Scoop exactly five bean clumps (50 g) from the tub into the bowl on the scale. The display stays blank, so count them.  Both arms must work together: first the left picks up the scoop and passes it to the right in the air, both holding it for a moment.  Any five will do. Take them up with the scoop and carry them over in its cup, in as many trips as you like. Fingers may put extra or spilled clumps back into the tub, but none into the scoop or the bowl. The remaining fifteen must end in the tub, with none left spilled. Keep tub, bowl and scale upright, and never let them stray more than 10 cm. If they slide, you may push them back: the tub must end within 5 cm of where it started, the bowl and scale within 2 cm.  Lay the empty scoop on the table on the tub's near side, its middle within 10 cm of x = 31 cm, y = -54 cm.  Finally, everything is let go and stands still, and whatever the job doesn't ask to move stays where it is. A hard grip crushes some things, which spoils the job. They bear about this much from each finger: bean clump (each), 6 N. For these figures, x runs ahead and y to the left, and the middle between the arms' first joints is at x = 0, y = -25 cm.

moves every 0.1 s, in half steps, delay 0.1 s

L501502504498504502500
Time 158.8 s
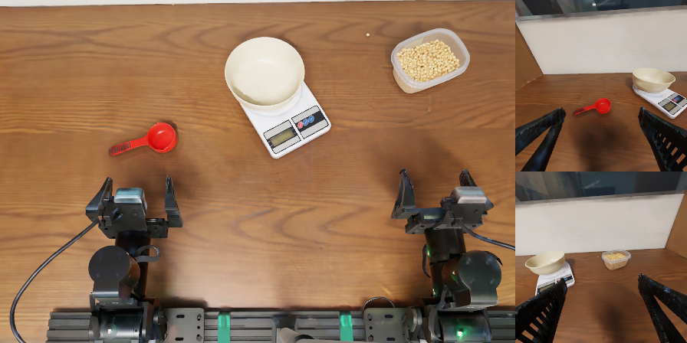C571 R573673310498508600600500502098 L444680306497516599600505502097

L499502506495508505500
L503508516488520513500
L507508521486530519500
L516502525483542524500
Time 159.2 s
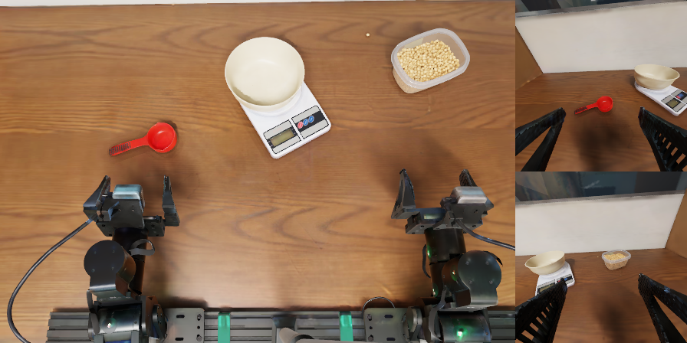C571 R573673310498508600600500502098 L442684308499523597600509499097

L522490528486550528500
L527480531490554529500
L527480531490556531500
L523480530492554530500
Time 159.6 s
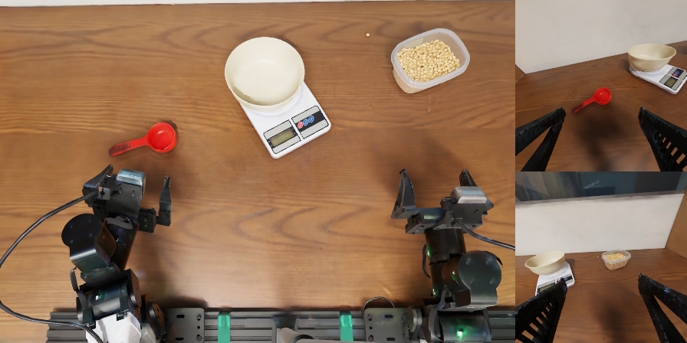C571 R573673310498508600600500502098 L442688312515538591596517477097

L517478531495554532500
L513482532493552532500
L511482532495550532500
L508480535497550533500
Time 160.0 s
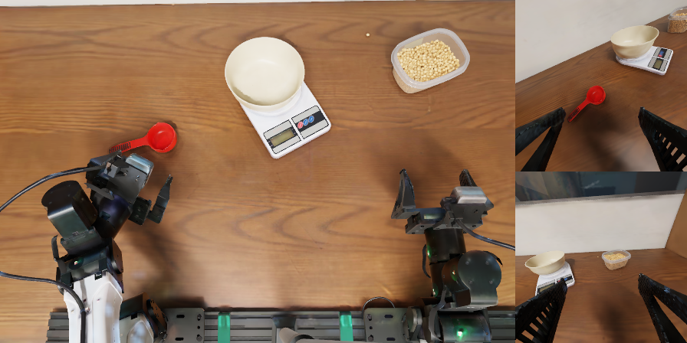C571 R573673310498508600600500502098 L444689316530552580585523453097

L503482534497548531500
L500482537497548531500
L500484537497548531500
L500486539497548531500
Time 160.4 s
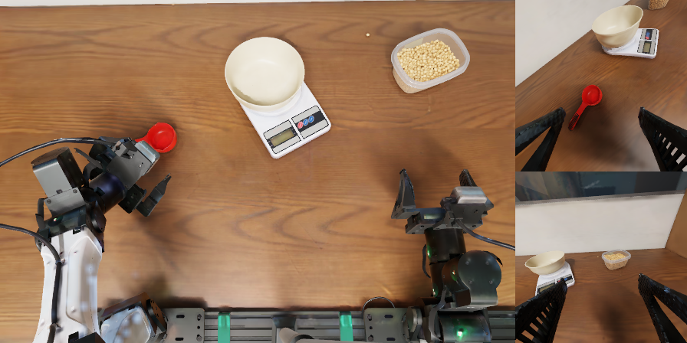C571 R573673310498508600600500502098 L444691320539565565570526433097

L500488539497548531500
L501492541497548533500
L499496541495548534500
L496500540493546532500
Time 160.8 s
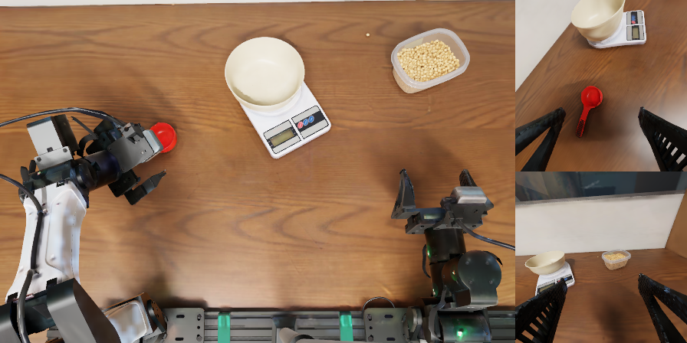C571 R573673310498508600600500502098 L444691325544575549549526417097

L496502540493546532500
L494504540493546532500
L494508538492546530500
L494512538490544531500
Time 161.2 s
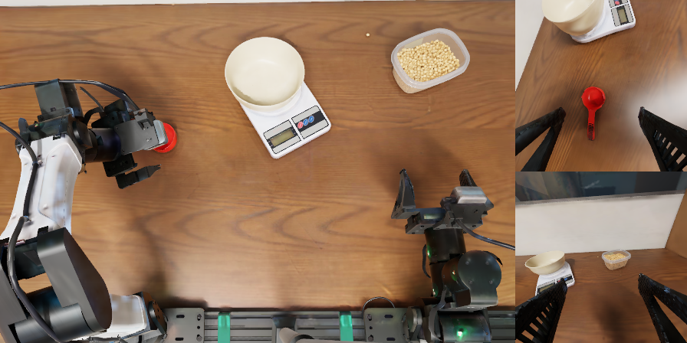C571 R573673310498508600600500502098 L443693330541585532525523406097

L494518538488544529500
L494522538488544529500
L494526536488544529500
L493528534488542529500
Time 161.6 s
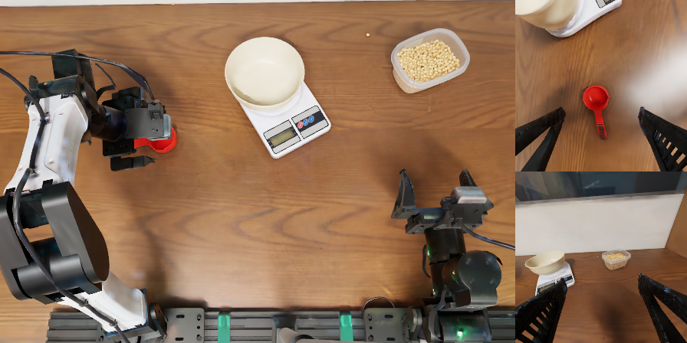C571 R573673310498508600600500502098 L443697335534593515502515401097

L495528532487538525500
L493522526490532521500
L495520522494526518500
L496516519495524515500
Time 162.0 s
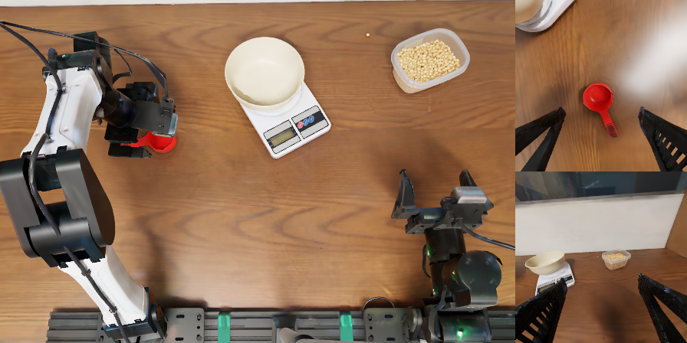C571 R573673310498508600600500502098 L442702338525597504484508402097

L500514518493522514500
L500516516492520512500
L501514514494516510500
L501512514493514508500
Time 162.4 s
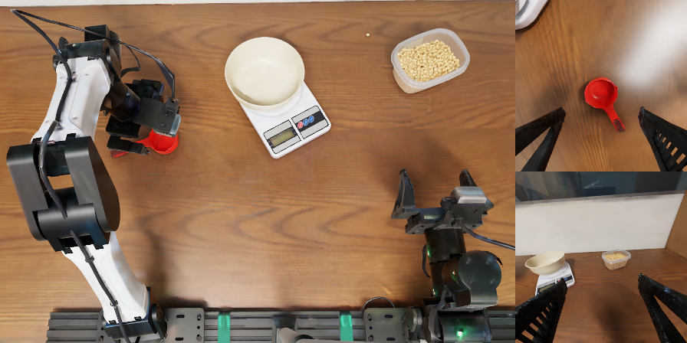C571 R573673310498508600600500502098 L442704340519598498475503403097

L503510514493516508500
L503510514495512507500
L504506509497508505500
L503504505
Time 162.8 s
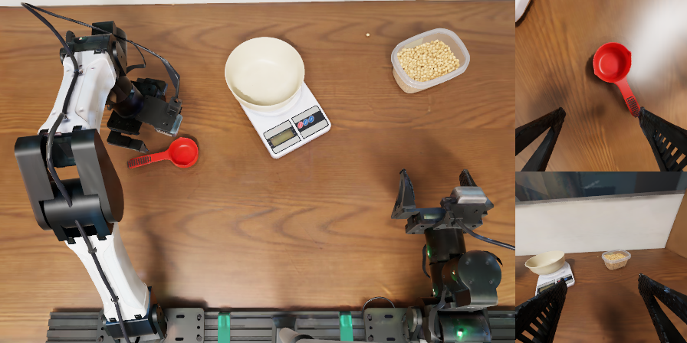C571 R573673310498508600600500502098 L442705341515599494470499405097

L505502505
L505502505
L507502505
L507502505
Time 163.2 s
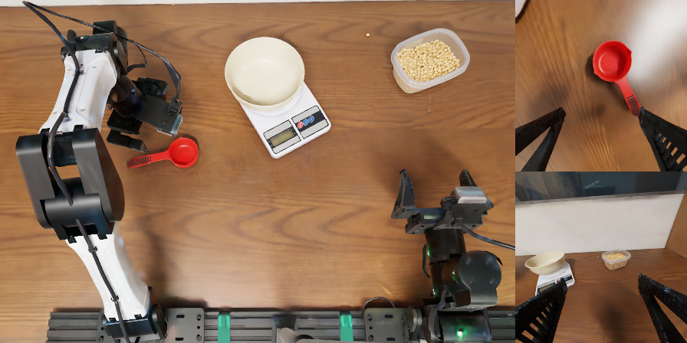C571 R573673310498508600600500502098 L442705342514599494469499405097

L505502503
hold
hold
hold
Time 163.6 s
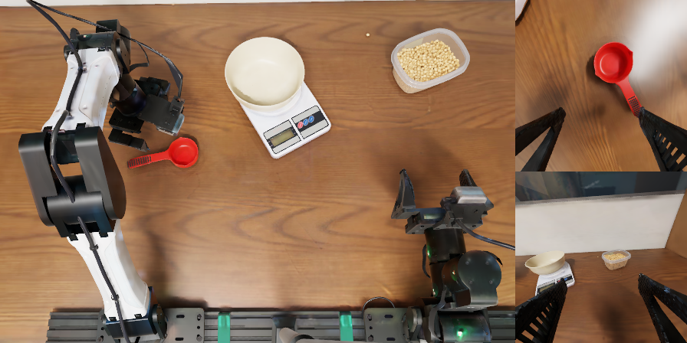C571 R573673310498508600600500502098 L442705342514599494468499405097

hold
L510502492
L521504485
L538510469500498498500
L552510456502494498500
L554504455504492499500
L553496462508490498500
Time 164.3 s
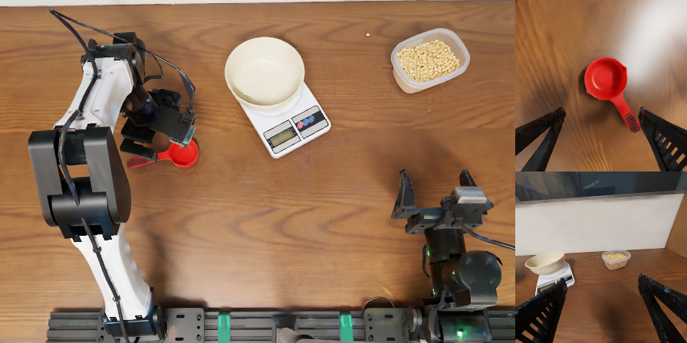C571 R573673310498508600600500502098 L449711336514598490467495406097

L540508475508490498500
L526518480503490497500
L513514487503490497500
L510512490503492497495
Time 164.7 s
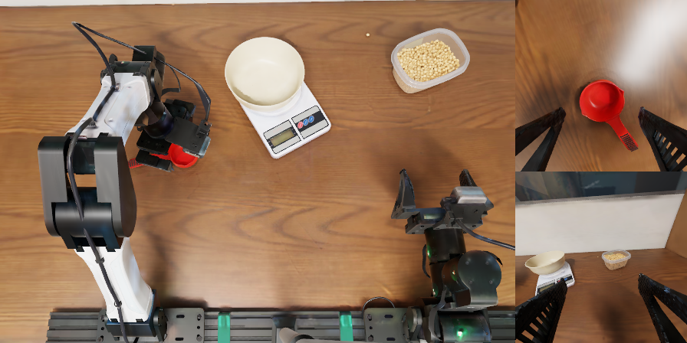C571 R573673310498508600600500502098 L454714333514599492468496405097

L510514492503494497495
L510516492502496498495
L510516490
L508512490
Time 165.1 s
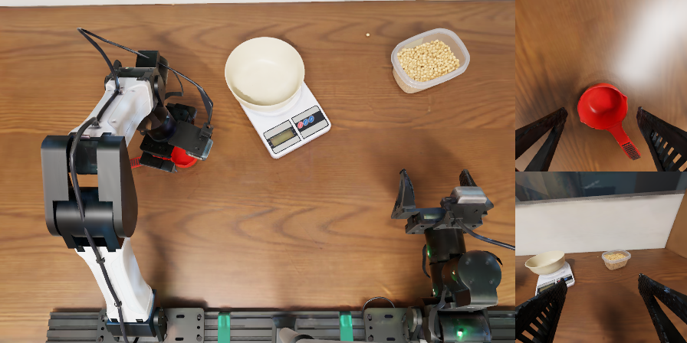C571 R573673310498508600600500502098 L455716334514599494469498405091

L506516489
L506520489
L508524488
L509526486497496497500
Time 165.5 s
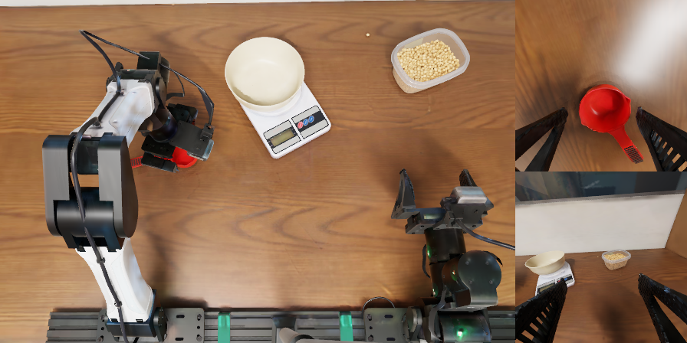C571 R573673310498508600600500502098 L455718334514599495469499405091

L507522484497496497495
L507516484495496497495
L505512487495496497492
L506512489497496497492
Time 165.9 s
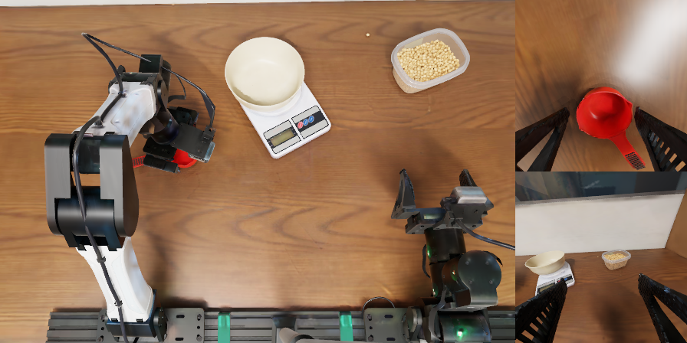C571 R573673310498508600600500502098 L455719334514599495469499405084

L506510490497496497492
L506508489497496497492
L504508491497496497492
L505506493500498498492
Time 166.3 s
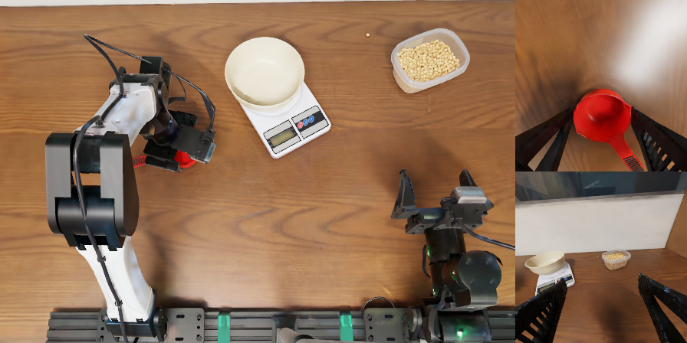C571 R573673310498508600600500502098 L456720333514599493470498405072

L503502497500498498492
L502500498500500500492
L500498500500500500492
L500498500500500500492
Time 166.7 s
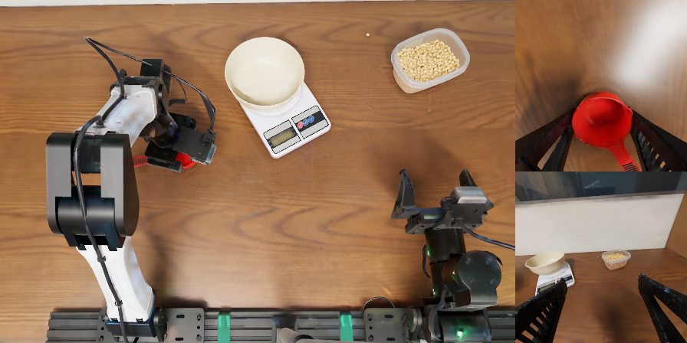C571 R573673310498508600600500502098 L456721332515599493471498404064

L500498500500500500495
L500498502502500500495
L500498502502500500506
hold
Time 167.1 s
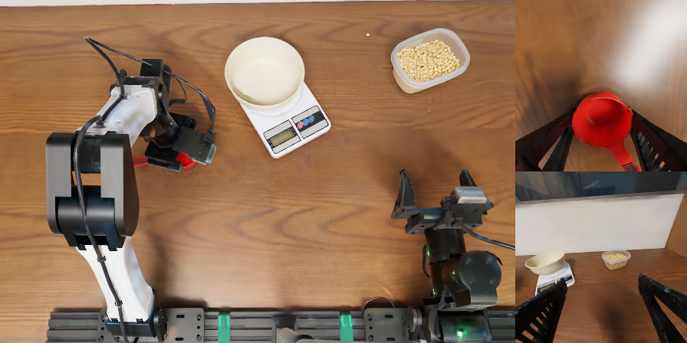C571 R573673310498508600600500502098 L456721332515599493471498404063

hold
hold
L502480500500494500500
L506462499500490500500
R498500500 L511434504502480500500
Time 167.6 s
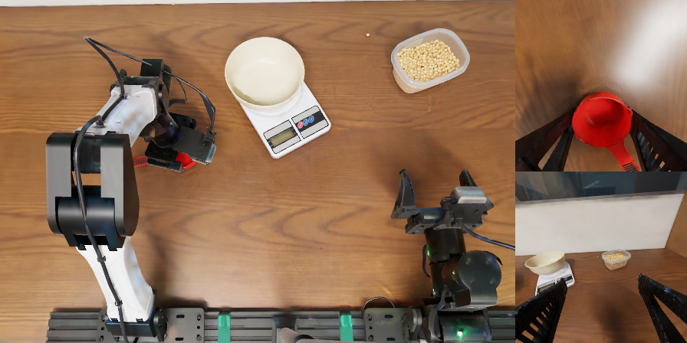C571 R573673310498508600600500502098 L456720332515599492473497404063

R496500501 L514406509504474501500
R494500499498498500500 L515384523511470502500
L511404532515476501500
R490500500498496498500 L512410528513468501500
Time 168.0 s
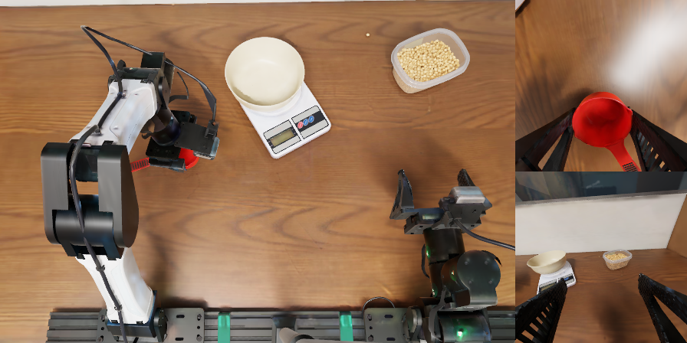C571 R572674310497509600600500503098 L459709331516598492484495401063

R480498500498492498500 L516408519506458501500
R482496500498494498500 L516420517506464501500
R475494499497492497494 L519426522511460502500
R469490497495488497494 L520438516509454502500
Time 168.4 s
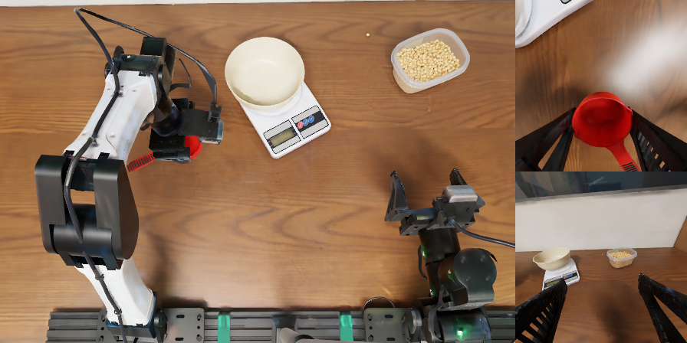C571 R568675310491511599600500509096 L461701331516599494501494400063

R458488497493484495493 L523444511507446503500
R454478498495484497495 L523444513507442503500
R451476499497482497493 L521442514507440503500
R452476498497484497495 L520444516507438503500
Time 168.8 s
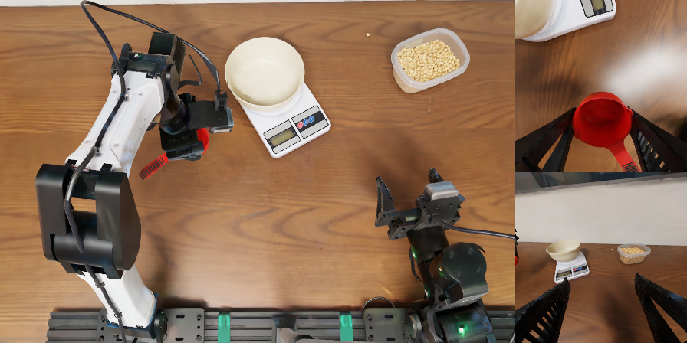C571 R559678310480519596598499521086 L466697331516599497526492404063

R452472498497484497494 L519444514505438505500
R453468500499484496500 L518444515505436505500
R453468500500484498494 L518444515507436505500
R451470501500482498495 L516442515507436505500
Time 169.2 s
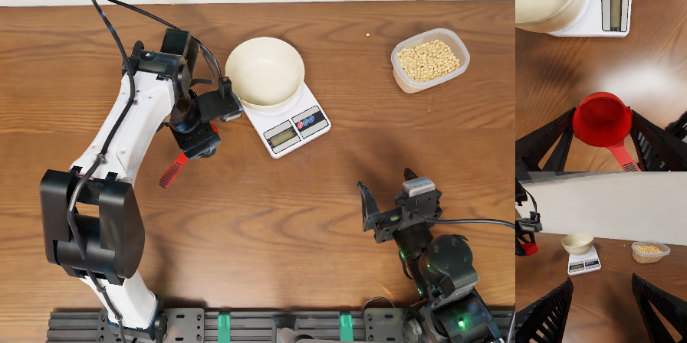C571 R550678309469525592594497533079 L470694331516599499553491416063

R449472501498482498493 L516442515508436507500
R449470501498482498495 L516444517508436507500
R447470501498480498494 L516448515508436507500
R445470502500480500500 L514450515510436506500
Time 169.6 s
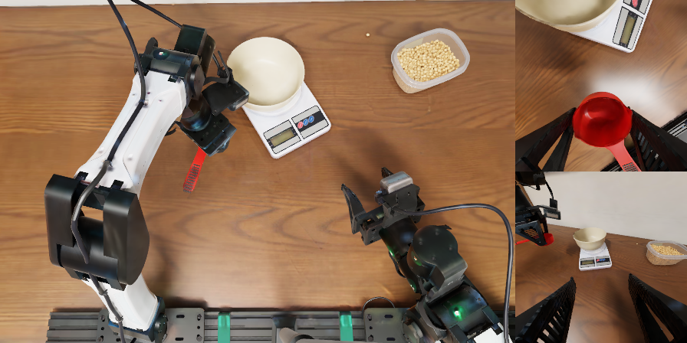C571 R542679309460532586590497543071 L475691331514599501575490434063

R441470501498478500494 L513454513510436506500
R438472499498476500495 L513456513510436506500
R438470499498476500493 L514456515510436506500
R436468498498474502495 L514458515510436506500
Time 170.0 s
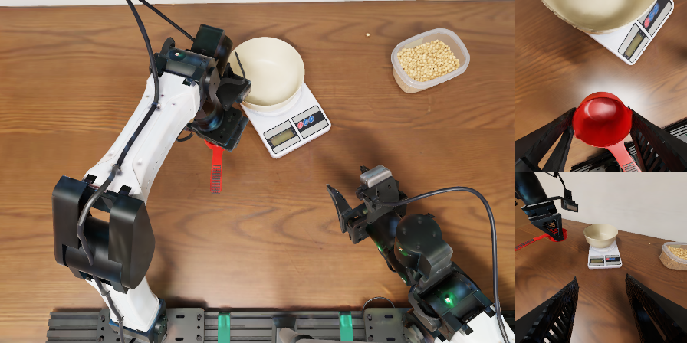C571 R534680309453537580585497552063 L479689330511599503591491459063

R434468496497474503494 L514462515510436506500
R434468496497474503500 L511468514508438507500
R450468497501480504500 L503472516508452507500
R456470497501482504500 L501474516508458507500
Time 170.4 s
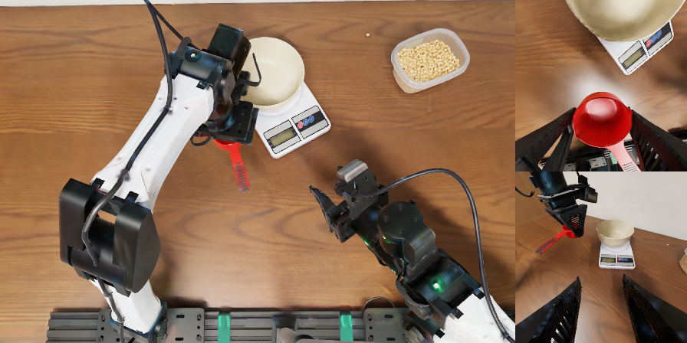C571 R525681308446544572579498561057 L483687330509599506599492485063

R459468499501482506500 L501478516506460507500
R457466499501482506500 L503482516506464507500
R463468498503486505500 L502486518506470507500
R467468499503486505494 L500490516504470507500
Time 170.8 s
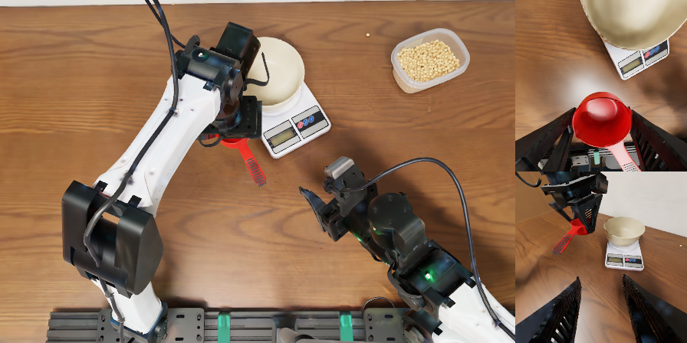C571 R521681308441546567575500566057 L485685330508599507600492501063

R469470501503488505494 L501490516504466507500
R467468501503488505500 L505490515504464507500
R471470500503490505500 L501490516504472507500
R473468500505490505500 L497490515504474507500
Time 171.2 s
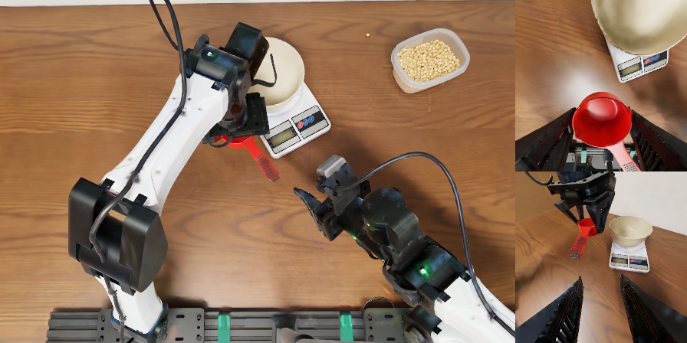C571 R518681308439547564573501569052 L488685330507600507598492516063

R476468501505490505500 L497490515504476509500
R478468501505492505500 L495490515506482509500
R482470502505494505500 L494490518506488507500
R484470501505494505500 L489490517506494507500
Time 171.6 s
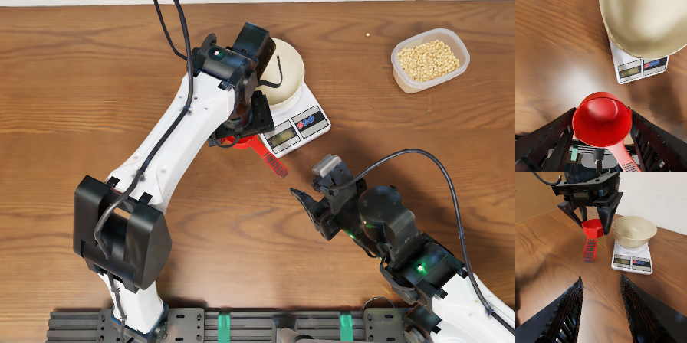C571 R517681308438547563571501570052 L489685329506600507597493524063

R486470501505496505500 L490490519506496507500
R486472501505496505500 L489490517506496507500
R490478500505496505500 L489490517506496507500
R494488501 L490492512506498507500
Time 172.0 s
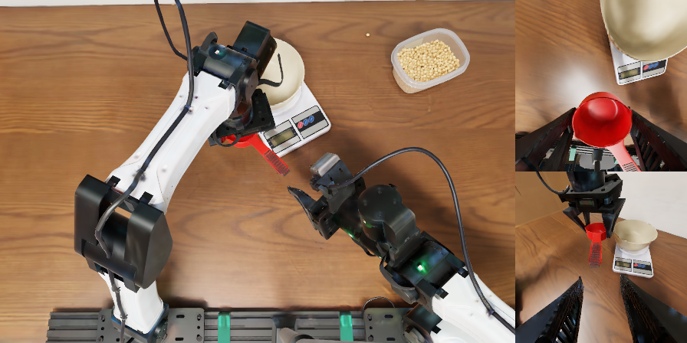C571 R516678308436545562570501571052 L488684331505600508596494525064

R496492501 L492496508503498505500
R498494500 L493500506
L497500503
hold
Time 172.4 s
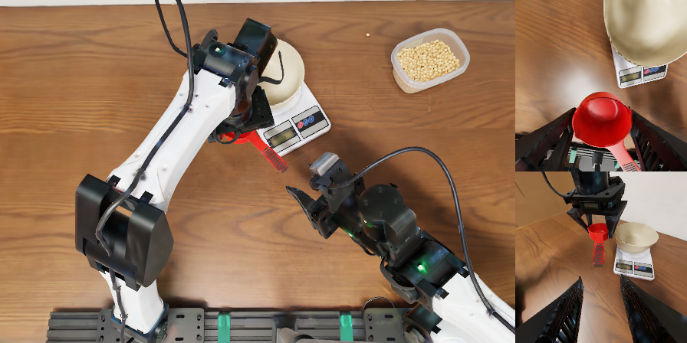C571 R515677308436544562570501572052 L487684332502600509596496526064

hold
hold
R491502506498502498500
R483504514
R469508527495504497495
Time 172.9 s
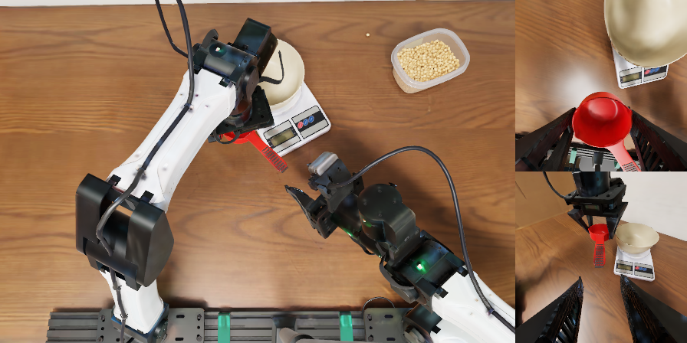C571 R513677308435544561569501573052 L487684332502600509596496526064

R464514532493506495495
R468516532493508495500
R478516529495510497494
R486516528498510498494
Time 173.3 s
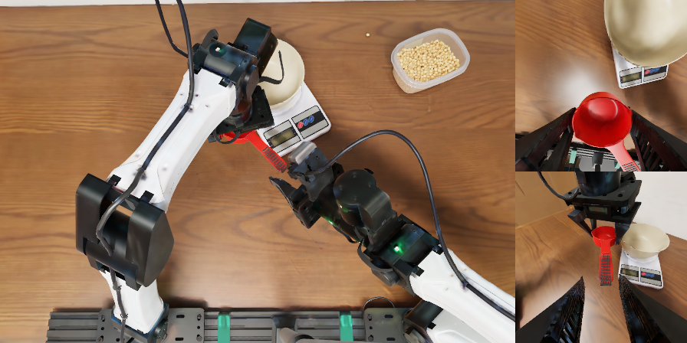C571 R506678313435547560568501573045 L487684332502600509596496526064

R489516523498508498500
R492516520496508499500
R495512515498508498500
R495510515498508498494
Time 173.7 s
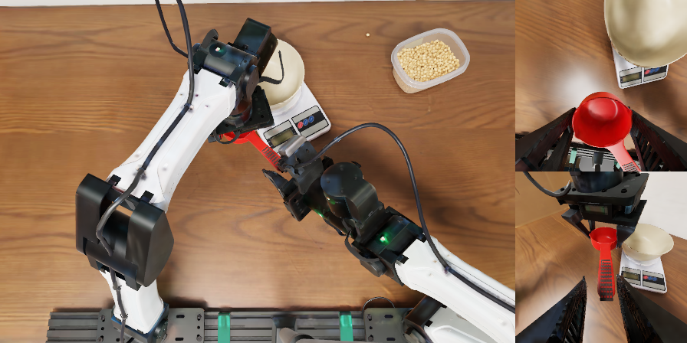C571 R504680315436548560569501572042 L487684332502600509596496526064

R495512515498506498494
R496514517498506500500
R497514515498506500500
R502514510496506499500
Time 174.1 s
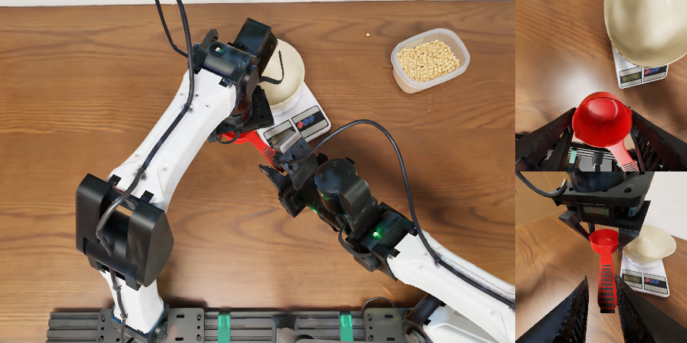C571 R502681317436547561569501572037 L487684332502600509596496526064

R506510507496506499500
R506506507498506498500
R508508507498506498500
R507508505498506498500
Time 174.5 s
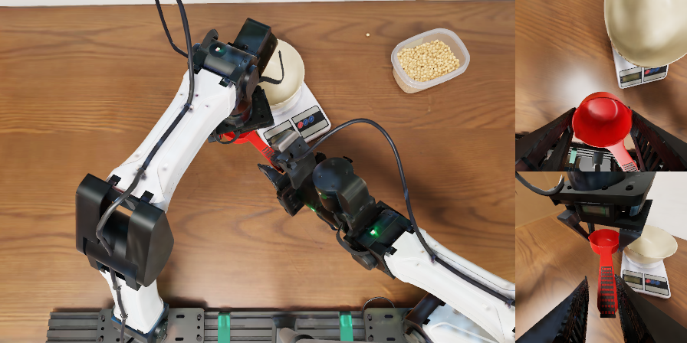C571 R502681318436547561569501572037 L487684332502600509596496526064

R507508505498506498500
R507508505
R504506501
R502506502
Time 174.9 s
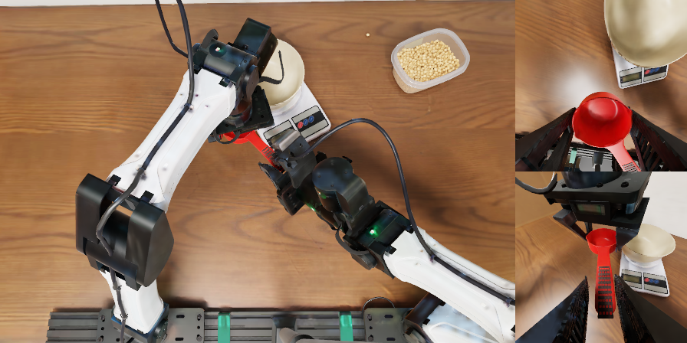C571 R502682318437548562571501571037 L487684332502600509596496526064

R502504500
R502504498
hold
hold
R502502498500500500463
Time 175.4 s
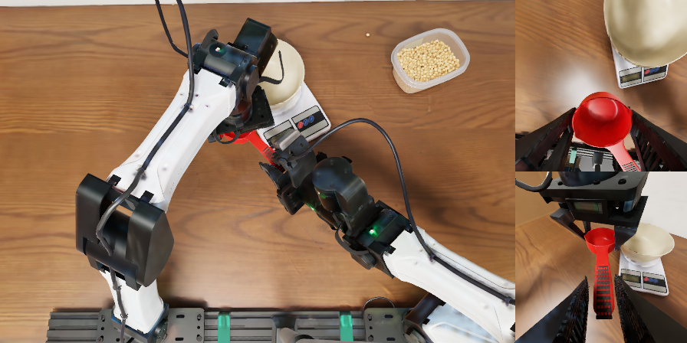C571 R503682318438548562571501570037 L487684332502600509596496526064

R500502498500500500463
R500502498500500500481
R500502498498498500481
R500502498498498500481
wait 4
L500500500500500500517
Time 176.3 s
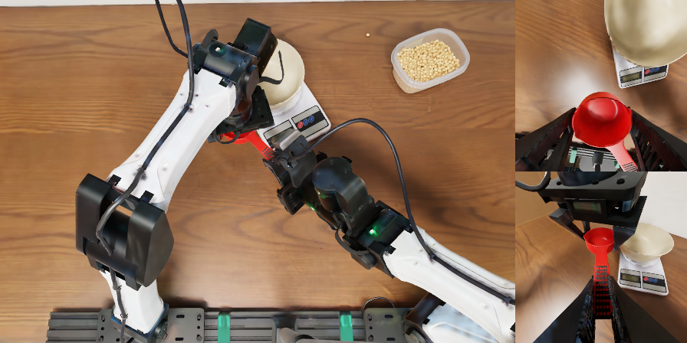C571 R503682318438548562571501570020 L487684331502600509596496526064

L500500500500502500517
L500500500500502500510
hold
hold
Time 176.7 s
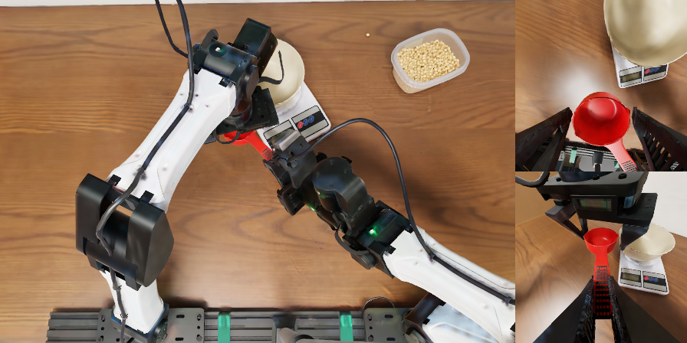C571 R503682318438549562571501570020 L487684331502600509596496526079

hold
L500500500500500500518
L500500500500500500518
L500500500500500500509
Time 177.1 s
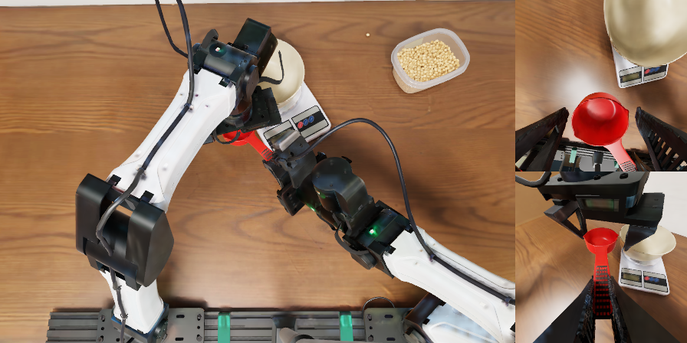C571 R503682318438549561571502571020 L487684331502600509596496526097

hold
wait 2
L497486507504500501500
L495472515507500503500
L488448527513502503500
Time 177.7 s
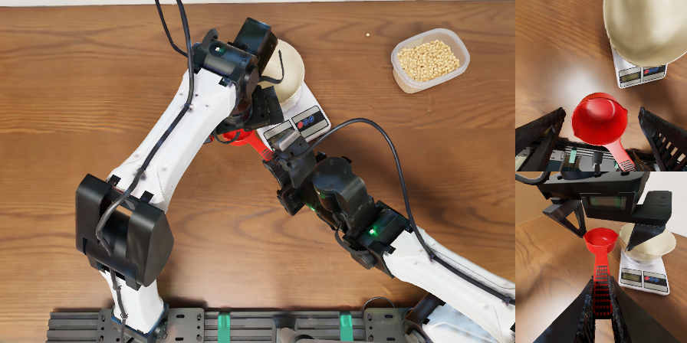C571 R503682318438549561571502571020 L488682332503599510596495526097

L482436539520504506500
L478444538518504508500
R511496506501500494490 L468456540520516508500
R523494511502498489490 L462466541522528505500
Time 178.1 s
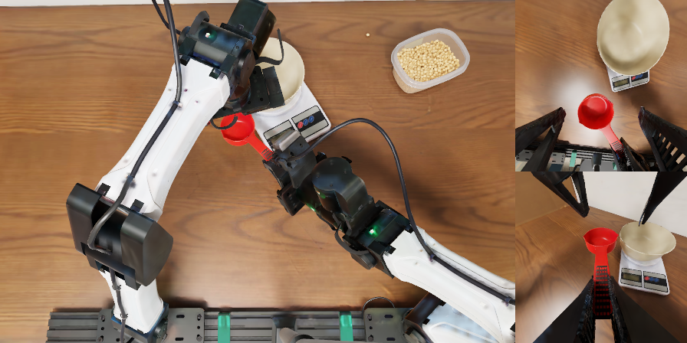C571 R503683318438549561571502571020 L487671337504598520597492522097

R544482525504492479490 L458472540522536505500
R558458539506488472490 L463464535525540503500
R545446535512486479490 L473468516519534502500
R542440534516482478490 L478468511518536500500
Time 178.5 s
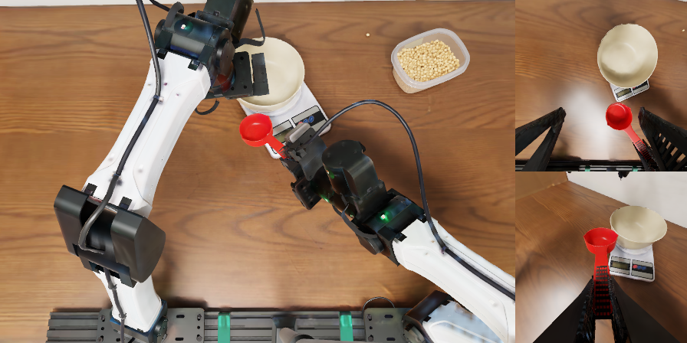C571 R513684322446561558570495571020 L481668345506595530599492506097

R552450532512478473490 L478470513518538498500
R550454532510480473490 L478476511516534499500
R549450536514478472490 L478474511516534499500
R553458536511478467490 L480472513518538498500
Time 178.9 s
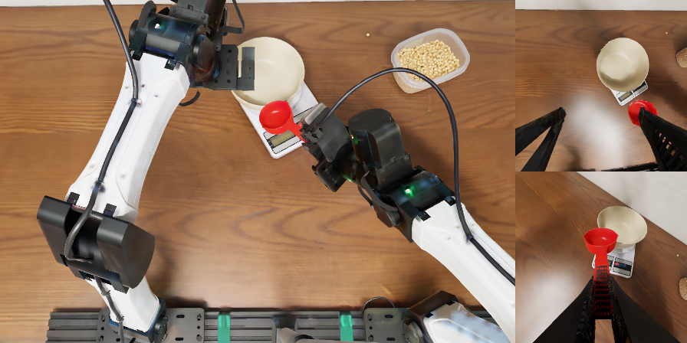C571 R522678327452568555564485575020 L478665350513592537599491489097

R550472534508480470490 L484474510518534496500
R551474538507478468490 L482472510518536496500
R558474541507478466490 L484470512520538496500
R553474537508480470490 L486470511518534496500
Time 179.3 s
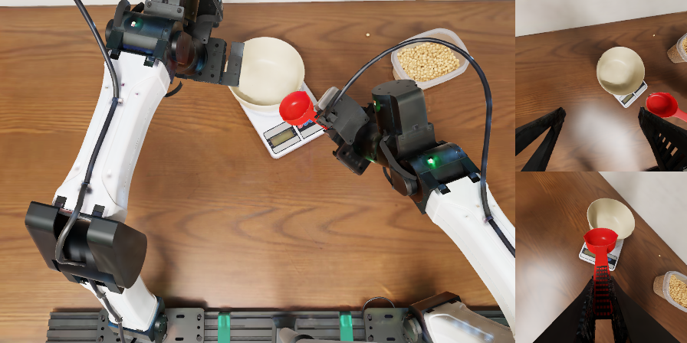C571 R533675333461576551556476579020 L474662354521588542596490473097

R556474539509480467490 L487468513520536496500
R560478542506480464490 L487462517523540495500
R556482541505482466490 L490460519523536495500
R563482546506482464490 L490458521523538495500
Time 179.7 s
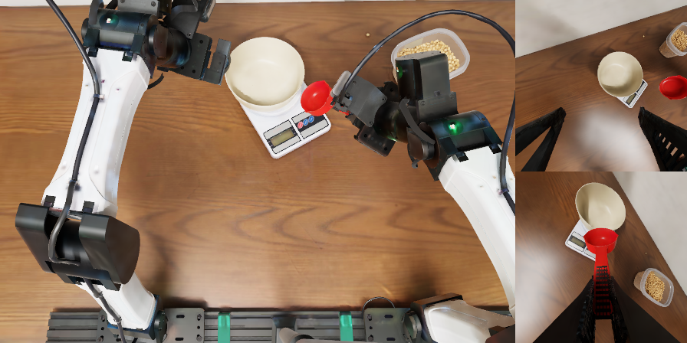C571 R542672339469581549545467583020 L470659357529585544590491458097

R569484546506482460490 L491456526525540494500
R565486543504484462490 L493466524523536495500
R567488545504484460490 L491480526520536496500
R572490548503484458490 L494484528520538496500
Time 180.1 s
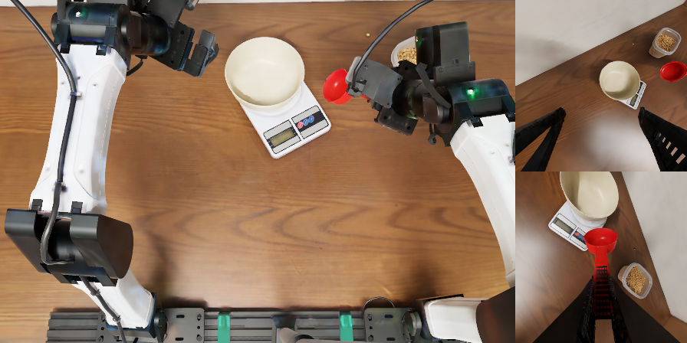C571 R550670345479586547533461586020 L468653361538579549582495443097

R569492544504486462490 L493484526517534494500
R571494546502486461490 L496488517513528495500
R576494547501486457490 L502490510509524496500
R569494546502488461490 L504494507507518496500
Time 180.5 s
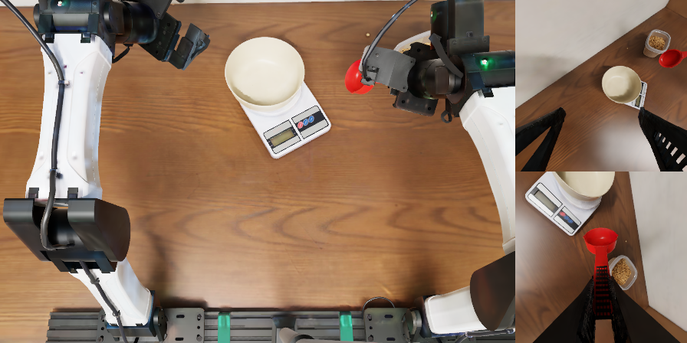C571 R560668353491588547520455587020 L466650365545574549574499433097

R573498545499486459490 L503498505503512497500
R576498549497486458490 L502502502501508496500
R571498544497488460490 L502504502499506496500
R573502545497488458490 L500504502
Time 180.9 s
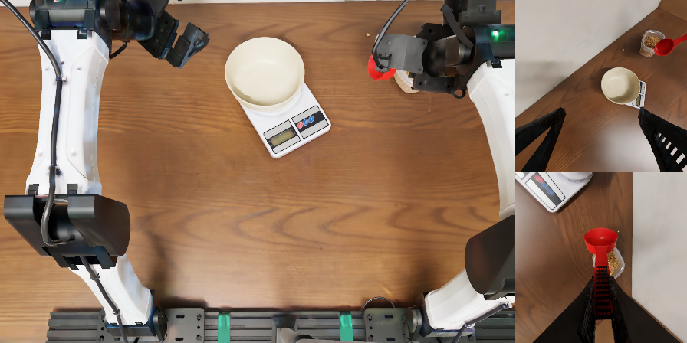C571 R570668361503588548507452588020 L466649365548573549571501430097

R578502546496488456490 L500504502
R571502544497488460490 L500504502
R577504543495488458490
R578502546495488458490
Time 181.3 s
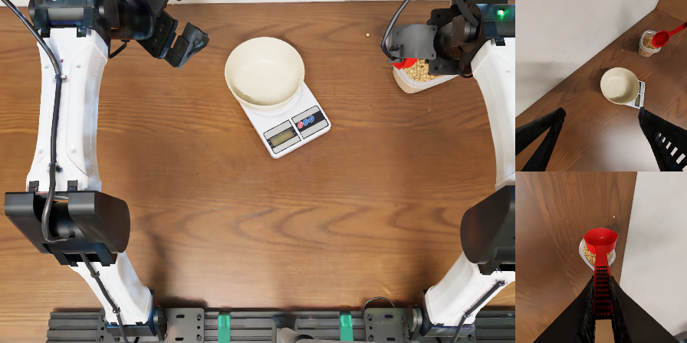C571 R578668369515586548493452587020 L466650365549573548570499429097

R573500543495490460490
R567504536494490462490
R560502532495492466490
R553500529496492470490
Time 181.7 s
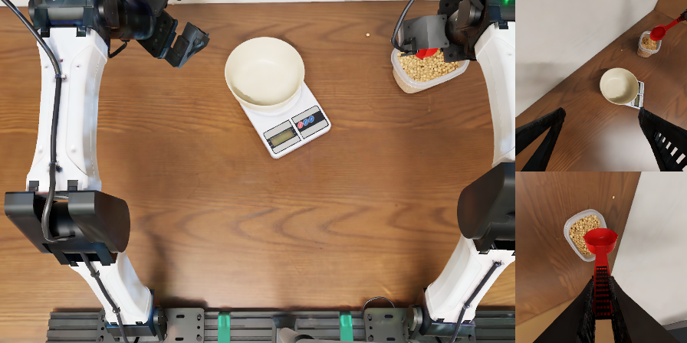C571 R587668376526583549481455587020 L466650365550573548570499429097

R548500524496494474490
R543500519497496476490
R536500517498498480490
R534500513498498482490
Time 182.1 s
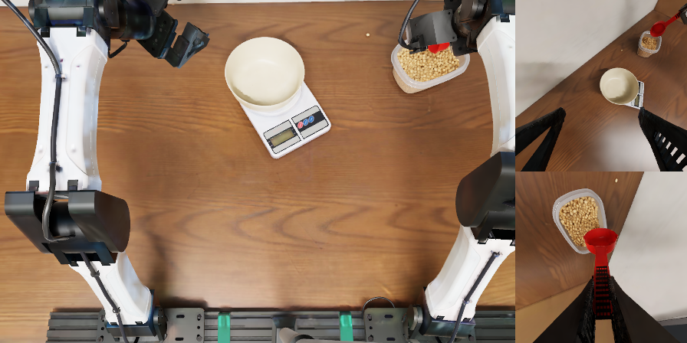C571 R591668380532581550474457586020 L466650365550573548570499429097

R534500513499498484490
R534502513497498484490
R534502513497500484490
R529504512497500486490
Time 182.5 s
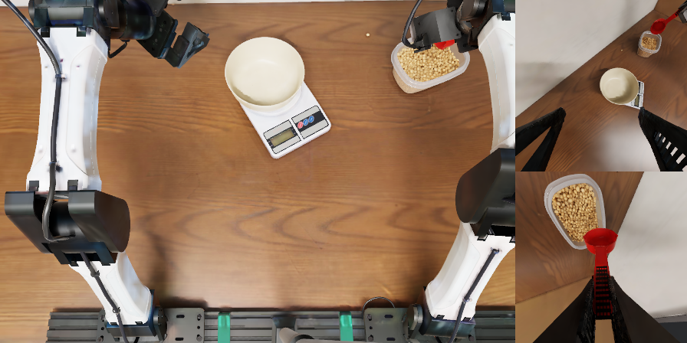C571 R594668382534579551471458586020 L466650365550573548570499429097

R524504507497500488490
R521502504498502490490
R519502502496502493490
R518502500496502493490
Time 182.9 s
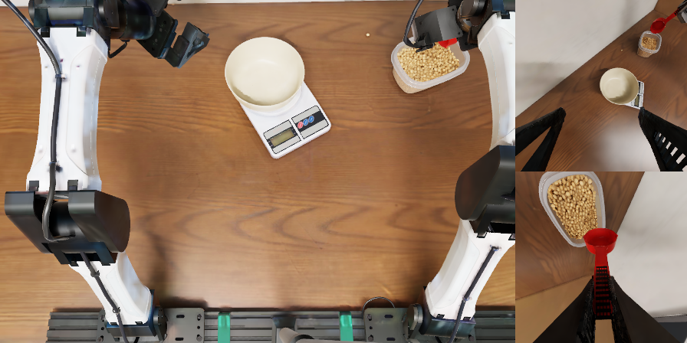C571 R594668383536578551469458585020 L466650365550573548570499429097

R518504500496502493490
R516506497497502495490
R510504498
R504502499
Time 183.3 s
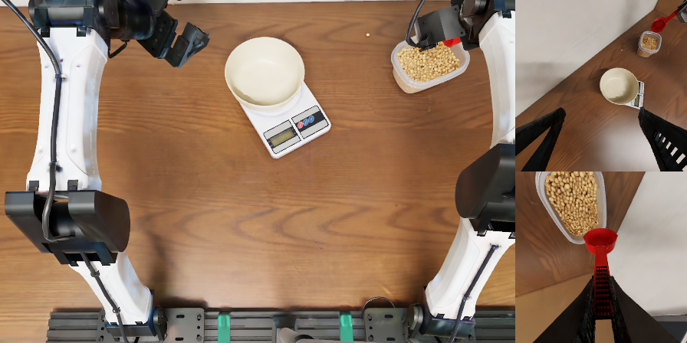C571 R597668383538578550469460586020 L466650365550573548570499429097

hold
hold
hold
hold
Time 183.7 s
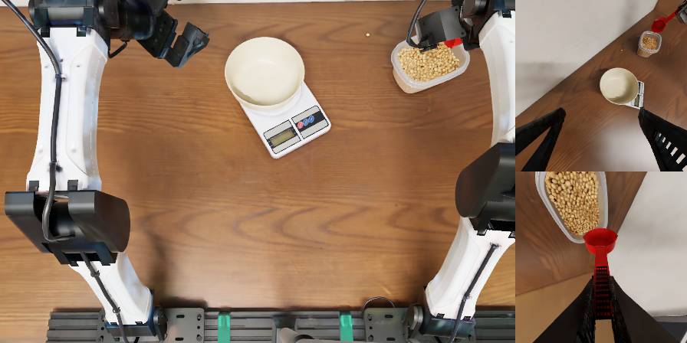C571 R597668383539578550469460586020 L466650365550573548570499429097

hold
R496504499501502496490
R494510499500506490490
R487526499499512476490
R481542496499518466490
R472556492497520458490
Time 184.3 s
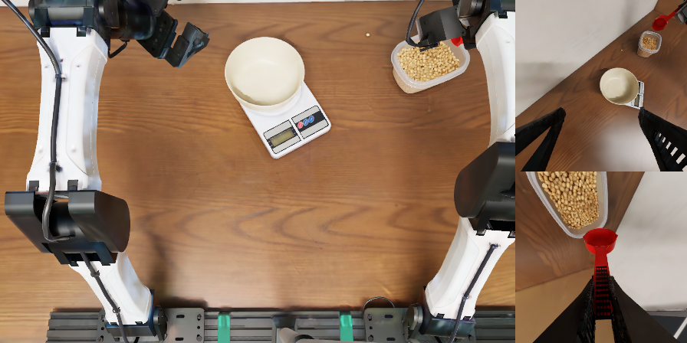C571 R597669384548573549469462587020 L466650365550573548570499429097

R475556489496524454490
R485558487497528449490
R491556486499532447490
R488554484498532445490
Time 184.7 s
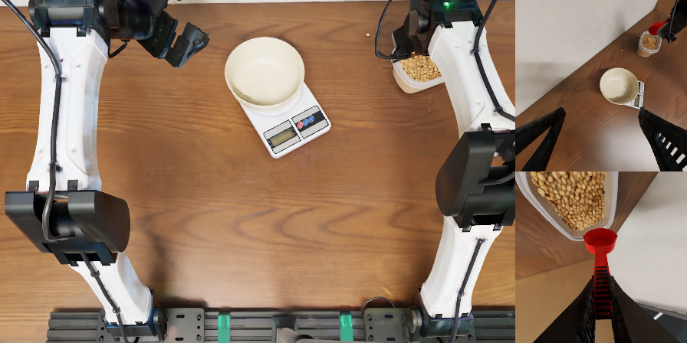C571 R592678384568559543469470590020 L466650365550573548570499429097

R488548484500530445490
R487538487505528448490
R487522488508526451490
R492516493510518463490
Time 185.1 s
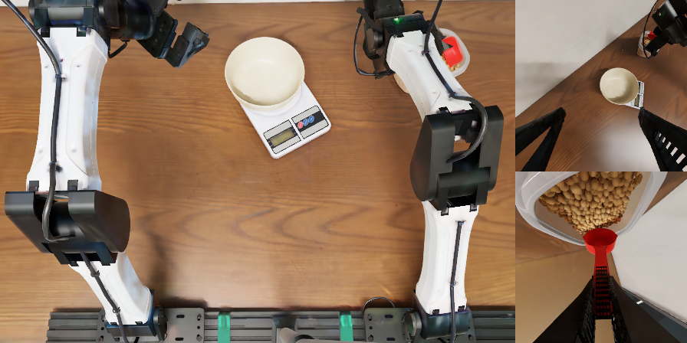C571 R590688382586541531474483595020 L466650365550573548570499429097

R498516500513512475490
R492526500512508479490
R482540500507504478490
R473546500504504483490
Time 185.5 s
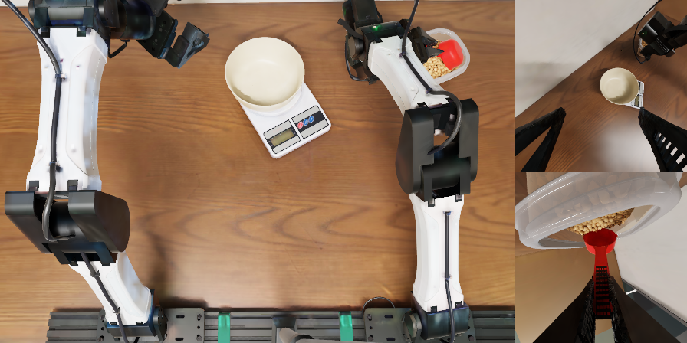C571 R588691384591529531475480595020 L466650365550573548570499429097

R469548497499502488490
R465540499501502504490
R462534502501500516490
R469524497506500527490
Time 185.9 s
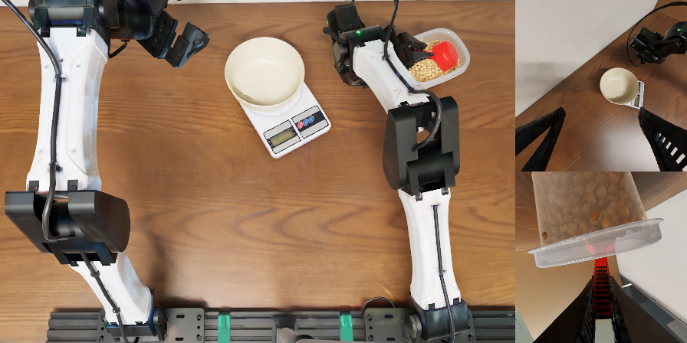C571 R585693383593525528476484596020 L466650365550573548570499429097

R475518489508500535490
R488512474506496544490
R499504459506490554490
R509498455501480561490
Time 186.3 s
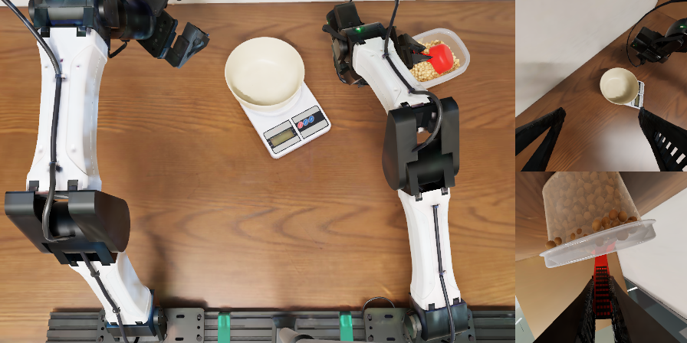C571 R584694381589534530478474594020 L466650365550573548570499429097

R519494457495474561490
R522500469490468557490
R518506478487464554490
R512512491487462552490
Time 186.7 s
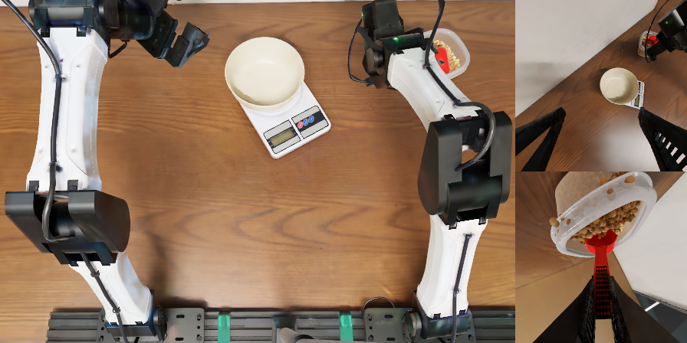C571 R590690378572556540479463590020 L466650365550573548570499429097

R506514501487460554490
R498518511490462556490
R491518514492462557490
R490520510495470561490
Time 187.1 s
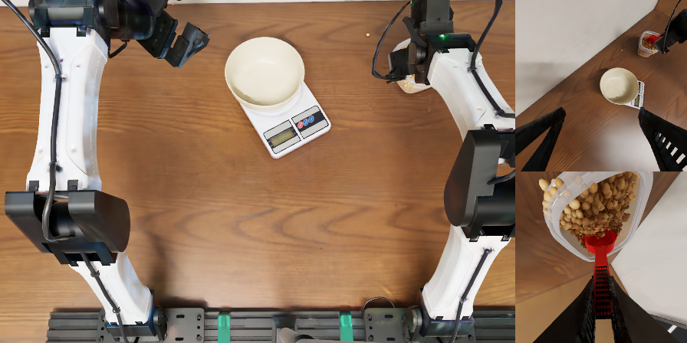C571 R595691380552572546476460589020 L466650365550573548570499429097

R489518505496478564490
R496520491496484566490
R504520483498488566490
R509526477498492566490
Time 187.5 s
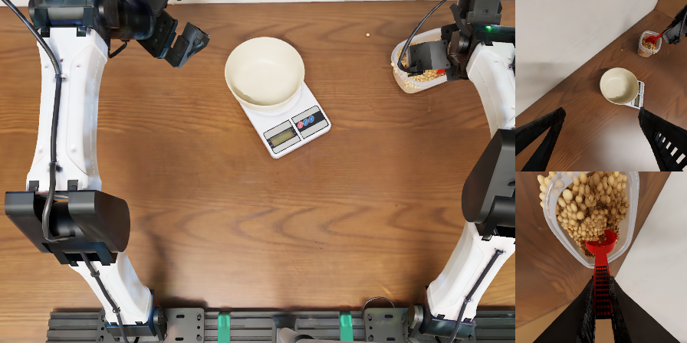C571 R600691380528583548484455588020 L466650365550573548570499429097

R512528473496496566490
R507528474495506562490
R500530482496514558490
R495528485496522556490
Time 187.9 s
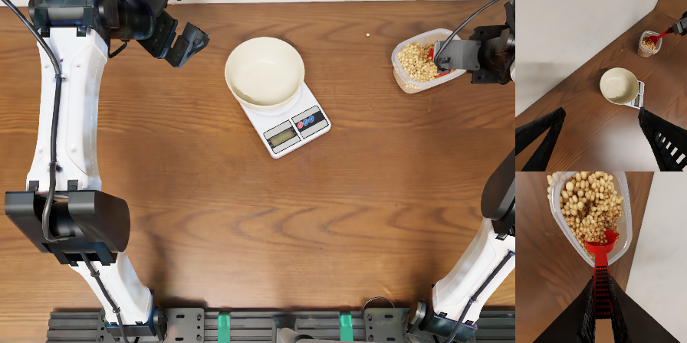C571 R606692377505587549500451587020 L466650365550573548570499429097

R493526485496526556490
R494516483498528558490
R496504482498530558490
R498480482499528560490
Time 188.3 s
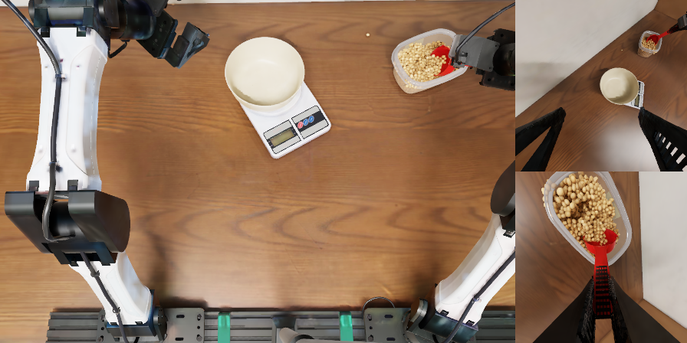C571 R609693375492587549524454585020 L466650365550573548570499429097

R501454485501526559490
R496440491507524558490
R491432496510524557490
R468446495514526556490
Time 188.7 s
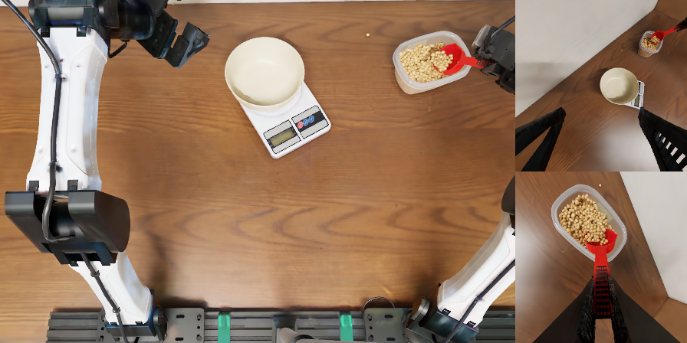C571 R613689371479584549547465581020 L466650365550573548570499429097

R446456496519528557490
R427466485519530557490
R419460475519532557490
R417454475519532557490
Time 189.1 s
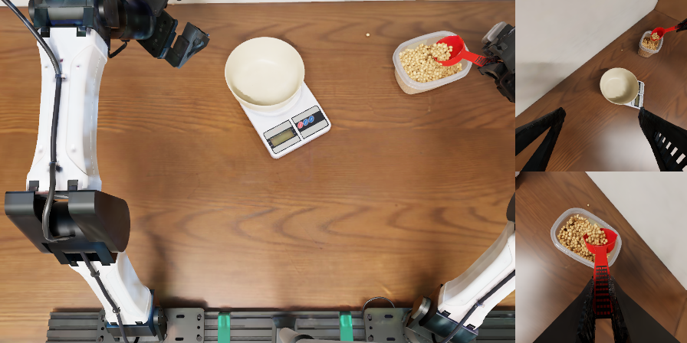C571 R609689371472574561567469568020 L466650365550573548570499429097

R416456473515532558490
R414464472513528559490
R416470473510524555490
R429474475506518548490
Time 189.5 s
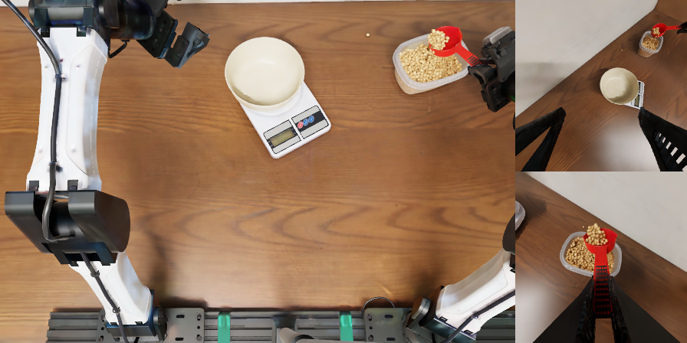C571 R602687369471561574583478551020 L466650365550573548570499429097

R438474477505516542490
R444474479508512535490
R446474479507510531490
R451476480506508529490
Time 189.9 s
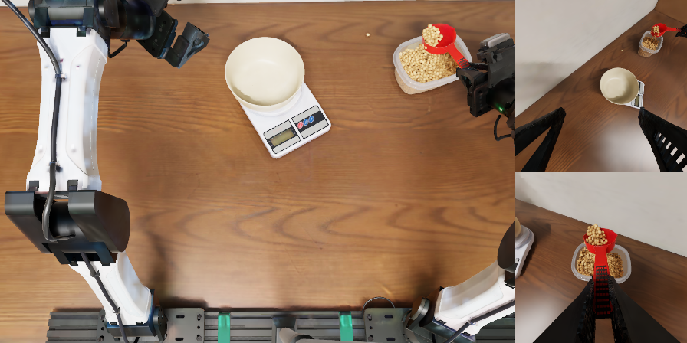C571 R597687367470554579591490541020 L466650365550573548570499429097

R455476481506506525490
R455476483507506523490
R455476483507506521490
R462478484506504517490
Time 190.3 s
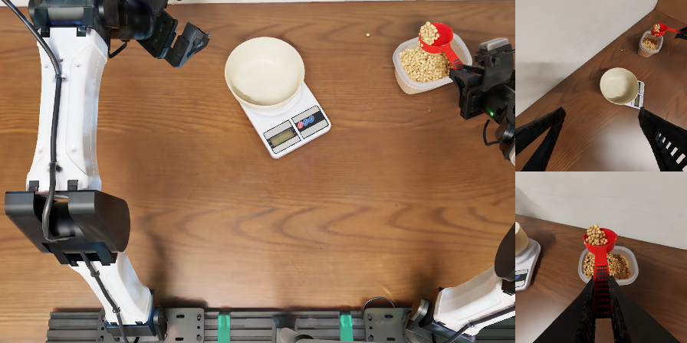C571 R594686366470549582593497536020 L466650365550573548570499429097

R470478484505502511490
R477478487504500507490
R477478489505498505490
R477476489505496503490
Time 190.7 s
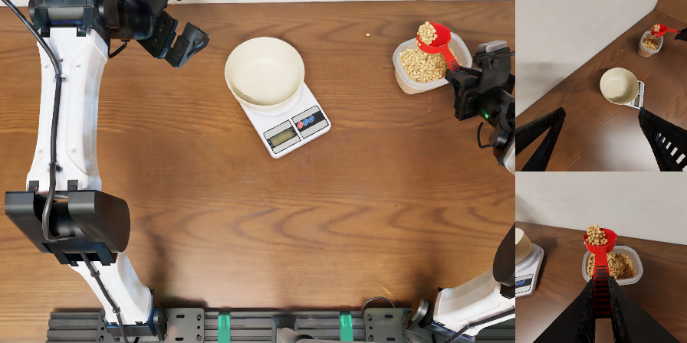C571 R593687366471549582594501533020 L466650365550573548570499429097

R477476489505496503490
R480480492505496503490
R487490495
R491500496
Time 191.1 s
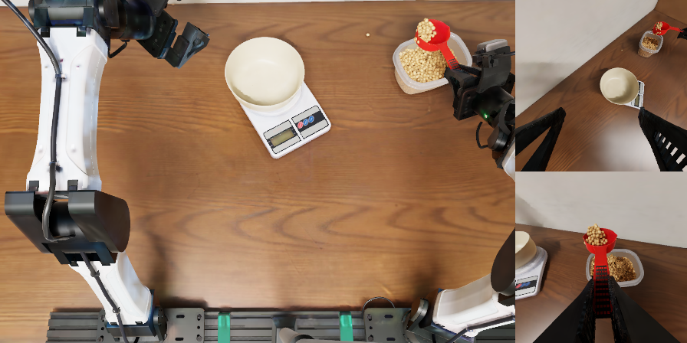C571 R591683365470546583594500534020 L466650365550573548570499429097

R493502497
R496498499
R496496501
hold
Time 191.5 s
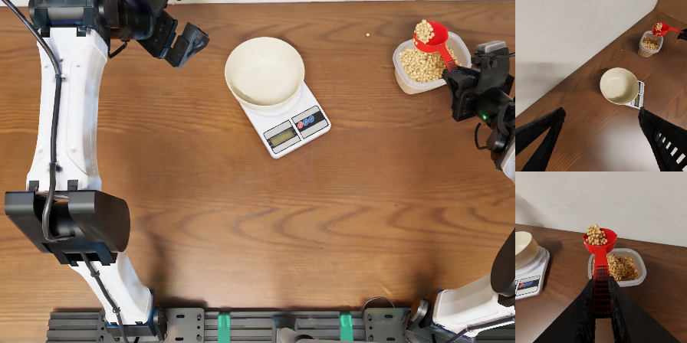C571 R590684364469547583594502534020 L466650365550573548570499429097

hold
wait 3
R484498500500494498490
R465498499500488498490
R438496499502480498490
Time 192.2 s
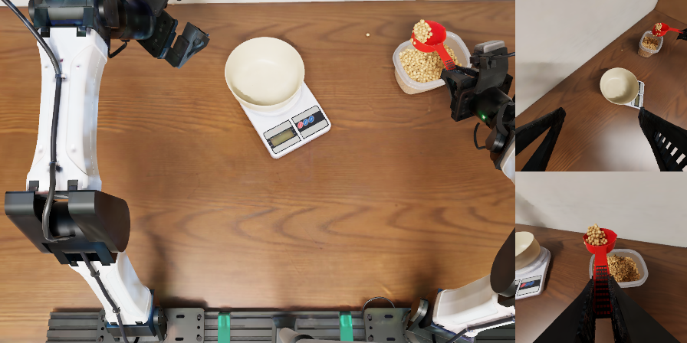C571 R588684365467546582593502537020 L466650365550573548570499429097

R422496499501474496490
R413498496499472496490
R442498496499480496490
R444494498501480496490
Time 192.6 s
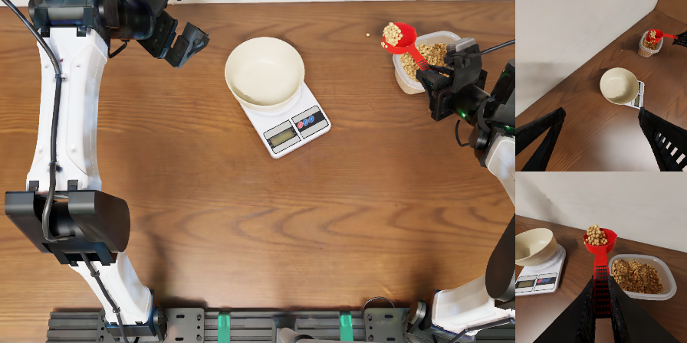C571 R574684364456547576587502549020 L466650365550573548570499429097

R438490499503478495490
R418488501503472495490
R435484504505478495490
R438480507507478494490
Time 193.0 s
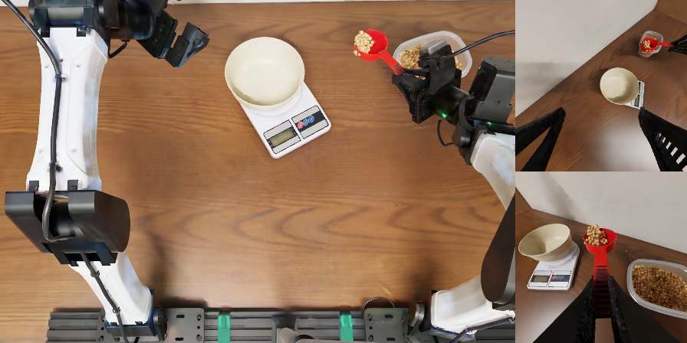C571 R562685363447548570580502560020 L466650365550573548570499429097

R435482510505476495490
R420484509505472497490
R439488509505478497490
R439500509502478498490
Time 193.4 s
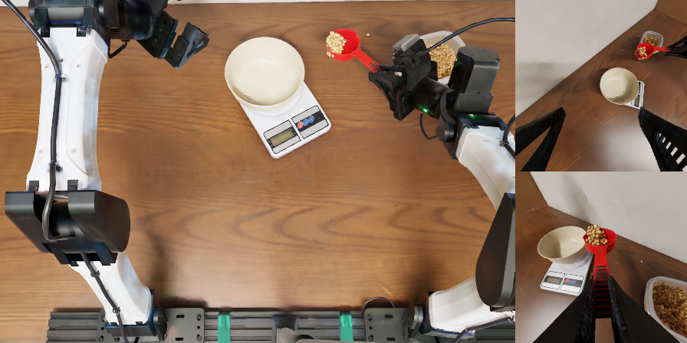C571 R549681363439547564572499570020 L466650365550573548570499429097

R432508509499476496490
R418510510499472496490
R437514510497478497490
R443514510497480497490
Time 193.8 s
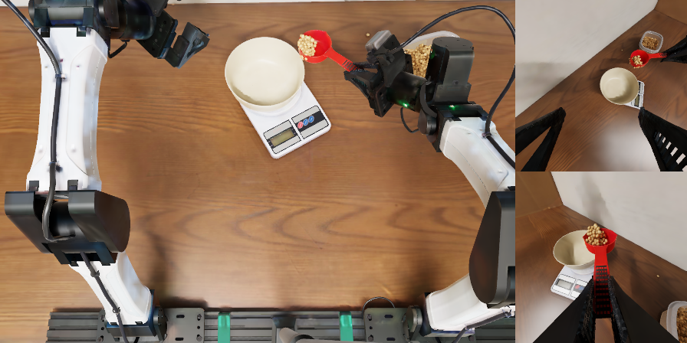C571 R537680362431547555562498579020 L466650365550573548570499429097

R447512512499482496490
R445512510499480496490
R451514509497482497490
R461516511497486497490
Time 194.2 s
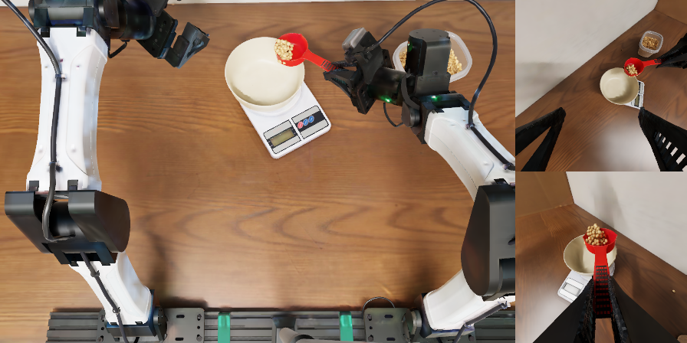C571 R528679362427548548554498584020 L466650365550573548570499429097

R472516512499488496490
R478516511499490496490
R480518513498492498490
R480518511498492498490
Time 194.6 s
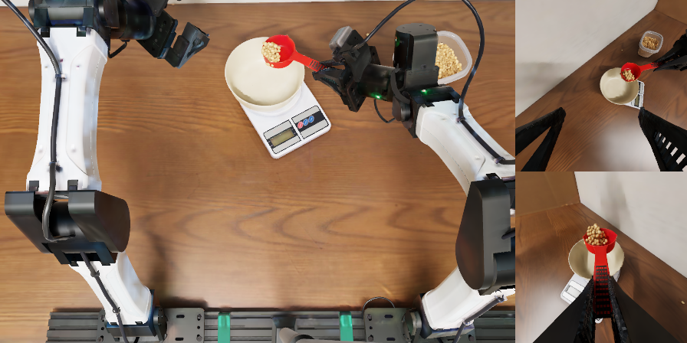C571 R524679362425548545550497587020 L466650365550573548570499429097

R480518511498492498490
R480518511497492497490
R482516510497492497490
R488518511498494498490
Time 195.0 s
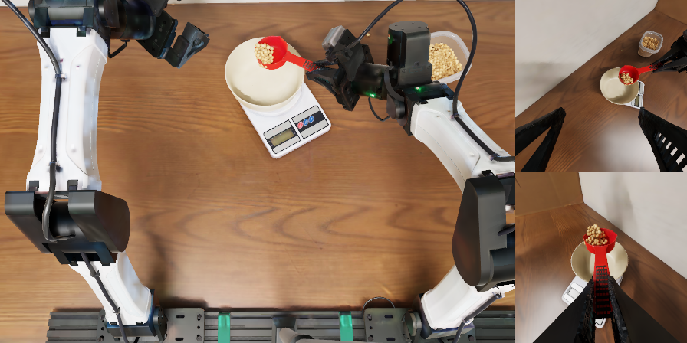C571 R521679362424548542547497588020 L466650365550573548570499429097

R494518511
R497520513
R499518513
R499518513
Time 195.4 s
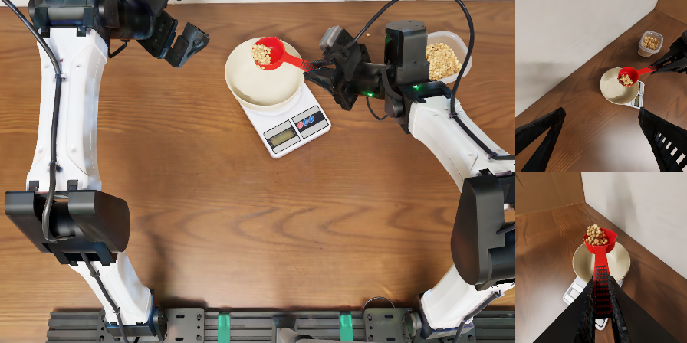C571 R520679362423548542546497589020 L466650365550573548570499429097

R500516508
R499508504
hold
hold
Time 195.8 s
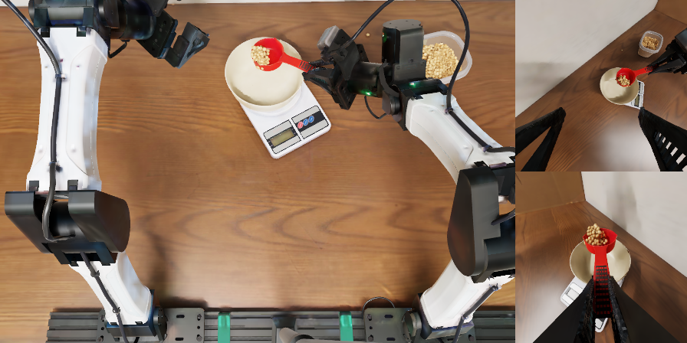C571 R520681363423549541545497589020 L466650365550573548570499429097

hold
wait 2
R500502502501500494490
R499500506502498489490
R497498515509494476490
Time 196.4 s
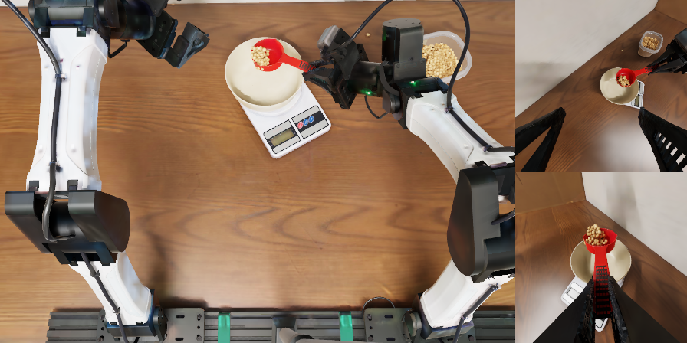C571 R520681363423551539544499590020 L466650365550573548570499429097

R495498522517490464490
R494498528523488454490
R497498531528486451490
R499500535530486448490
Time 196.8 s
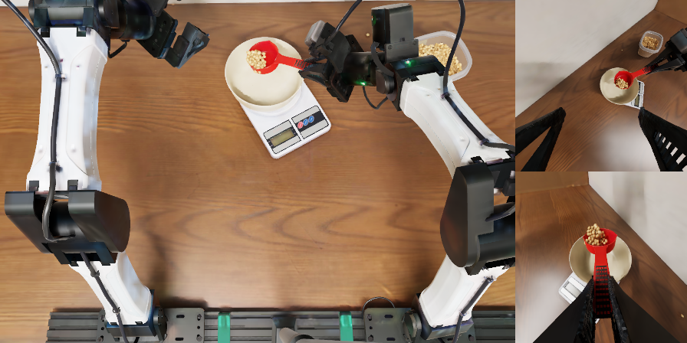C571 R517680365430563535536488593020 L466650365550573548570499429097

R503502534529488447490
R504516536527488445490
R504528536525490445490
R503538532523492448490
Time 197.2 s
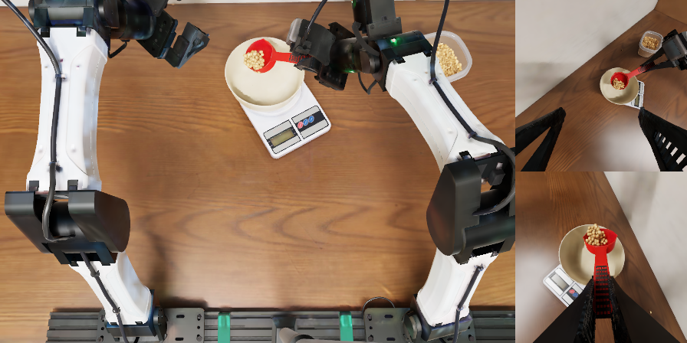C571 R515680369444574537522470593020 L466650365550573548570499429097

R504542526521496448490
R501532516521500448490
R500518508523502448490
R499506504526504449490
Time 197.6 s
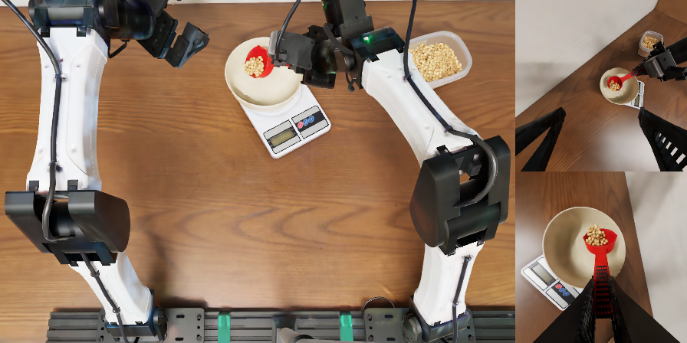C571 R512686370460581542508458590020 L466650365550573548570499429097

R498498502526506449490
R505490503525508454490
R507484505524508458490
R510482508522510462490
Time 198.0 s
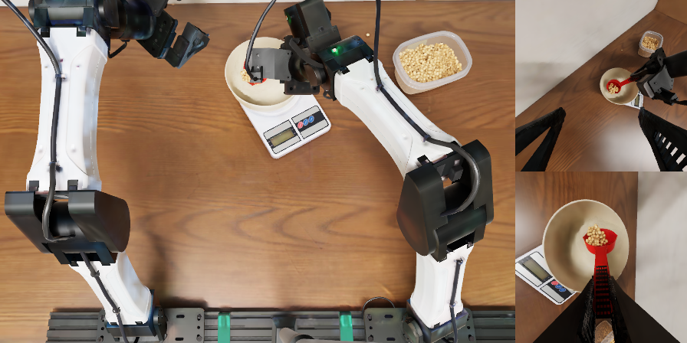C571 R508686368476584549496448586020 L466650365550573548570499429097

R510482508521510465490
R508484507521508465490
R507488505519508463490
R509494502519508463490
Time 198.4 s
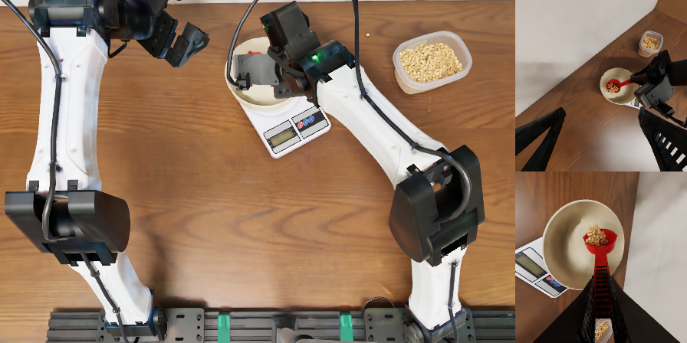C571 R506684367488582556488443581020 L466650365550573548570499429097

R511494502519508463490
R522494497521508465490
R529492494521508465490
R538496488521510463490
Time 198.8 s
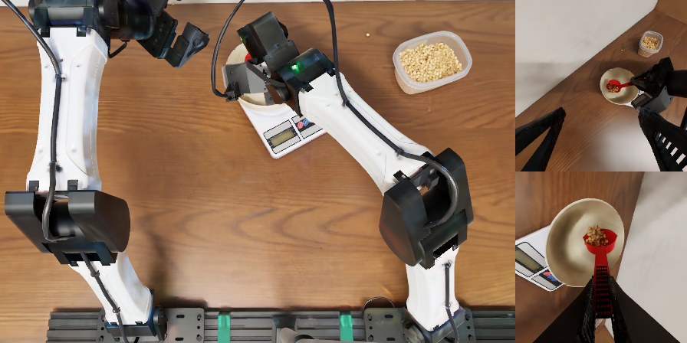C571 R504683366498578562479439576020 L466650365550573548570499429097

R544494478518510461490
R542484476521508465490
R540474475525508466490
R538464475526508468490
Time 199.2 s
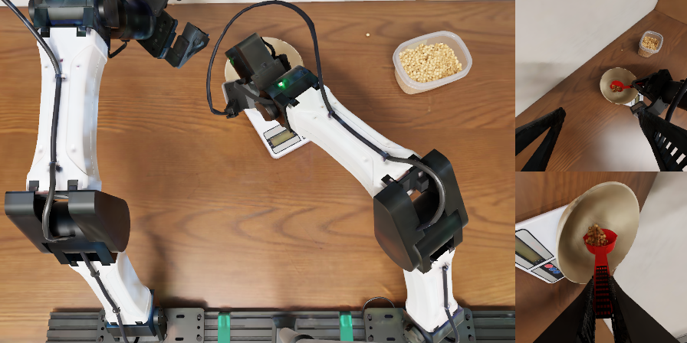C571 R506688363511575566469440573020 L466650365550573548570499429097

R537464473525508466490
R528466479525508466490
R523466483525508466490
R517470486525508466490
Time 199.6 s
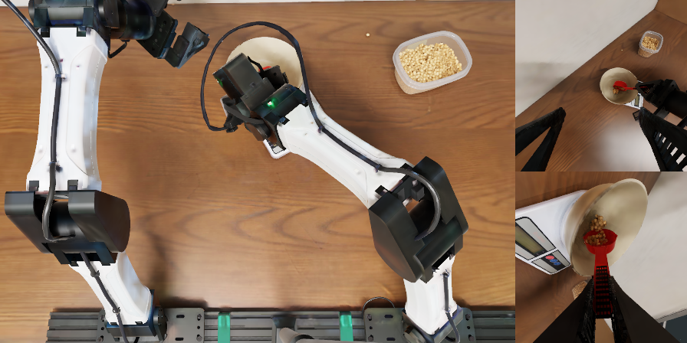C571 R506686359520567571459439568020 L466650365550573548570499429097

R513476487525508466490
R512482487524508462490
R510488488524508458490
R508492490523510456490
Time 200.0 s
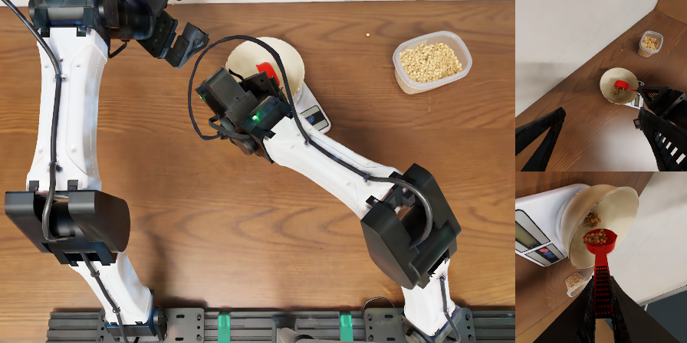C571 R503683357527557578451439562020 L466650365550573548570499429097

R504486491524510458490
R498434498522510469490
R495386503518508480490
R512356516517512492490
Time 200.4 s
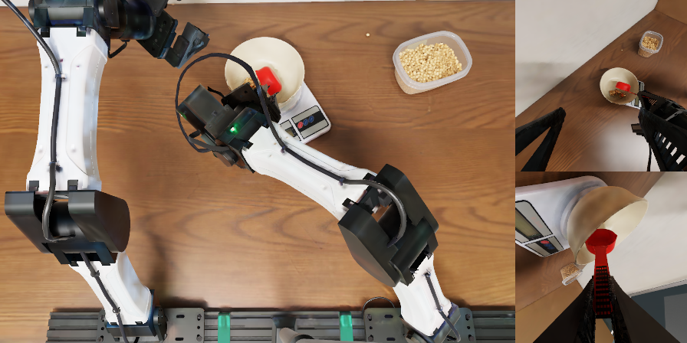C571 R500679355535550579441446560020 L466650365549573548570499429097

R532354524514514497490
R564408529509518496490
R585456535505520495490
R608490536500524490490
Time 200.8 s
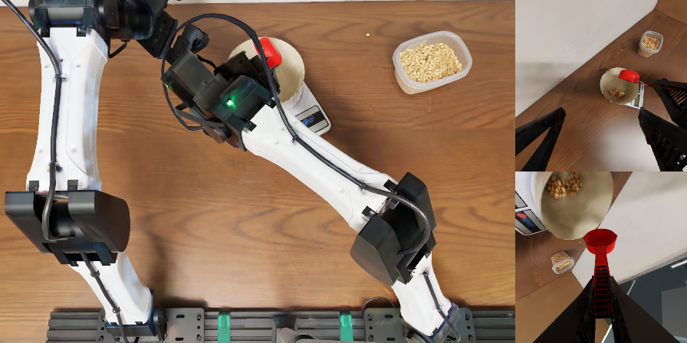C571 R504662358538548579444444561020 L466650365549573548570499429097

R589490523500518490490
R585488516498516492490
R591486513496514493490
R604482516496516493490
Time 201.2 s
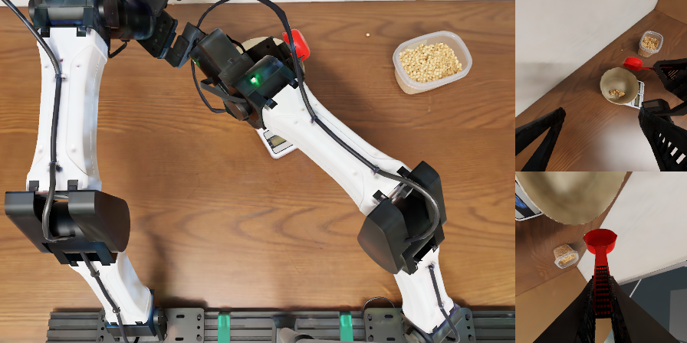C571 R515664363545550574447448567020 L466650365549573548570499429097

R592476510499514494490
R590468511501514494490
R592468509501514494490
R603472512499516494490
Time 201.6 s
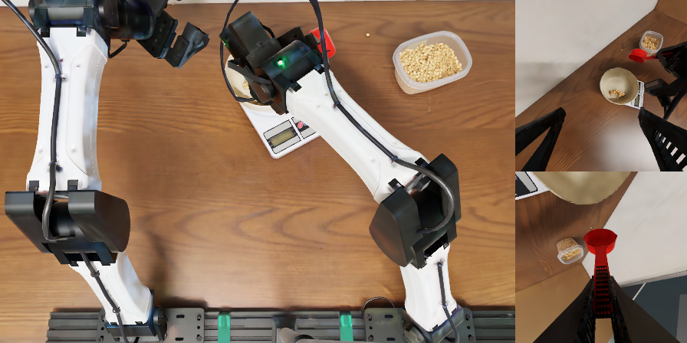C571 R527665367550552569451452573020 L466650365549573548570499429097

R590472509501514494490
R590472509501514494490
R590474509499514494490
R601474513499514494490
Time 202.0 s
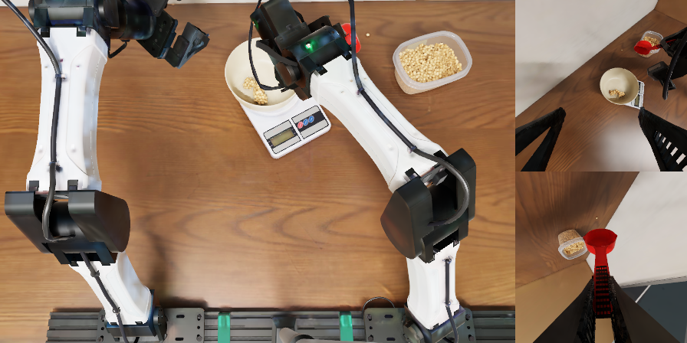C571 R539665371555554563455456578020 L466650365549573548570499429097

R588470507501514496490
R586470508501512494490
R586470510501514494490
R597470514499514494490
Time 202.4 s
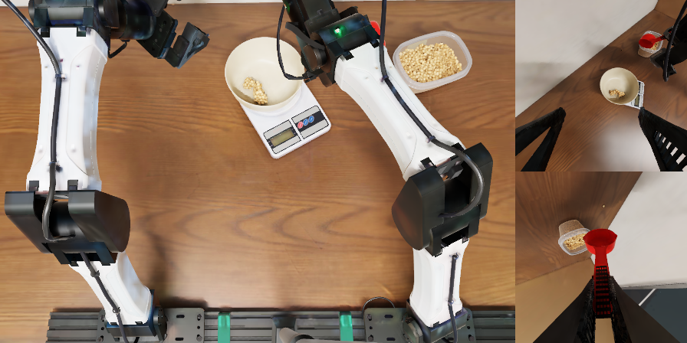C571 R551666374559556558459459582020 L466650365549573548570499429097

R582466511503514493490
R583474513500514492490
R583480515496514493490
R595488520494516493490
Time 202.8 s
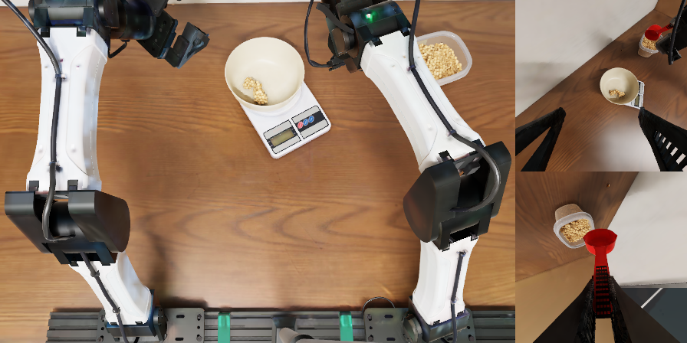C571 R563662377563556554464459584020 L466650365549573548570499429097

R582498517494514491490
R581506515492512490490
R582504517490512490490
R594502518490514492490
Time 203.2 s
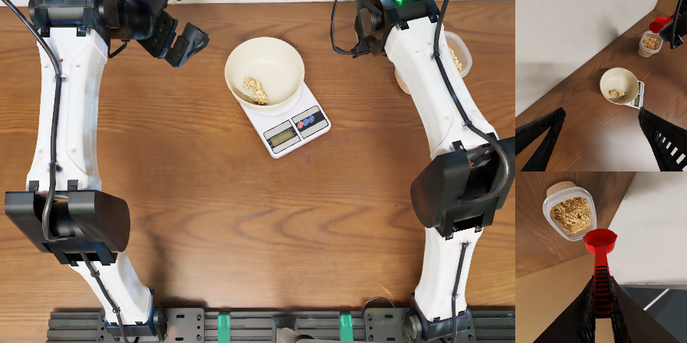C571 R575662380566558548469463587020 L466650365549573548570499429097

R583502515494514491490
R570514509494512491490
R555524508492510492490
R549530508494510493490
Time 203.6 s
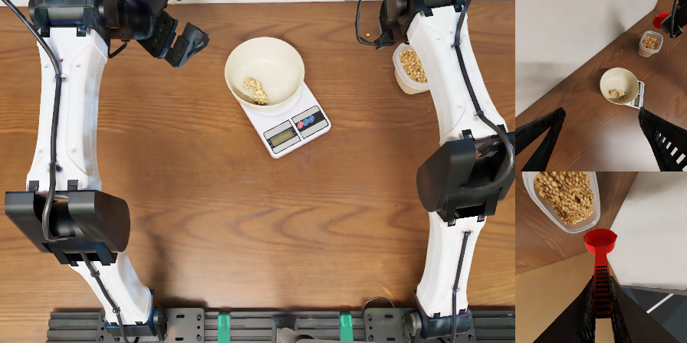C571 R585664383569558543473465590020 L466650365549573548570499429097

R550528505494510493490
R548522504496510493490
R537514500496508493490
R529516500498506492490
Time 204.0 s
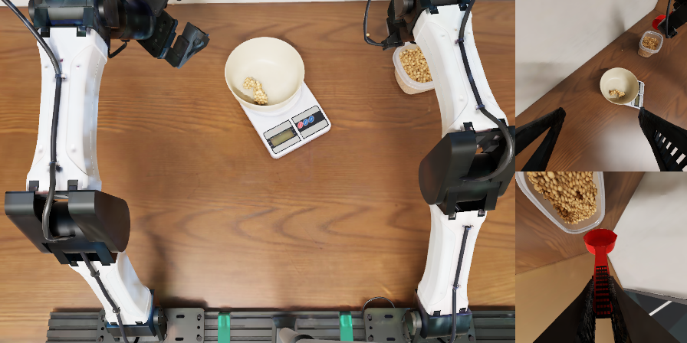C571 R590668384570559540475468591020 L466650365549573548570499429097

R522514499501506494490
R521522493498506492490
R522528487494506493490
R522526487494506493490
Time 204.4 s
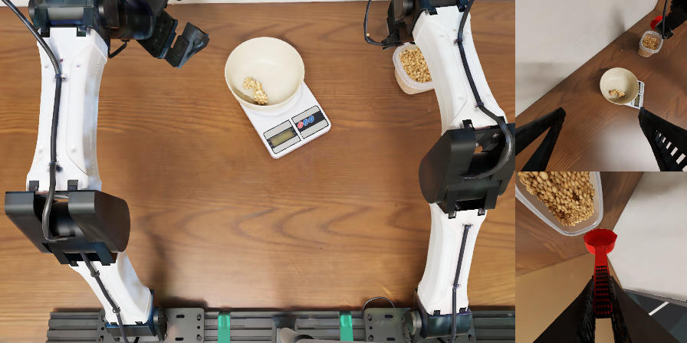C571 R590671386570559540475467591020 L466650365549573548570499429097

R522516487496506493490
R522510487498506492490
R522506487498506492490
R522500487498506492490
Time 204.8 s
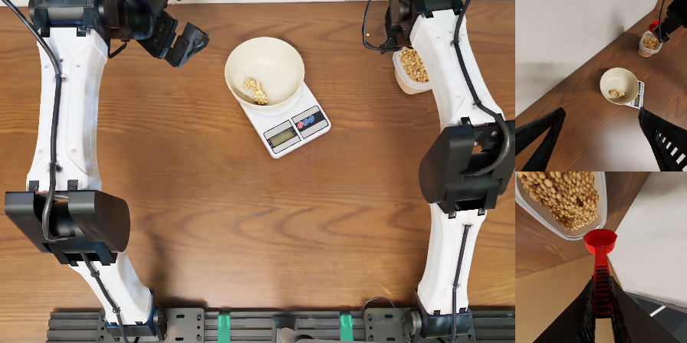C571 R590674386570559540475468591020 L466650365549573548570499429097

R522494487498506492490
R522494487498506492490
R522494487498506492490
R522494487499506494490
R518490490501506494490
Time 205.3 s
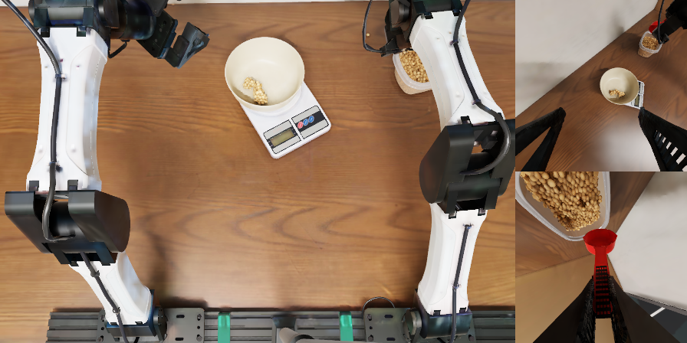C571 R591675385571559538476469592020 L466650365549573548570499429097

R511486494503504495490
R505484495
R502486498
R500484498
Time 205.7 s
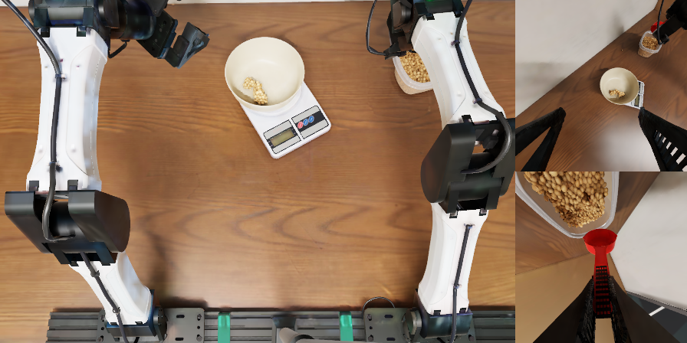C571 R593675384573557537477471593020 L466650365549573548570499429097

R498484500
R498490500
R498496500
hold
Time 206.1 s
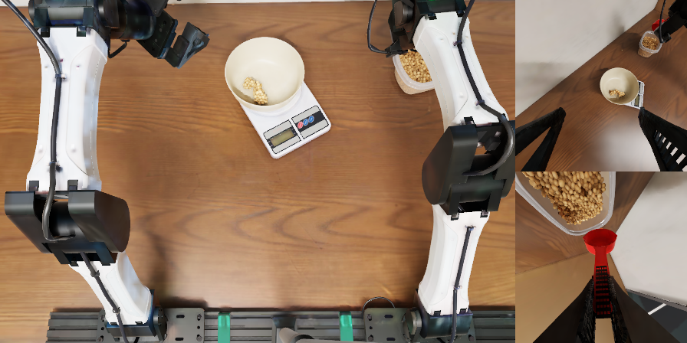C571 R593673384573557538477469592020 L466650365549573548570499429097

hold
R496508499499500494490
R493516497497500488490
R488536490492502475490
R486550485488504464490
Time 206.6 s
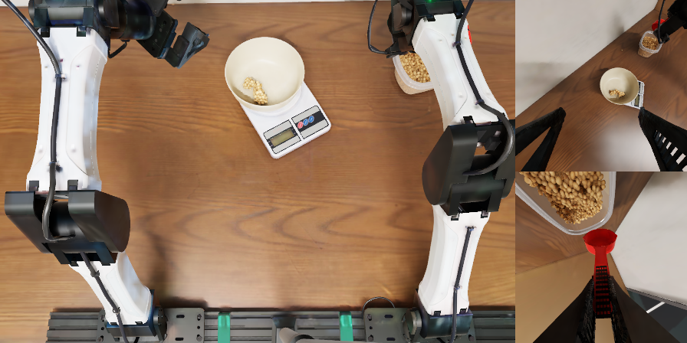C571 R594675384576553537477469592020 L466650365549573548570499429097

R476558483484504454490
R474562483483506450490
R485568487483506459490
R498584490483506469490
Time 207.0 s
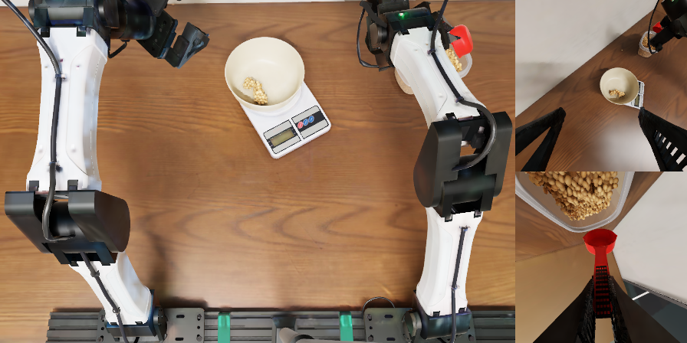C571 R590678382586538535473475593020 L466650365549573548570499429097

R497594495482504475490
R489594496485502479490
R477594499486500481490
R467592497486498481490
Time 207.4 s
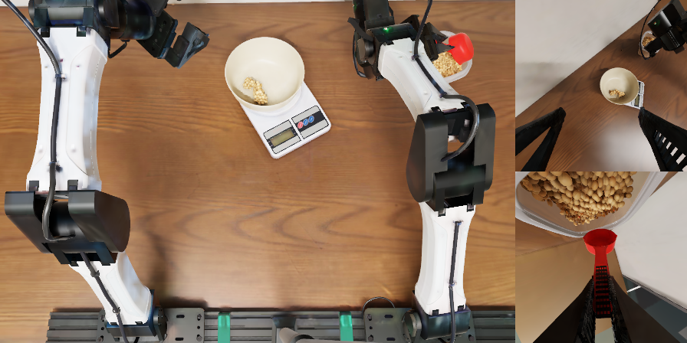C571 R590685382590529532473478594020 L466650365549573548570499429097

R461584500483498489490
R459574501485500497490
R457554509492500508490
R455534518502500518490
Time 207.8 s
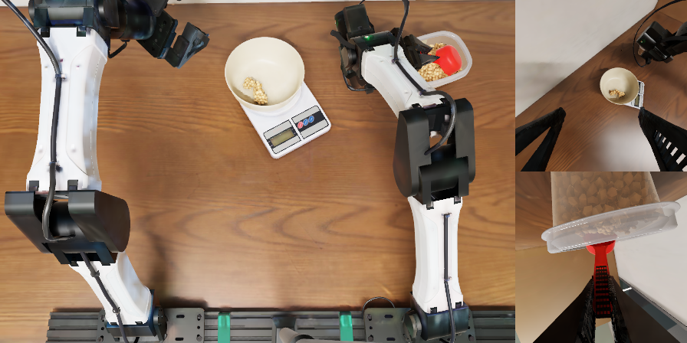C571 R586692381591529530472488595020 L466650365549573548570499429097

R465528508502500526490
R474532495499498533490
R493536477498494539490
R506526464499488549490
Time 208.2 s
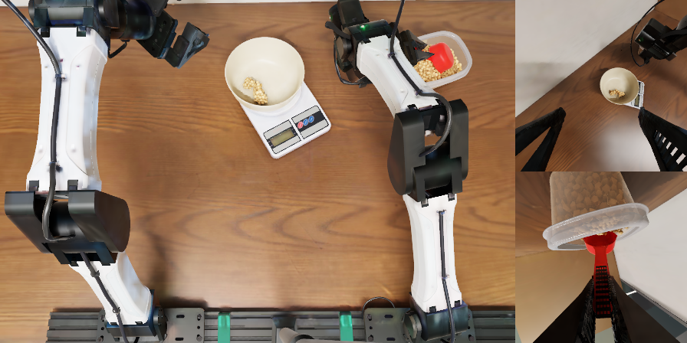C571 R583691380588536531474481595020 L466650365549573548570499429097

R515518464496480558490
R522518471492476559490
R519522484490472557490
R513528493490470557490
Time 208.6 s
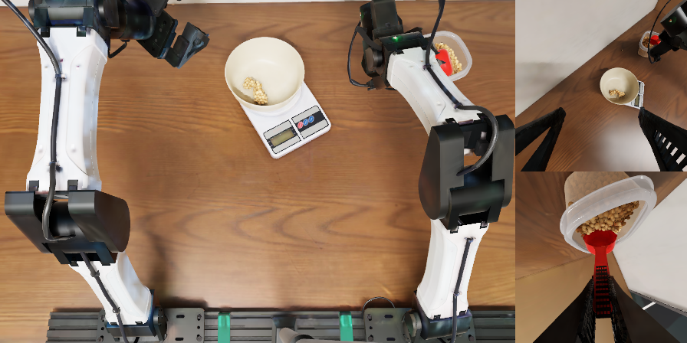C571 R589688375573556539475468592020 L466650365549573548570499429097

R502532510490470557490
R496534521492470559490
R486536528495472561490
R481534535498476564490
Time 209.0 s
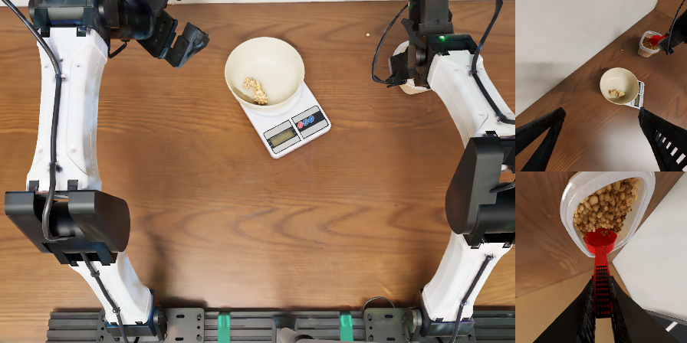C571 R594688376554572544476462590020 L466650365549573548570499429097

R484534528500482566490
R481538525501484569490
R484544510501486571490
R487548499504488575490
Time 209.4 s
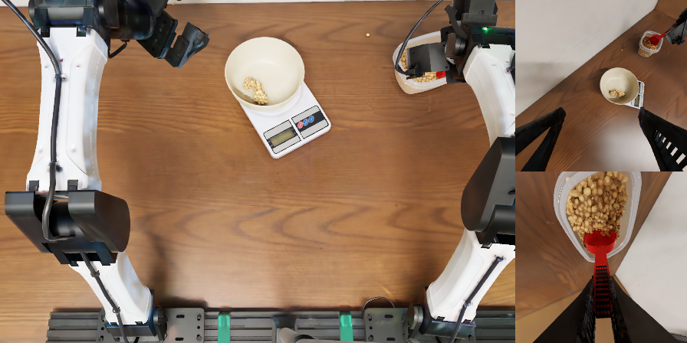C571 R600688376535582546485457589020 L466650365549573548570499429097

R488548492504492575490
R487550487502494575490
R483546489502500573490
R482544492499504572490
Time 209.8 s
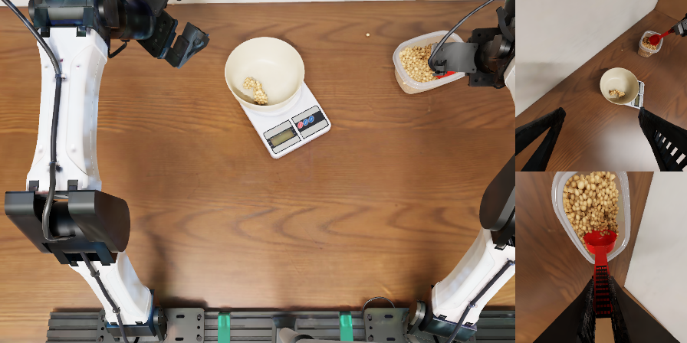C571 R606690375511586551501449586020 L466650365549573548570499429097

R485538497499510570490
R491532504500512567490
R496522509501512559490
R499510513499510553490
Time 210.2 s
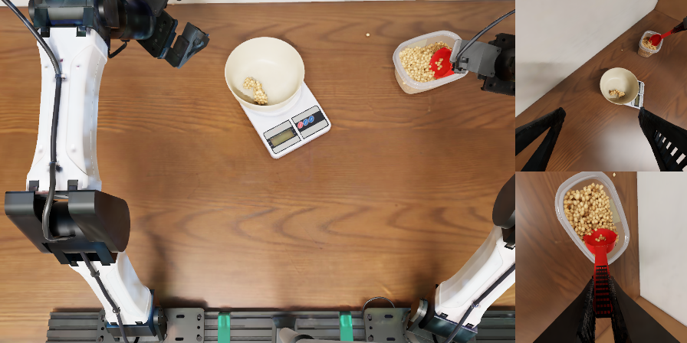C571 R609691372493585552522451584020 L466650365549573548570499429097

R498500517499504541490
R496498521501500531490
R488500521499494513490
R482502520498488498490
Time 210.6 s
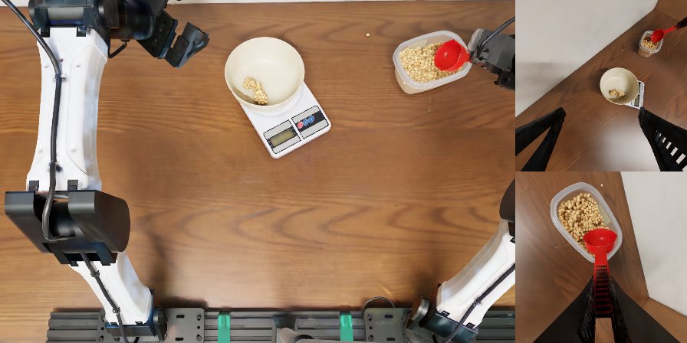C571 R611686373486584553529452583020 L466650365549573548570499429097

R474502522494480483490
R473502524491476469490
R465502526492474463490
R467506526491474461490
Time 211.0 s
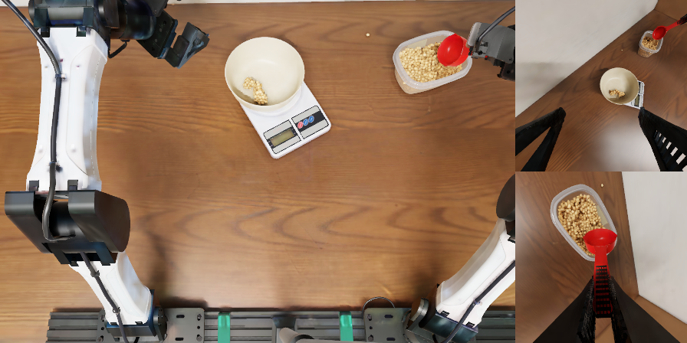C571 R608681376494585552515449585020 L466650365549573548570499429097

R479508517491480467490
R491500516492484475490
R501498514494492491490
R505498513497498505490
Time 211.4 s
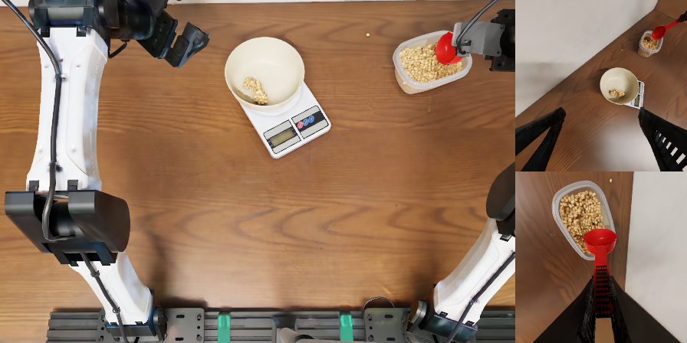C571 R607677376504587550501450587020 L466650365549573548570499429097

R508516510497504523490
R510534508496508538490
R517546504495514552490
R515548503496516558490
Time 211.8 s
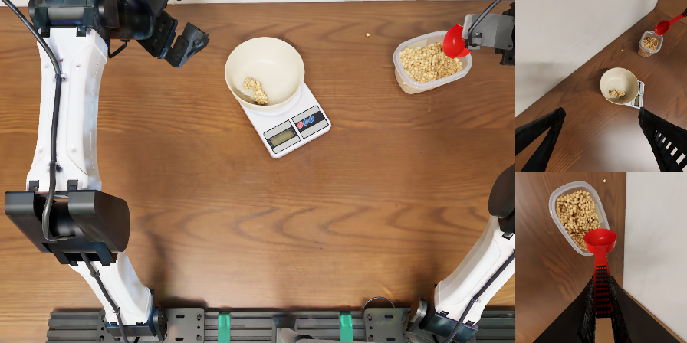C571 R611675376499586551510450586020 L466650365549573548570499429097

R508544507498514564490
R502540508498514566490
R498538511498514568490
R495536507498514568490
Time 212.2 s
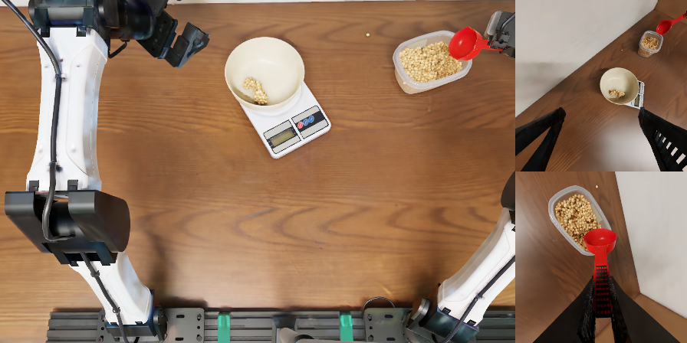C571 R616678374484584551531455584020 L466650365549573548570499429097

R479532505502518567490
R464528502504522565490
R441526490504526565490
R426502481505530562490
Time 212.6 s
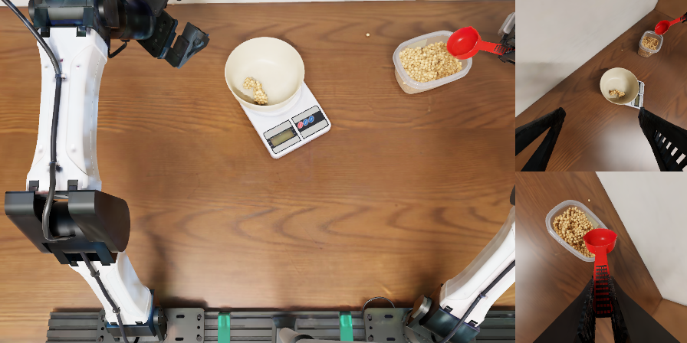C571 R615686374470578555551464578020 L466650365549573548570499429097

R421476476509532559490
R417472477509534559490
R417484475505534560490
R412500474502532563490
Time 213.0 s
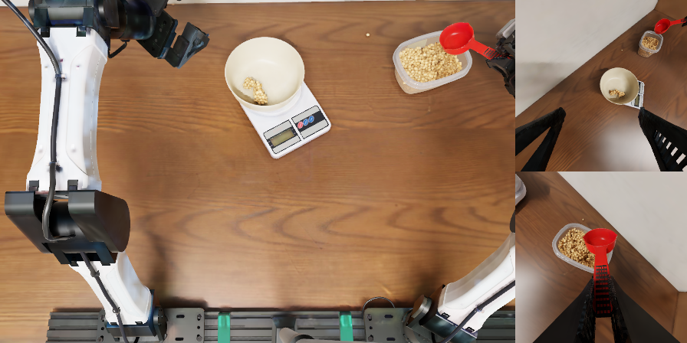C571 R609681371470565570572467561020 L466650365549573548570499429097

R410506475500530564490
R419508477497526560490
R434506480495520552490
R443506484494516546490
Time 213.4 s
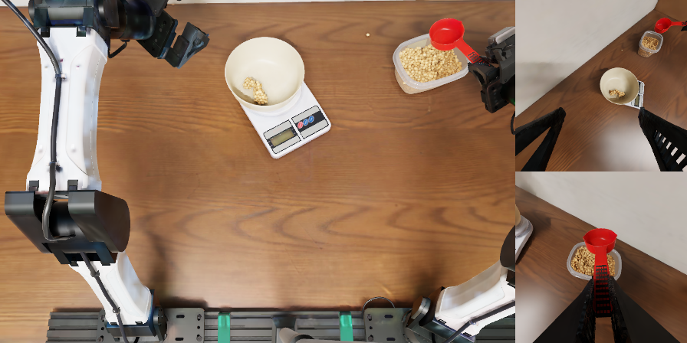C571 R600681367470554578586481547020 L466650365549573548570499429097

R450508486494512538490
R455508489495510534490
R459508491496510529490
R463510492495508526490
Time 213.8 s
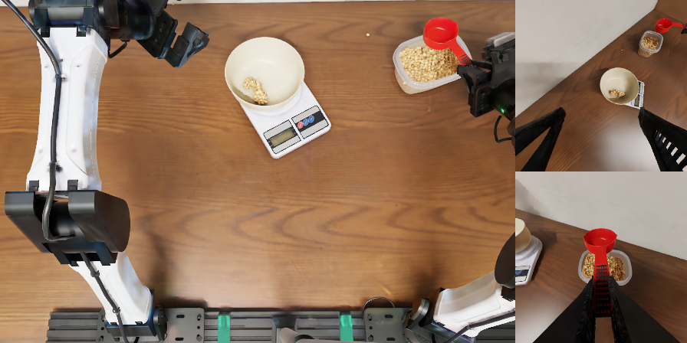C571 R595681365469549582592492539020 L466650365549573548570499429097

R465512491495508524490
R466510493496508521490
R470512494496506519490
R476512495495502515490
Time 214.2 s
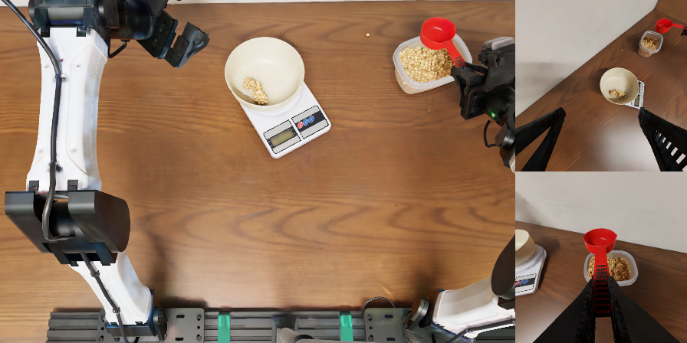C571 R592681364471546584594498534020 L466650365549573548570499429097

R481512498496500511490
R484510500496496509490
R482508500497496507490
R482508500497494507490
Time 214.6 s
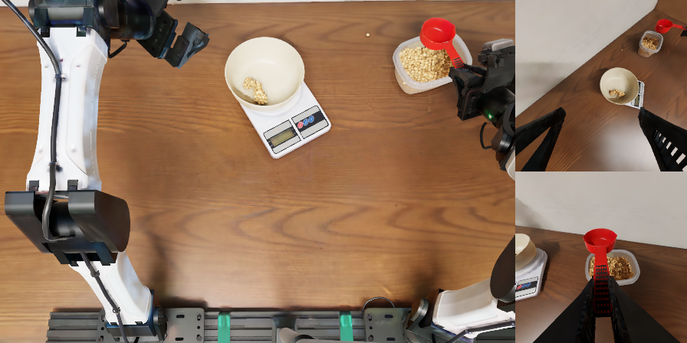C571 R592681364472546584595500532020 L466650365549573548570499429097

R484508500497494507490
R487508499497496505490
R489508498499496504490
R491508498
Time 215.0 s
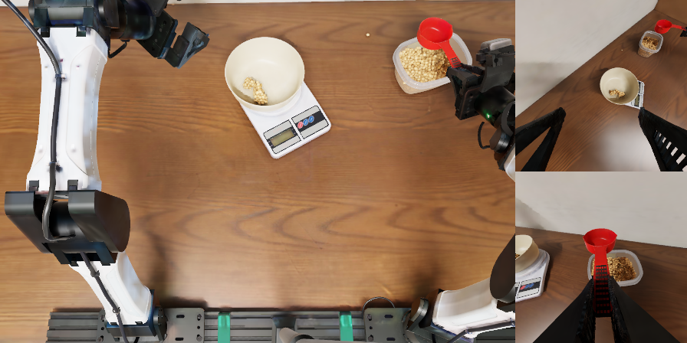C571 R591681364470546584594502533020 L466650365549573548570499429097

R496508499
R500504500
R500504502
R502504502
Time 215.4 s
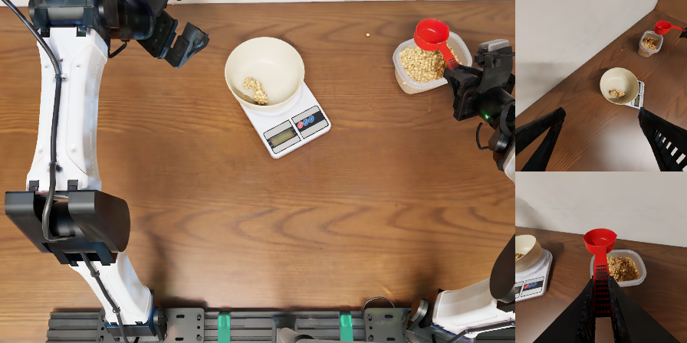C571 R590682364468546583594503534020 L466650365549573548570499429097

R502506502
R502506502
R502506502
R502506500
R502504500
hold
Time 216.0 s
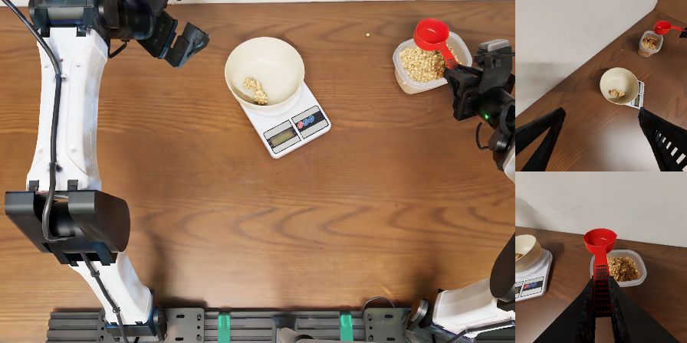C571 R590682364468546583594503534020 L466650365549573548570499429097

hold
R502502502497498495490
R503500503495496489490
R504494509492492475490
R507478521494488462490
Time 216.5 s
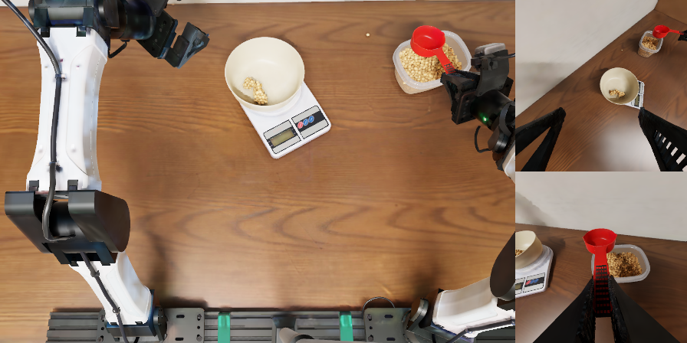C571 R589686362467552579593505535020 L466650365549573548570499429097

R511466530498486451490
R513466532498484445490
R517470531495482442490
R517474529493482442490
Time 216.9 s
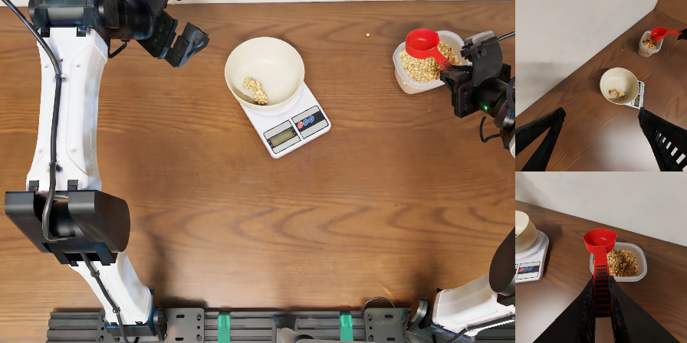C571 R589684364471564571589491544020 L466650365549573548570499429097

R519472531495482440490
R519474529495482440490
R521474528493482440490
R520476526491482441490
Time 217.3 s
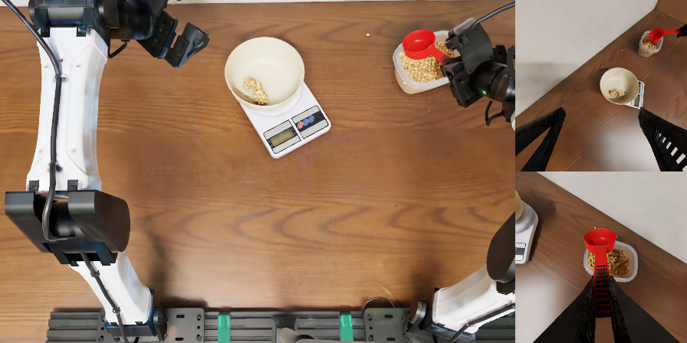C571 R589682367481575563579474555020 L466650365549573548570499429097

R522474526491482441490
R522474526491484442490
R522474526491484442490
R522476524490484443490
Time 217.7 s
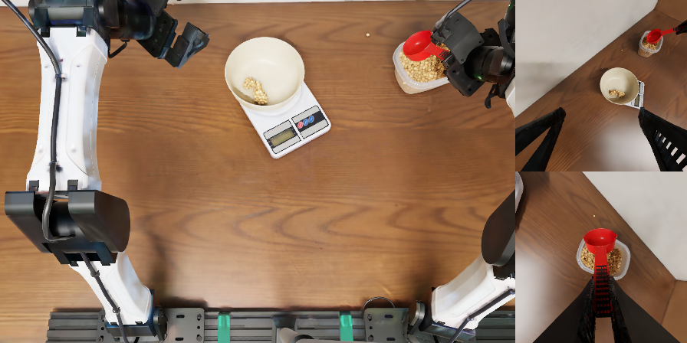C571 R590681370495583555564461566020 L466650365549573548570499429097

R523476522487484441490
R523474522487484441490
R525472521489484441490
R525472521490484443490
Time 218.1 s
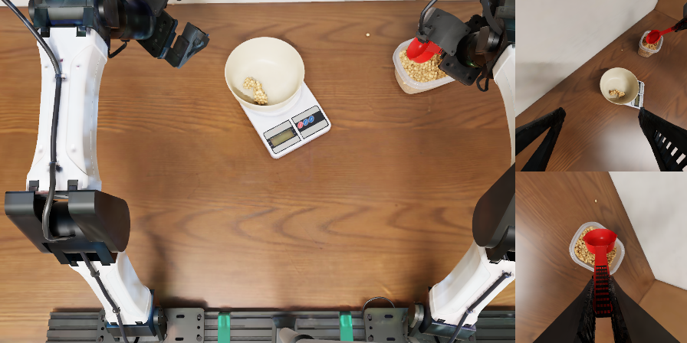C571 R590680373510587548546453575020 L466650365549573548570499429097

R525472519488484443490
R525472519485484442490
R522472518485484442490
R522470518487484441490
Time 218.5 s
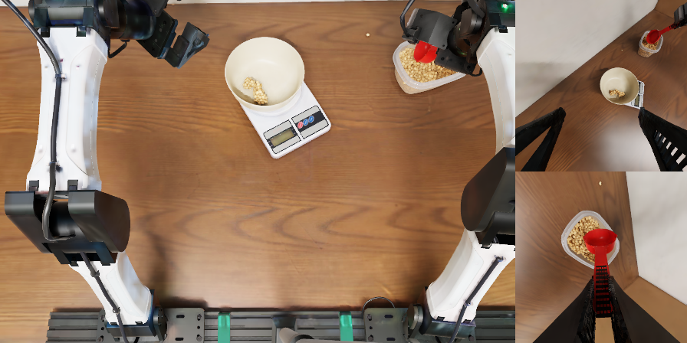C571 R591678376526587542526452583020 L466650365549573548570499429097

R524468517487484441490
R526468515485484442490
R526468515485484442490
R524468515483484442490
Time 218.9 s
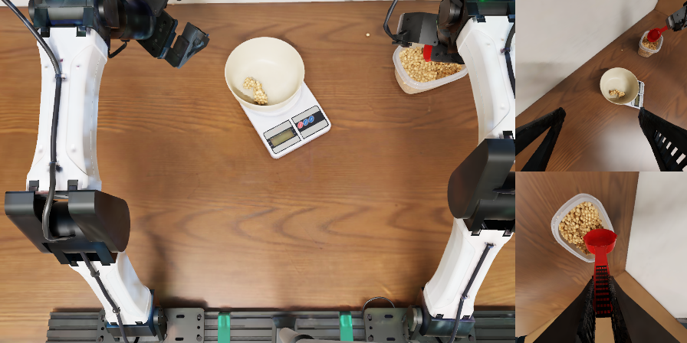C571 R591677379543582539506454589020 L466650365549573548570499429097

R521466514483484440490
R521466514483484440490
R521464512483486442490
R523462511483486442490
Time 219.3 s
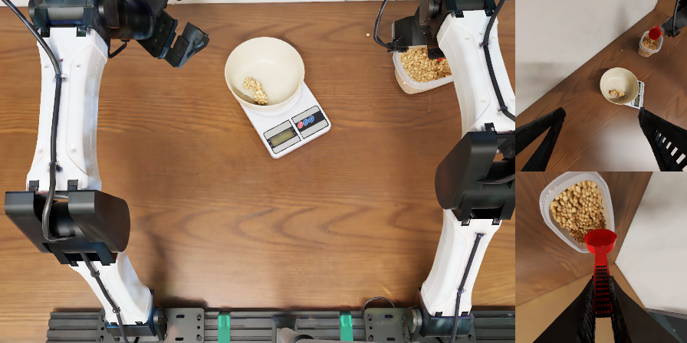C571 R592676381557573537487463592020 L466650365549573548570499429097

R521464510487490452490
R518466508491492459490
R515468505496496470490
R515470503497498478490
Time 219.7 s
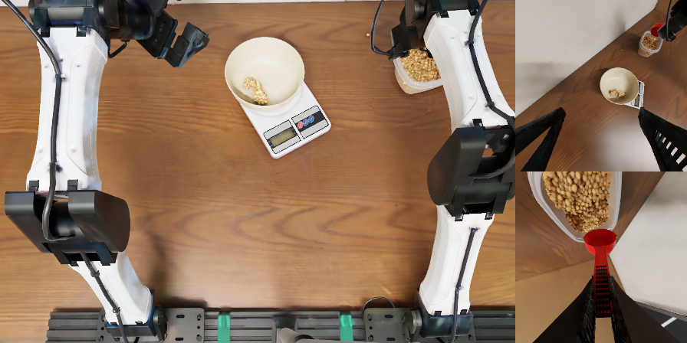C571 R593675383567565537475472593020 L466650365549573548570499429097

R512474499499500484490
R508478500501502487490
R508478500502502489490
R509478502502502489490
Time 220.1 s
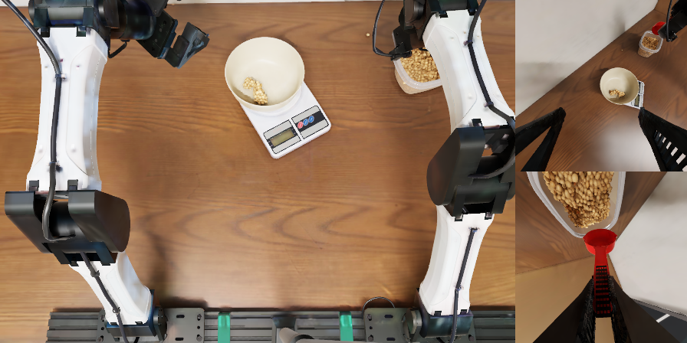C571 R594674382568563537474474593020 L466650365549573548570499429097

R507480503502502491490
R502486502503502493490
R500496500
hold
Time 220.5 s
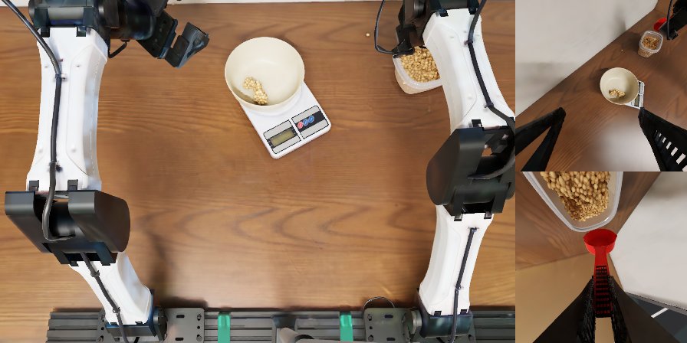C571 R594671383571560537474474593020 L466650365549573548570499429097

hold
hold
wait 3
R498510498499500496490
R495520497500502490490
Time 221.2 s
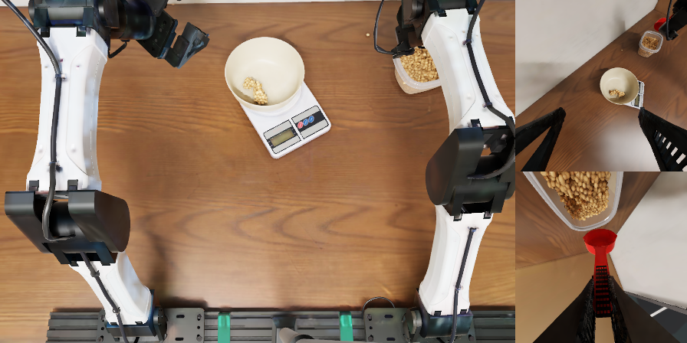C571 R594671383572559537474473593020 L466650365549573548570499429097

R488544492497504476490
R480562484492506465490
R479568480493510457490
R483570479493512450490
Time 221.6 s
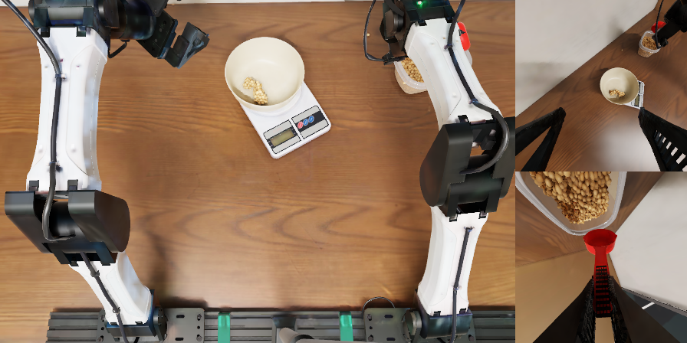C571 R590678384579549537471477593020 L466650365549573548570499429097

R498562480495512458490
R508550480495512468490
R511540483499510476490
R504540489502506481490
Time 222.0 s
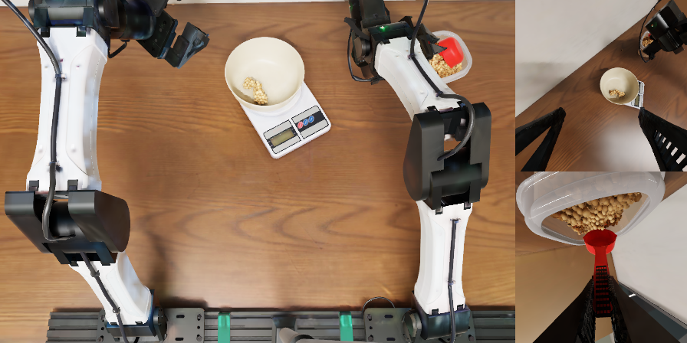C571 R589688383588535534471483594020 L466650365549573548570499429097

R489548488500504482490
R481554486496502482490
R473544490496502491490
R472536494496502499490
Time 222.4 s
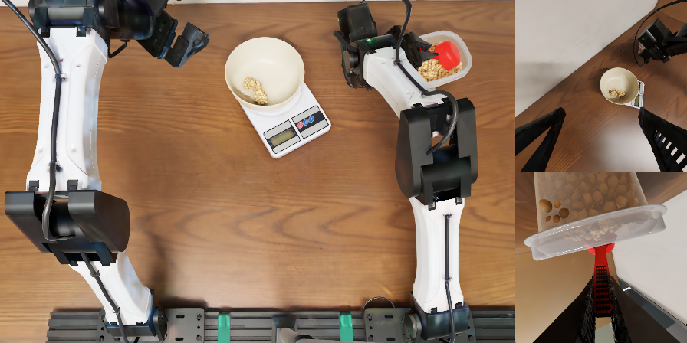C571 R585694382590527534470485594020 L466650365549573548570499429097

R472524502499502513490
R471512508502504520490
R478504501504502530490
R482502492506502536490
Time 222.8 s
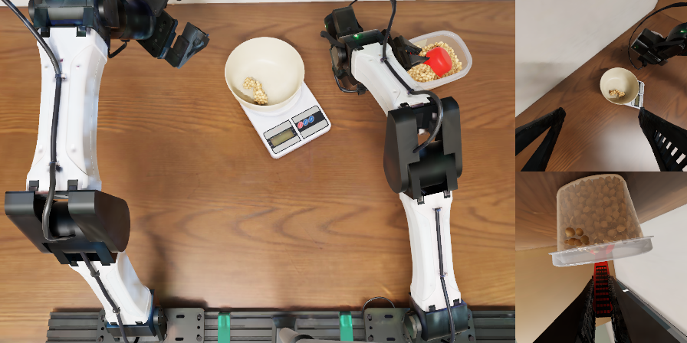C571 R582696382590532531472488595020 L466650365549573548570499429097

R497496476506496544490
R510488463506490554490
R519486457502482563490
R530486459498478564490
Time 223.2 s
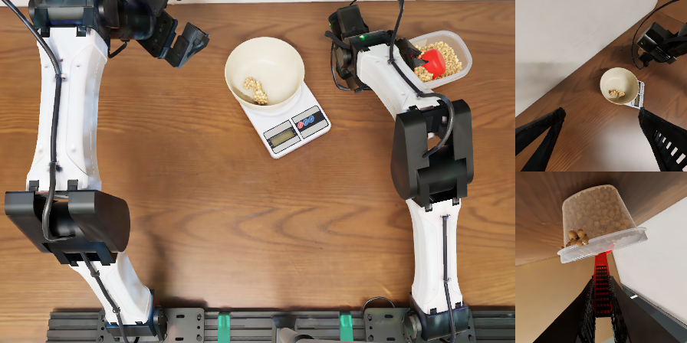C571 R583694379582545536473475593020 L466650365549573548570499429097

R532492470493476561490
R530498479490474557490
R523506491492474557490
R515510501494474559490
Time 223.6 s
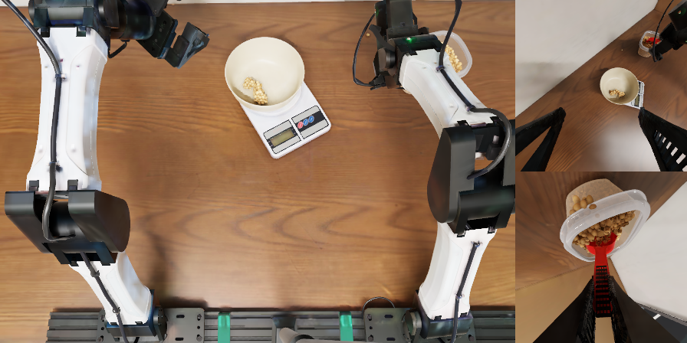C571 R590691377564564542474466590020 L466650365549573548570499429097

R506512509497476562490
R497512513498476564490
R494512510500480566490
R487516507503484569490
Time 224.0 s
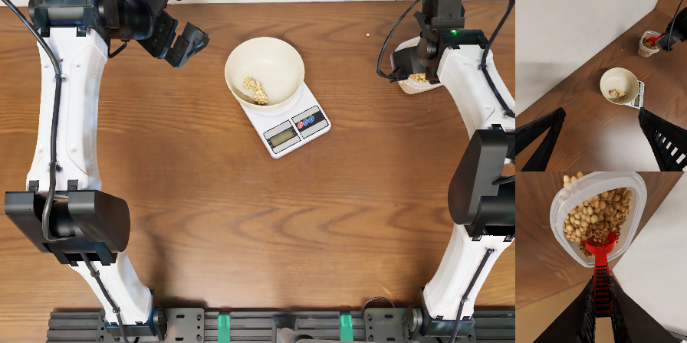C571 R596691379545577545479460589020 L466650365549573548570499429097

R488520492503486571490
R493522479504488573490
R496524470502492575490
R500524463500496576490
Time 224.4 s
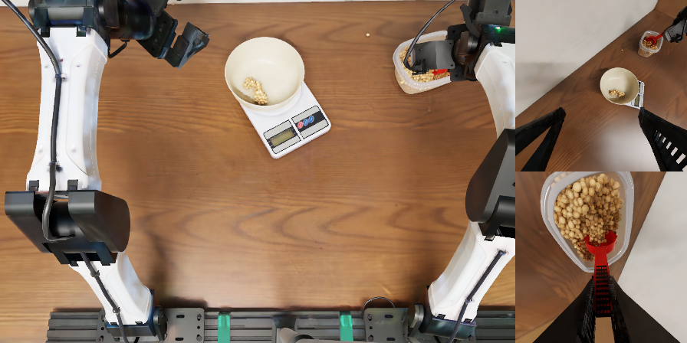C571 R601692379522584549490452587020 L466650365549573548570499429097

R496522464502502573490
R493520469501508569490
R493516477500512567490
R494512483500516567490
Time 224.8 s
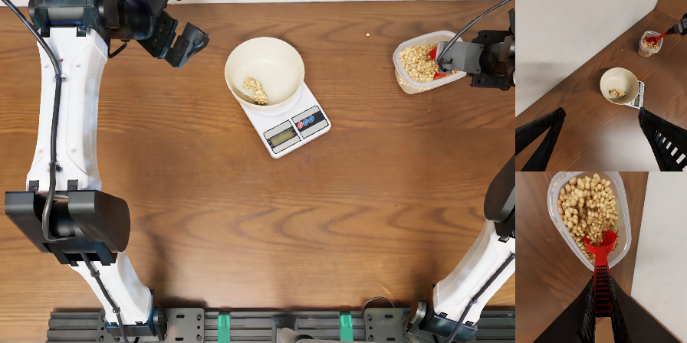C571 R606694376501586551509449586020 L466650365549573548570499429097

R502496489500516567490
R506482490500516567490
R505450495500514567490
R504424499502514567490
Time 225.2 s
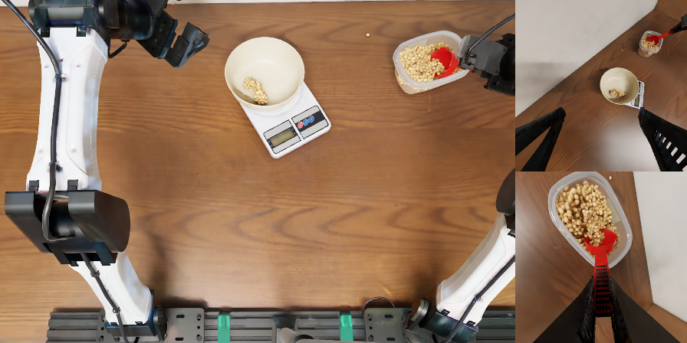C571 R610694373482586548531459586020 L466650365549573548570499429097

R490420500510518563490
R476428503517522560490
R453450492515528558490
R440458478515532558490
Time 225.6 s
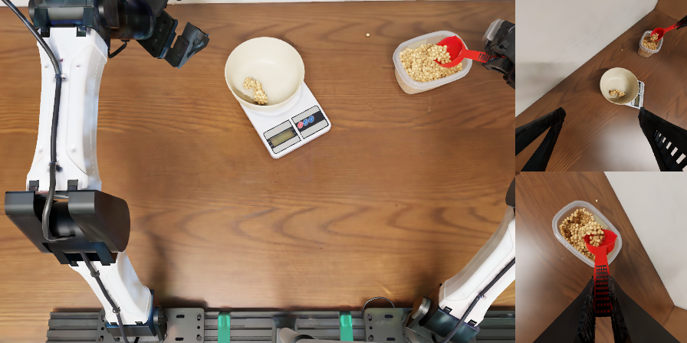C571 R611690374468578553550466580020 L466650365549573548570499429097

R433450467512536557490
R432440468514536556490
R432442468512538557490
R429452466509536559490
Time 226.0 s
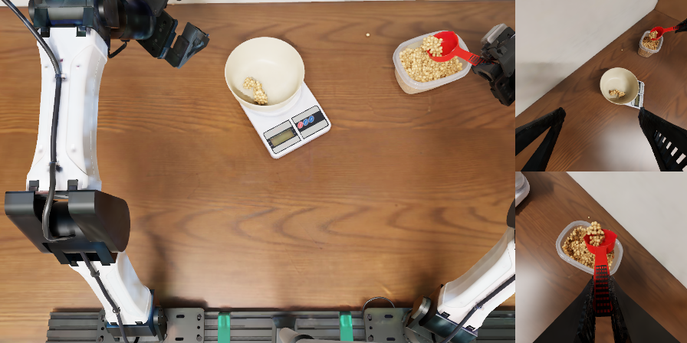C571 R606688372467567567571471564020 L466650365549573548570499429097

R425460465507534558490
R429464466504530556490
R442466470502524547490
R453466473503520540490
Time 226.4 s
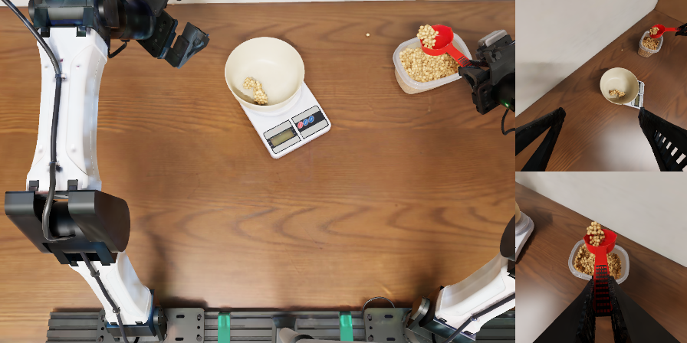C571 R598687368467557576586485549020 L466650365549573548570499429097

R460468476503516534490
R464470477504514530490
R469472478504514526490
R471472480505512521490
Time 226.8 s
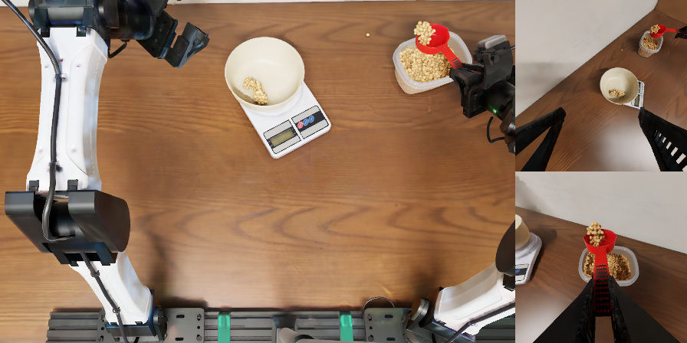C571 R594687367468552579591495540020 L466650365549573548570499429097

R473472479505510521490
R473472479506510519490
R478472482503508516490
R480474484503504512490
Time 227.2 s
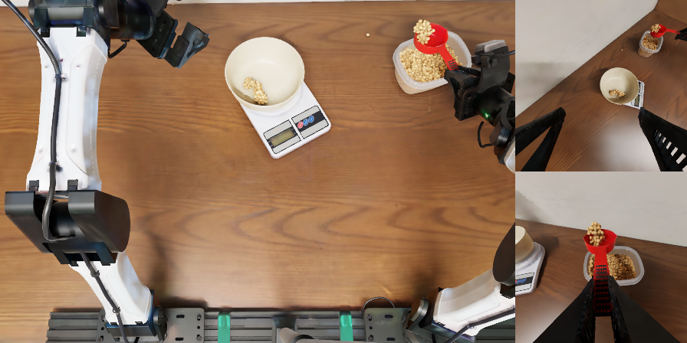C571 R592687365469549582594501534020 L466650365549573548570499429097

R487472487504500507490
R487472487505498505490
R487472488507498505490
R487472488507498505490
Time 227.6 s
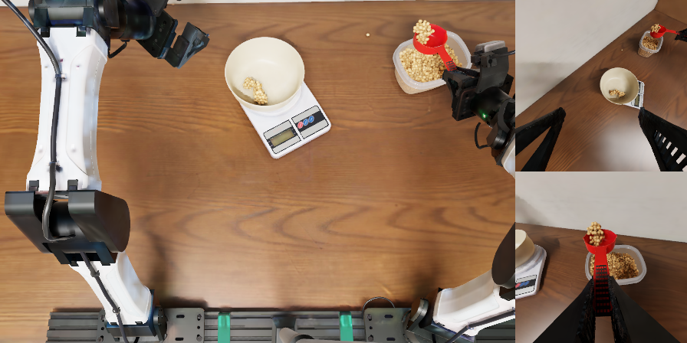C571 R591686365470549582594503533020 L466650365549573548570499429097

R490476490505496503490
R490486494
R491496496
R493502495
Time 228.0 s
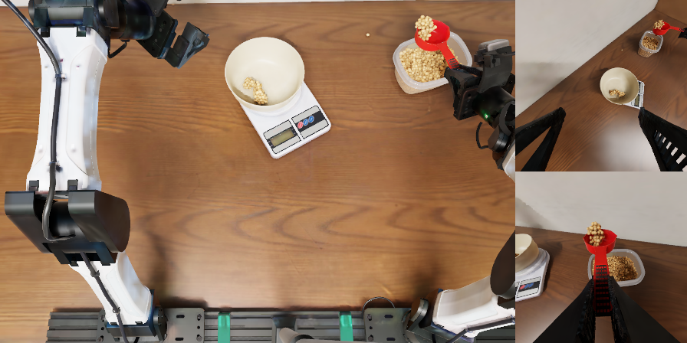C571 R591683364469546583594503533020 L466650365549573548570499429097

R495502497
hold
hold
hold
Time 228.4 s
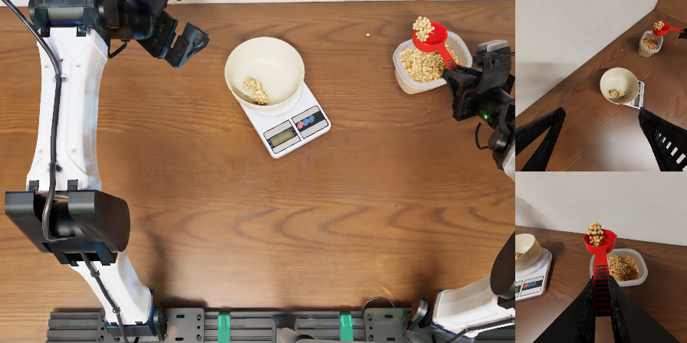C571 R590683364468546583594504534020 L466650365549573548570499429097

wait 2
R484498500502496500490
R465498499502490500490
R437496502502482498490
R420492501502476498490
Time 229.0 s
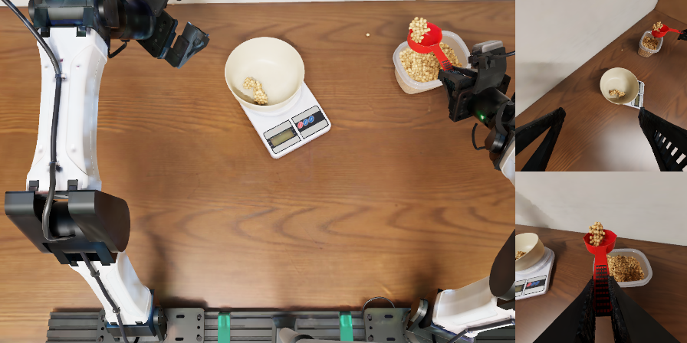C571 R585683364464547581592504538020 L466650365549573548570499429097

R412492501502472498490
R439492501503478497490
R440488505505478497490
R434486506505478495490
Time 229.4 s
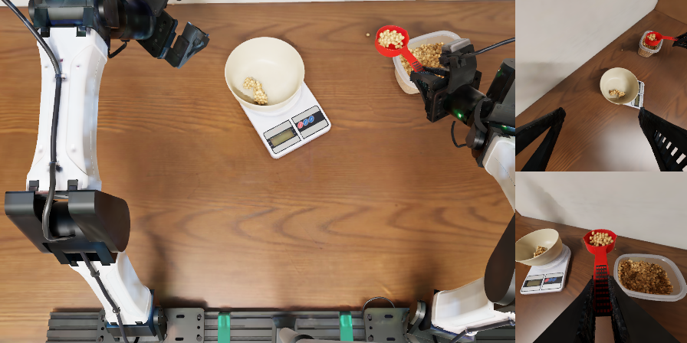C571 R572684363454547575587505550020 L466650365549573548570499429097

R418484508505472495490
R435478512507478496490
R438474516511478495490
R432478515509476496490
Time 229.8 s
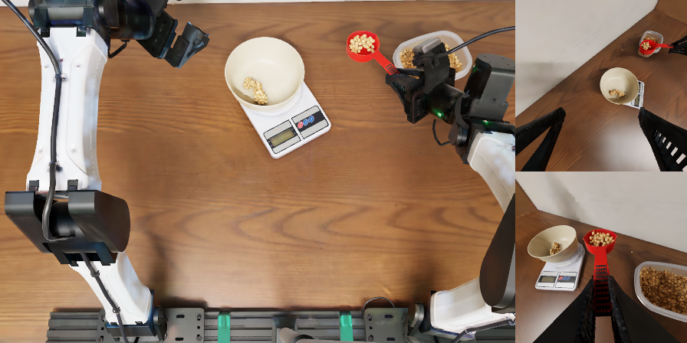C571 R560683362445548568580505560020 L466650365549573548570499429097

R417482514507472496490
R436486516505476497490
R436494518503478497490
R430502517503476497490
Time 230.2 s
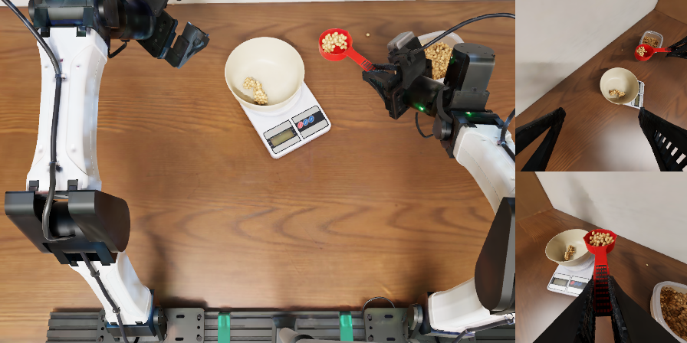C571 R547679362437547562571502571020 L466650365549573548570499429097

R416504516502472498490
R434506515502476498490
R440502517503478497490
R444504516503480497490
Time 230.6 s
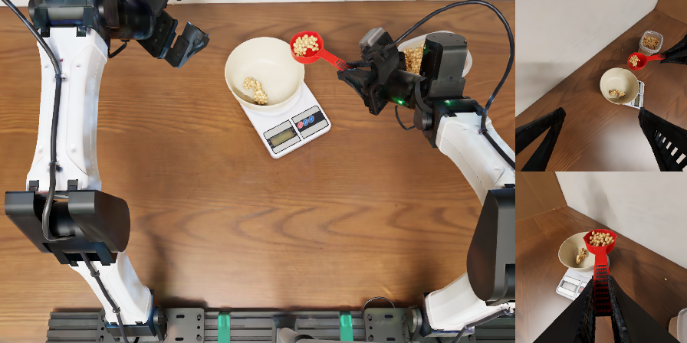C571 R535679362430547553561502579020 L466650365549573548570499429097

R440504515502480498490
R446506514502482498490
R456506516502486498490
R469508517502488498490
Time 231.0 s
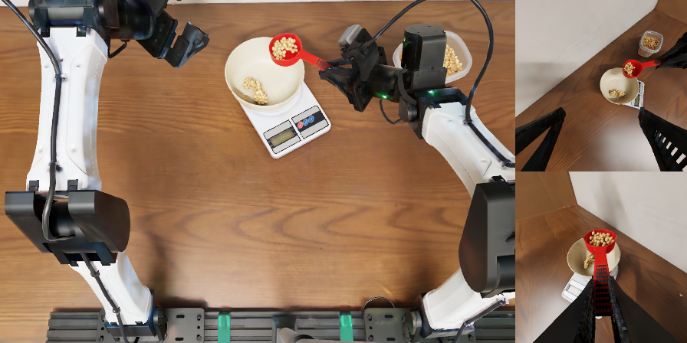C571 R526678362425548546553501585020 L466650365549573548570499429097

R475508518502490498490
R477510517502492500490
R477508515502492500490
R477510515502492500490
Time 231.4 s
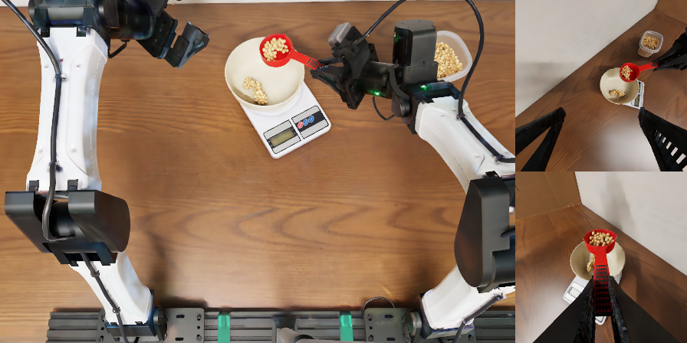C571 R523678362424548543550501587020 L466650365549573548570499429097

R477508517502492500490
R477510515500492498490
R483510514500494498490
R489510515
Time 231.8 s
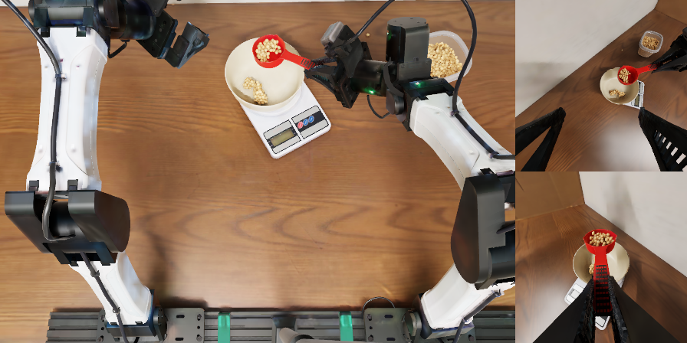C571 R520678362423548541547500588020 L466650365549573548570499429097

R494510518
R496510517
R496512517
R496512511
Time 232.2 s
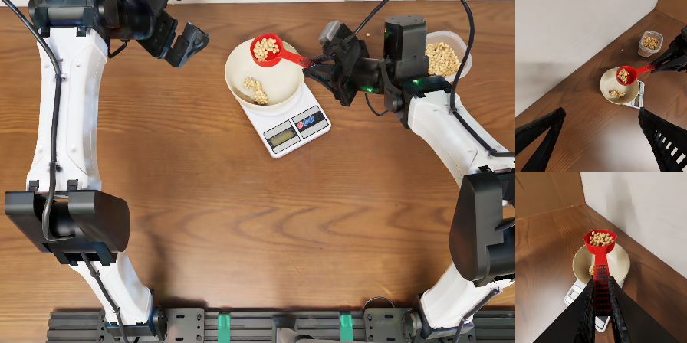C571 R519678363422548541546500589020 L466650365549573548570499429097

R497506507
R499500504
hold
hold
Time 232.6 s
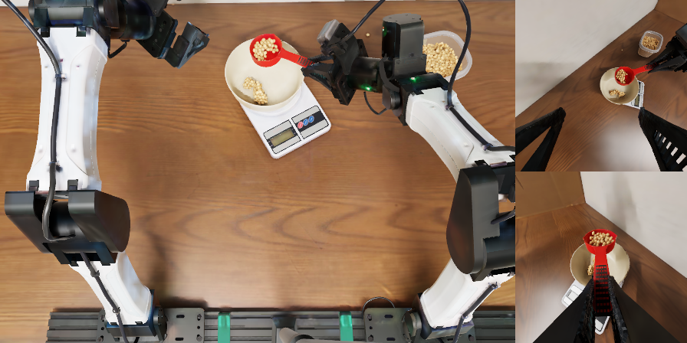C571 R519679364422548540546500589020 L466650365549573548570499429097

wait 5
R500500500503498495490
R500500500504496489490
R500500502509492476490
R503502505515490464490
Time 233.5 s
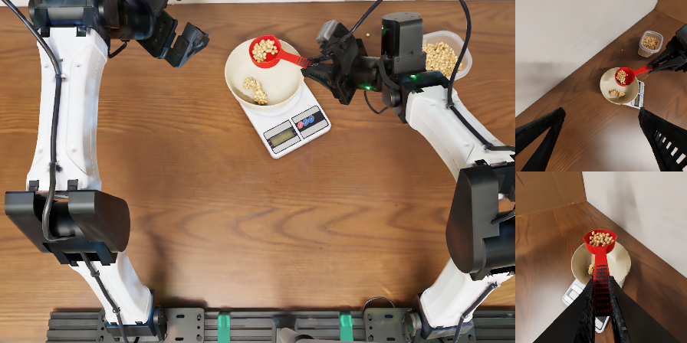C571 R519679363423552537543499590020 L466650365549573548570499429097

R506502511523488456490
R509506514528488451490
R512508516527486447490
R514512515527486445490
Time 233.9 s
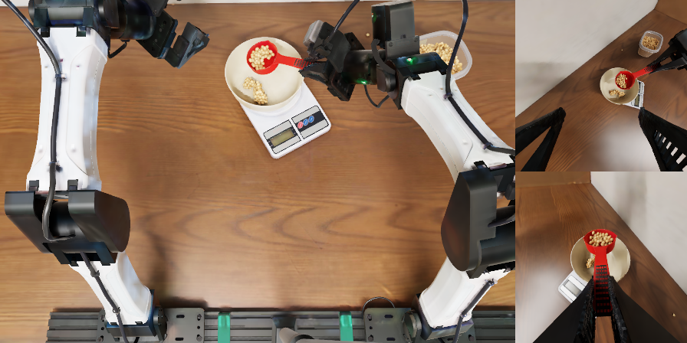C571 R518679363432564535533484593020 L466650365549573548570499429097

R527516521527488445490
R538524522524490443490
R539528520523494444490
R532526515523496446490
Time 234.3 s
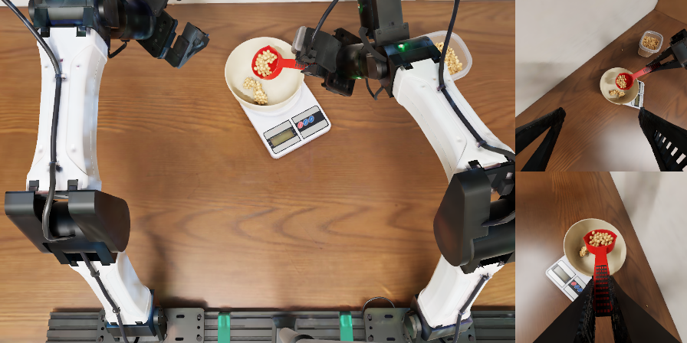C571 R520680365447576538519467592020 L466650365549573548570499429097

R518518506523498446490
R508512500525502445490
R504502499525504447490
R505494497526506449490
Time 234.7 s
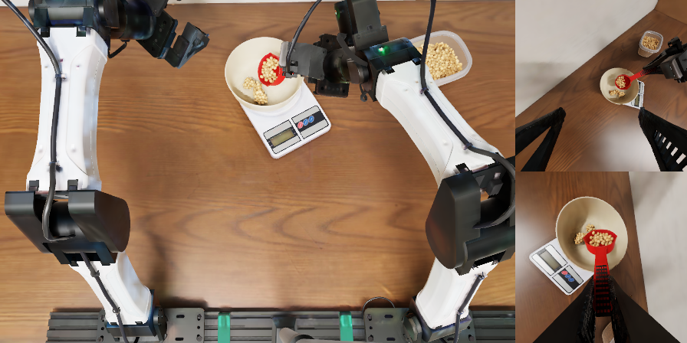C571 R518683364464582544505454589020 L466650365549573548570499429097

R516488500526508449490
R521482502526510449490
R523478501528510449490
R519476502528510451490
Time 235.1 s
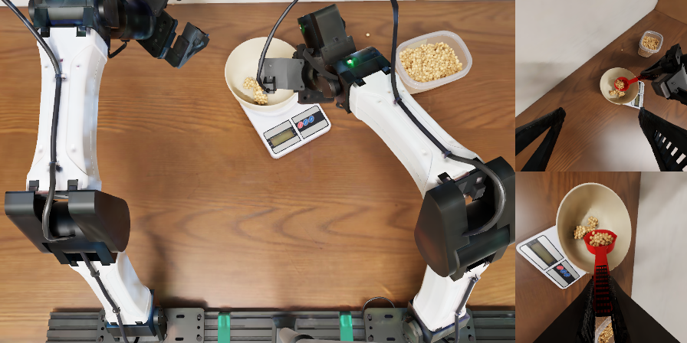C571 R515684363482583552492446584020 L466650365549573548570499429097

R515474501530510450490
R510474500530510450490
R508476498530510450490
R506478499530510448490
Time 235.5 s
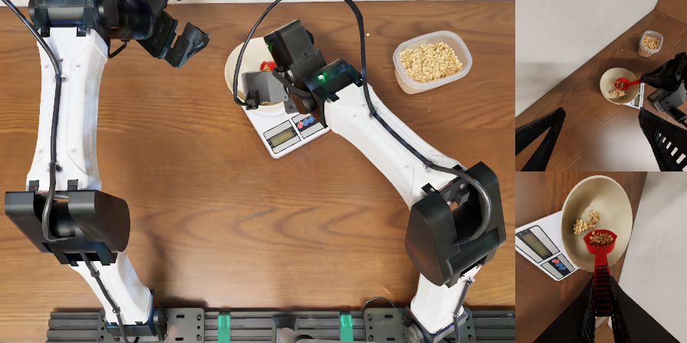C571 R511682361498579561478440577020 L466650365549573548570499429097

R504484499530512448490
R502490500530512448490
R504494499530512448490
R502490500530512448490
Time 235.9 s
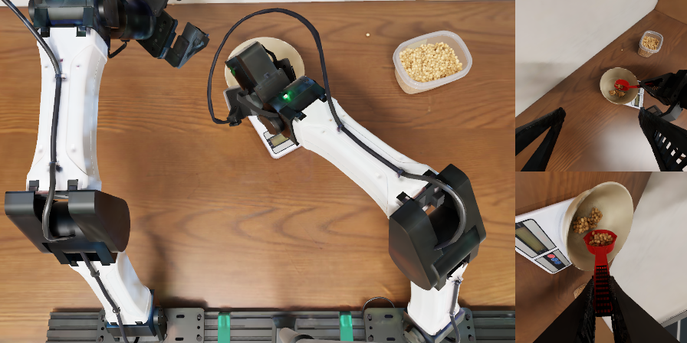C571 R506683358514570570464438570020 L466650365549573548570499429097

R502484500530512450490
R502480498531512452490
R505474497529512455490
R508468498527510457490
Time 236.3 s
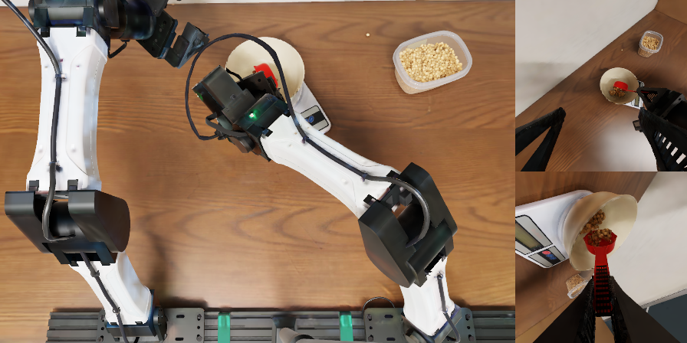C571 R501683357526558577451439563020 L466650365549573548570499429097

R506436499523510464490
R504406499518510471490
R506378501521514491490
R510366498524516505490
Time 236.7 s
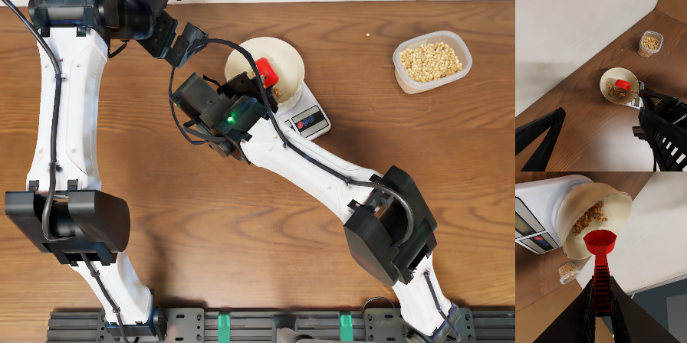C571 R499672356533551580443443560020 L466650365549573548570499429097

R533414491527524519490
R550458483531530528490
R566488473530534534490
R579486466533536538490
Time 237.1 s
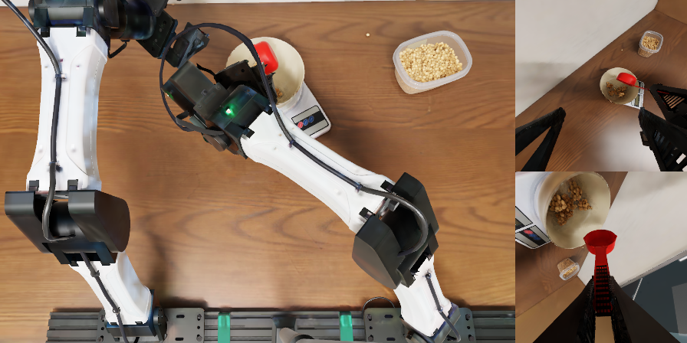C571 R501668354535549580456433560020 L466650365549573548570499429097

R583476467536538543490
R585474467536538543490
R585478469536538543490
R585484469536540543490
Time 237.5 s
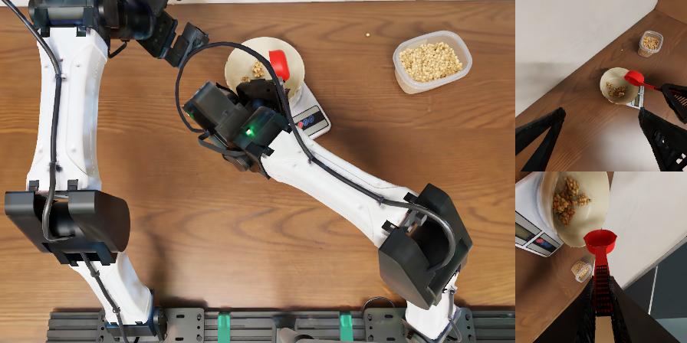C571 R509669348535547581480419556020 L466650365549573548570499429097

R590488470536540543490
R592490472536542543490
R592488472536542543490
R592488470536542543490
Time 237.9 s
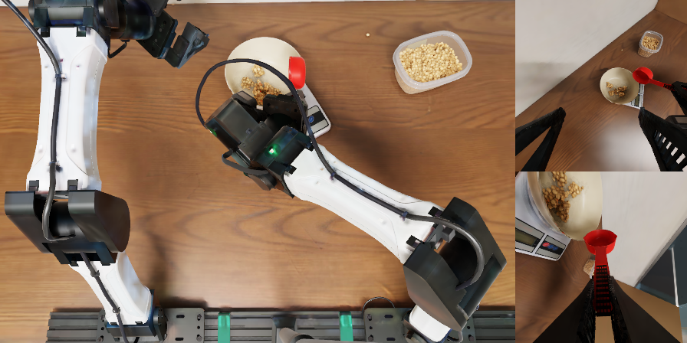C571 R518672343537546581507412547020 L466650365549573548570499429097

R590490470536540543490
R590490470536540543490
R590492470536540543490
R591494468536542543490
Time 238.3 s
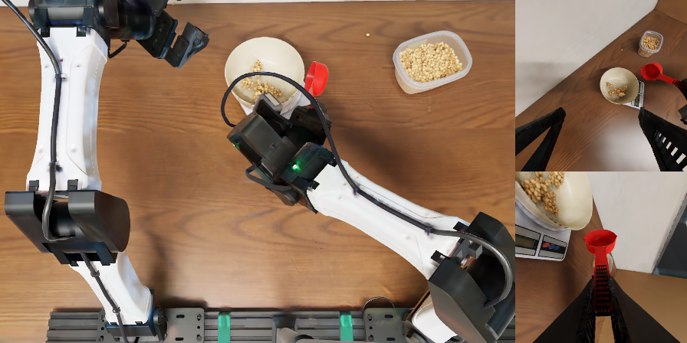C571 R528674339539546580533412534020 L466650365549573548570499429097

R591496468536542541490
R589498468536542543490
R587502469536540543490
R589506468536540543490
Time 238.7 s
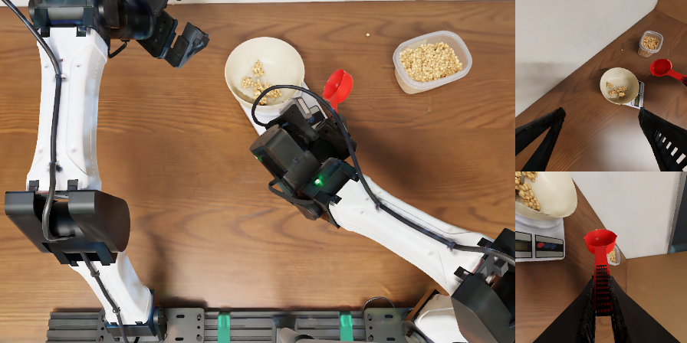C571 R537677334541546579556419517020 L466650365549573548570499429097

R589514466536540541490
R586520465534540542490
R586528465534540542490
R586530465534540542490
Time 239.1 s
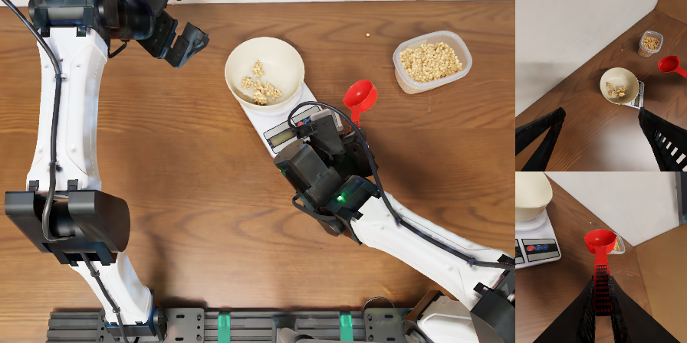C571 R547683329543545578574433498020 L466650365549573548570499429097

R586536463532540542490
R584538461532538542490
R582540462532538542490
R582542462529536541490
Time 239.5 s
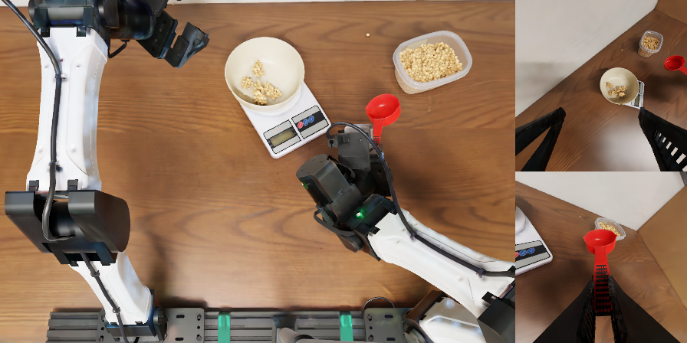C571 R557690324545545577585453478020 L466650365549573548570499429097

R579542460527536541490
R579544460527536541490
R577544459528536543490
R579548458527536541490
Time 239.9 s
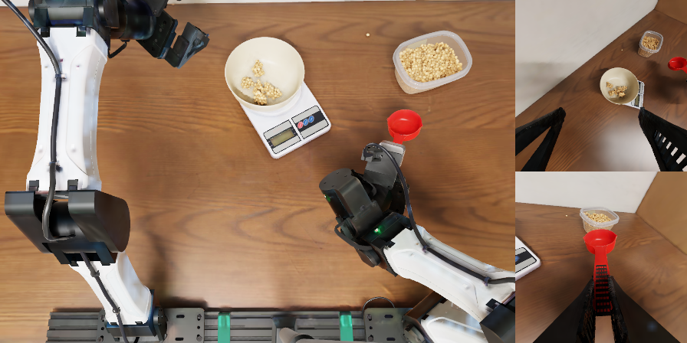C571 R566698320546546576589477460020 L466650365549573548570499429097

R573554459525534538490
R566556463521530532490
R552546466513524520490
R542550468504516507490
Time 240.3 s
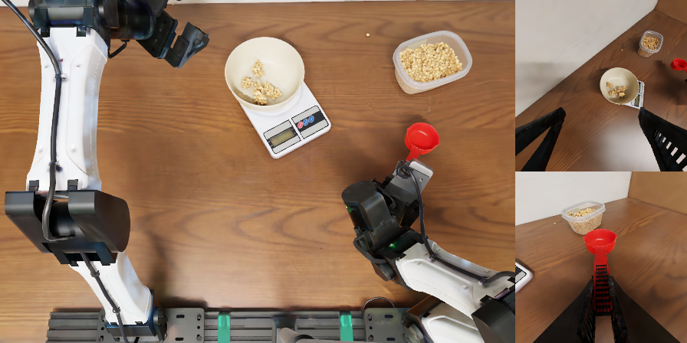C571 R572706317546547576586500448020 L466650365549573548570499429097

R534546476502514502490
R534546476499512496490
R533538474497512495490
R533528474499510494490
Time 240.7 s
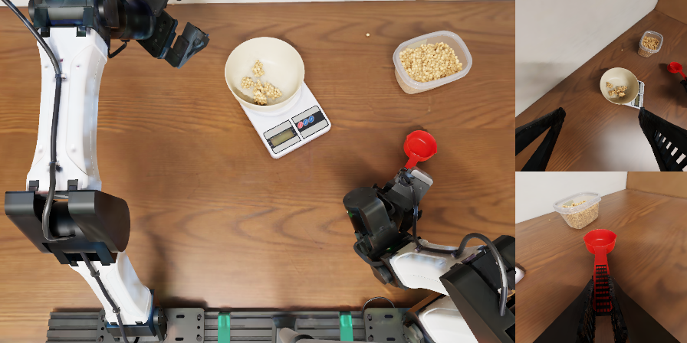C571 R573713316545548576585503447020 L466650365549573548570499429097

R532522477499510496490
R534522476499510494490
R532518477499510494490
R532518477498510492490
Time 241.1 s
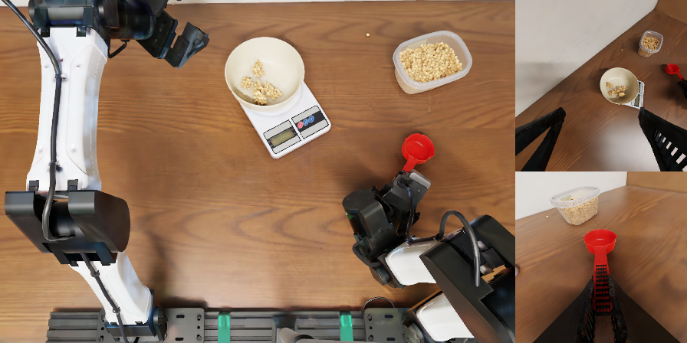C571 R573716316545548576585504447020 L466650365549573548570499429097

R532518477498510492490
R532514477498510492490
R533508474498510492490
R533508474498510492490
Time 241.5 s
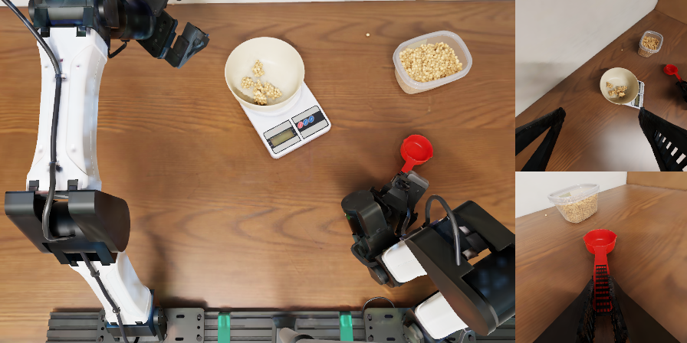C571 R572717317545547576585505447020 L466650365549573548570499429097

R533508472496510493490
R533506472496510493490
R533506472496510493490
R528504478497508495490
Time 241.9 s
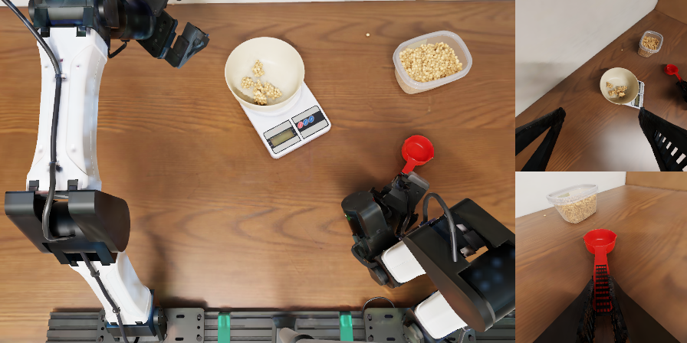C571 R574718315547547575584503446020 L466650365549573548570499429097

R519502486499506496490
R511498494
R503498497
hold
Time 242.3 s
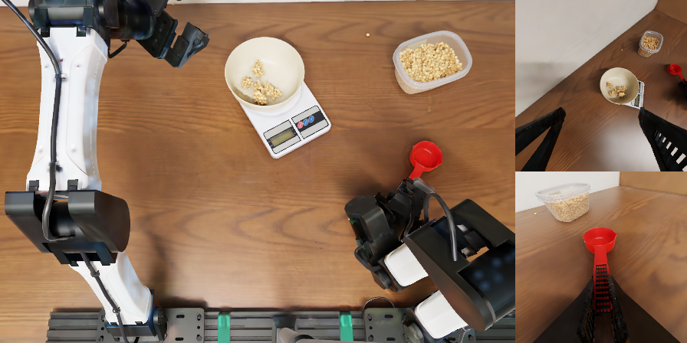C571 R577718313550547573583501444020 L466650365549573548570499429097

hold
hold
hold
R498498502
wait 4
R498498502500500500526
R498498502500500500526
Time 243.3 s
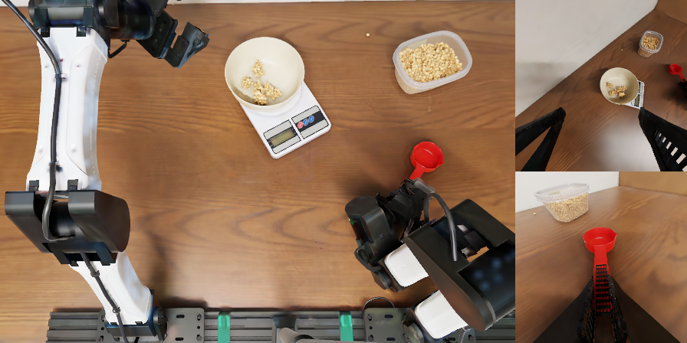C571 R577719313550547573583501444024 L466650365549573548570499429097

R498498502500500500520
hold
hold
R498496502
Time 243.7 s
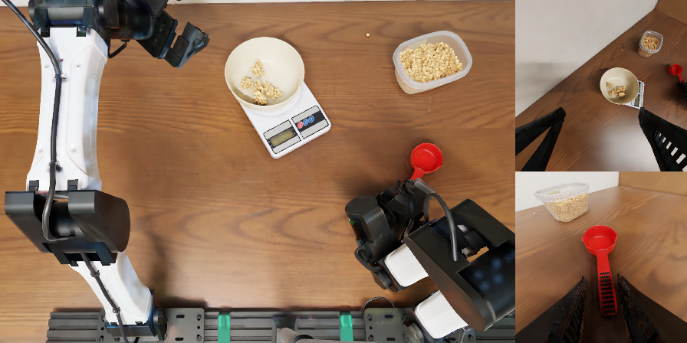C571 R577719313550547573583501444044 L466650365549573548570499429097

R498484502
R497470505
R495438507505500503507
R492414512507500505507
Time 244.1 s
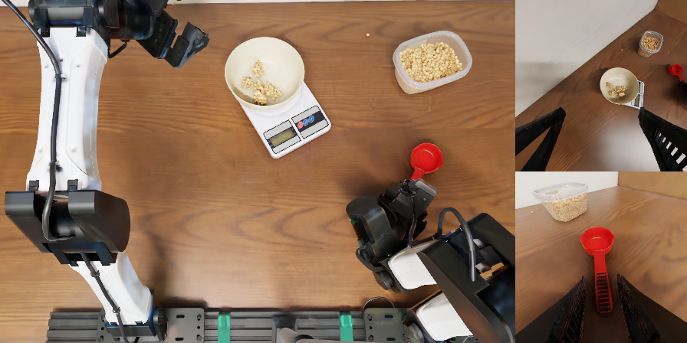C571 R578715311551548571582496444048 L466650365549573548570499429097

R489390517510500508518
R488380519512500508515
R490402519510500508512
R489428517510500506505
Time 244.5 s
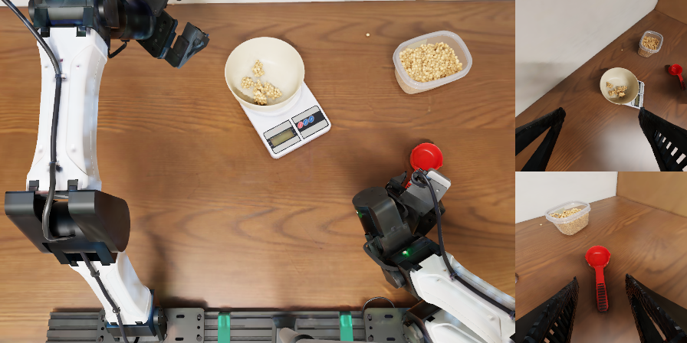C571 R577698312550547573582499443068 L466650365549573548570499429097

R492464512
R494482510
R494488510
R493490508
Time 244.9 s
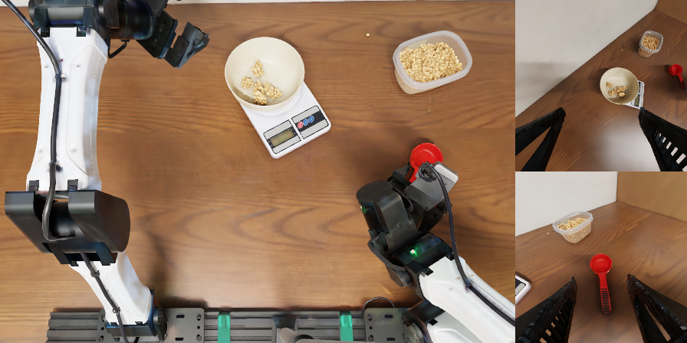C571 R577695313550547573582500443069 L466650365549573548570499429097

R493490508
R494488510
R495492507
R497496505
hold
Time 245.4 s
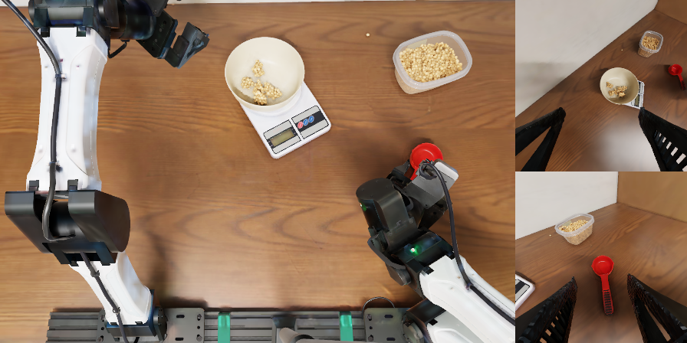C571 R577693314550546573582502443069 L466650365549573548570499429097

hold
hold
hold
hold
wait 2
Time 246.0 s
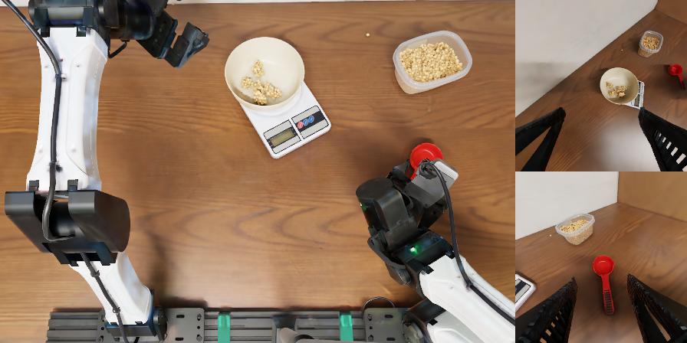C571 R576693314549546573582502443069 L466650365549573548570499429097

hold
hold
hold
hold
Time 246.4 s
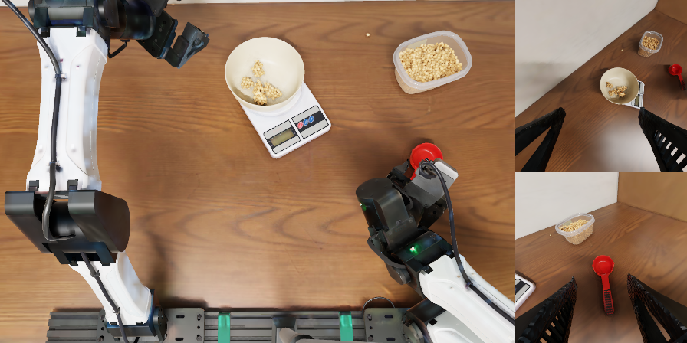C571 R576693314550546573582502443069 L466650365549573548570499429097

hold
hold
hold
hold
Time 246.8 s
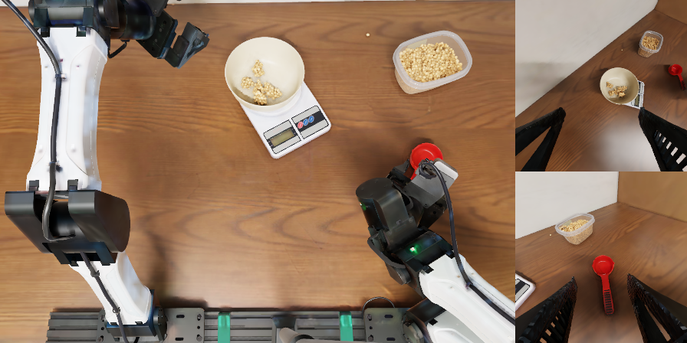C571 R576693314550546573582502443069 L466650365549573548570499429097

done
